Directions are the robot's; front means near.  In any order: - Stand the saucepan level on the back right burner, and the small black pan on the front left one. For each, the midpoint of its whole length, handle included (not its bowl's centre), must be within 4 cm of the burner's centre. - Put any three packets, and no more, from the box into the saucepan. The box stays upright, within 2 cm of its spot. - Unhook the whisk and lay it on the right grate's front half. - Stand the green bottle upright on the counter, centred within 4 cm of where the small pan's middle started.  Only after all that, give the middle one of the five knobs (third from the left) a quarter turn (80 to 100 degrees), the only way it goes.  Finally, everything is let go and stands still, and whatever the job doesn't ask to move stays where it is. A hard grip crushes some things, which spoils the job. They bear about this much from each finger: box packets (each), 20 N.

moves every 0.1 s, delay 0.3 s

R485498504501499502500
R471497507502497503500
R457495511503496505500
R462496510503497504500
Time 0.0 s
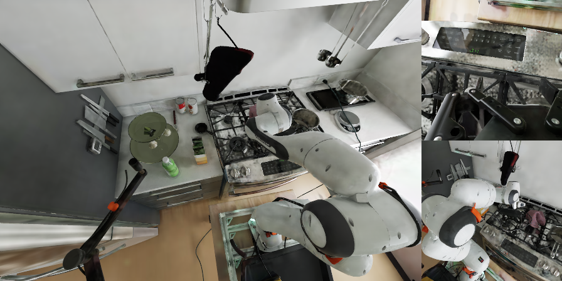C559 R584691354530593480409522465088e578589255

R460496511503497504500
R458496513503498505500
R451496515504497506500
R461497512503499505500
R459497512503498505500
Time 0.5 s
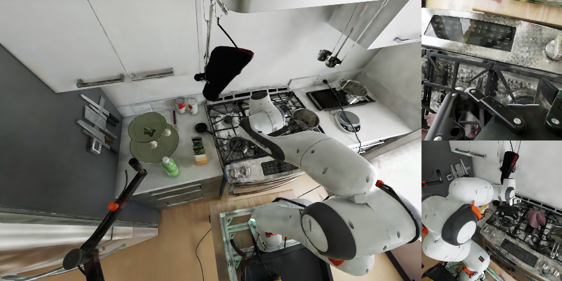C559 R573689357528595485411520460088e578589255

R457497513503498505500
R451497515503498506500
R461498512502499505500
R459499512502499505500
R457499513502498505500
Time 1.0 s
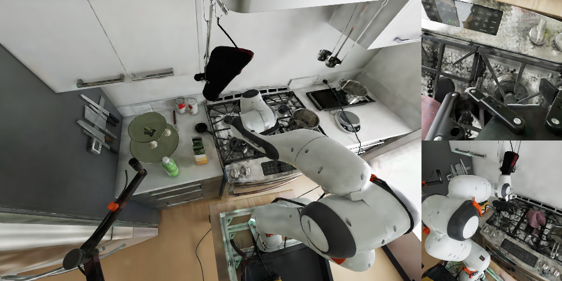C559 R559688361524597490412517456088e577589257

R450499515503498506500
R460499512502499504500
R458499512502499505500
R456499513502498505500
R450499515503498506500
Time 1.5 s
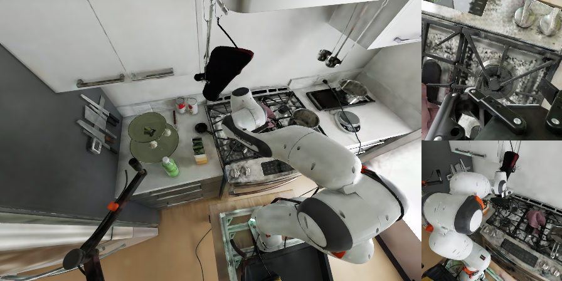C559 R543687365519598495413515452088e575589262

R460500511502499505500
R459499512502498505500
R457499513502498505500
R451498516502498506500
R459499512501499505500
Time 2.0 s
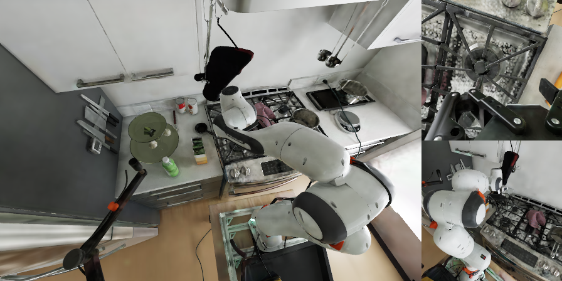C559 R531686369516599499415513449088e573589266

R458499514501499505500
R456499516501498506500
R451497518502498507500
R460498514501499505500
R459500516501499505500
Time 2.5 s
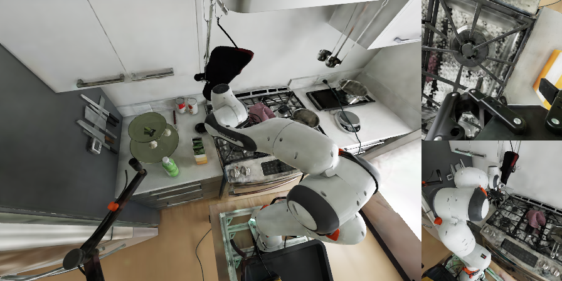C559 R516685373511599503417510445088e570590272

R457501518500498506500
R455502521500498507500
R462503518500499506500
R467506517499499505500
R471508515499499505500
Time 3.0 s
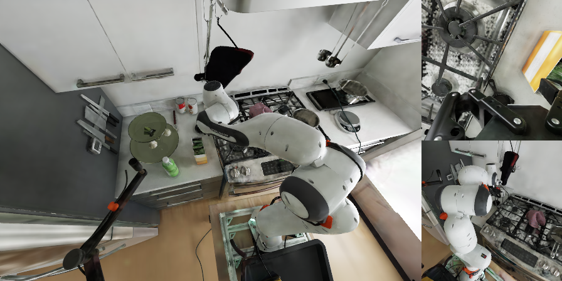C559 R504684378505600506419508442088e567591278

R474508514499499505500
R477508512499499504500
R480507510499499504500
R482506509499499504500
R484505508499499503500
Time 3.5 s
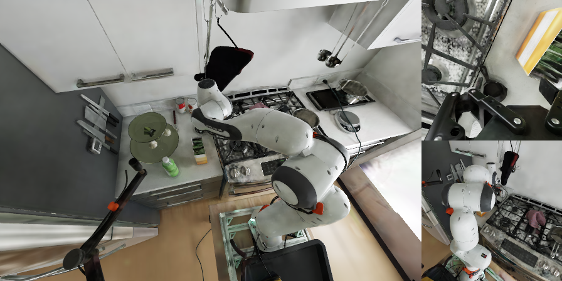C559 R495686384501600506420505440088e564593285

R484504507499499503500
R485504506499499503500
R485504506499499503500
R488504504499499503500
R491503503
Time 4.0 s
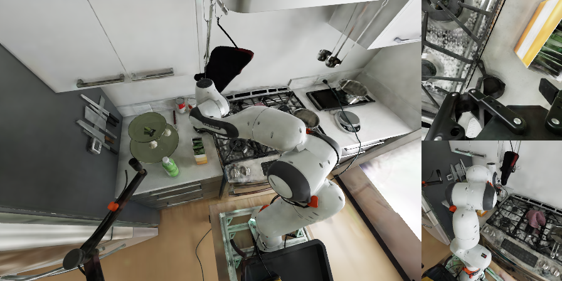C559 R491688387499600506420503440088e563594289

R492502502
R493501501
R493501501
R494501500
R494501500
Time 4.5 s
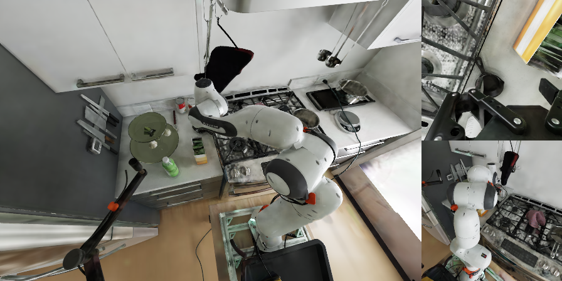C559 R489688388498600506420502439088e562595291

R494501500
R494501500
R494501500
R494502500
R495502500
R496502500
R497501500
R498500500
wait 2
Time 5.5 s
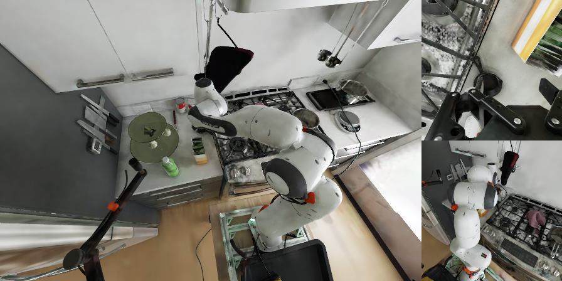C559 R488689388497600506421501439088e561595292

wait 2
R500512511502495498460
R501523521503492495460
R503531528505490493460
R507539529504488491464
R510544527503487491474
R512545525503487491484
R510533519503490493494
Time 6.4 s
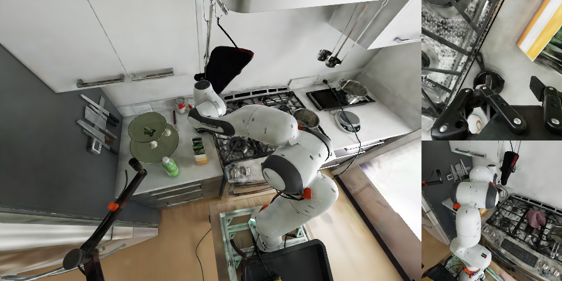C559 R488694392499600507425504434060e560597295

R511532518502490493500
R512533518502489493500
R513536520503488492500
R513538520502489493500
R512538520502490493500
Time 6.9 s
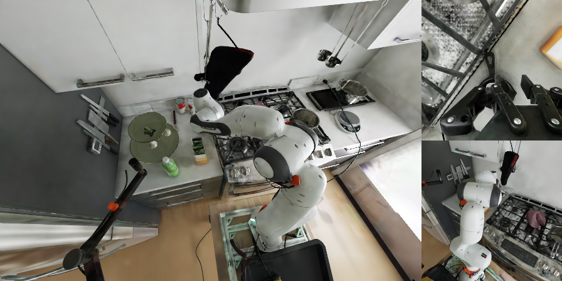C559 R491709398505599509435510424038e557602304

R509526516501493495500
R506520512502495496500
R505516510502497497500
R504510507502498498500
R504506506502498498500
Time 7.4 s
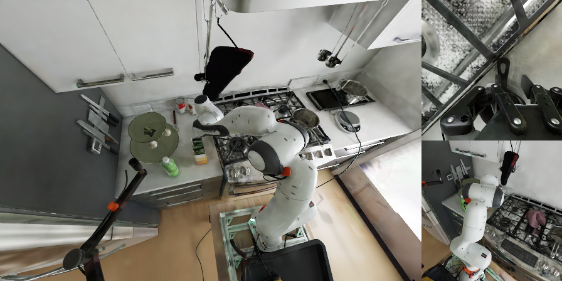C559 R495723403510599509445513418038e555607310

R504502506502498498462
R504499505503499498462
R504499505503499498466
R504499504502499498476
R504500503502499497482
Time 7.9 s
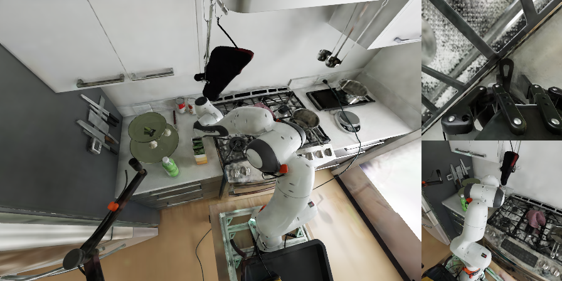C559 R495726404510599509446513417030e554609312

R504500503502499497482
R504500503502499497482
R504500503502499498490
R504500503502499498490
R504500502
R504500502
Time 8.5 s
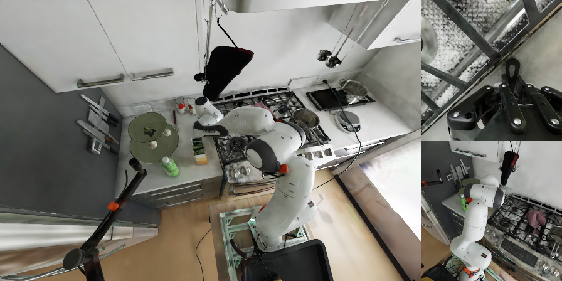C559 R495726404510599510447514417018e554609312

R504492502
R504484502
R504476502
R504469502
R506471500
R506476497
R506483495
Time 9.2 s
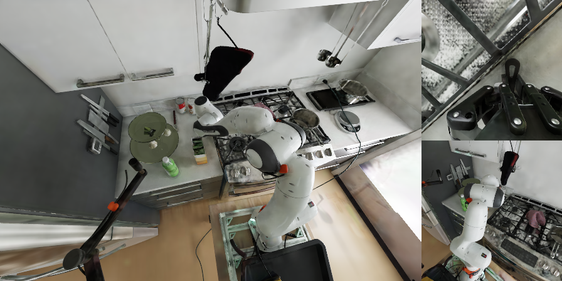C559 R494724405510599511447515416018e554609312

R506488494
R506490494
R506490494
R506490494
R506490494
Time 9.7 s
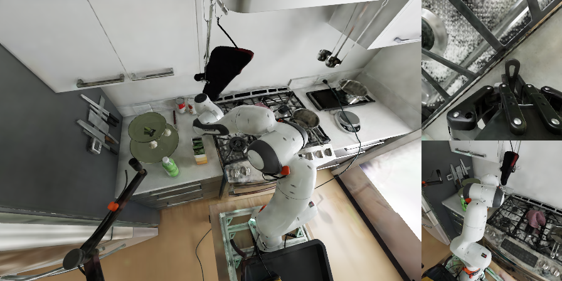C559 R494720406510599513447516417018e555608311

R505490495
R503492496
R502495497
R501499497
R500502498
R500503498
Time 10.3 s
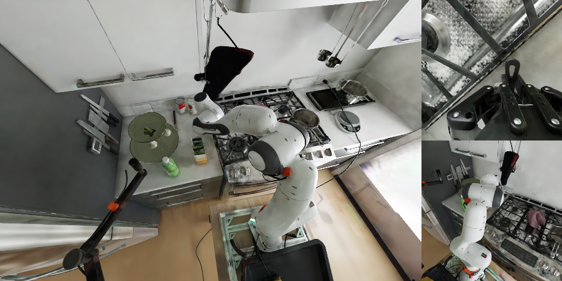C559 R496717405512599512447516417018e555607310

R500503498
R500503498
R500503498
R500503498
R500503499
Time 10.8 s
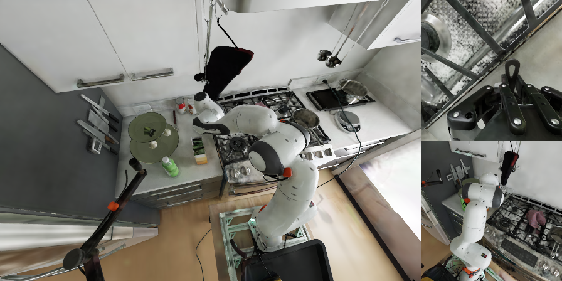C559 R496717405512599512447516416018e555606309

R500502500
hold
hold
hold
R509487493503504499490
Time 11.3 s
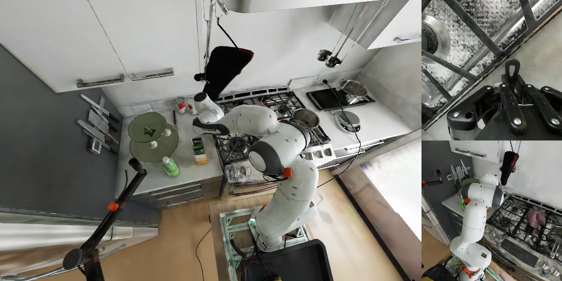C559 R496718405512599512448516416018e556606309

R520474485506507498490
R532472478507510498490
R541473473507511497490
R546479472507511498490
R547487472505511499490
R547492473504511500490
R545494475503511501490
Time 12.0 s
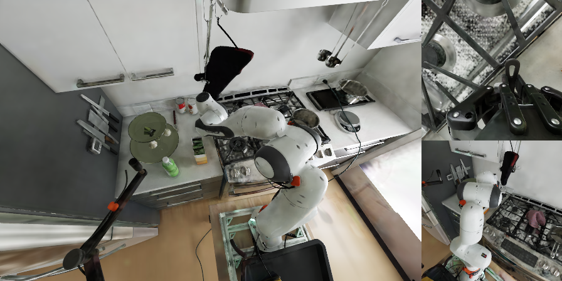C559 R504710398515598514441520422018e560600300

R544495475503512502490
R542496476502513503490
R541496476502513503490
R541497477502513503490
R541497478502513503490
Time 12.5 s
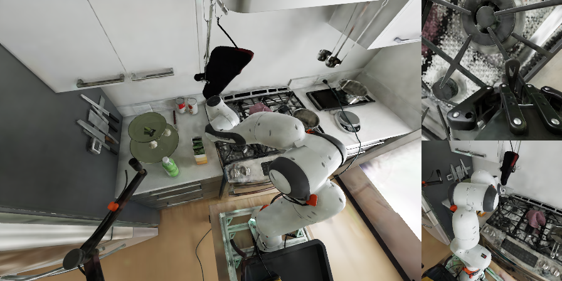C559 R520708389518598512434521428018e565594289

R540497479502513503490
R541498480502513503490
R542499481502513503490
R540499483502513503490
R528498490503509503490
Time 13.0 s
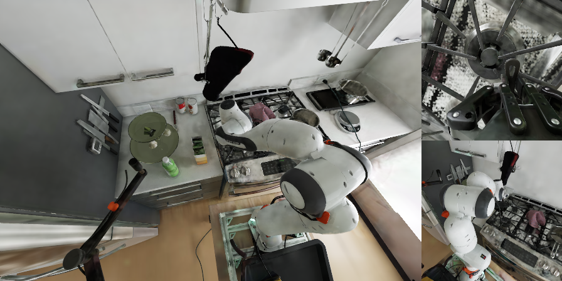C559 R538709378519598507423519439018e571590278

R523499492503509503490
R519500493503508503490
R518501494503508502490
R517501495503507502490
R512499499503506502490
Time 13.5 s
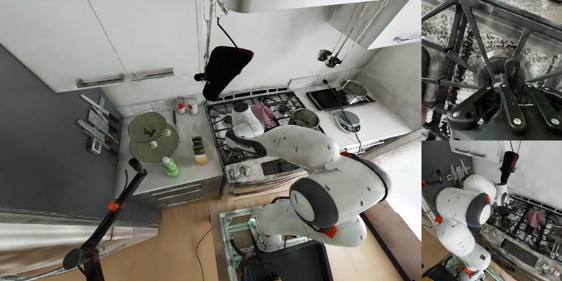C559 R549709372518598503417517447018e574589271

R506501502504504502490
R502503505504503501490
R500505506504503501490
R499506507503503501490
R499507508503503501490
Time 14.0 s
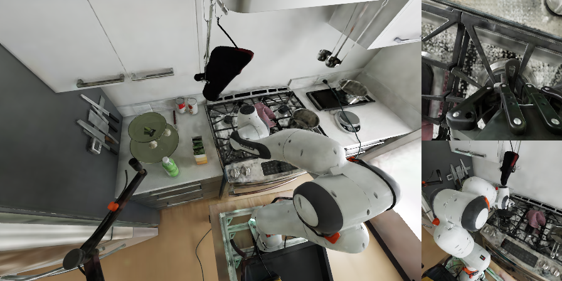C559 R555711368517599502414515451018e576589268

R500508509503503500490
R500508509503503500490
R500507509503502500490
R500506509502502500490
R500506509
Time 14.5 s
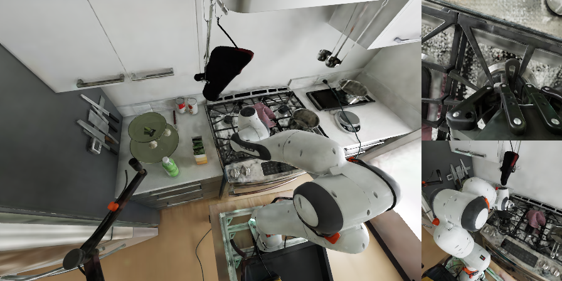C559 R555713368516599502414515452018e576589267

R500505509
R500505509
R500505509
R500505509
R500505509
R500505508
R500503506
R500501505
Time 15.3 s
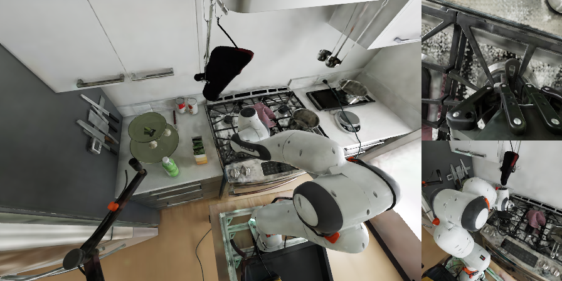C559 R555714368515599503413515453018e576589268

R500500504
R500500504
R500500504
R500500504
R500500504
R500500503
R500500502
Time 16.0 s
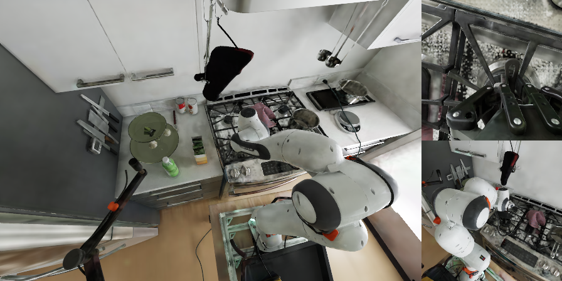C559 R555715369515599504412515454018e575589269

hold
hold
hold
hold
hold
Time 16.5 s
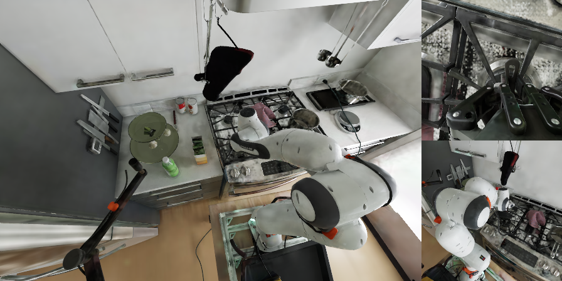C559 R555715370516599504413516454018e575589270

R500500500500500500522
R500500500500500500522
R500500500500500500522
R501499500500500500512
hold
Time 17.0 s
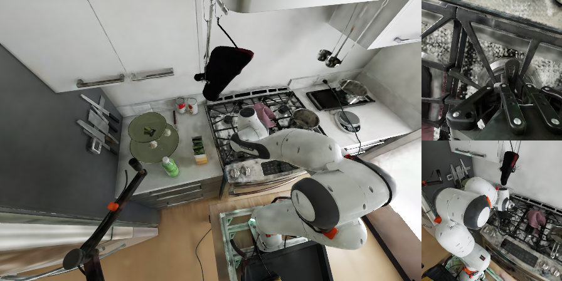C559 R555715370516599504413516454023e575589270

hold
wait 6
R498484498
R495468498
R478458489502494504500
R461452479503489509500
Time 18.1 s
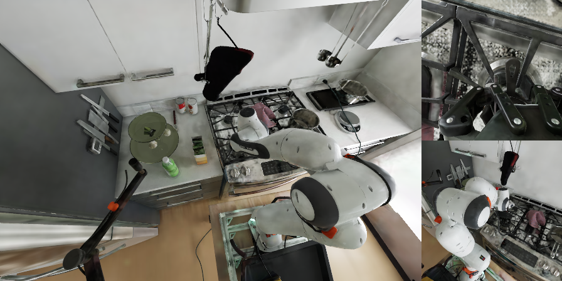C559 R555715370516599504413516454041e575589269

R452459471503486511530
R451467466502486511530
R454475465502486511526
R467485470500489508517
R467487471500490508508
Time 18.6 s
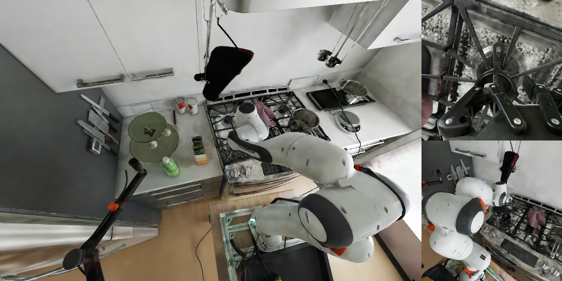C559 R543700369508599512416514447053e577589260

R465487472501489509500
R459485471501488510500
R465487476501490509500
R464486476502490509500
R462486476502489510500
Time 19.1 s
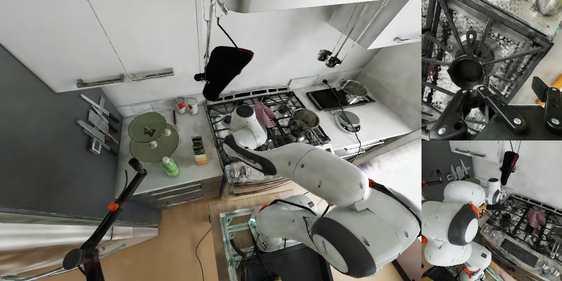C559 R531694363500599515422509438070e581590252

R457485475503488511500
R465488478502490509500
R465488478502490509500
R463487477502490510500
R457485476503489511500
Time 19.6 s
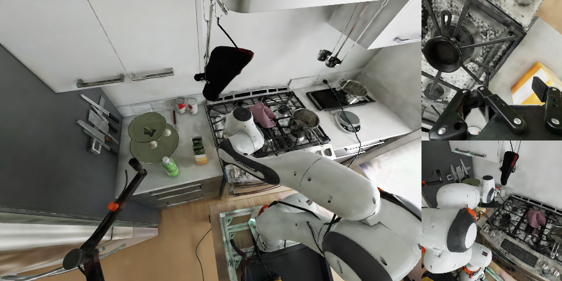C559 R517688356489598518429505429070e585591247

R465488479502490509500
R464488478502490509500
R463488478502489509500
R458486476503488510500
R465489479502490509500
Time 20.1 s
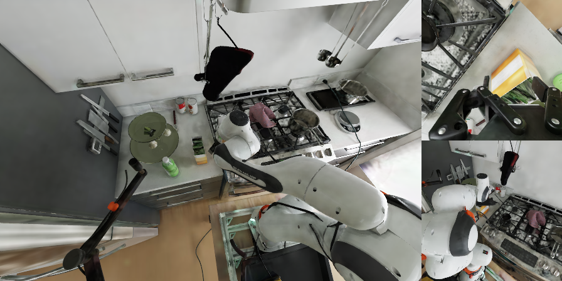C559 R505683351480596520436503423070e588592245

R464487479502490509500
R462486479502490509500
R457484478502488510500
R463487481502490509500
R462487481502490509500
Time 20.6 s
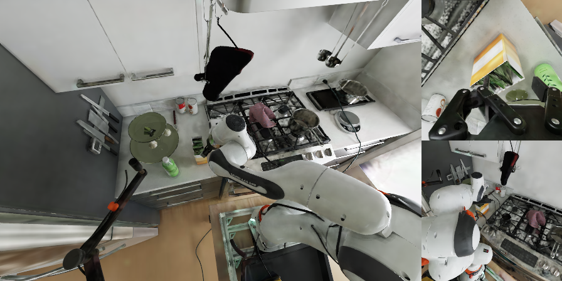C559 R493678345470593521444501417070e590592245

R460486481502489509500
R454485479502488510500
R461488483501490508500
R460489484501490508500
R457489484501489508500
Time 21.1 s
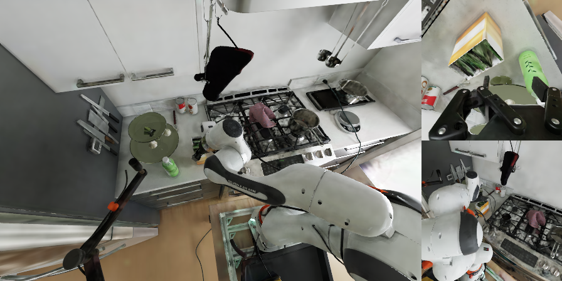C559 R480673339459589522454500411070e591592246

R454488483502488509500
R460491485501489508500
R463494487501490507500
R468496490501491507500
R470497492501492506500
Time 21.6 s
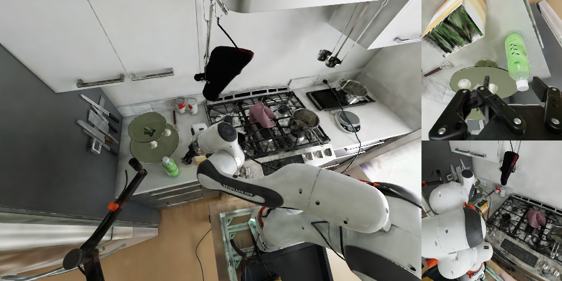C559 R466667333449584520464500407070e591591250

R474498493500493506500
R478498494500494505500
R481499495499495504500
R483499496499495504500
R484499496499495504500
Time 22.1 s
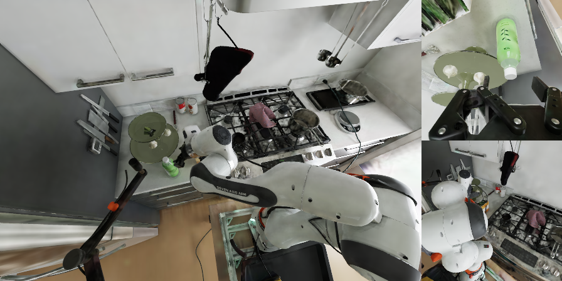C559 R457665329443580518472501404070e589590254

R484499497500495504500
R485499496500495504500
R487500497500496503500
R490501498499497503500
R493502499499498502500
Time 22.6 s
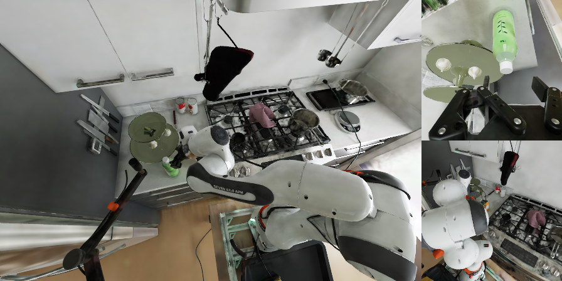C559 R453664328440578516476501403070e587590256

R494502499
R494502499
R494501499
R494501499
R494501499
R495502499
R495502499
R495502499
R496501500
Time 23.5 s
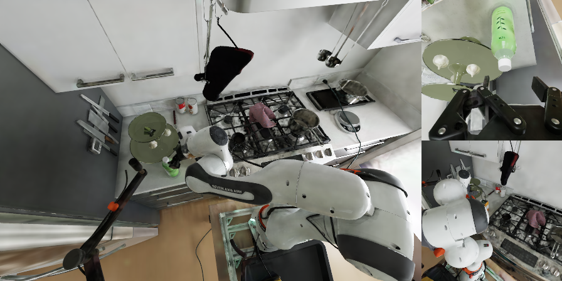C559 R451664327439577516477502403070e586590257

R496501500
R496501500
R497501499
R497501499
R497501499
R497501499
R497501499
R497501500
R498501500
hold
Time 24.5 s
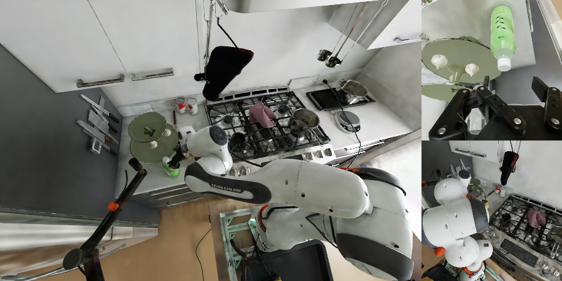C559 R451664327438577515478501402070e586589257

hold
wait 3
R491512503
R483524505
R482527506
R477533508
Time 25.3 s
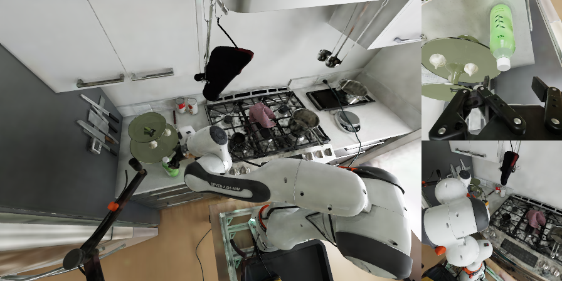C559 R450665327437577514478501402070e584589259

R475534509
R477528508
R479524507
R481519506
R487511504
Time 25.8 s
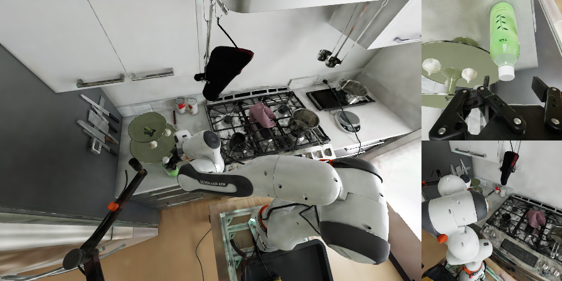C559 R444675329437577514478500402070e577589264

R492505502
R496501501500500501460
R498498500500500501460
R499498500500500500460
R500498500500500500460
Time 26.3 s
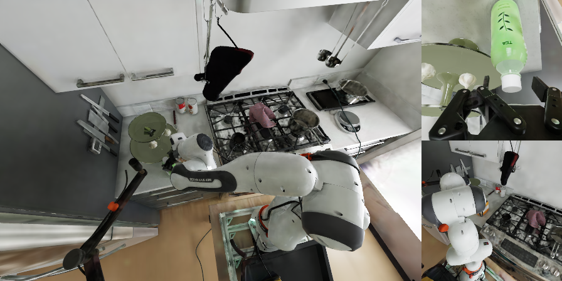C559 R439681330438577514478501402069e569589268

R500498500500500500460
R500499500500500500464
R500499500500500500471
R500499500500500500471
R500499500500500500471
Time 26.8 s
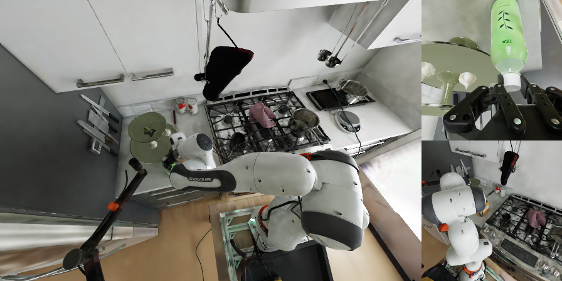C559 R438681331437577514478500402030e569589269

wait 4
R501490498
R502482497
R503474496
R506468494
R508475494
R509483494
R509492495498501498490
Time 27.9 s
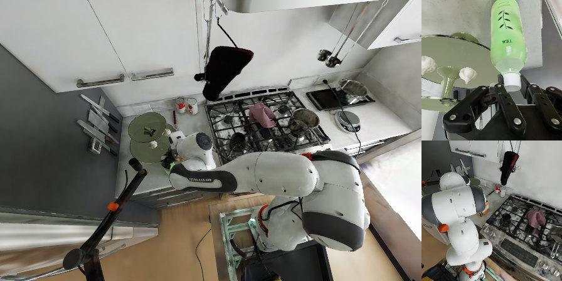C559 R437677331436576515479502402030e570589268

R508498496498501497490
R508500496498501497490
R508500496498501497490
R507500496498501498490
R507500496498500498490
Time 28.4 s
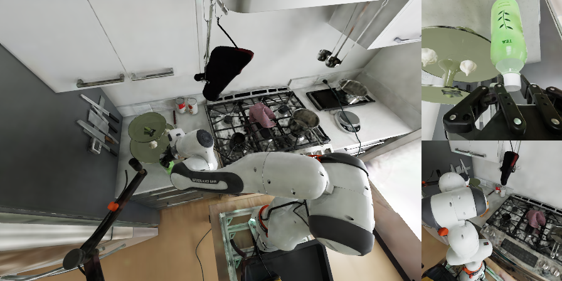C559 R437672330436575515479501402030e573589267

R507499496
R507499496
R507499496
R507499496
R507499496
R507499497
R505498497
R504499498
R503500498
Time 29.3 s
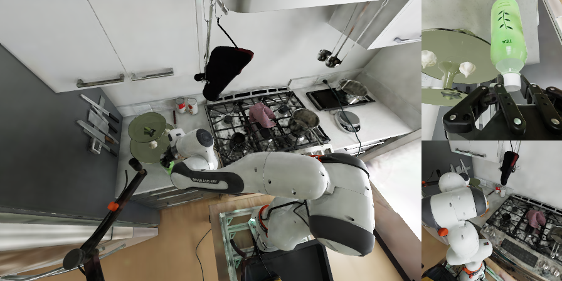C559 R438673330437576514479500402030e573589266

R503501498
R503502499
R502502499
R503502499
R502502499
R502502499
R502502499
R502502499
R502502499
R514486507500506499490
R525469516500510499490
R534454528500514499490
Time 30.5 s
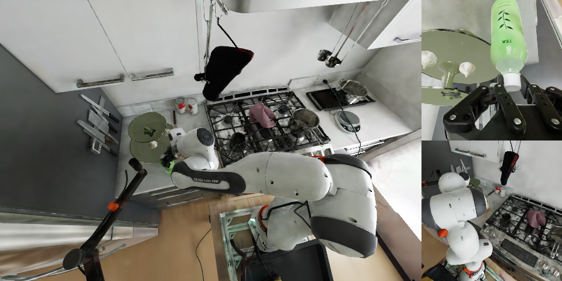C559 R439672330437576513479500402030e574589265

R539445535500515500490
R536443542500516500490
R531445547500516501490
R522455546500514501490
R514465545499512501490
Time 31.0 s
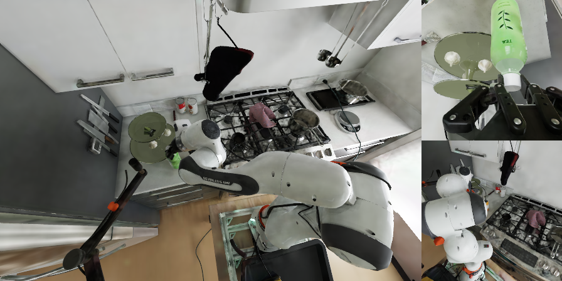C559 R448660338440577522466501406030e580589261

R509472543499511500490
R502482531499508500490
R500485534499508500490
R500487538499508501490
R502486545500510501490
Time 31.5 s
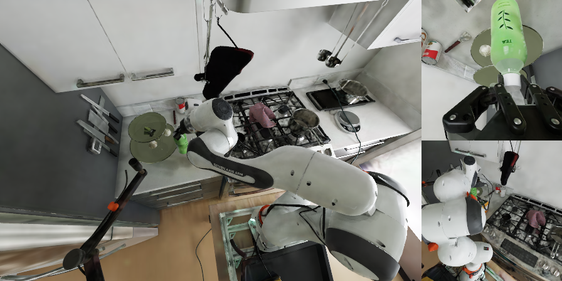C559 R459645354445577533450501414030e583589256

R499489537500507500490
R501493539499508500490
R501495541499509500490
R504496547499510501490
R501498539500508501490
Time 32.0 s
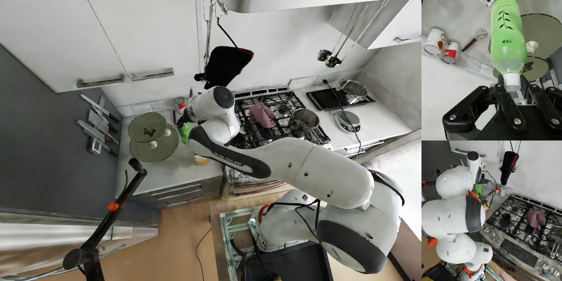C559 R463640367449577539440501420030e580589258

R502504539500508501490
R504509540500509501490
R506512545500511501490
R502509537501508501490
R501515536501508502490
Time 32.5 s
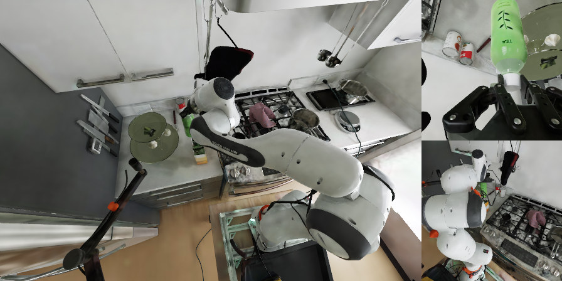C559 R468640379455577545431501428030e576589263

R502520535501509502490
R505526537502510502490
R502521531502508502490
R502526528502507503490
R504531525502508503490
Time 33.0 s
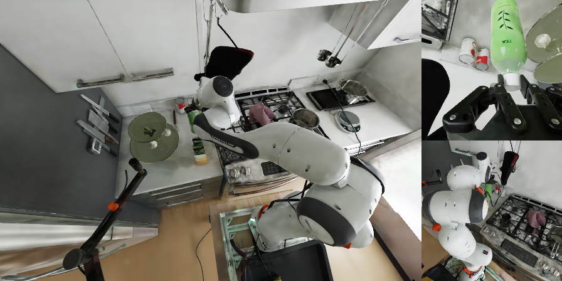C559 R475646390462578549422501437030e573589267

R507537525502509503490
R504530519502506502490
R504532518502506503490
R505533518502506503490
R508537519502507503490
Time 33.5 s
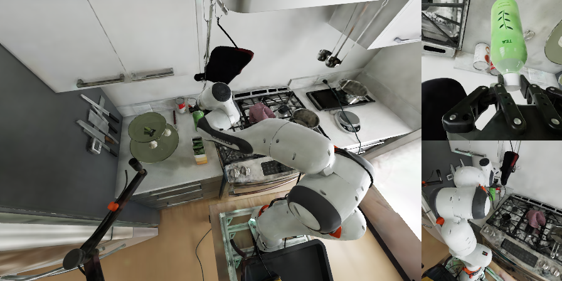C559 R480656399468578554415502447030e570590273

R504531516501505502490
R502529515501505503490
R500525514502504503490
R499524513502504503490
R499523512502503503490
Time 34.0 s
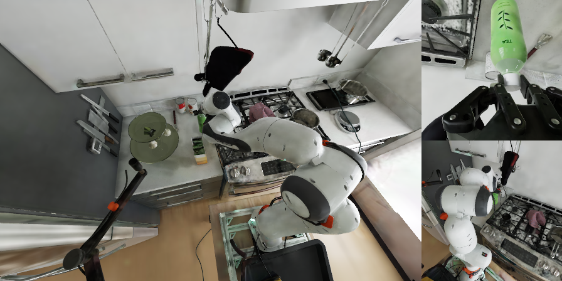C559 R486668405474578556410502456030e568591278

R496517509501502503490
R493514506501501503490
R492512504501500503490
R491512504502499503490
R491512504502498503490
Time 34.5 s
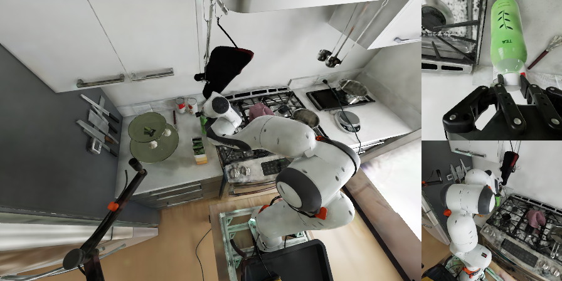C559 R489676408478578558408502462030e567592282

R492513503501498503490
R492513503501499503490
R492512503501499503490
R492508503501498503490
R492506503501498503490
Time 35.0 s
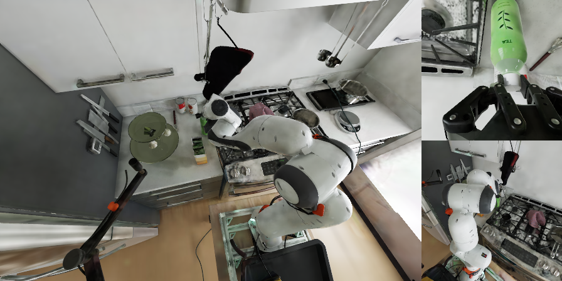C559 R489680409478578559407502463030e567592284

R493504503501498502490
R493504502501498502490
R493504502501498502490
R493504502501498502490
R493504502501498502490
R493504502501498502490
R493504502501498502490
R493504502501498502490
R493504502501498502490
R493504502
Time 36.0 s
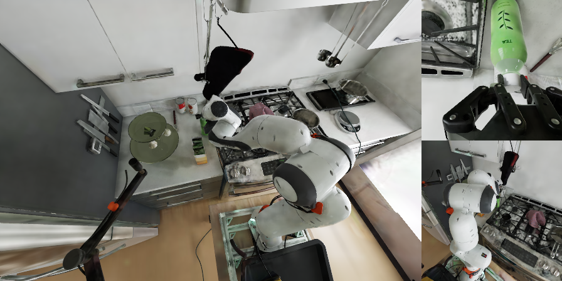C559 R489681409478578559407502463030e566592285

R495504501
R496504500
R496504499
R496504499
R496504499
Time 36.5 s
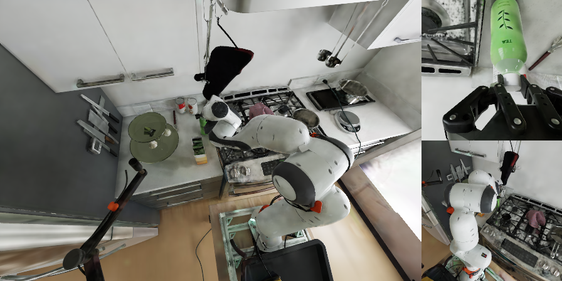C559 R488681410476577560408501462030e566593286

R497504499
R497504499
R497504499
R497504499
R497504499
R497504499
R498504499
R498504499
R499504499
R499504500
R499504500
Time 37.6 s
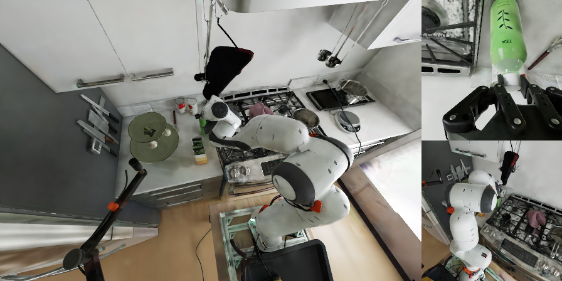C559 R487681410476576560408501461030e566593286

R499504500
R499504500499500500531
R499504500499500500531
R499504499499500500530
R500499500500500500521
R501494501501500501512
R501490502
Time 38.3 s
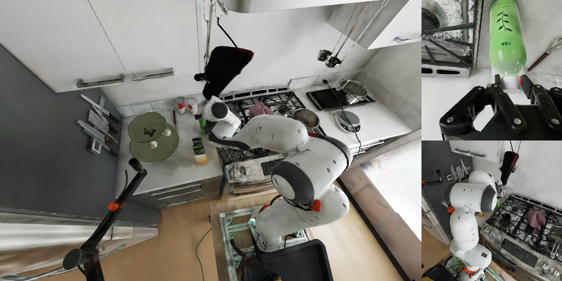C559 R487683409476577559408501461044e566593287

R502490502
R502491502
R502491502
R502491502
R502491502
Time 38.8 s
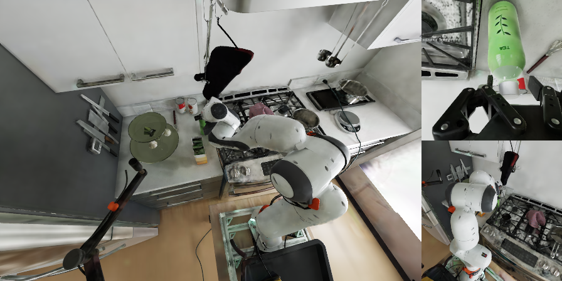C559 R486684409476577559408500461060e565593287

R502491502
R502492501
R507480491
R511470481
R512467473499496497500
R512471466497491493500
R509484463495484489476
R506495463494480487476
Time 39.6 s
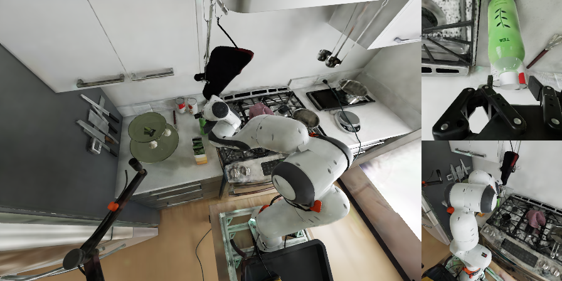C559 R487678409474575560408499461060e566592284

R504504466493477486480
R502508468493476486490
R501509470493475486500
R499508470493475486500
R497506470493475487500
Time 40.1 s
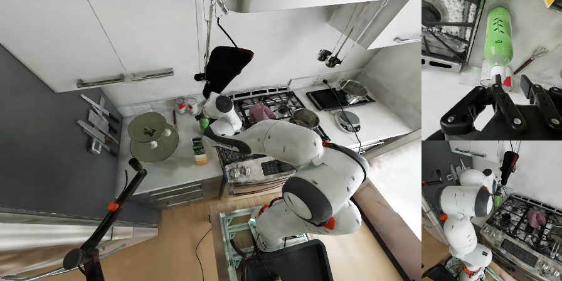C559 R487674400472581552417506445036e569590276

R496505471493475487500
R495504472493474487500
R495504472493474487500
R494505472492474488500
R493506473492475488500
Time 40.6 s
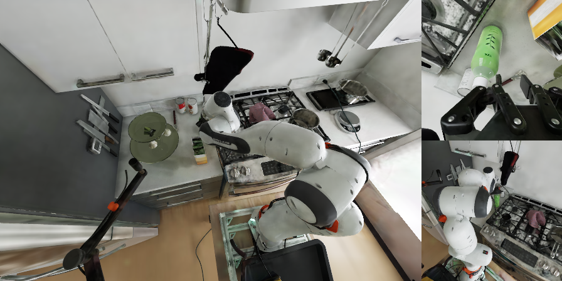C559 R486677391473588538437513423036e570590275

R492507474492475488500
R491508476492474488500
R491509477492474489500
R491510478492474489500
R491510478492474489500
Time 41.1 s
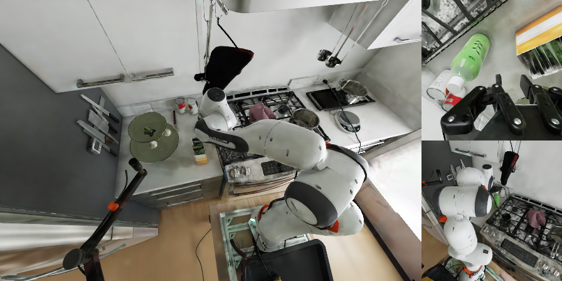C559 R484680382478595524464515408036e569590275

R490510478492474488500
R490509480492475488500
R492508483493478489500
R494506487494481490500
R497506491495483491500
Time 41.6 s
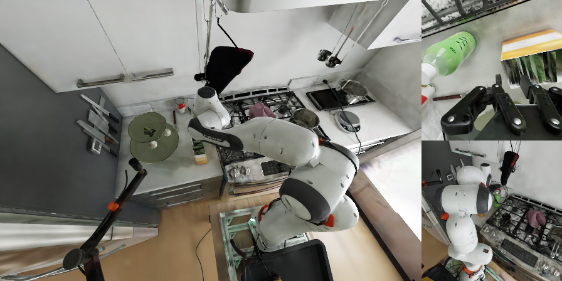C559 R481684374486598511494511401036e566591278

R498506493496485492500
R498507495496486493500
R498507495496486493500
R499506495497488494500
R499503496497491495500
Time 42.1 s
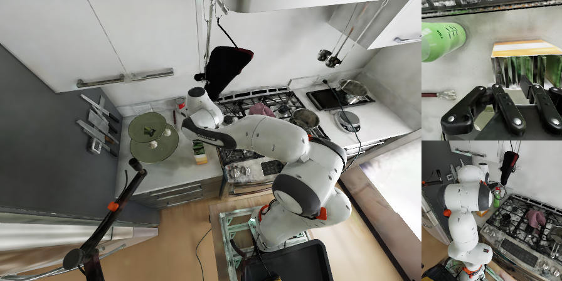C559 R479687370494600504514505401036e562592282

R500501497498493496500
R501498497498495497500
R501497498499496497500
R501497497499496498500
R501498497499496498500
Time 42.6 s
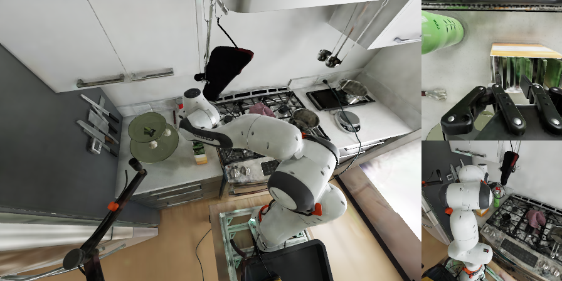C559 R478690369498600502523502403036e560593284

R501498497498497498500
R502498497498497498500
R502498497498497498500
R501498497498497498500
R501498497499497498500
R501498497499497498500
R501498497499497498500
R501498497499497498500
R501498497499497498500
R501498498499497498500
R501499499
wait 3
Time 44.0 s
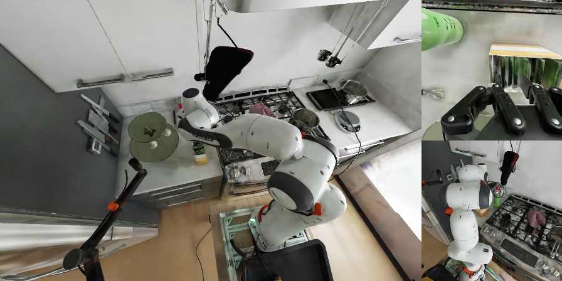C559 R478689368499600501525501403036e560593284

hold
hold
hold
hold
hold
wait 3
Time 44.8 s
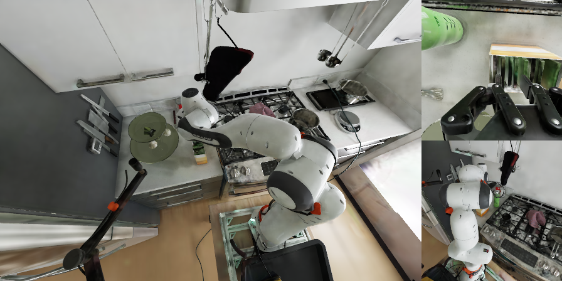C559 R479689369500600501526501404036e560594285

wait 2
R500503500
R500506501
R500507501
R500509501
R499510502
R499510502
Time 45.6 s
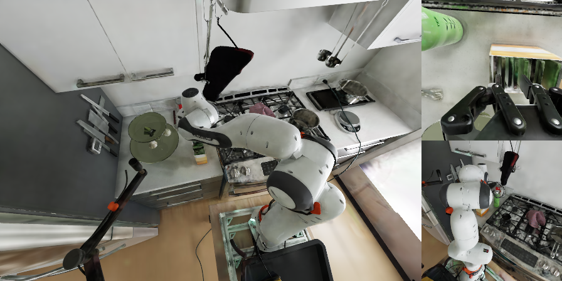C559 R479690369500600500526500403036e560594285

R499511502
R498511501
R498509502
R498509501
R498509500
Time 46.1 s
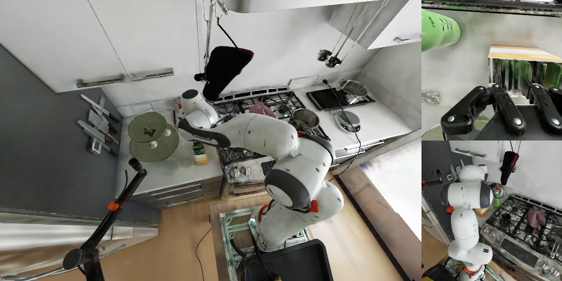C559 R479692368502600499526499403036e559594286

R499510499502501502500
R499511498502501502500
R499511497502501502500
R499511497502501502500
R499511498502501502500
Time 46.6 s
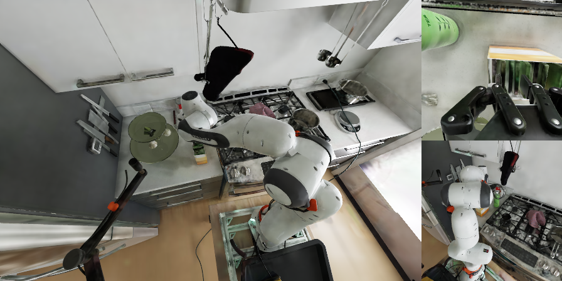C559 R479695368502600498526498404036e558594287

R499512500503501503500
R498513501503501503500
R498513502503501502500
R499511502502501502500
R499508502502501502500
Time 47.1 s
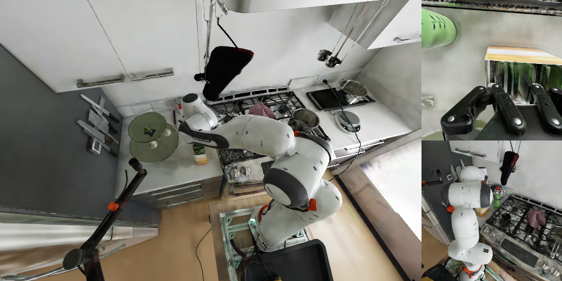C559 R479697367502600498527498404036e558595287

R498505502502501502500
R498504501502501502500
R498503501502501502500
R498503501502501502500
R498503501502501502500
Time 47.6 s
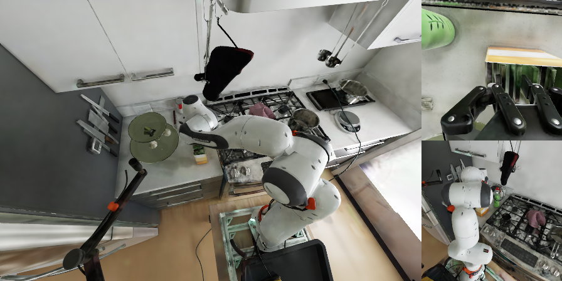C559 R479699367502600498527498404036e558595288

R498503501502501502500
R498503501502501502500
R498503501502501502500
R499502500
hold
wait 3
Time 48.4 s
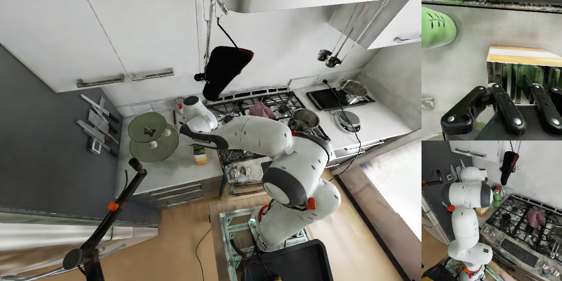C559 R479700368501600499527499404036e558595288

hold
R501498499
R501498499
R501499499
hold
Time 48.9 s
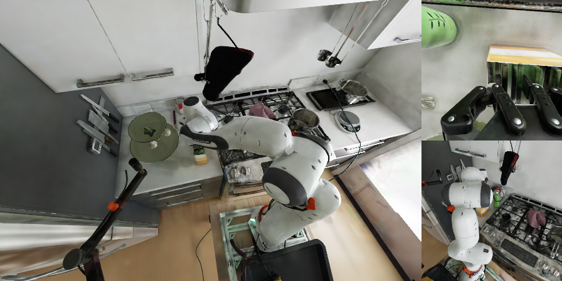C559 R479701368500600500526500404036e558595287

hold
hold
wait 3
R500500500500500500478
R500500500500500500478
R500500500500500500482
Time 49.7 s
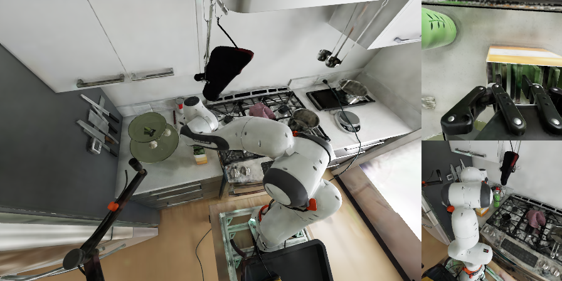C559 R479700368500600500526500403036e558595287

R500500500500500500492
hold
hold
hold
hold
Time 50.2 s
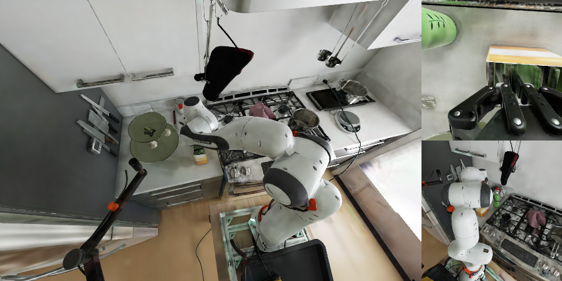C559 R479700368500600500526500403014e558595287

hold
hold
hold
hold
hold
hold
hold
hold
R500500499500500500505
R500500499500500500505
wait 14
R500500500500500500494
R500500501500500500494
hold
hold
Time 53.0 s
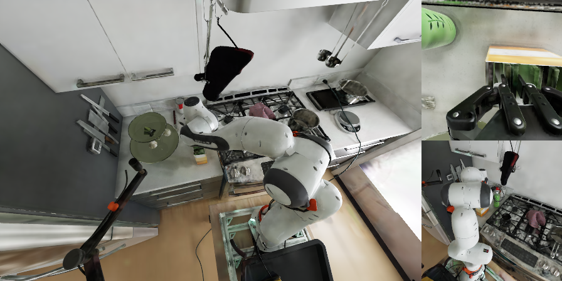C559 R479700368500600500526500403018e558595287

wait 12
R500489500
R500478500
R500461499501500500500
R501446497502500500500
R502435493504500500500
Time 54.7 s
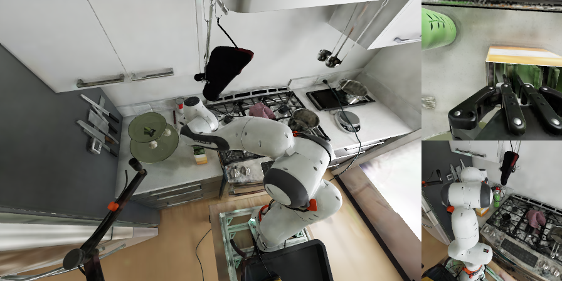C559 R479700368500600501526501403013e559594286

R503428491505500500500
R504426486507500500500
R506425484508500500500
R516441486506504499500
R525457489503509498500
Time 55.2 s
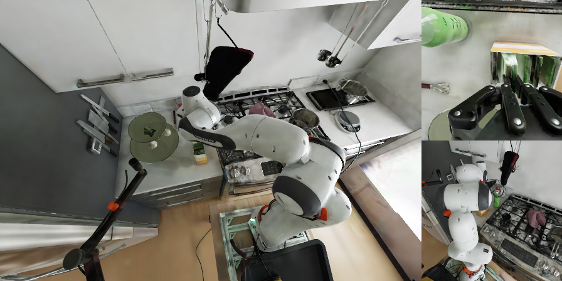C559 R478681368497600506525507404013e563592280

R537475495500512497500
R547487501499514497500
R542495503498511497500
R545498504498512498500
R547497502498512498500
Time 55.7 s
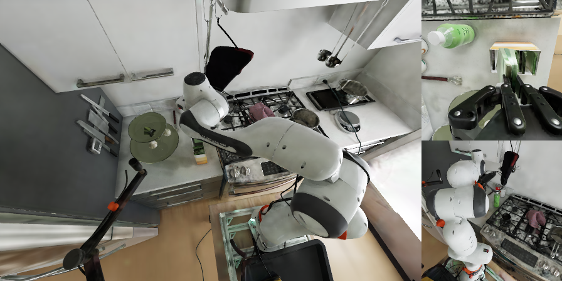C559 R483661365495599513518513403013e570589271

R551496502499513498500
R540496499499510498500
R541496498499510499500
R543496498498511499500
R549496500498512499500
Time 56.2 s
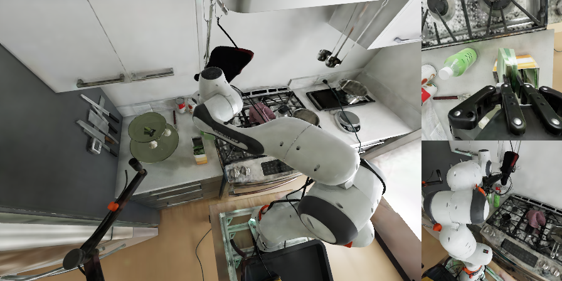C559 R498660369497599512503512401013e575589267

R543496500498510499500
R544496500498510499500
R545497500498511499500
R548497501498512499500
R541497500498510498500
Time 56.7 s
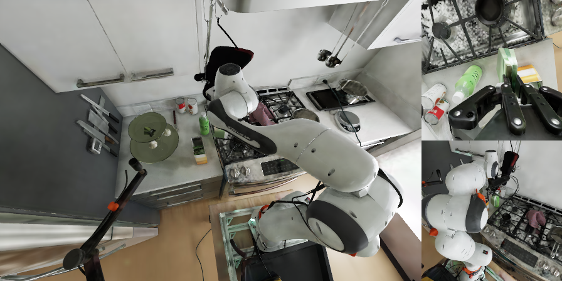C559 R513658372498599512490512401013e579589262

R542496501498510498500
R543496501498511498500
R548496503498512498500
R542497502498510498500
R543497503498510498500
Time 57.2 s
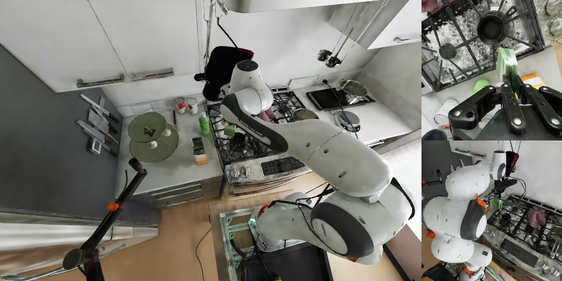C559 R528657375498599511476510403013e582589259

R544497503498510498500
R548496504498511498500
R541496502498509498500
R542496503498510498500
R543496504498510497500
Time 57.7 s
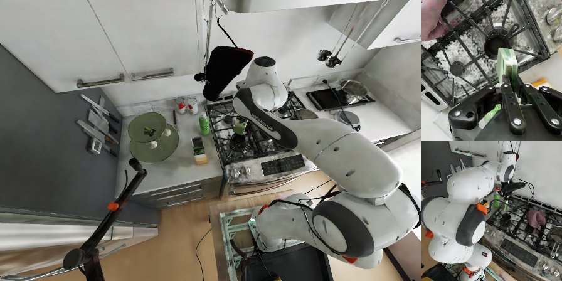C559 R543657378498599511463509407013e583589258

R547496505498511497500
R539495504498509498500
R540494505497509498500
R541493507497510498500
R546493510497511498500
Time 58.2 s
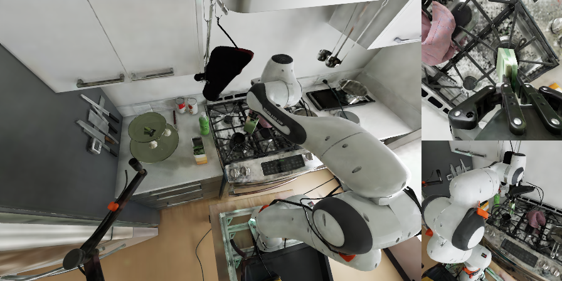C559 R559657382499599510452508413013e584589257

R539494509497509497500
R540495511496509497500
R541495512496510497500
R545495514496511498500
R539495512496509498500
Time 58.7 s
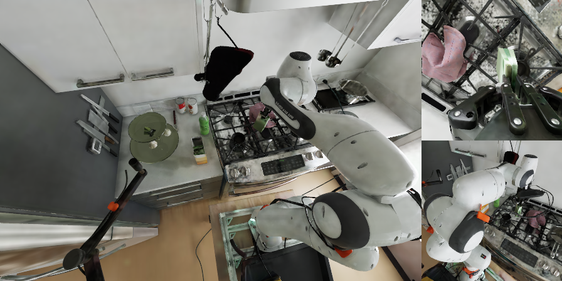C559 R574656384499599510441507419013e585589258

R540495512496510498500
R540495513495510498500
R544495514495511498500
R537495513496509498500
R538496514496510499500
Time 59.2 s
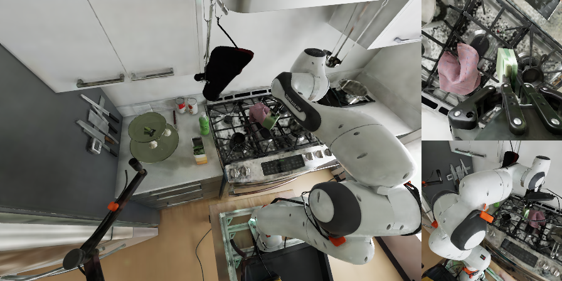C559 R589655388500600509432507427013e585589262

R538496514496510499500
R542496515495511500500
R534496513495510501500
R534496515496510501500
R535497516496511501500
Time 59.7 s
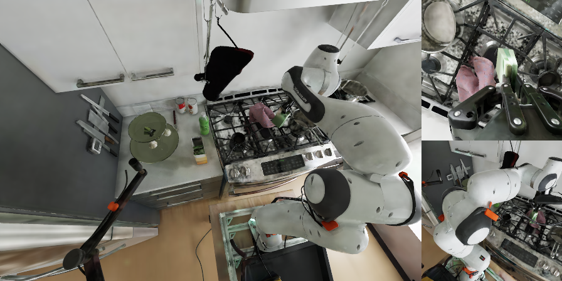C559 R604655393502600508423507436013e584589269

R539497517496512501500
R533498515496510502500
R534499516496510502500
R535500517496510502500
R540500519496511502500
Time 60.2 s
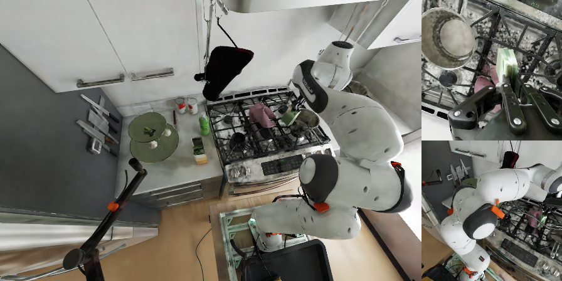C559 R619655397503600506415506447013e584590277

R533500516496510502500
R534502517496510502500
R534503518496510502500
R535503519496510502500
R532503517496510501500
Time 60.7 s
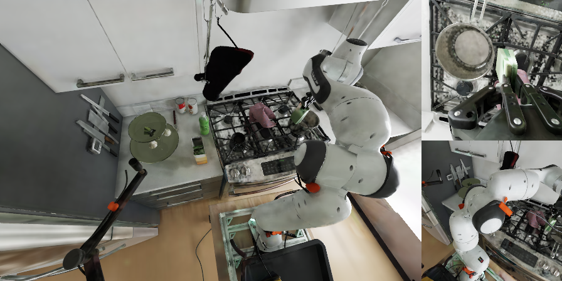C559 R634655401502600505409504459013e585593288

R527504516496509501500
R520504515496507502500
R515503513497506502500
R513502512497505502500
R510502510497505502500
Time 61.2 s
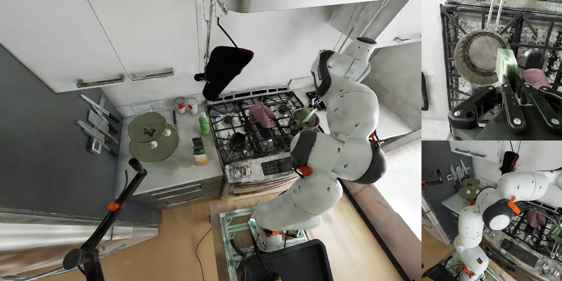C559 R647657405503600503405503470013e588597298

R508502508497504502500
R507502507498504502500
R506503507498503502500
R506503506498503503500
R503503505497502503500
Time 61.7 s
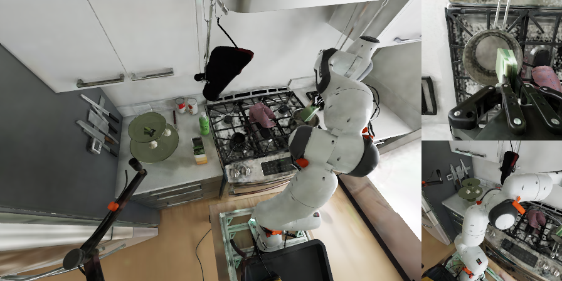C559 R653657408503600502403503476013e590600304

R501502504497502503500
R499502504498501502500
R497502503
R496502503
R496502502498500502500
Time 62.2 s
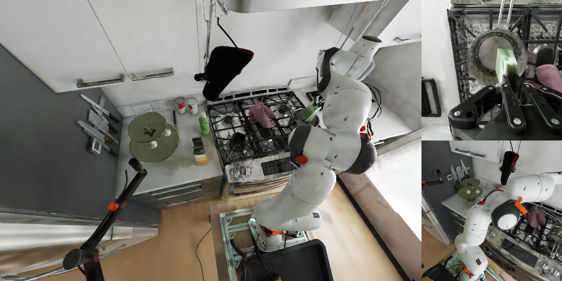C559 R655658409503600502402503479013e591602307

R496502502
R496502502498500502500
R496502502498500502500
R496502502498500502500
R497502503
R498501503
R500501502
hold
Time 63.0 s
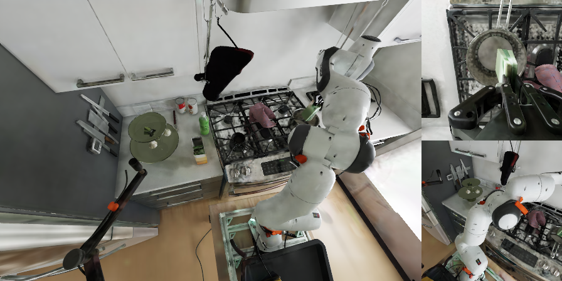C559 R655658409502600501402502479013e591602307

hold
hold
hold
hold
hold
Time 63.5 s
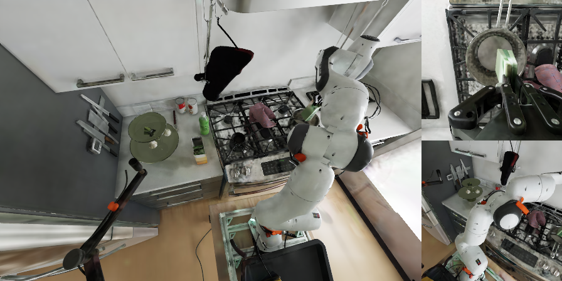C559 R655658410502600500402502479013e591603309

hold
hold
hold
hold
R494513499501500496500
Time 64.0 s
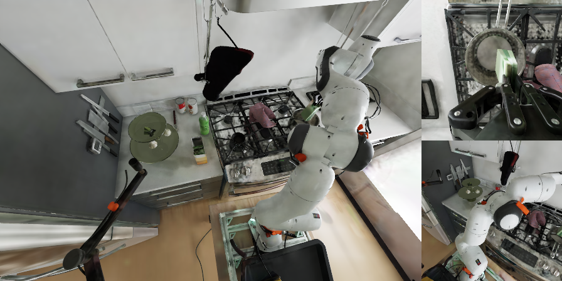C559 R655658410501600500402501479013e591603309

R488527498502500491500
R486533497503500488500
R481540493503499486500
R477542489504498485500
R478537486505497486500
R479535485505497488500
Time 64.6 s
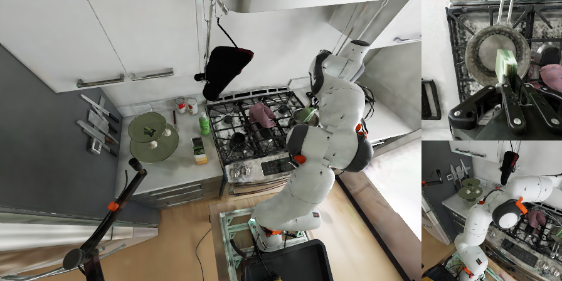C559 R653665412508600500402507481013e589602307

R480530485505496490500
R483526486504497491500
R485522487504497492500
R488516489504497493500
R490513491503496495500
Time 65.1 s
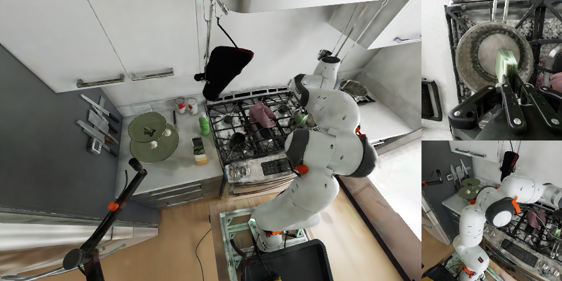C559 R648678411523597503405523481013e585598300

R491510492503496497500
R493509493503497498500
R493509494502497498500
R493509494502497498500
R493509495502497497500
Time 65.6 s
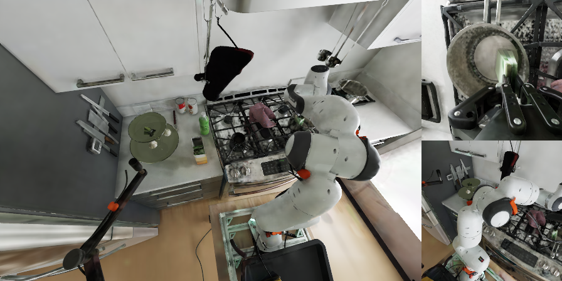C559 R645684409527596504406527481013e584596297

R494507496502497497500
R495504496502497497500
R496502497502497498500
R496501496502497498500
R496501496502497498500
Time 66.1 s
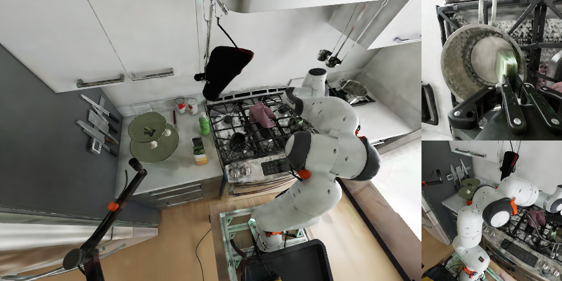C559 R644687408527596504406528481013e584596297

R496501496502497498500
R496501496502497498500
R496501496502497498500
R496501496502497498500
R497501495
R498501496
R500500497
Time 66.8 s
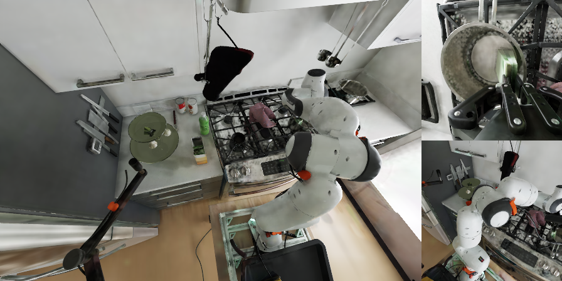C559 R644687409529596506407530480013e584596296

R501500498
hold
hold
hold
hold
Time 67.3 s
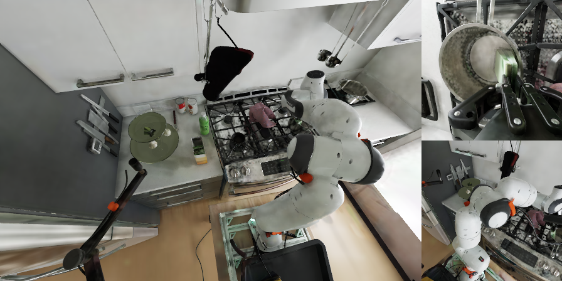C559 R643687408529595507407530479013e583595294

hold
hold
R501500500500500500532
R500500500500500500532
R500500500500500500529
R500500500500500500519
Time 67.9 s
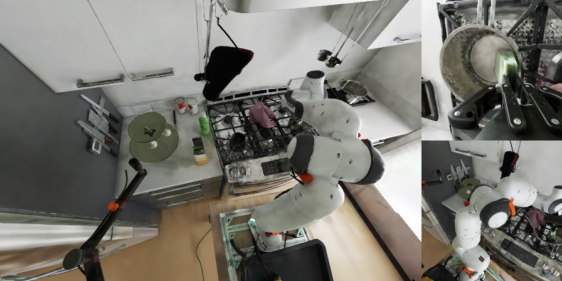C559 R643687408529595507407530479015e583595294

R499500500500500500510
R499500500
R499500500
hold
R500500500
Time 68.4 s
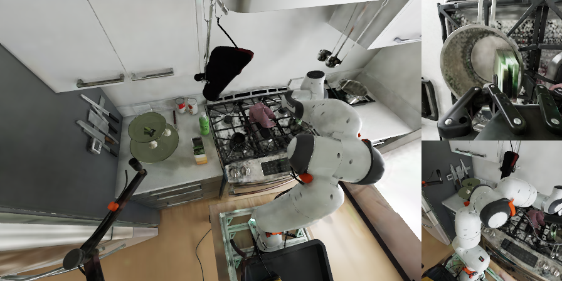C559 R643687407530595507407530479046e583595294

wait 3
R497481497
R494460494500501501500
R497460491504508502500
R501466488506515503500
R508481484508519504500
R512494482508521504500
R516501481509522505500
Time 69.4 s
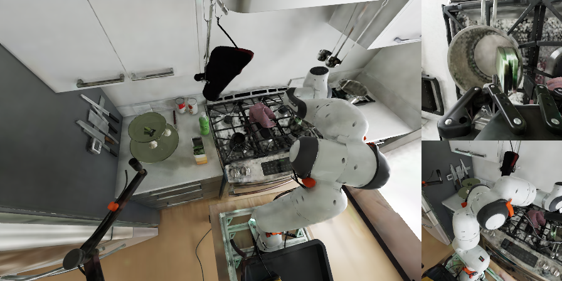C559 R643680407529595510406531483046e584593290

R518503484510523504500
R519503485511523504500
R520502485512522504500
R519501485512522504500
R520500484512522504500
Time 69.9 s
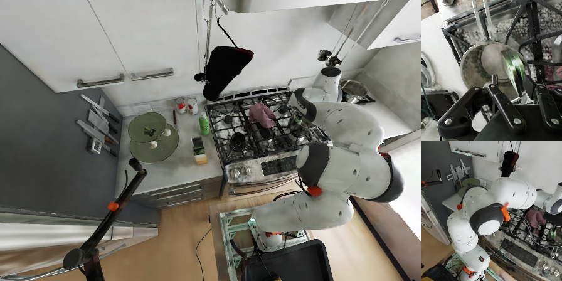C559 R649677401528595514405526516046e586591283

R520500484512522504500
R520499485512522503500
R520500485512523503500
R519500486512523503500
R518502487512523504500
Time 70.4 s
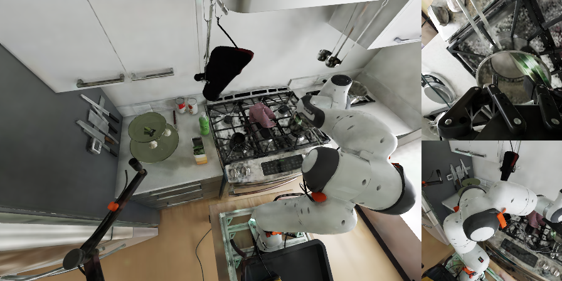C559 R656677397528594520411517543046e587591278

R518504489512522504500
R517508493509516503500
R516511496506511501500
R514512498503506501500
R513512500501504500500
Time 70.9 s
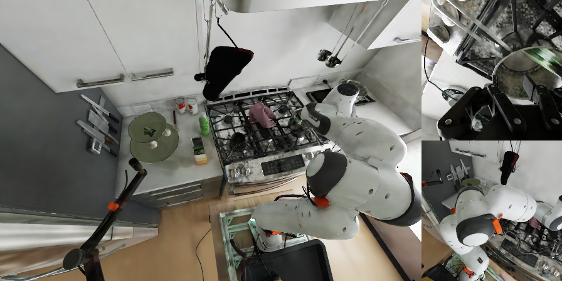C559 R662679392531591527428504570046e588590274

R513511502501503500500
R513510503500503500500
R513510504
R513510504500503500500
R512509504
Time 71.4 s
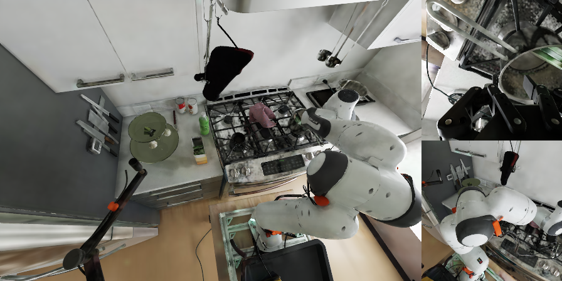C559 R664682391532591528432501573046e589590274

R510507504
R509505503
R508503503
R507502503
R507501503
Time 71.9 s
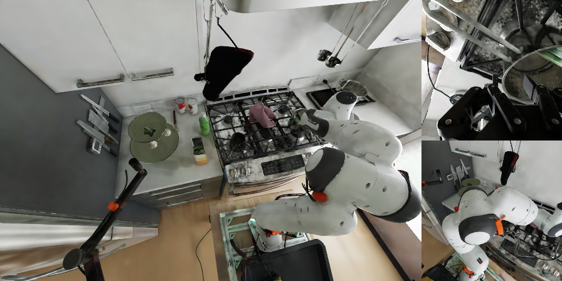C559 R666685391533590528433502574046e589590276

R507501503
R507502503
R507501503
R507502503
R507502503
R507502503
R507502503
R507502503
R507501503
R505500503
R503498504
R501498503
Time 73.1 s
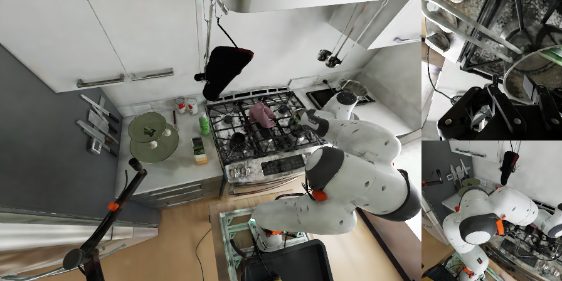C559 R667686391532591528434500575046e589591277

R500498502
hold
hold
hold
hold
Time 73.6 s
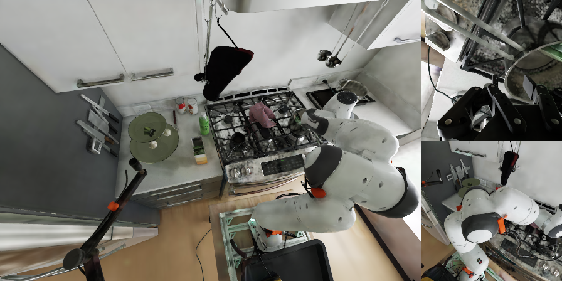C559 R668686392533590527435501576046e589591279

hold
hold
hold
hold
hold
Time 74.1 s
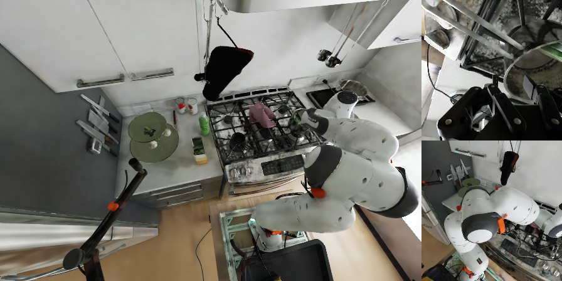C559 R668685392533590528434501575046e589591279

R504513503
R508526508500501501500
R513536511
R517540516501502499500
R517535515
R516527514501501497500
R511515511
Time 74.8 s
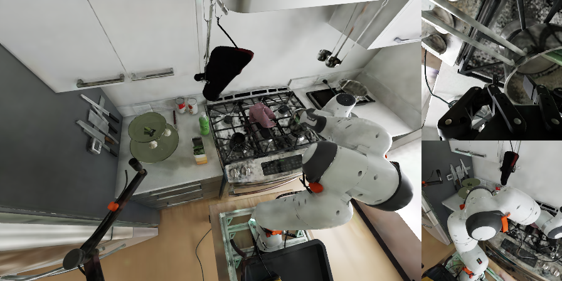C559 R669692393530591527434500575046e589592283

R508505508
R505499505502500498460
R503496504502500499460
R502496503502500499460
R502497502502500499469
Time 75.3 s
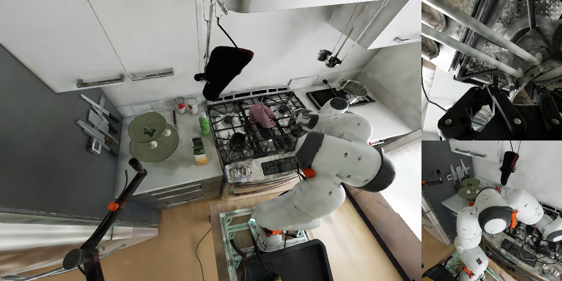C559 R672701396532591525435501576044e589595293

R501498502502499499479
R501498502502499499489
R501499501501499499491
R501499501501499499491
R501499501501499499491
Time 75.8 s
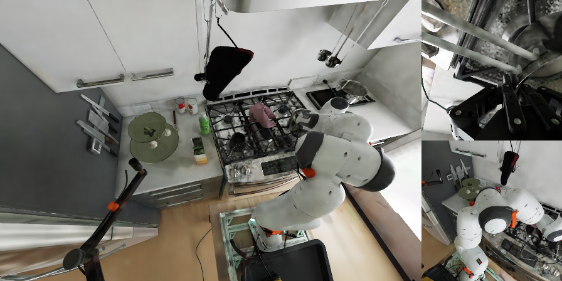C559 R673700397532591526435501576010e589595294

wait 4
R500490501502502501491
R500481501504505503491
R500472501505508505491
R500464500505510507491
R499459498505511508492
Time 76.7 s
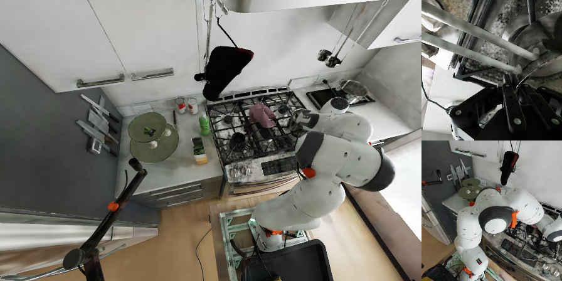C559 R673700397532591526435500576010e590595293

R498456497506512509492
R496461499505510508492
R495468500505507506492
R495476500504506504492
R495481500503505503492
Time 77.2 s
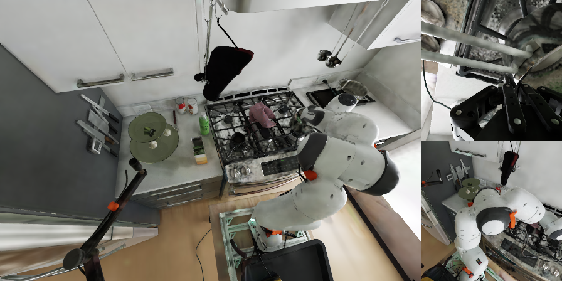C559 R674693397529592527442494581009e590594291

R495483500502505503492
R495483500502504503492
R495482500502504503492
R496482501503504503492
R496482501503504503492
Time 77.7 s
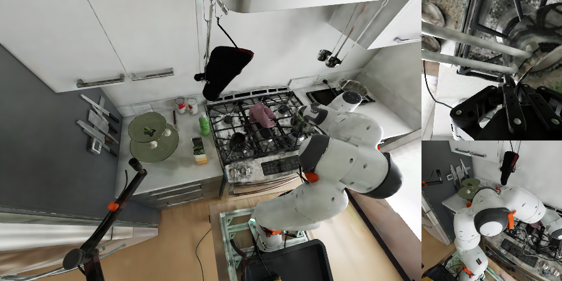C559 R674691397527592528443492582009e590594290

R496482501503504502492
R494481516503503502492
R492480531503501503492
R491479540503501503492
R491480549502499502492
R493482553502498501492
R495484550
R496484551501498501492
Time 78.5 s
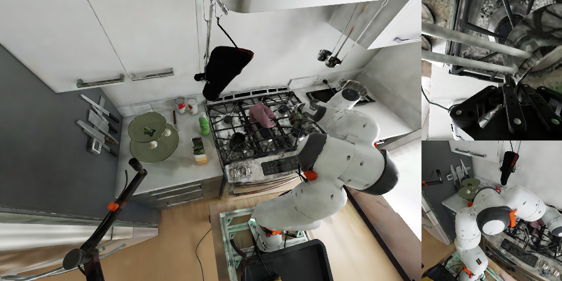C559 R671689404525592530443489581009e589595294

R497483552501498501492
R498482549
R498481551502498501492
R497481552502498501492
R497481550502498502492
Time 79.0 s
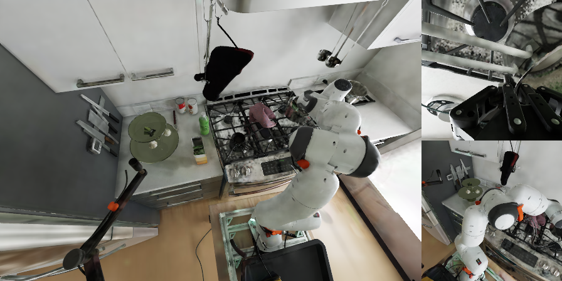C559 R668689420524592531439489579009e589600304

R496481551501498502492
R496481553501498502492
R496482551502498501492
R496482553502498501492
R495482554502498501492
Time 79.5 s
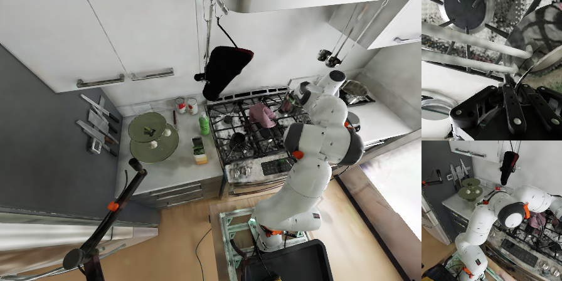C559 R666688436521592533436488576009e591608315

R496482551501498501492
R495485553502497501492
R496488552502497501492
R496491548502498501492
R497498538
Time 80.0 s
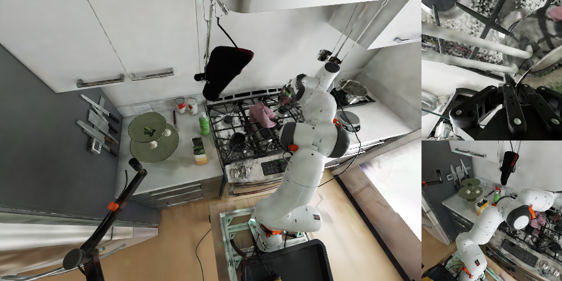C559 R664687453519592534432487572009e595620326

R498502528
R498503520
R497497513
R496493509502502501492
R495491507502503502492
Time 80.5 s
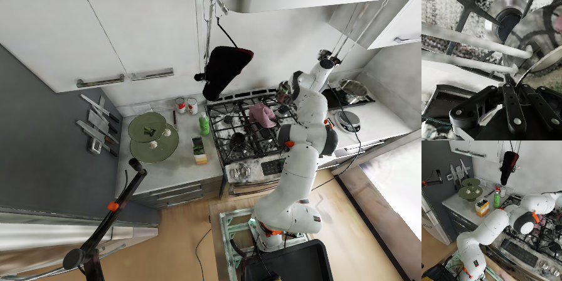C559 R663692465518592535429487569009e599632333

R495490505502503502492
R495492505502503502492
R496493505502503501492
R496494505502503501492
R496492506503503501492
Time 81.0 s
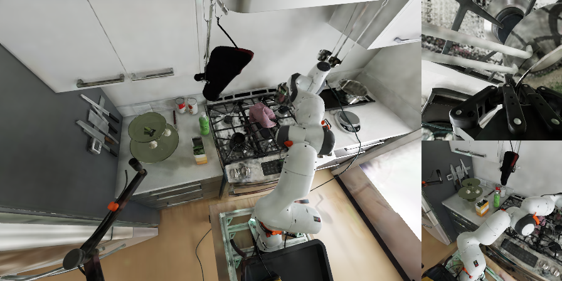C559 R663696466518592535429488569009e600636335

R496489506503503501492
R496486506503503501492
R497484506504503501492
R497484506504503501492
R497484506504503501492
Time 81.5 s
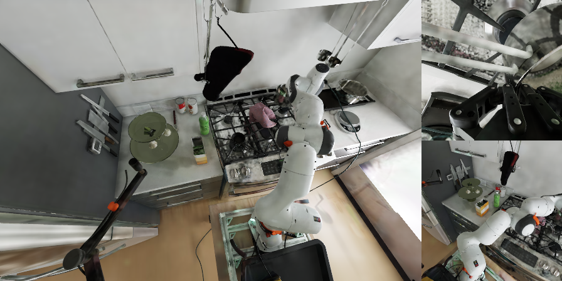C559 R663699466517593534429488569009e600637335

R496484506503503501492
R496484506503503500492
R496485505503503500492
R497487504503503501492
R497487504502503501492
R496488503502503501492
R496488503502503501492
R495493502501502500492
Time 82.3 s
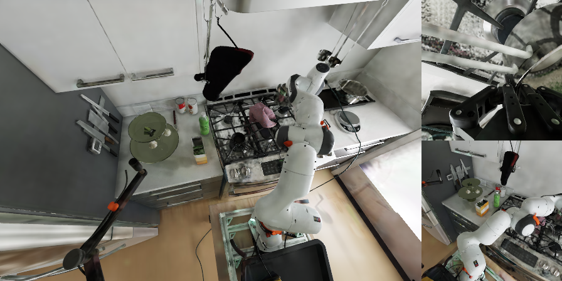C559 R663698466517592535429487569009e600637335

R495498502
R495501501501501499492
R495500501
R496501500
R495500500500500498492
R494501499
R494504498499499498492
R494505497
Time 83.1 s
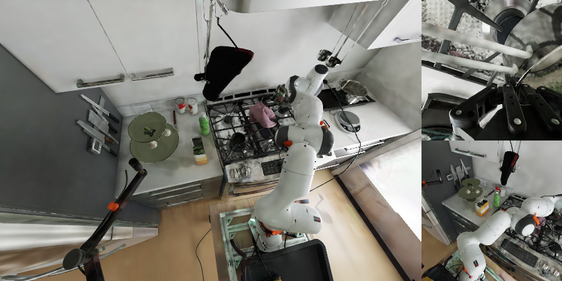C559 R663700467517592535429487569009e600637335

R494505496
R494505495
R494505495
R494505494
R494505494
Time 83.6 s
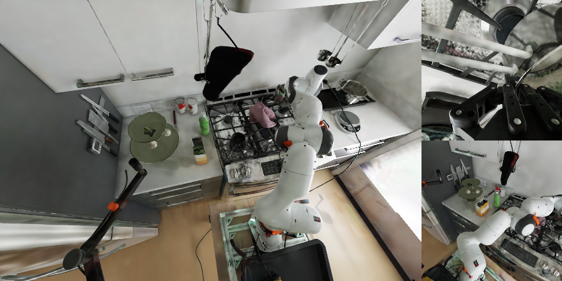C559 R663700468518591537428487568009e599637336

R494505494
R494504494
R494504494
R494504494497500499532
R494504494497500499532
R494504494497500499530
R495504494497500499520
R497504493497500499511
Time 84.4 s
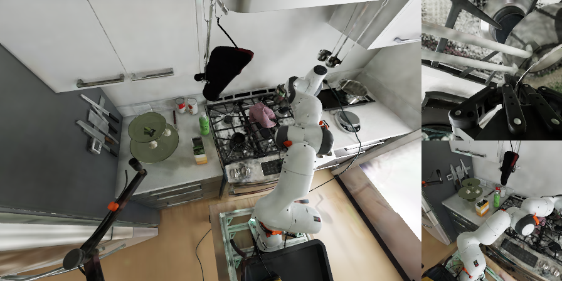C559 R662700468518591537428487568020e599637336

R498504492497501499500
R498504492497501499500
R498504492497501499500
R498504493497501499500
R498504493497501499500
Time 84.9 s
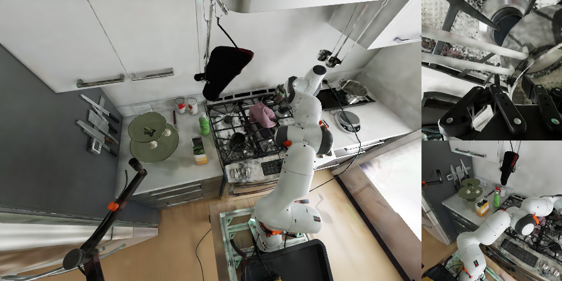C559 R661700468518591537428487568041e599637336

R499503493
R499503493
R500502493
R495479485
R490457476
R481440464499498498500
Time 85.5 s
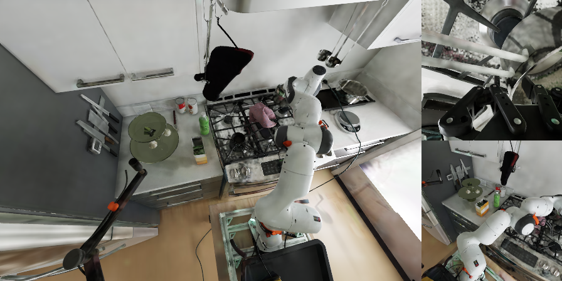C559 R661701468517591537428487568041e598636335

R473433453501496497500
R463439443503492495500
R456448436506489494500
R464473445503491495500
R461484437503491496500
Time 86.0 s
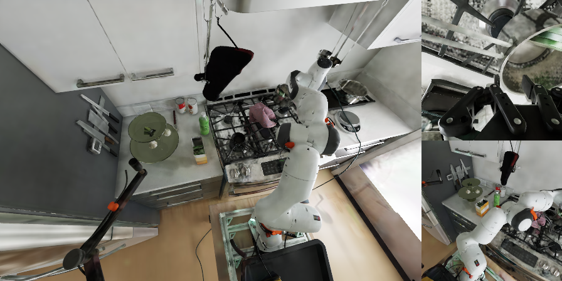C559 R657683463519590540426487565041e594624328

R462486436504489494500
R459473436507487491500
R454462433509486491500
R464471446507489494500
R464469445507489495500
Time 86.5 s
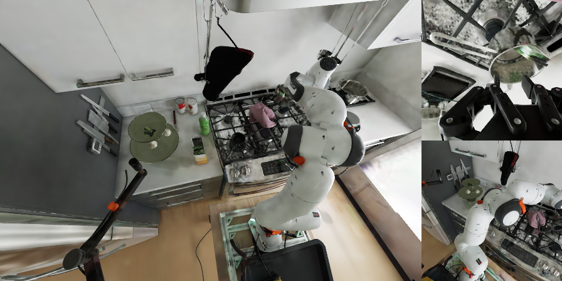C559 R643666447521583552416488553041e586601305

R464468446508488493500
R458462446510486491500
R452457444511485491500
R448454443511485491500
R447453443512485491500
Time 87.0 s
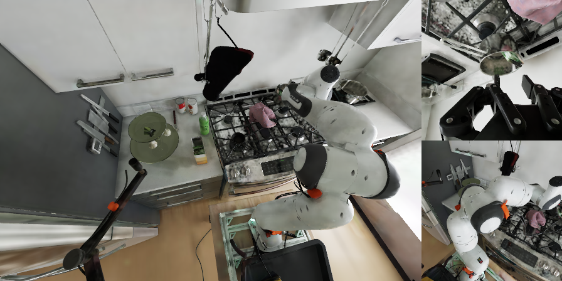C559 R630654432520575563409490540041e584591281

R447453445512485491500
R448454448512485491500
R448455451512487493482
R448454454513488496483
R446455457513489498487
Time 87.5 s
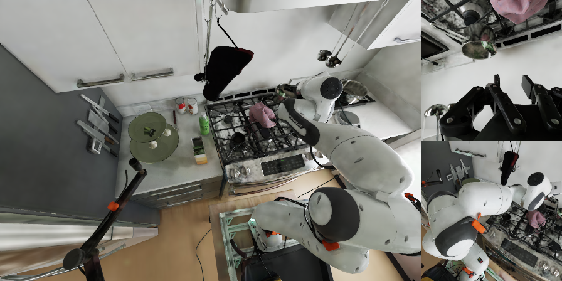C559 R609636415514563576402496521041e583590254

R445455459513490499500
R444455462513491500500
R442454465513491501500
R441455468513492502500
R440455470513492503500
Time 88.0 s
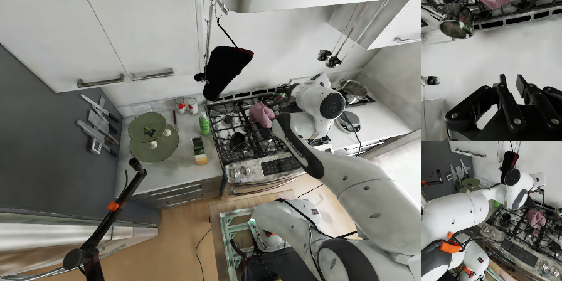C559 R587619400504549587400499505023e583596231

R439455472513492504500
R438455474512492504500
R438455475512492505500
R438454476512492505500
R438454478512492505500
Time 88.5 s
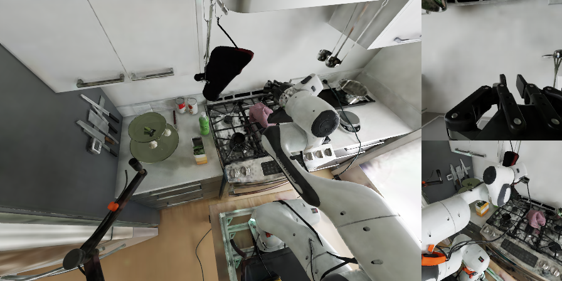C559 R563603389493534594400501493023e583603219

R437453479512492505500
R436451484513491505500
R434449488513490505500
R442453500510491507500
R449459512507492508500
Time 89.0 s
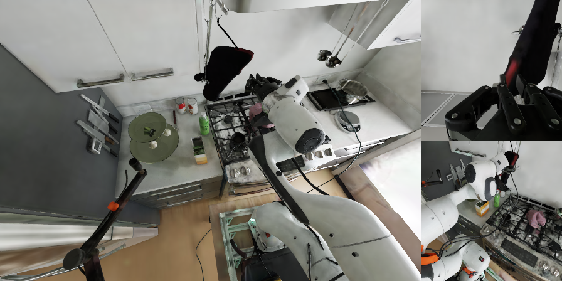C559 R538588378481518597402502481023e582606214

R455463522504494509500
R467470524502496508500
R471472533501496509500
R472473539502496509500
R471473544502495510500
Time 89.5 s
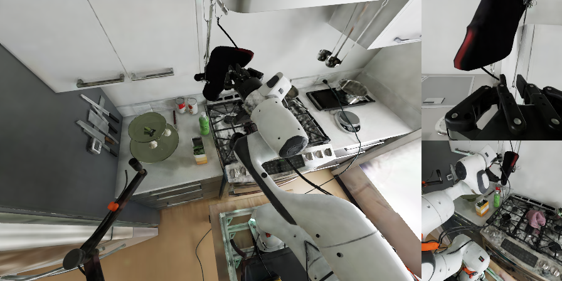C559 R518577375470505595405502470023e579603218

R475476542502496509500
R480480542500497507500
R485483540500499506500
R488484537500500505500
R491485533500501505500
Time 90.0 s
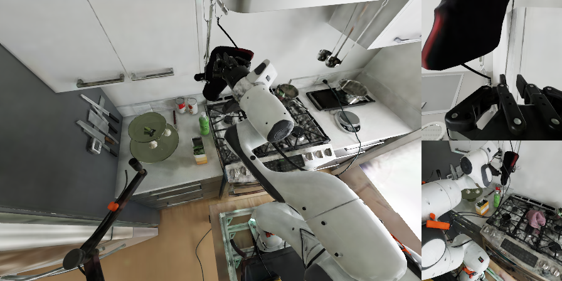C559 R508572384464500593407498464023e575597229

R493486529500501505500
R495486526499501505500
R497486523499500505500
R498486521499500505500
R498487521500500505500
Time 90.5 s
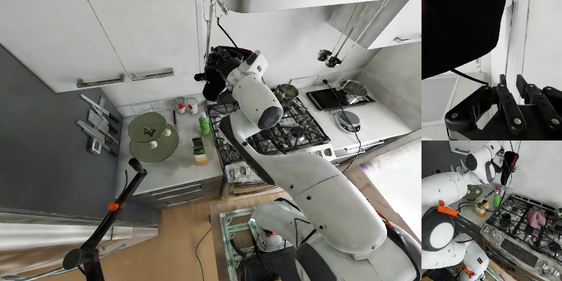C559 R503571392463500593407497463023e570593238

R498488521500501504500
R499489519500501504500
R500489517499501504500
R502488514499501505500
R503488512499501505500
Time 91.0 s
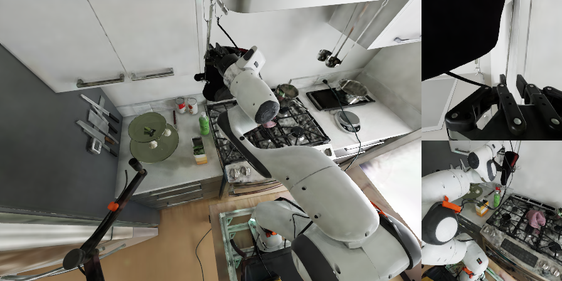C559 R501570396463500593407497463023e569592242

R503489511499501505500
R503489511499501504500
R503490511499501504500
R503490511499501504500
R504490511499501504500
R504490511499501504500
R504490511499501504500
R504490511499501504500
R504490511499501504500
R503492510499501504500
R502495507
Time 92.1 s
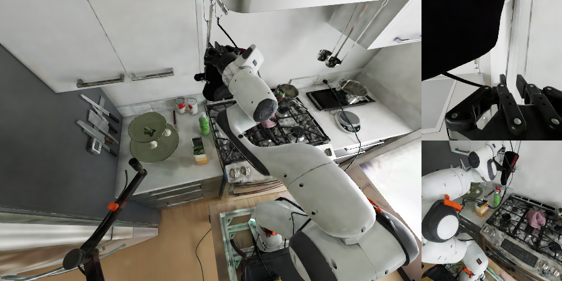C559 R501570397463500593407497463023e568592244

R500498504
hold
hold
hold
hold
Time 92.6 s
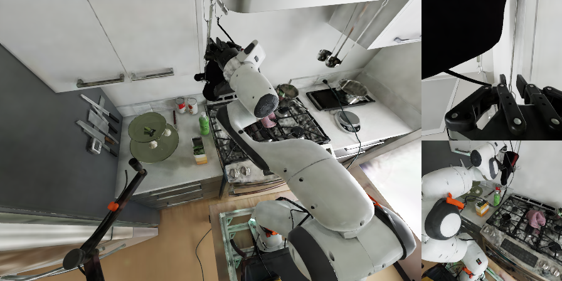C559 R502568400463499593407494463023e568591246

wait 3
R499500502
R497500505
R496500506
R495500508499500501500
R494500509
R495500509
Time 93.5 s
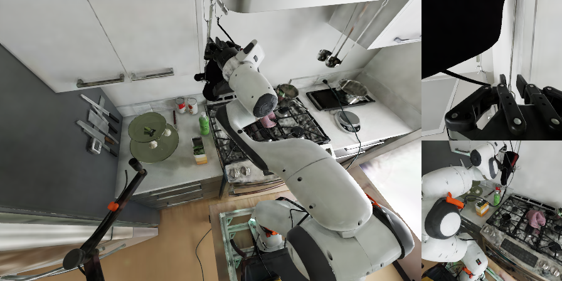C559 R501567400463499593407493463023e567591246

R495499510
R495499510500500501500
R495499509
R495499509
R495499509
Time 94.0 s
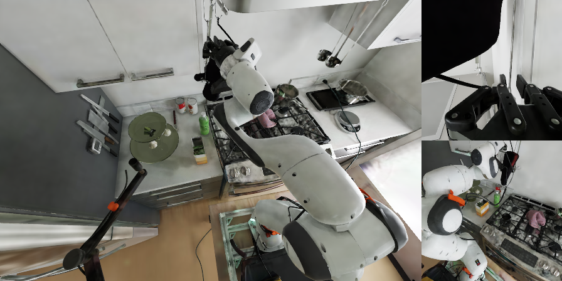C559 R499568403463499593407492464023e566591249

R496498509
R496498510
R496498510
R496498509
R496498509
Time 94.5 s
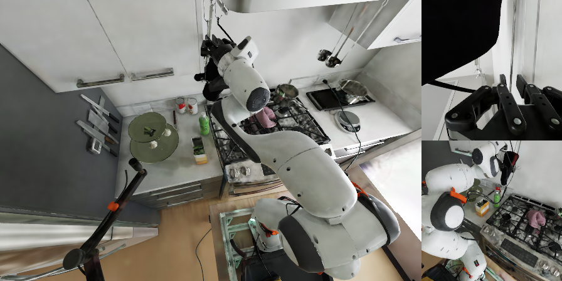C559 R498568406464499593407491464023e564591252

R496497509
R496497509
R496498506
R496498504
R496498501
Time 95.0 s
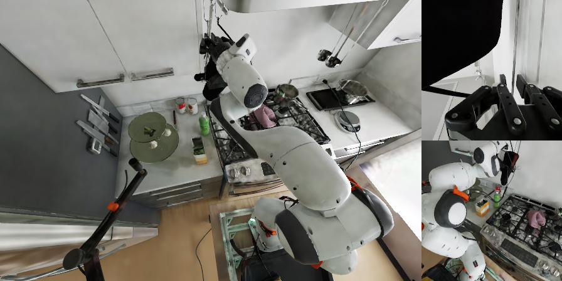C559 R497568409464499593407491464023e562591255

R497498500
R497498499
R497498499
R497498499
R497498499
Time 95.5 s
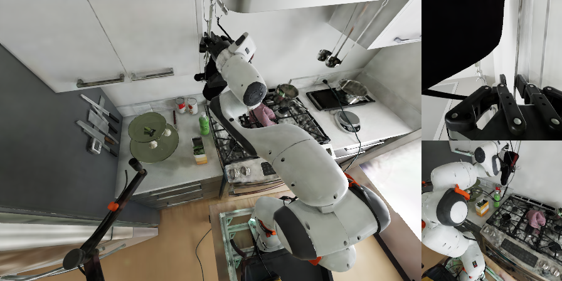C559 R497567411464499593407491464023e562591256

R497498499
R497499499
R497499499
R497499499
R497499499
R497499499
R497499498500499500477
R497499498500499500477
R498500499500499500481
R502501500500500500491
R504502502500500500494
R504502502500500500495
R504502502500500500495
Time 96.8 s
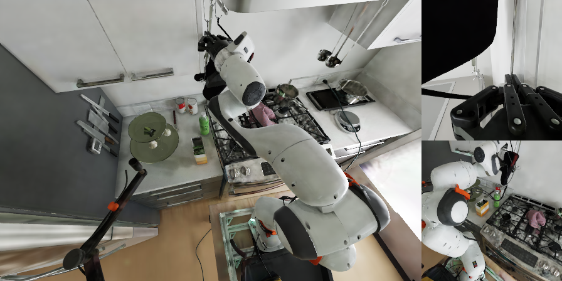C559 R495567410463499593408491463006e562591256

R504502501
R504502501
R504502501
R504502501
R503499500
R502496500
R503494500
R504492500500501500494
R506491500499501501494
R507491501
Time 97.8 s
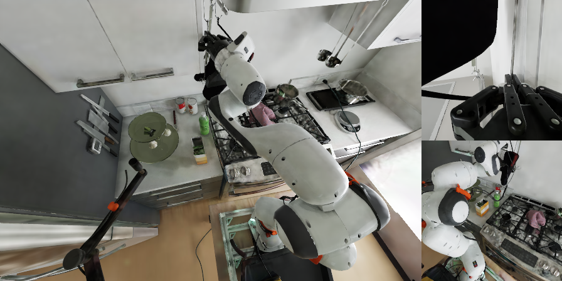C559 R495567410463498593408490463006e562591257

R508492501498501502494
R509493502498501503494
R507496502498501502494
R508496501497501503495
R509496500497501503495
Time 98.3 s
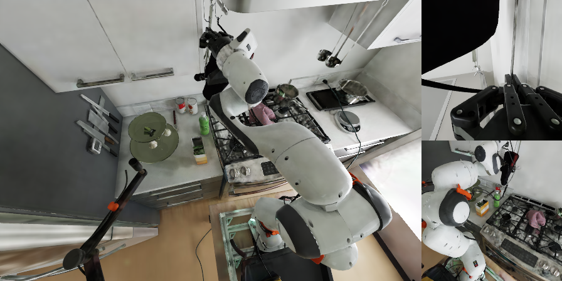C559 R496564410463497593408489463006e563590257

R508497499497501503495
R507499497497501502495
R507500494
R506501493
R506503491
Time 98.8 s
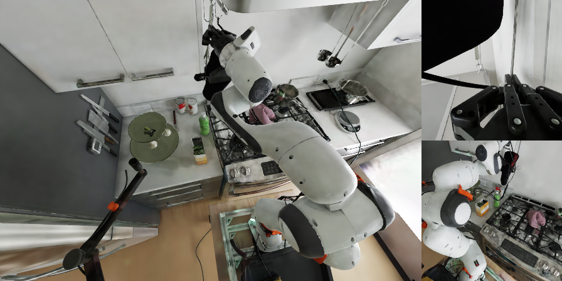C559 R499562411463496593408485463006e565590257

R507505489
R507506489497502500495
R509505487498502499495
R509505485498502499495
R510505485498502499495
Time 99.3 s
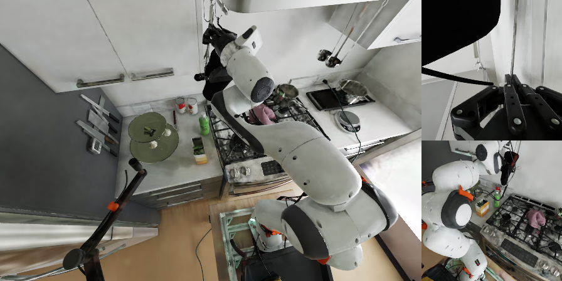C559 R499561409462496592409484462006e566590256

R510505485498502499495
R510505485498502499495
R510505486497502499495
R509505485497502499495
R510506485497502499495
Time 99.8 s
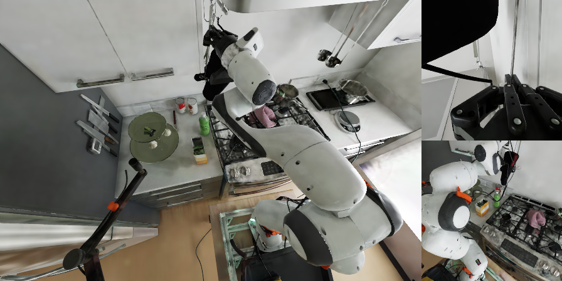C559 R499561407462495592409484462006e567590254

R509506485497502499495
R509507488497502499495
R508506491497502499495
R508506493497502499495
R508506494497502499495
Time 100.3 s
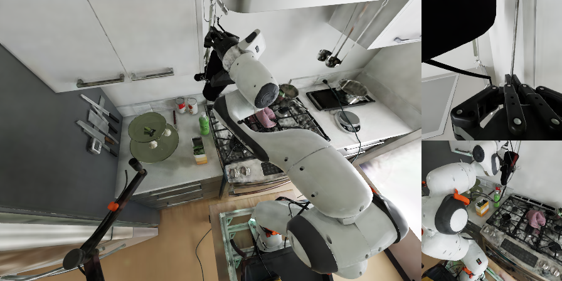C559 R500561404462495592409484461006e568590252

R507506494497502499495
R507506494497502499495
R507506494498502499495
R507505494498502499495
R507505494498502499495
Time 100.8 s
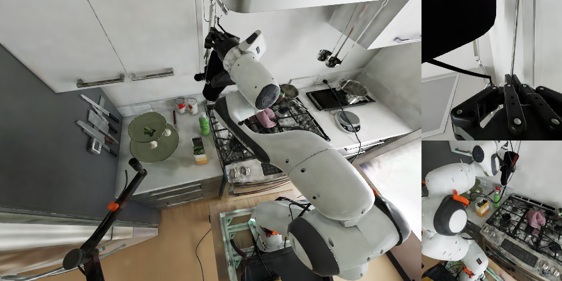C559 R501561403462495592409484461006e569590251

R507504494498502499495
R507504494498502499495
R507504494498502499495
R507505494498502499495
R507505494498502499495
R506504495498502499495
R505504496498502499495
R505504497498502499495
R505504497
R505504497
R505503497
R504502497
R504501498
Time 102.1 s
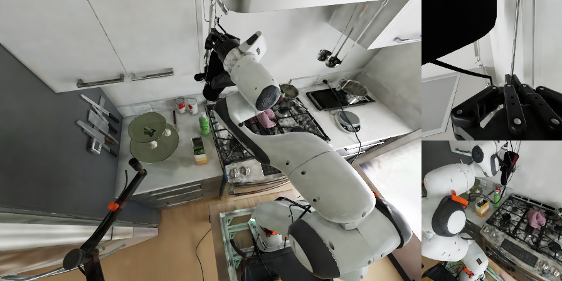C559 R501562402462496593409484462006e569591249

R503501499
R503502500
R503501501
R503501501
R503500501
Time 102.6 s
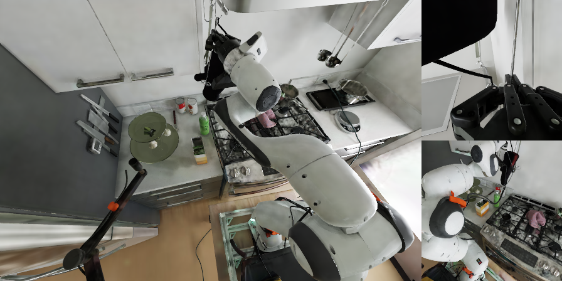C559 R501562401463497593409484463006e569591247

R503500501
R507507488497501496495
R512513475495502492495
R516517462493503488495
R514515462494502489495
R515521460493502487495
R516528462492502486495
R516532464491502485495
R516538469487501486495
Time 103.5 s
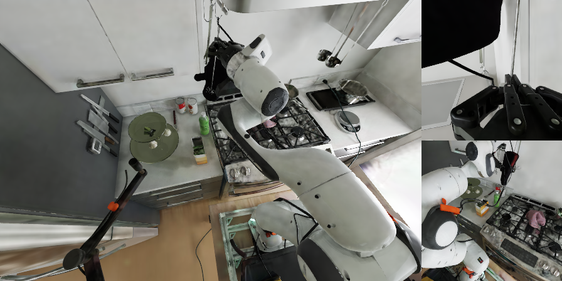C559 R505566394465507593407489466006e572593239

R515543473484500487495
R512536481486499490495
R509538487485498491495
R508541492484498492495
R506539495485498493495
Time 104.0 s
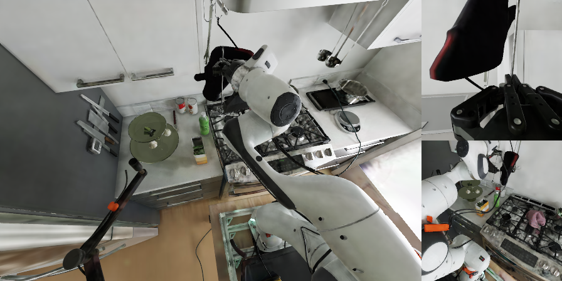C559 R510578382470527591405497469006e579597227

R507540496484498493495
R509541496484498493495
R509538497485498493495
R512538499486497493495
R515539502486495493495
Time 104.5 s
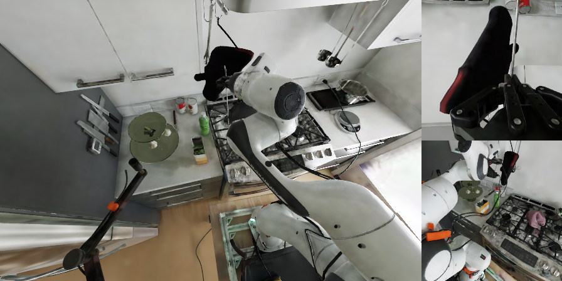C559 R514594378473548583405499470006e584598226

R518541504485494493495
R521540506486493493495
R522539508488492493495
R523539509489491493495
R517530508492492495495
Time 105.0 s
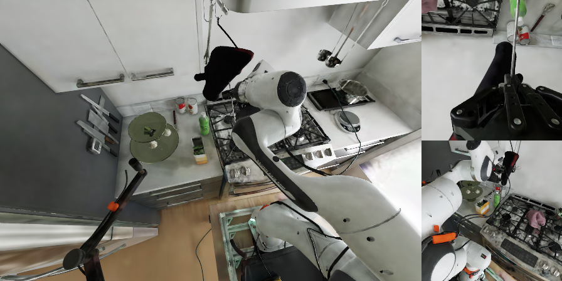C559 R521609377476566571405501468006e587598228

R518529508492493495495
R520529509492492494495
R525533510491492494495
R520526510493493495495
R521527511493493495495
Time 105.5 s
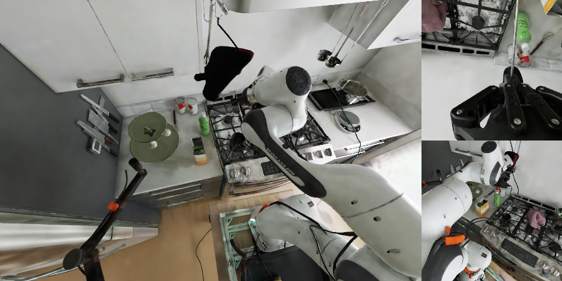C559 R531624379477578558408503460006e591596232

R522529511492493495495
R525532511491492494495
R521526511493493495495
R521527512493493495495
R523528512492493495495
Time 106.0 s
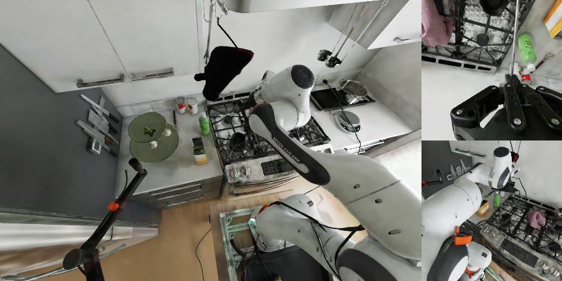C559 R540634380478584549411504454006e592595236

R526532513491493494495
R522525513493494495495
R524525514493494494495
R526525515492493494495
R531527515491492493495
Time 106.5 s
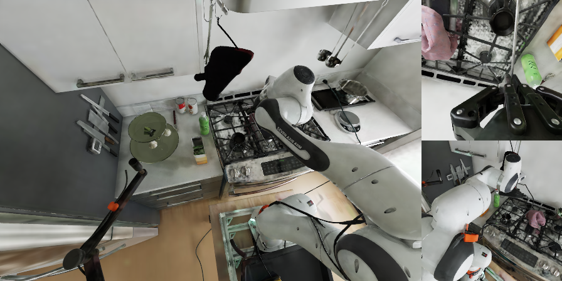C559 R550647382480591538415503447006e593593241

R526521516493494494495
R528521516493494493495
R531521516492494492495
R537524516491493491495
R533519516493494492495
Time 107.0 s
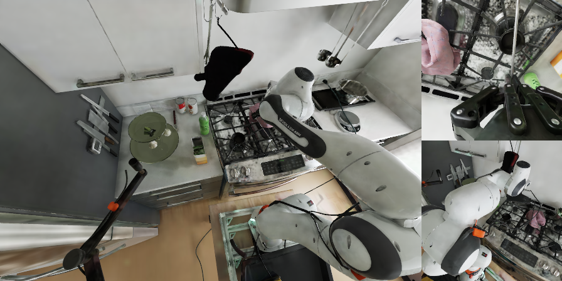C559 R560658383482595526419501441006e592592248

R537519516493493492495
R541520515494491491495
R546521515493490490495
R539516514495492491495
R540516514497489492495
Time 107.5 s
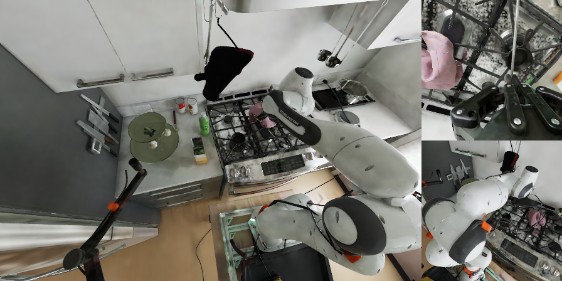C559 R570667385485598515424498435006e590590256

R543516513499486493495
R548517512500483493495
R553517511501482493495
R555517512501481493495
R554516513502482493495
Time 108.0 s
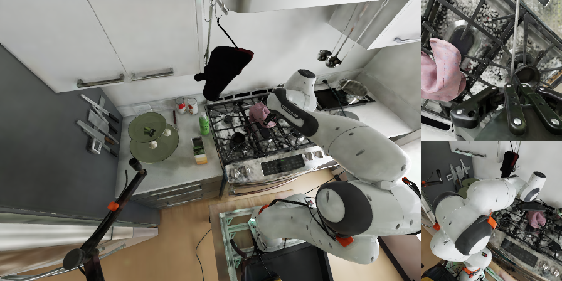C559 R582675386488599507434497425006e589590262

R555515513502481493495
R556514514502481493495
R557513514503481493495
R558513514503481493495
R558512514503481493495
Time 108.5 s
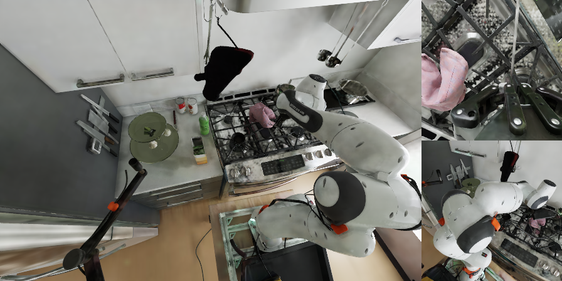C559 R598682385488599503453497412006e590590266

R558512514503481493495
R558512514503482493495
R558512514502482494495
R558511514502482494495
R559511515502481494495
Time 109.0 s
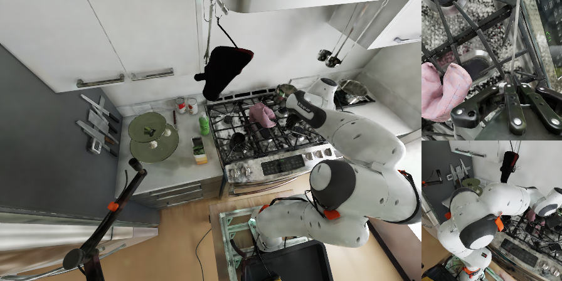C559 R617688384491600501477499403006e589590273

R560512515502481494495
R560512515502481493495
R559516514502480493495
R558519514502479493495
R552519513502481493495
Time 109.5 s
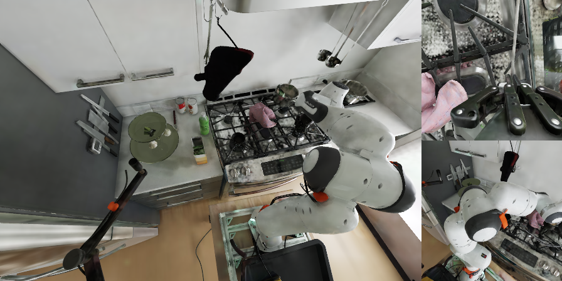C559 R632692383491600500498499400006e588591280

R545523513501487493495
R537526513501492494495
R528520513502495494495
R523520513502497494495
R518519513502498495495
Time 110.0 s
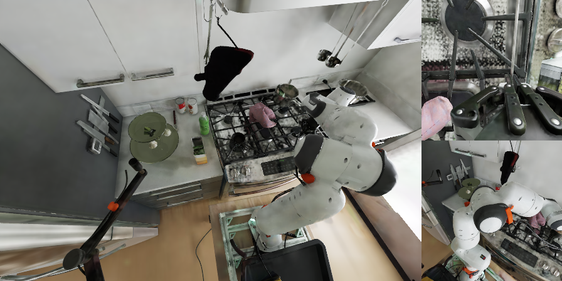C559 R647700383493600499519500402006e586594291

R515519512502499496495
R514514511502499496495
R514513510502499495495
R513512510502499495495
R512511510503499496495
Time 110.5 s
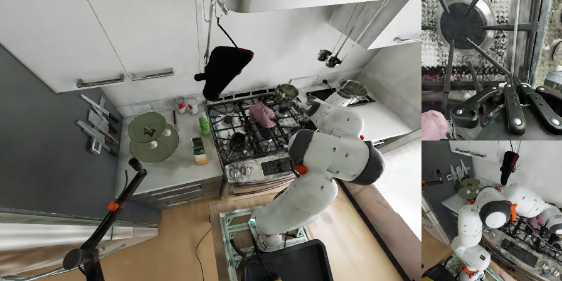C559 R650708384494600498521499402006e585596298

R511511509503499496495
R511511508503499496495
R511512508503499496495
R511512507503499496495
R511510507502499496495
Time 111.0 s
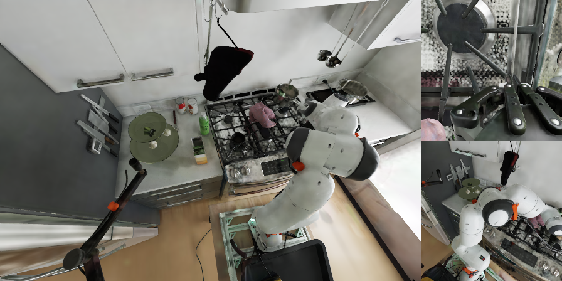C559 R651712384495600498521499402006e585598301

R512507507502499496495
R512505507502499496495
R512504507502499497495
R512503507502499497495
R512503507502499497495
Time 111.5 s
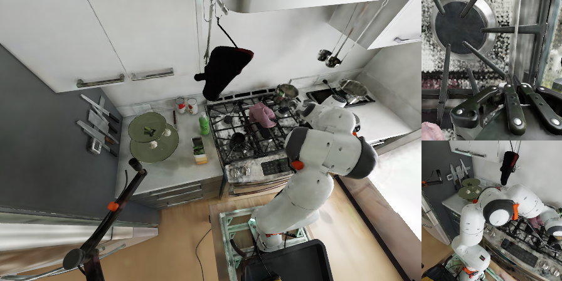C559 R651714384495600498521499402006e585598302

R512503507502499496495
R512503507502499496495
R512503507502499496495
R512503507502499496495
R512503507502499496495
R512503507502499496495
R511502506502499497495
R508501504
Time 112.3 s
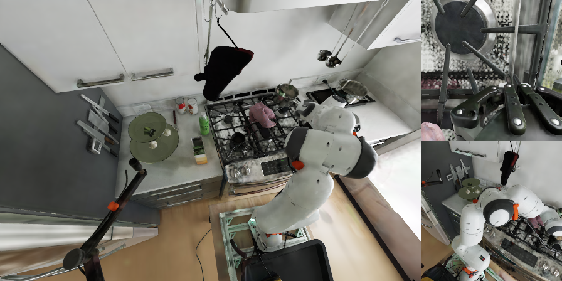C559 R651714385495600498521499402006e585598302

R504500503
R501498503
R499497503
R499497503
R499497503
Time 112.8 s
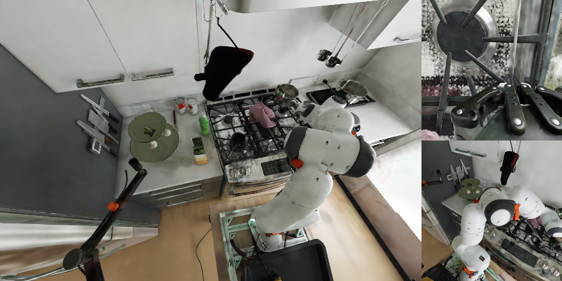C559 R654715385498600499522500402006e585599303

R499497503
R499497503
R499497503
R500497502
R500497501
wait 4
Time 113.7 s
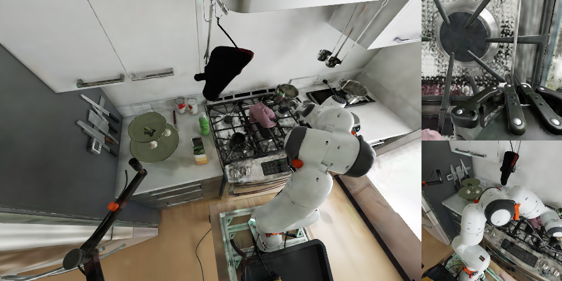C559 R654715386498600500522500403006e585599303

hold
R499499500500500500521
R499499500500500500521
R499499499500500500519
R499500499500500500509
R499500499
R499500499
R499500499
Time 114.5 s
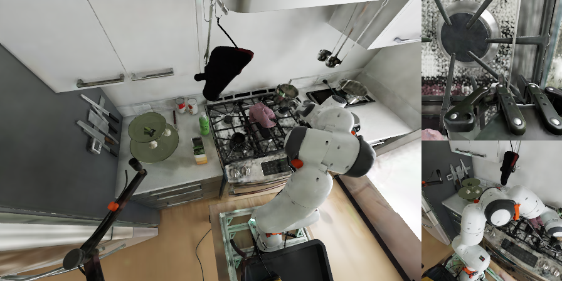C559 R654715386498600500522501403027e585599303

R499500498
R498500498
R498500498
R498500498
R500479495499500500515
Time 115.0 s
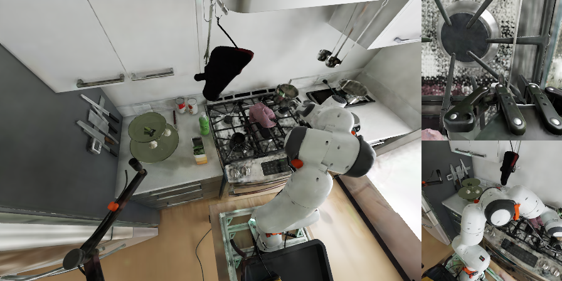C559 R654715386498600500522501403027e585599303

R501457491499500500515
R502455487500508502512
R501462482500516504500
R501476478500522505500
R501487475499525505500
R501495473498526505500
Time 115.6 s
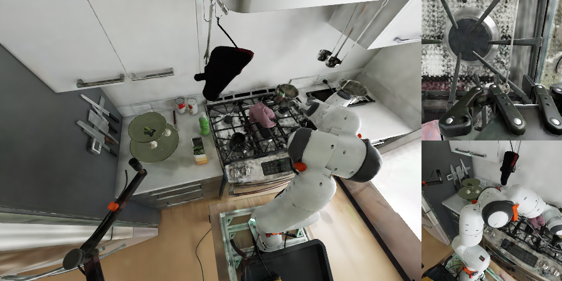C559 R655706387498600503520503402042e586597299

R501499471498527506500
R501499471499527506500
R500498471500527506500
R500498472501527506500
R500497473501527506500
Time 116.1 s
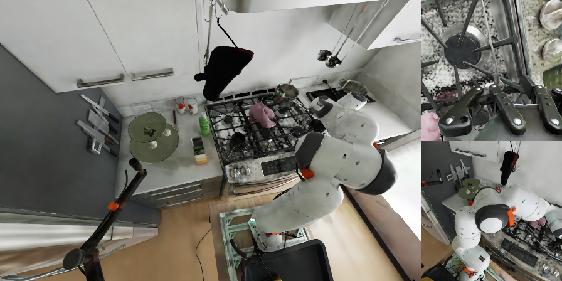C559 R658701381494600506490506401042e588594291

R501498474502527506500
R502498475502527505500
R502499476502528505500
R502499476502528504500
R503499476502527504500
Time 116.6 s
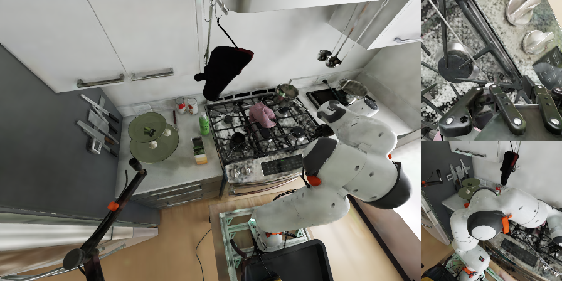C559 R661700372490599511459506409042e591592284

R503499475502527504500
R503498475502527504500
R503498475502527504500
R503500476502527504500
R502501477502527504500
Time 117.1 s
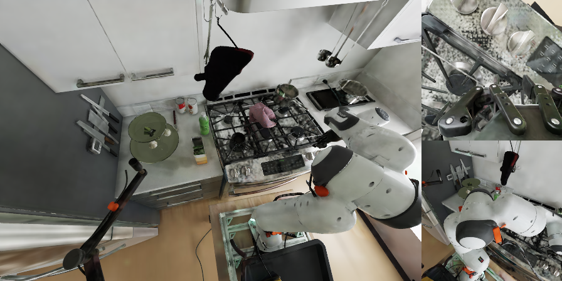C559 R663699365488598518431505428042e592591275

R502504477502527504500
R502506477502526504500
R501509479502522503500
R500510482502516502500
R498510485502512501500
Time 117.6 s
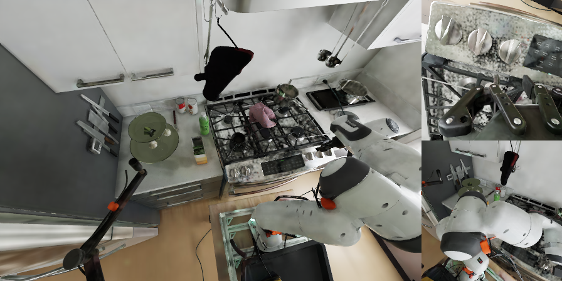C559 R666699358490596525411502454042e593590265

R498510488501509501500
R498509489501508501500
R499509490501508501500
R499509490501508501500
R499508490501507501500
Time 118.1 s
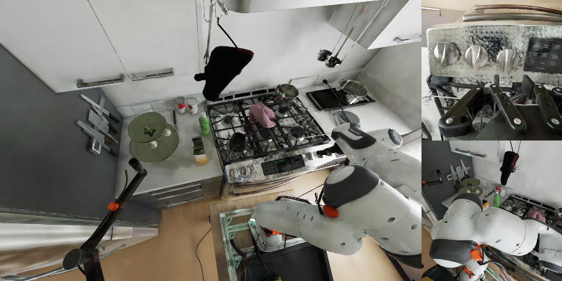C559 R667701352492595529405501470042e593590260

R498506493501505501500
R498504495501504501500
R498503497501503501500
R498502498500503500500
R498502498
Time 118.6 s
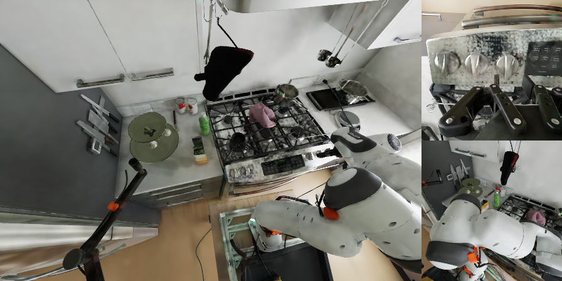C559 R668704350493595531403501475042e593590258

R498502498
R498503498
R498503498
R498502498
R498502498
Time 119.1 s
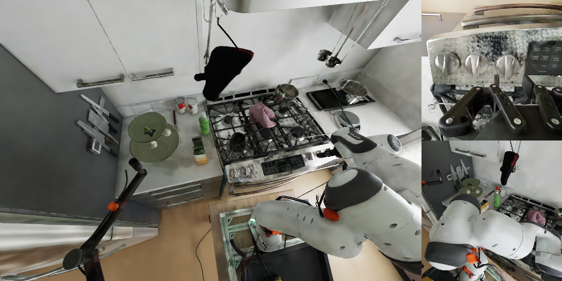C559 R668703349493595532403501476042e593590258

R498501498
R499502498
R499502498
R499502498
R499502498
R499502498
R499501498
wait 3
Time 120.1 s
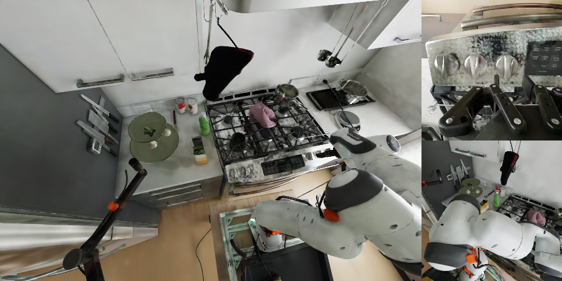C559 R667704349494595532403501478042e593590257

hold
hold
hold
hold
hold
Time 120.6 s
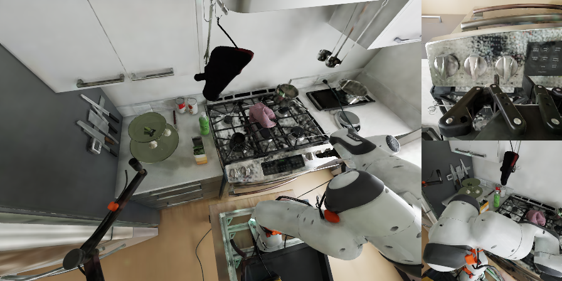C559 R667704349494595531402501478042e593590257

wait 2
R498512505
R496521508
R496524509
R497526509
R500525508
R502522507
R504519506
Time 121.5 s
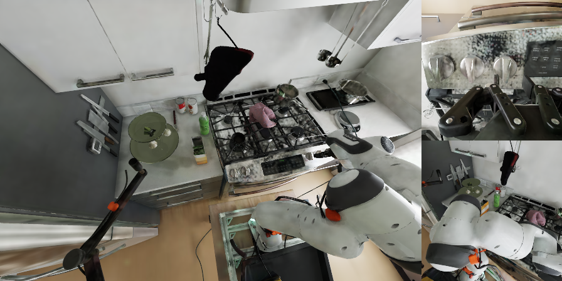C559 R665708350494595532402500479042e594590258

R504516505
R505514505
R505513505
R505513505
R506512505
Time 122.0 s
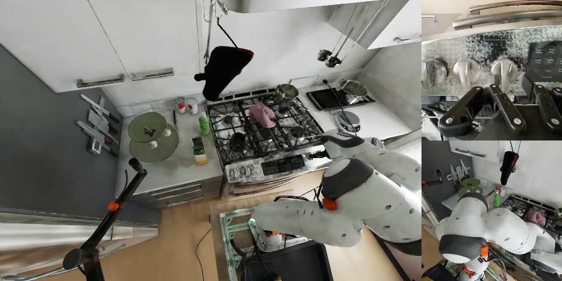C559 R664714352493595531402500479042e594590265

R506509504
R507506503
R507503503501499499460
R507501503501499499460
R507501503501499499462
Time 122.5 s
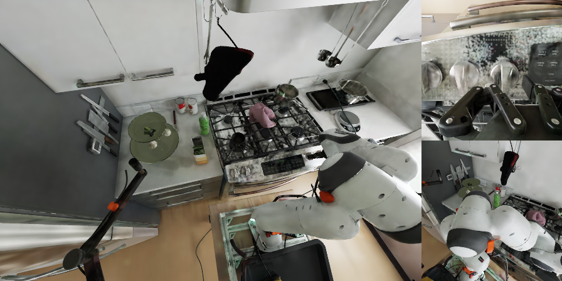C559 R663718353493595531402500479042e594591270

R506501503501498499472
R501502503501498501482
R500502503500498501485
R500502503500498501485
R500502503500498501485
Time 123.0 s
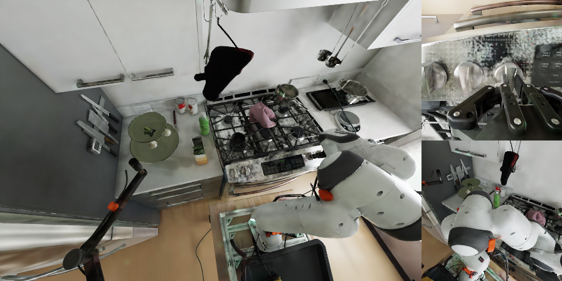C559 R665718353495595532402501480016e594591271

R500502503
R500502503
R500502503
R500502503
R500502503501484496490
R500502503502470492490
R500502503503459488490
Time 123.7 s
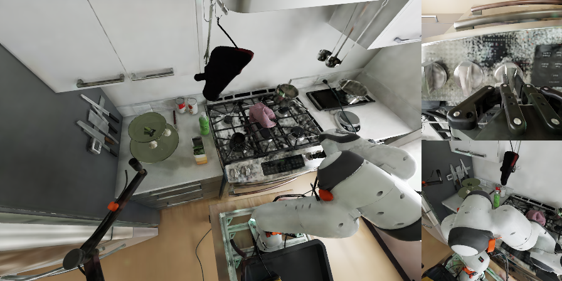C559 R665718353495595532402502480016e594591271

R500502503503454486490
R499502502503452485490
R499502502503451485490
R499502502503451485490
R499502502503451485490
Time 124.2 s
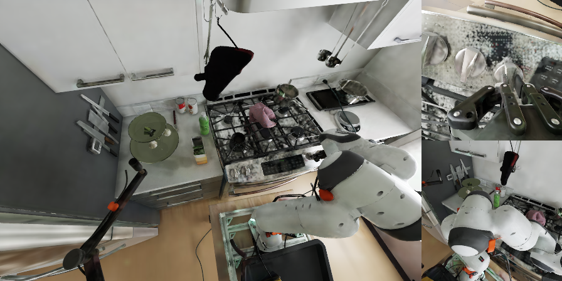C559 R665718353495594533418515444016e594591271

R499502501503450485490
R499502501502450484490
R499503501502450484490
R499503500502450484490
R499503500501464489490
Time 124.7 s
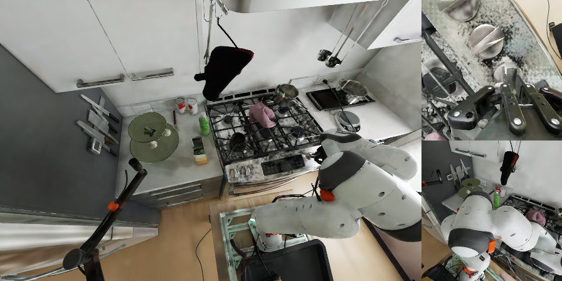C559 R665718354494594533469530410016e595591270

R499503500501477493490e519504481
R499503500501488497490
R499503500501493498490
R499503499500496498490
R499503499500497498490
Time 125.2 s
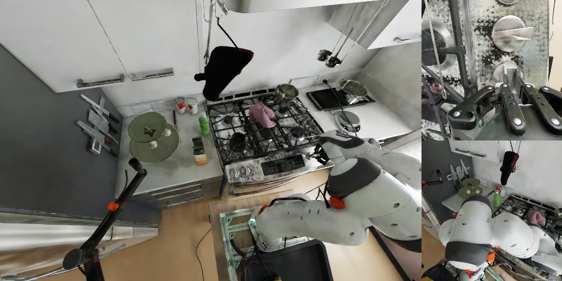C559 R665718354492594532516533407016e599592266

R499503499500497498490
R499503499500497498490
R499503499
R499503499
R499503499500498498523
R499503499500498499523
R499503499500498499522
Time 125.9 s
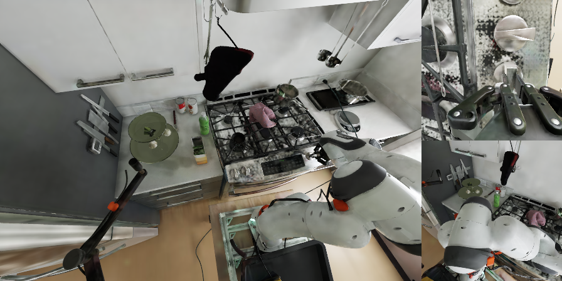C559 R665718354492594532519533408016e601592264

R502500500500498498513
R505498501
R507497501
R507497501
R507497501
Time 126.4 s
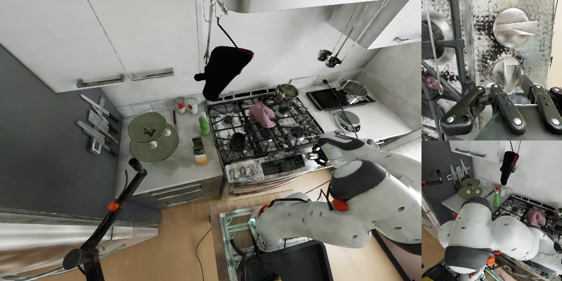C559 R663719354491594531519533407038e601592264

R507497501
R507497501
R506498500
R505498500
R504490497
R504481494
R504467490e503504455
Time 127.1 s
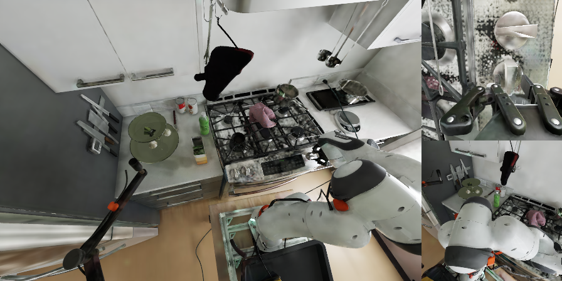C559 R664719354492594532520533408038e601592264

R502456487e504507440
R500445484502502504500
R499436482504502505500
R497449485503502505500
R495465489502502504500e498509459
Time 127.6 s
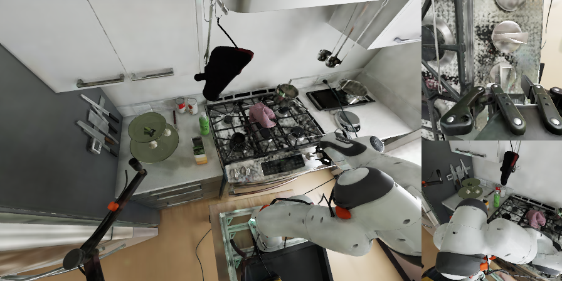C559 R667713351496596529524529407038e600592258

R492482492500502504500e500506475
R491493495499502504500
R491497496498502503500
R492499496497502503500
R492499495497502503500
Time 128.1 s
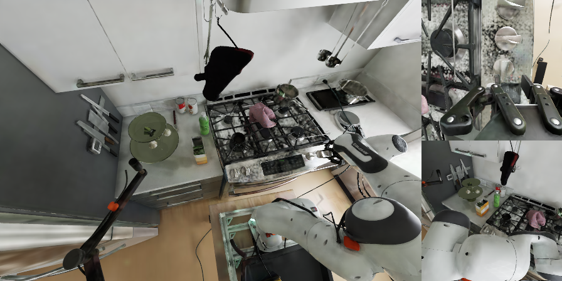C559 R669699348495594534523534409038e600595242

R492499496498502503500
R492499496498501503500
R492499496498501503500
R492498496498501503500
R492498496498501503500
R492498496498501503500
R492498496498501503500
R492498496498501503500
R494498497498501502500
R496498497
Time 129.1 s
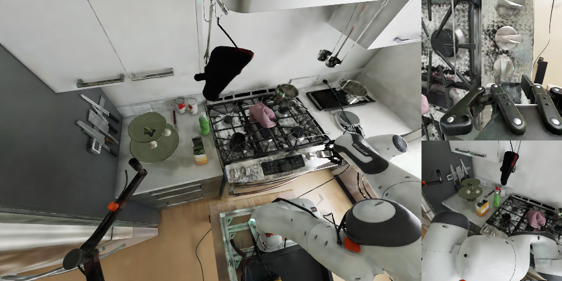C559 R668699348494594534523534409038e600595241

R499498498
R500498497
R501499497
R501499497
R501499497
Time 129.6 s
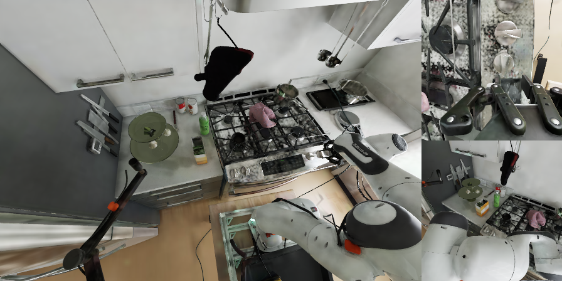C559 R666699348493594532522533408038e600595241

R501499498
R501499498
R501499498
R501499498
R501499498
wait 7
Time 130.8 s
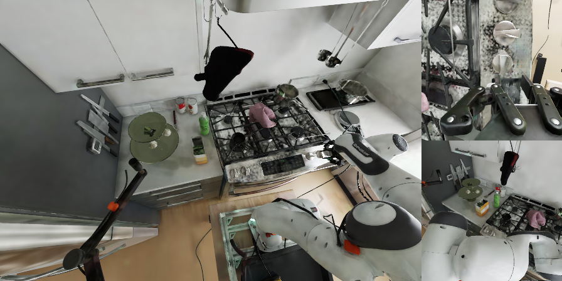C559 R666698347493594532521533408038e600595241

hold
hold
hold
hold
hold
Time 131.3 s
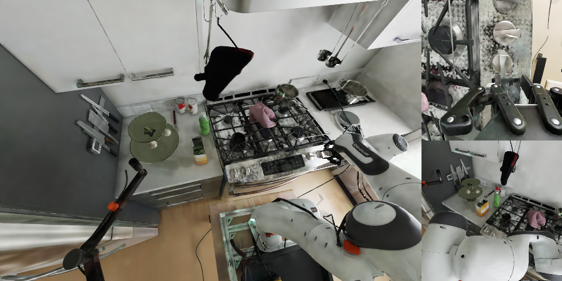C559 R666698347493594532521533408038e600595241

done
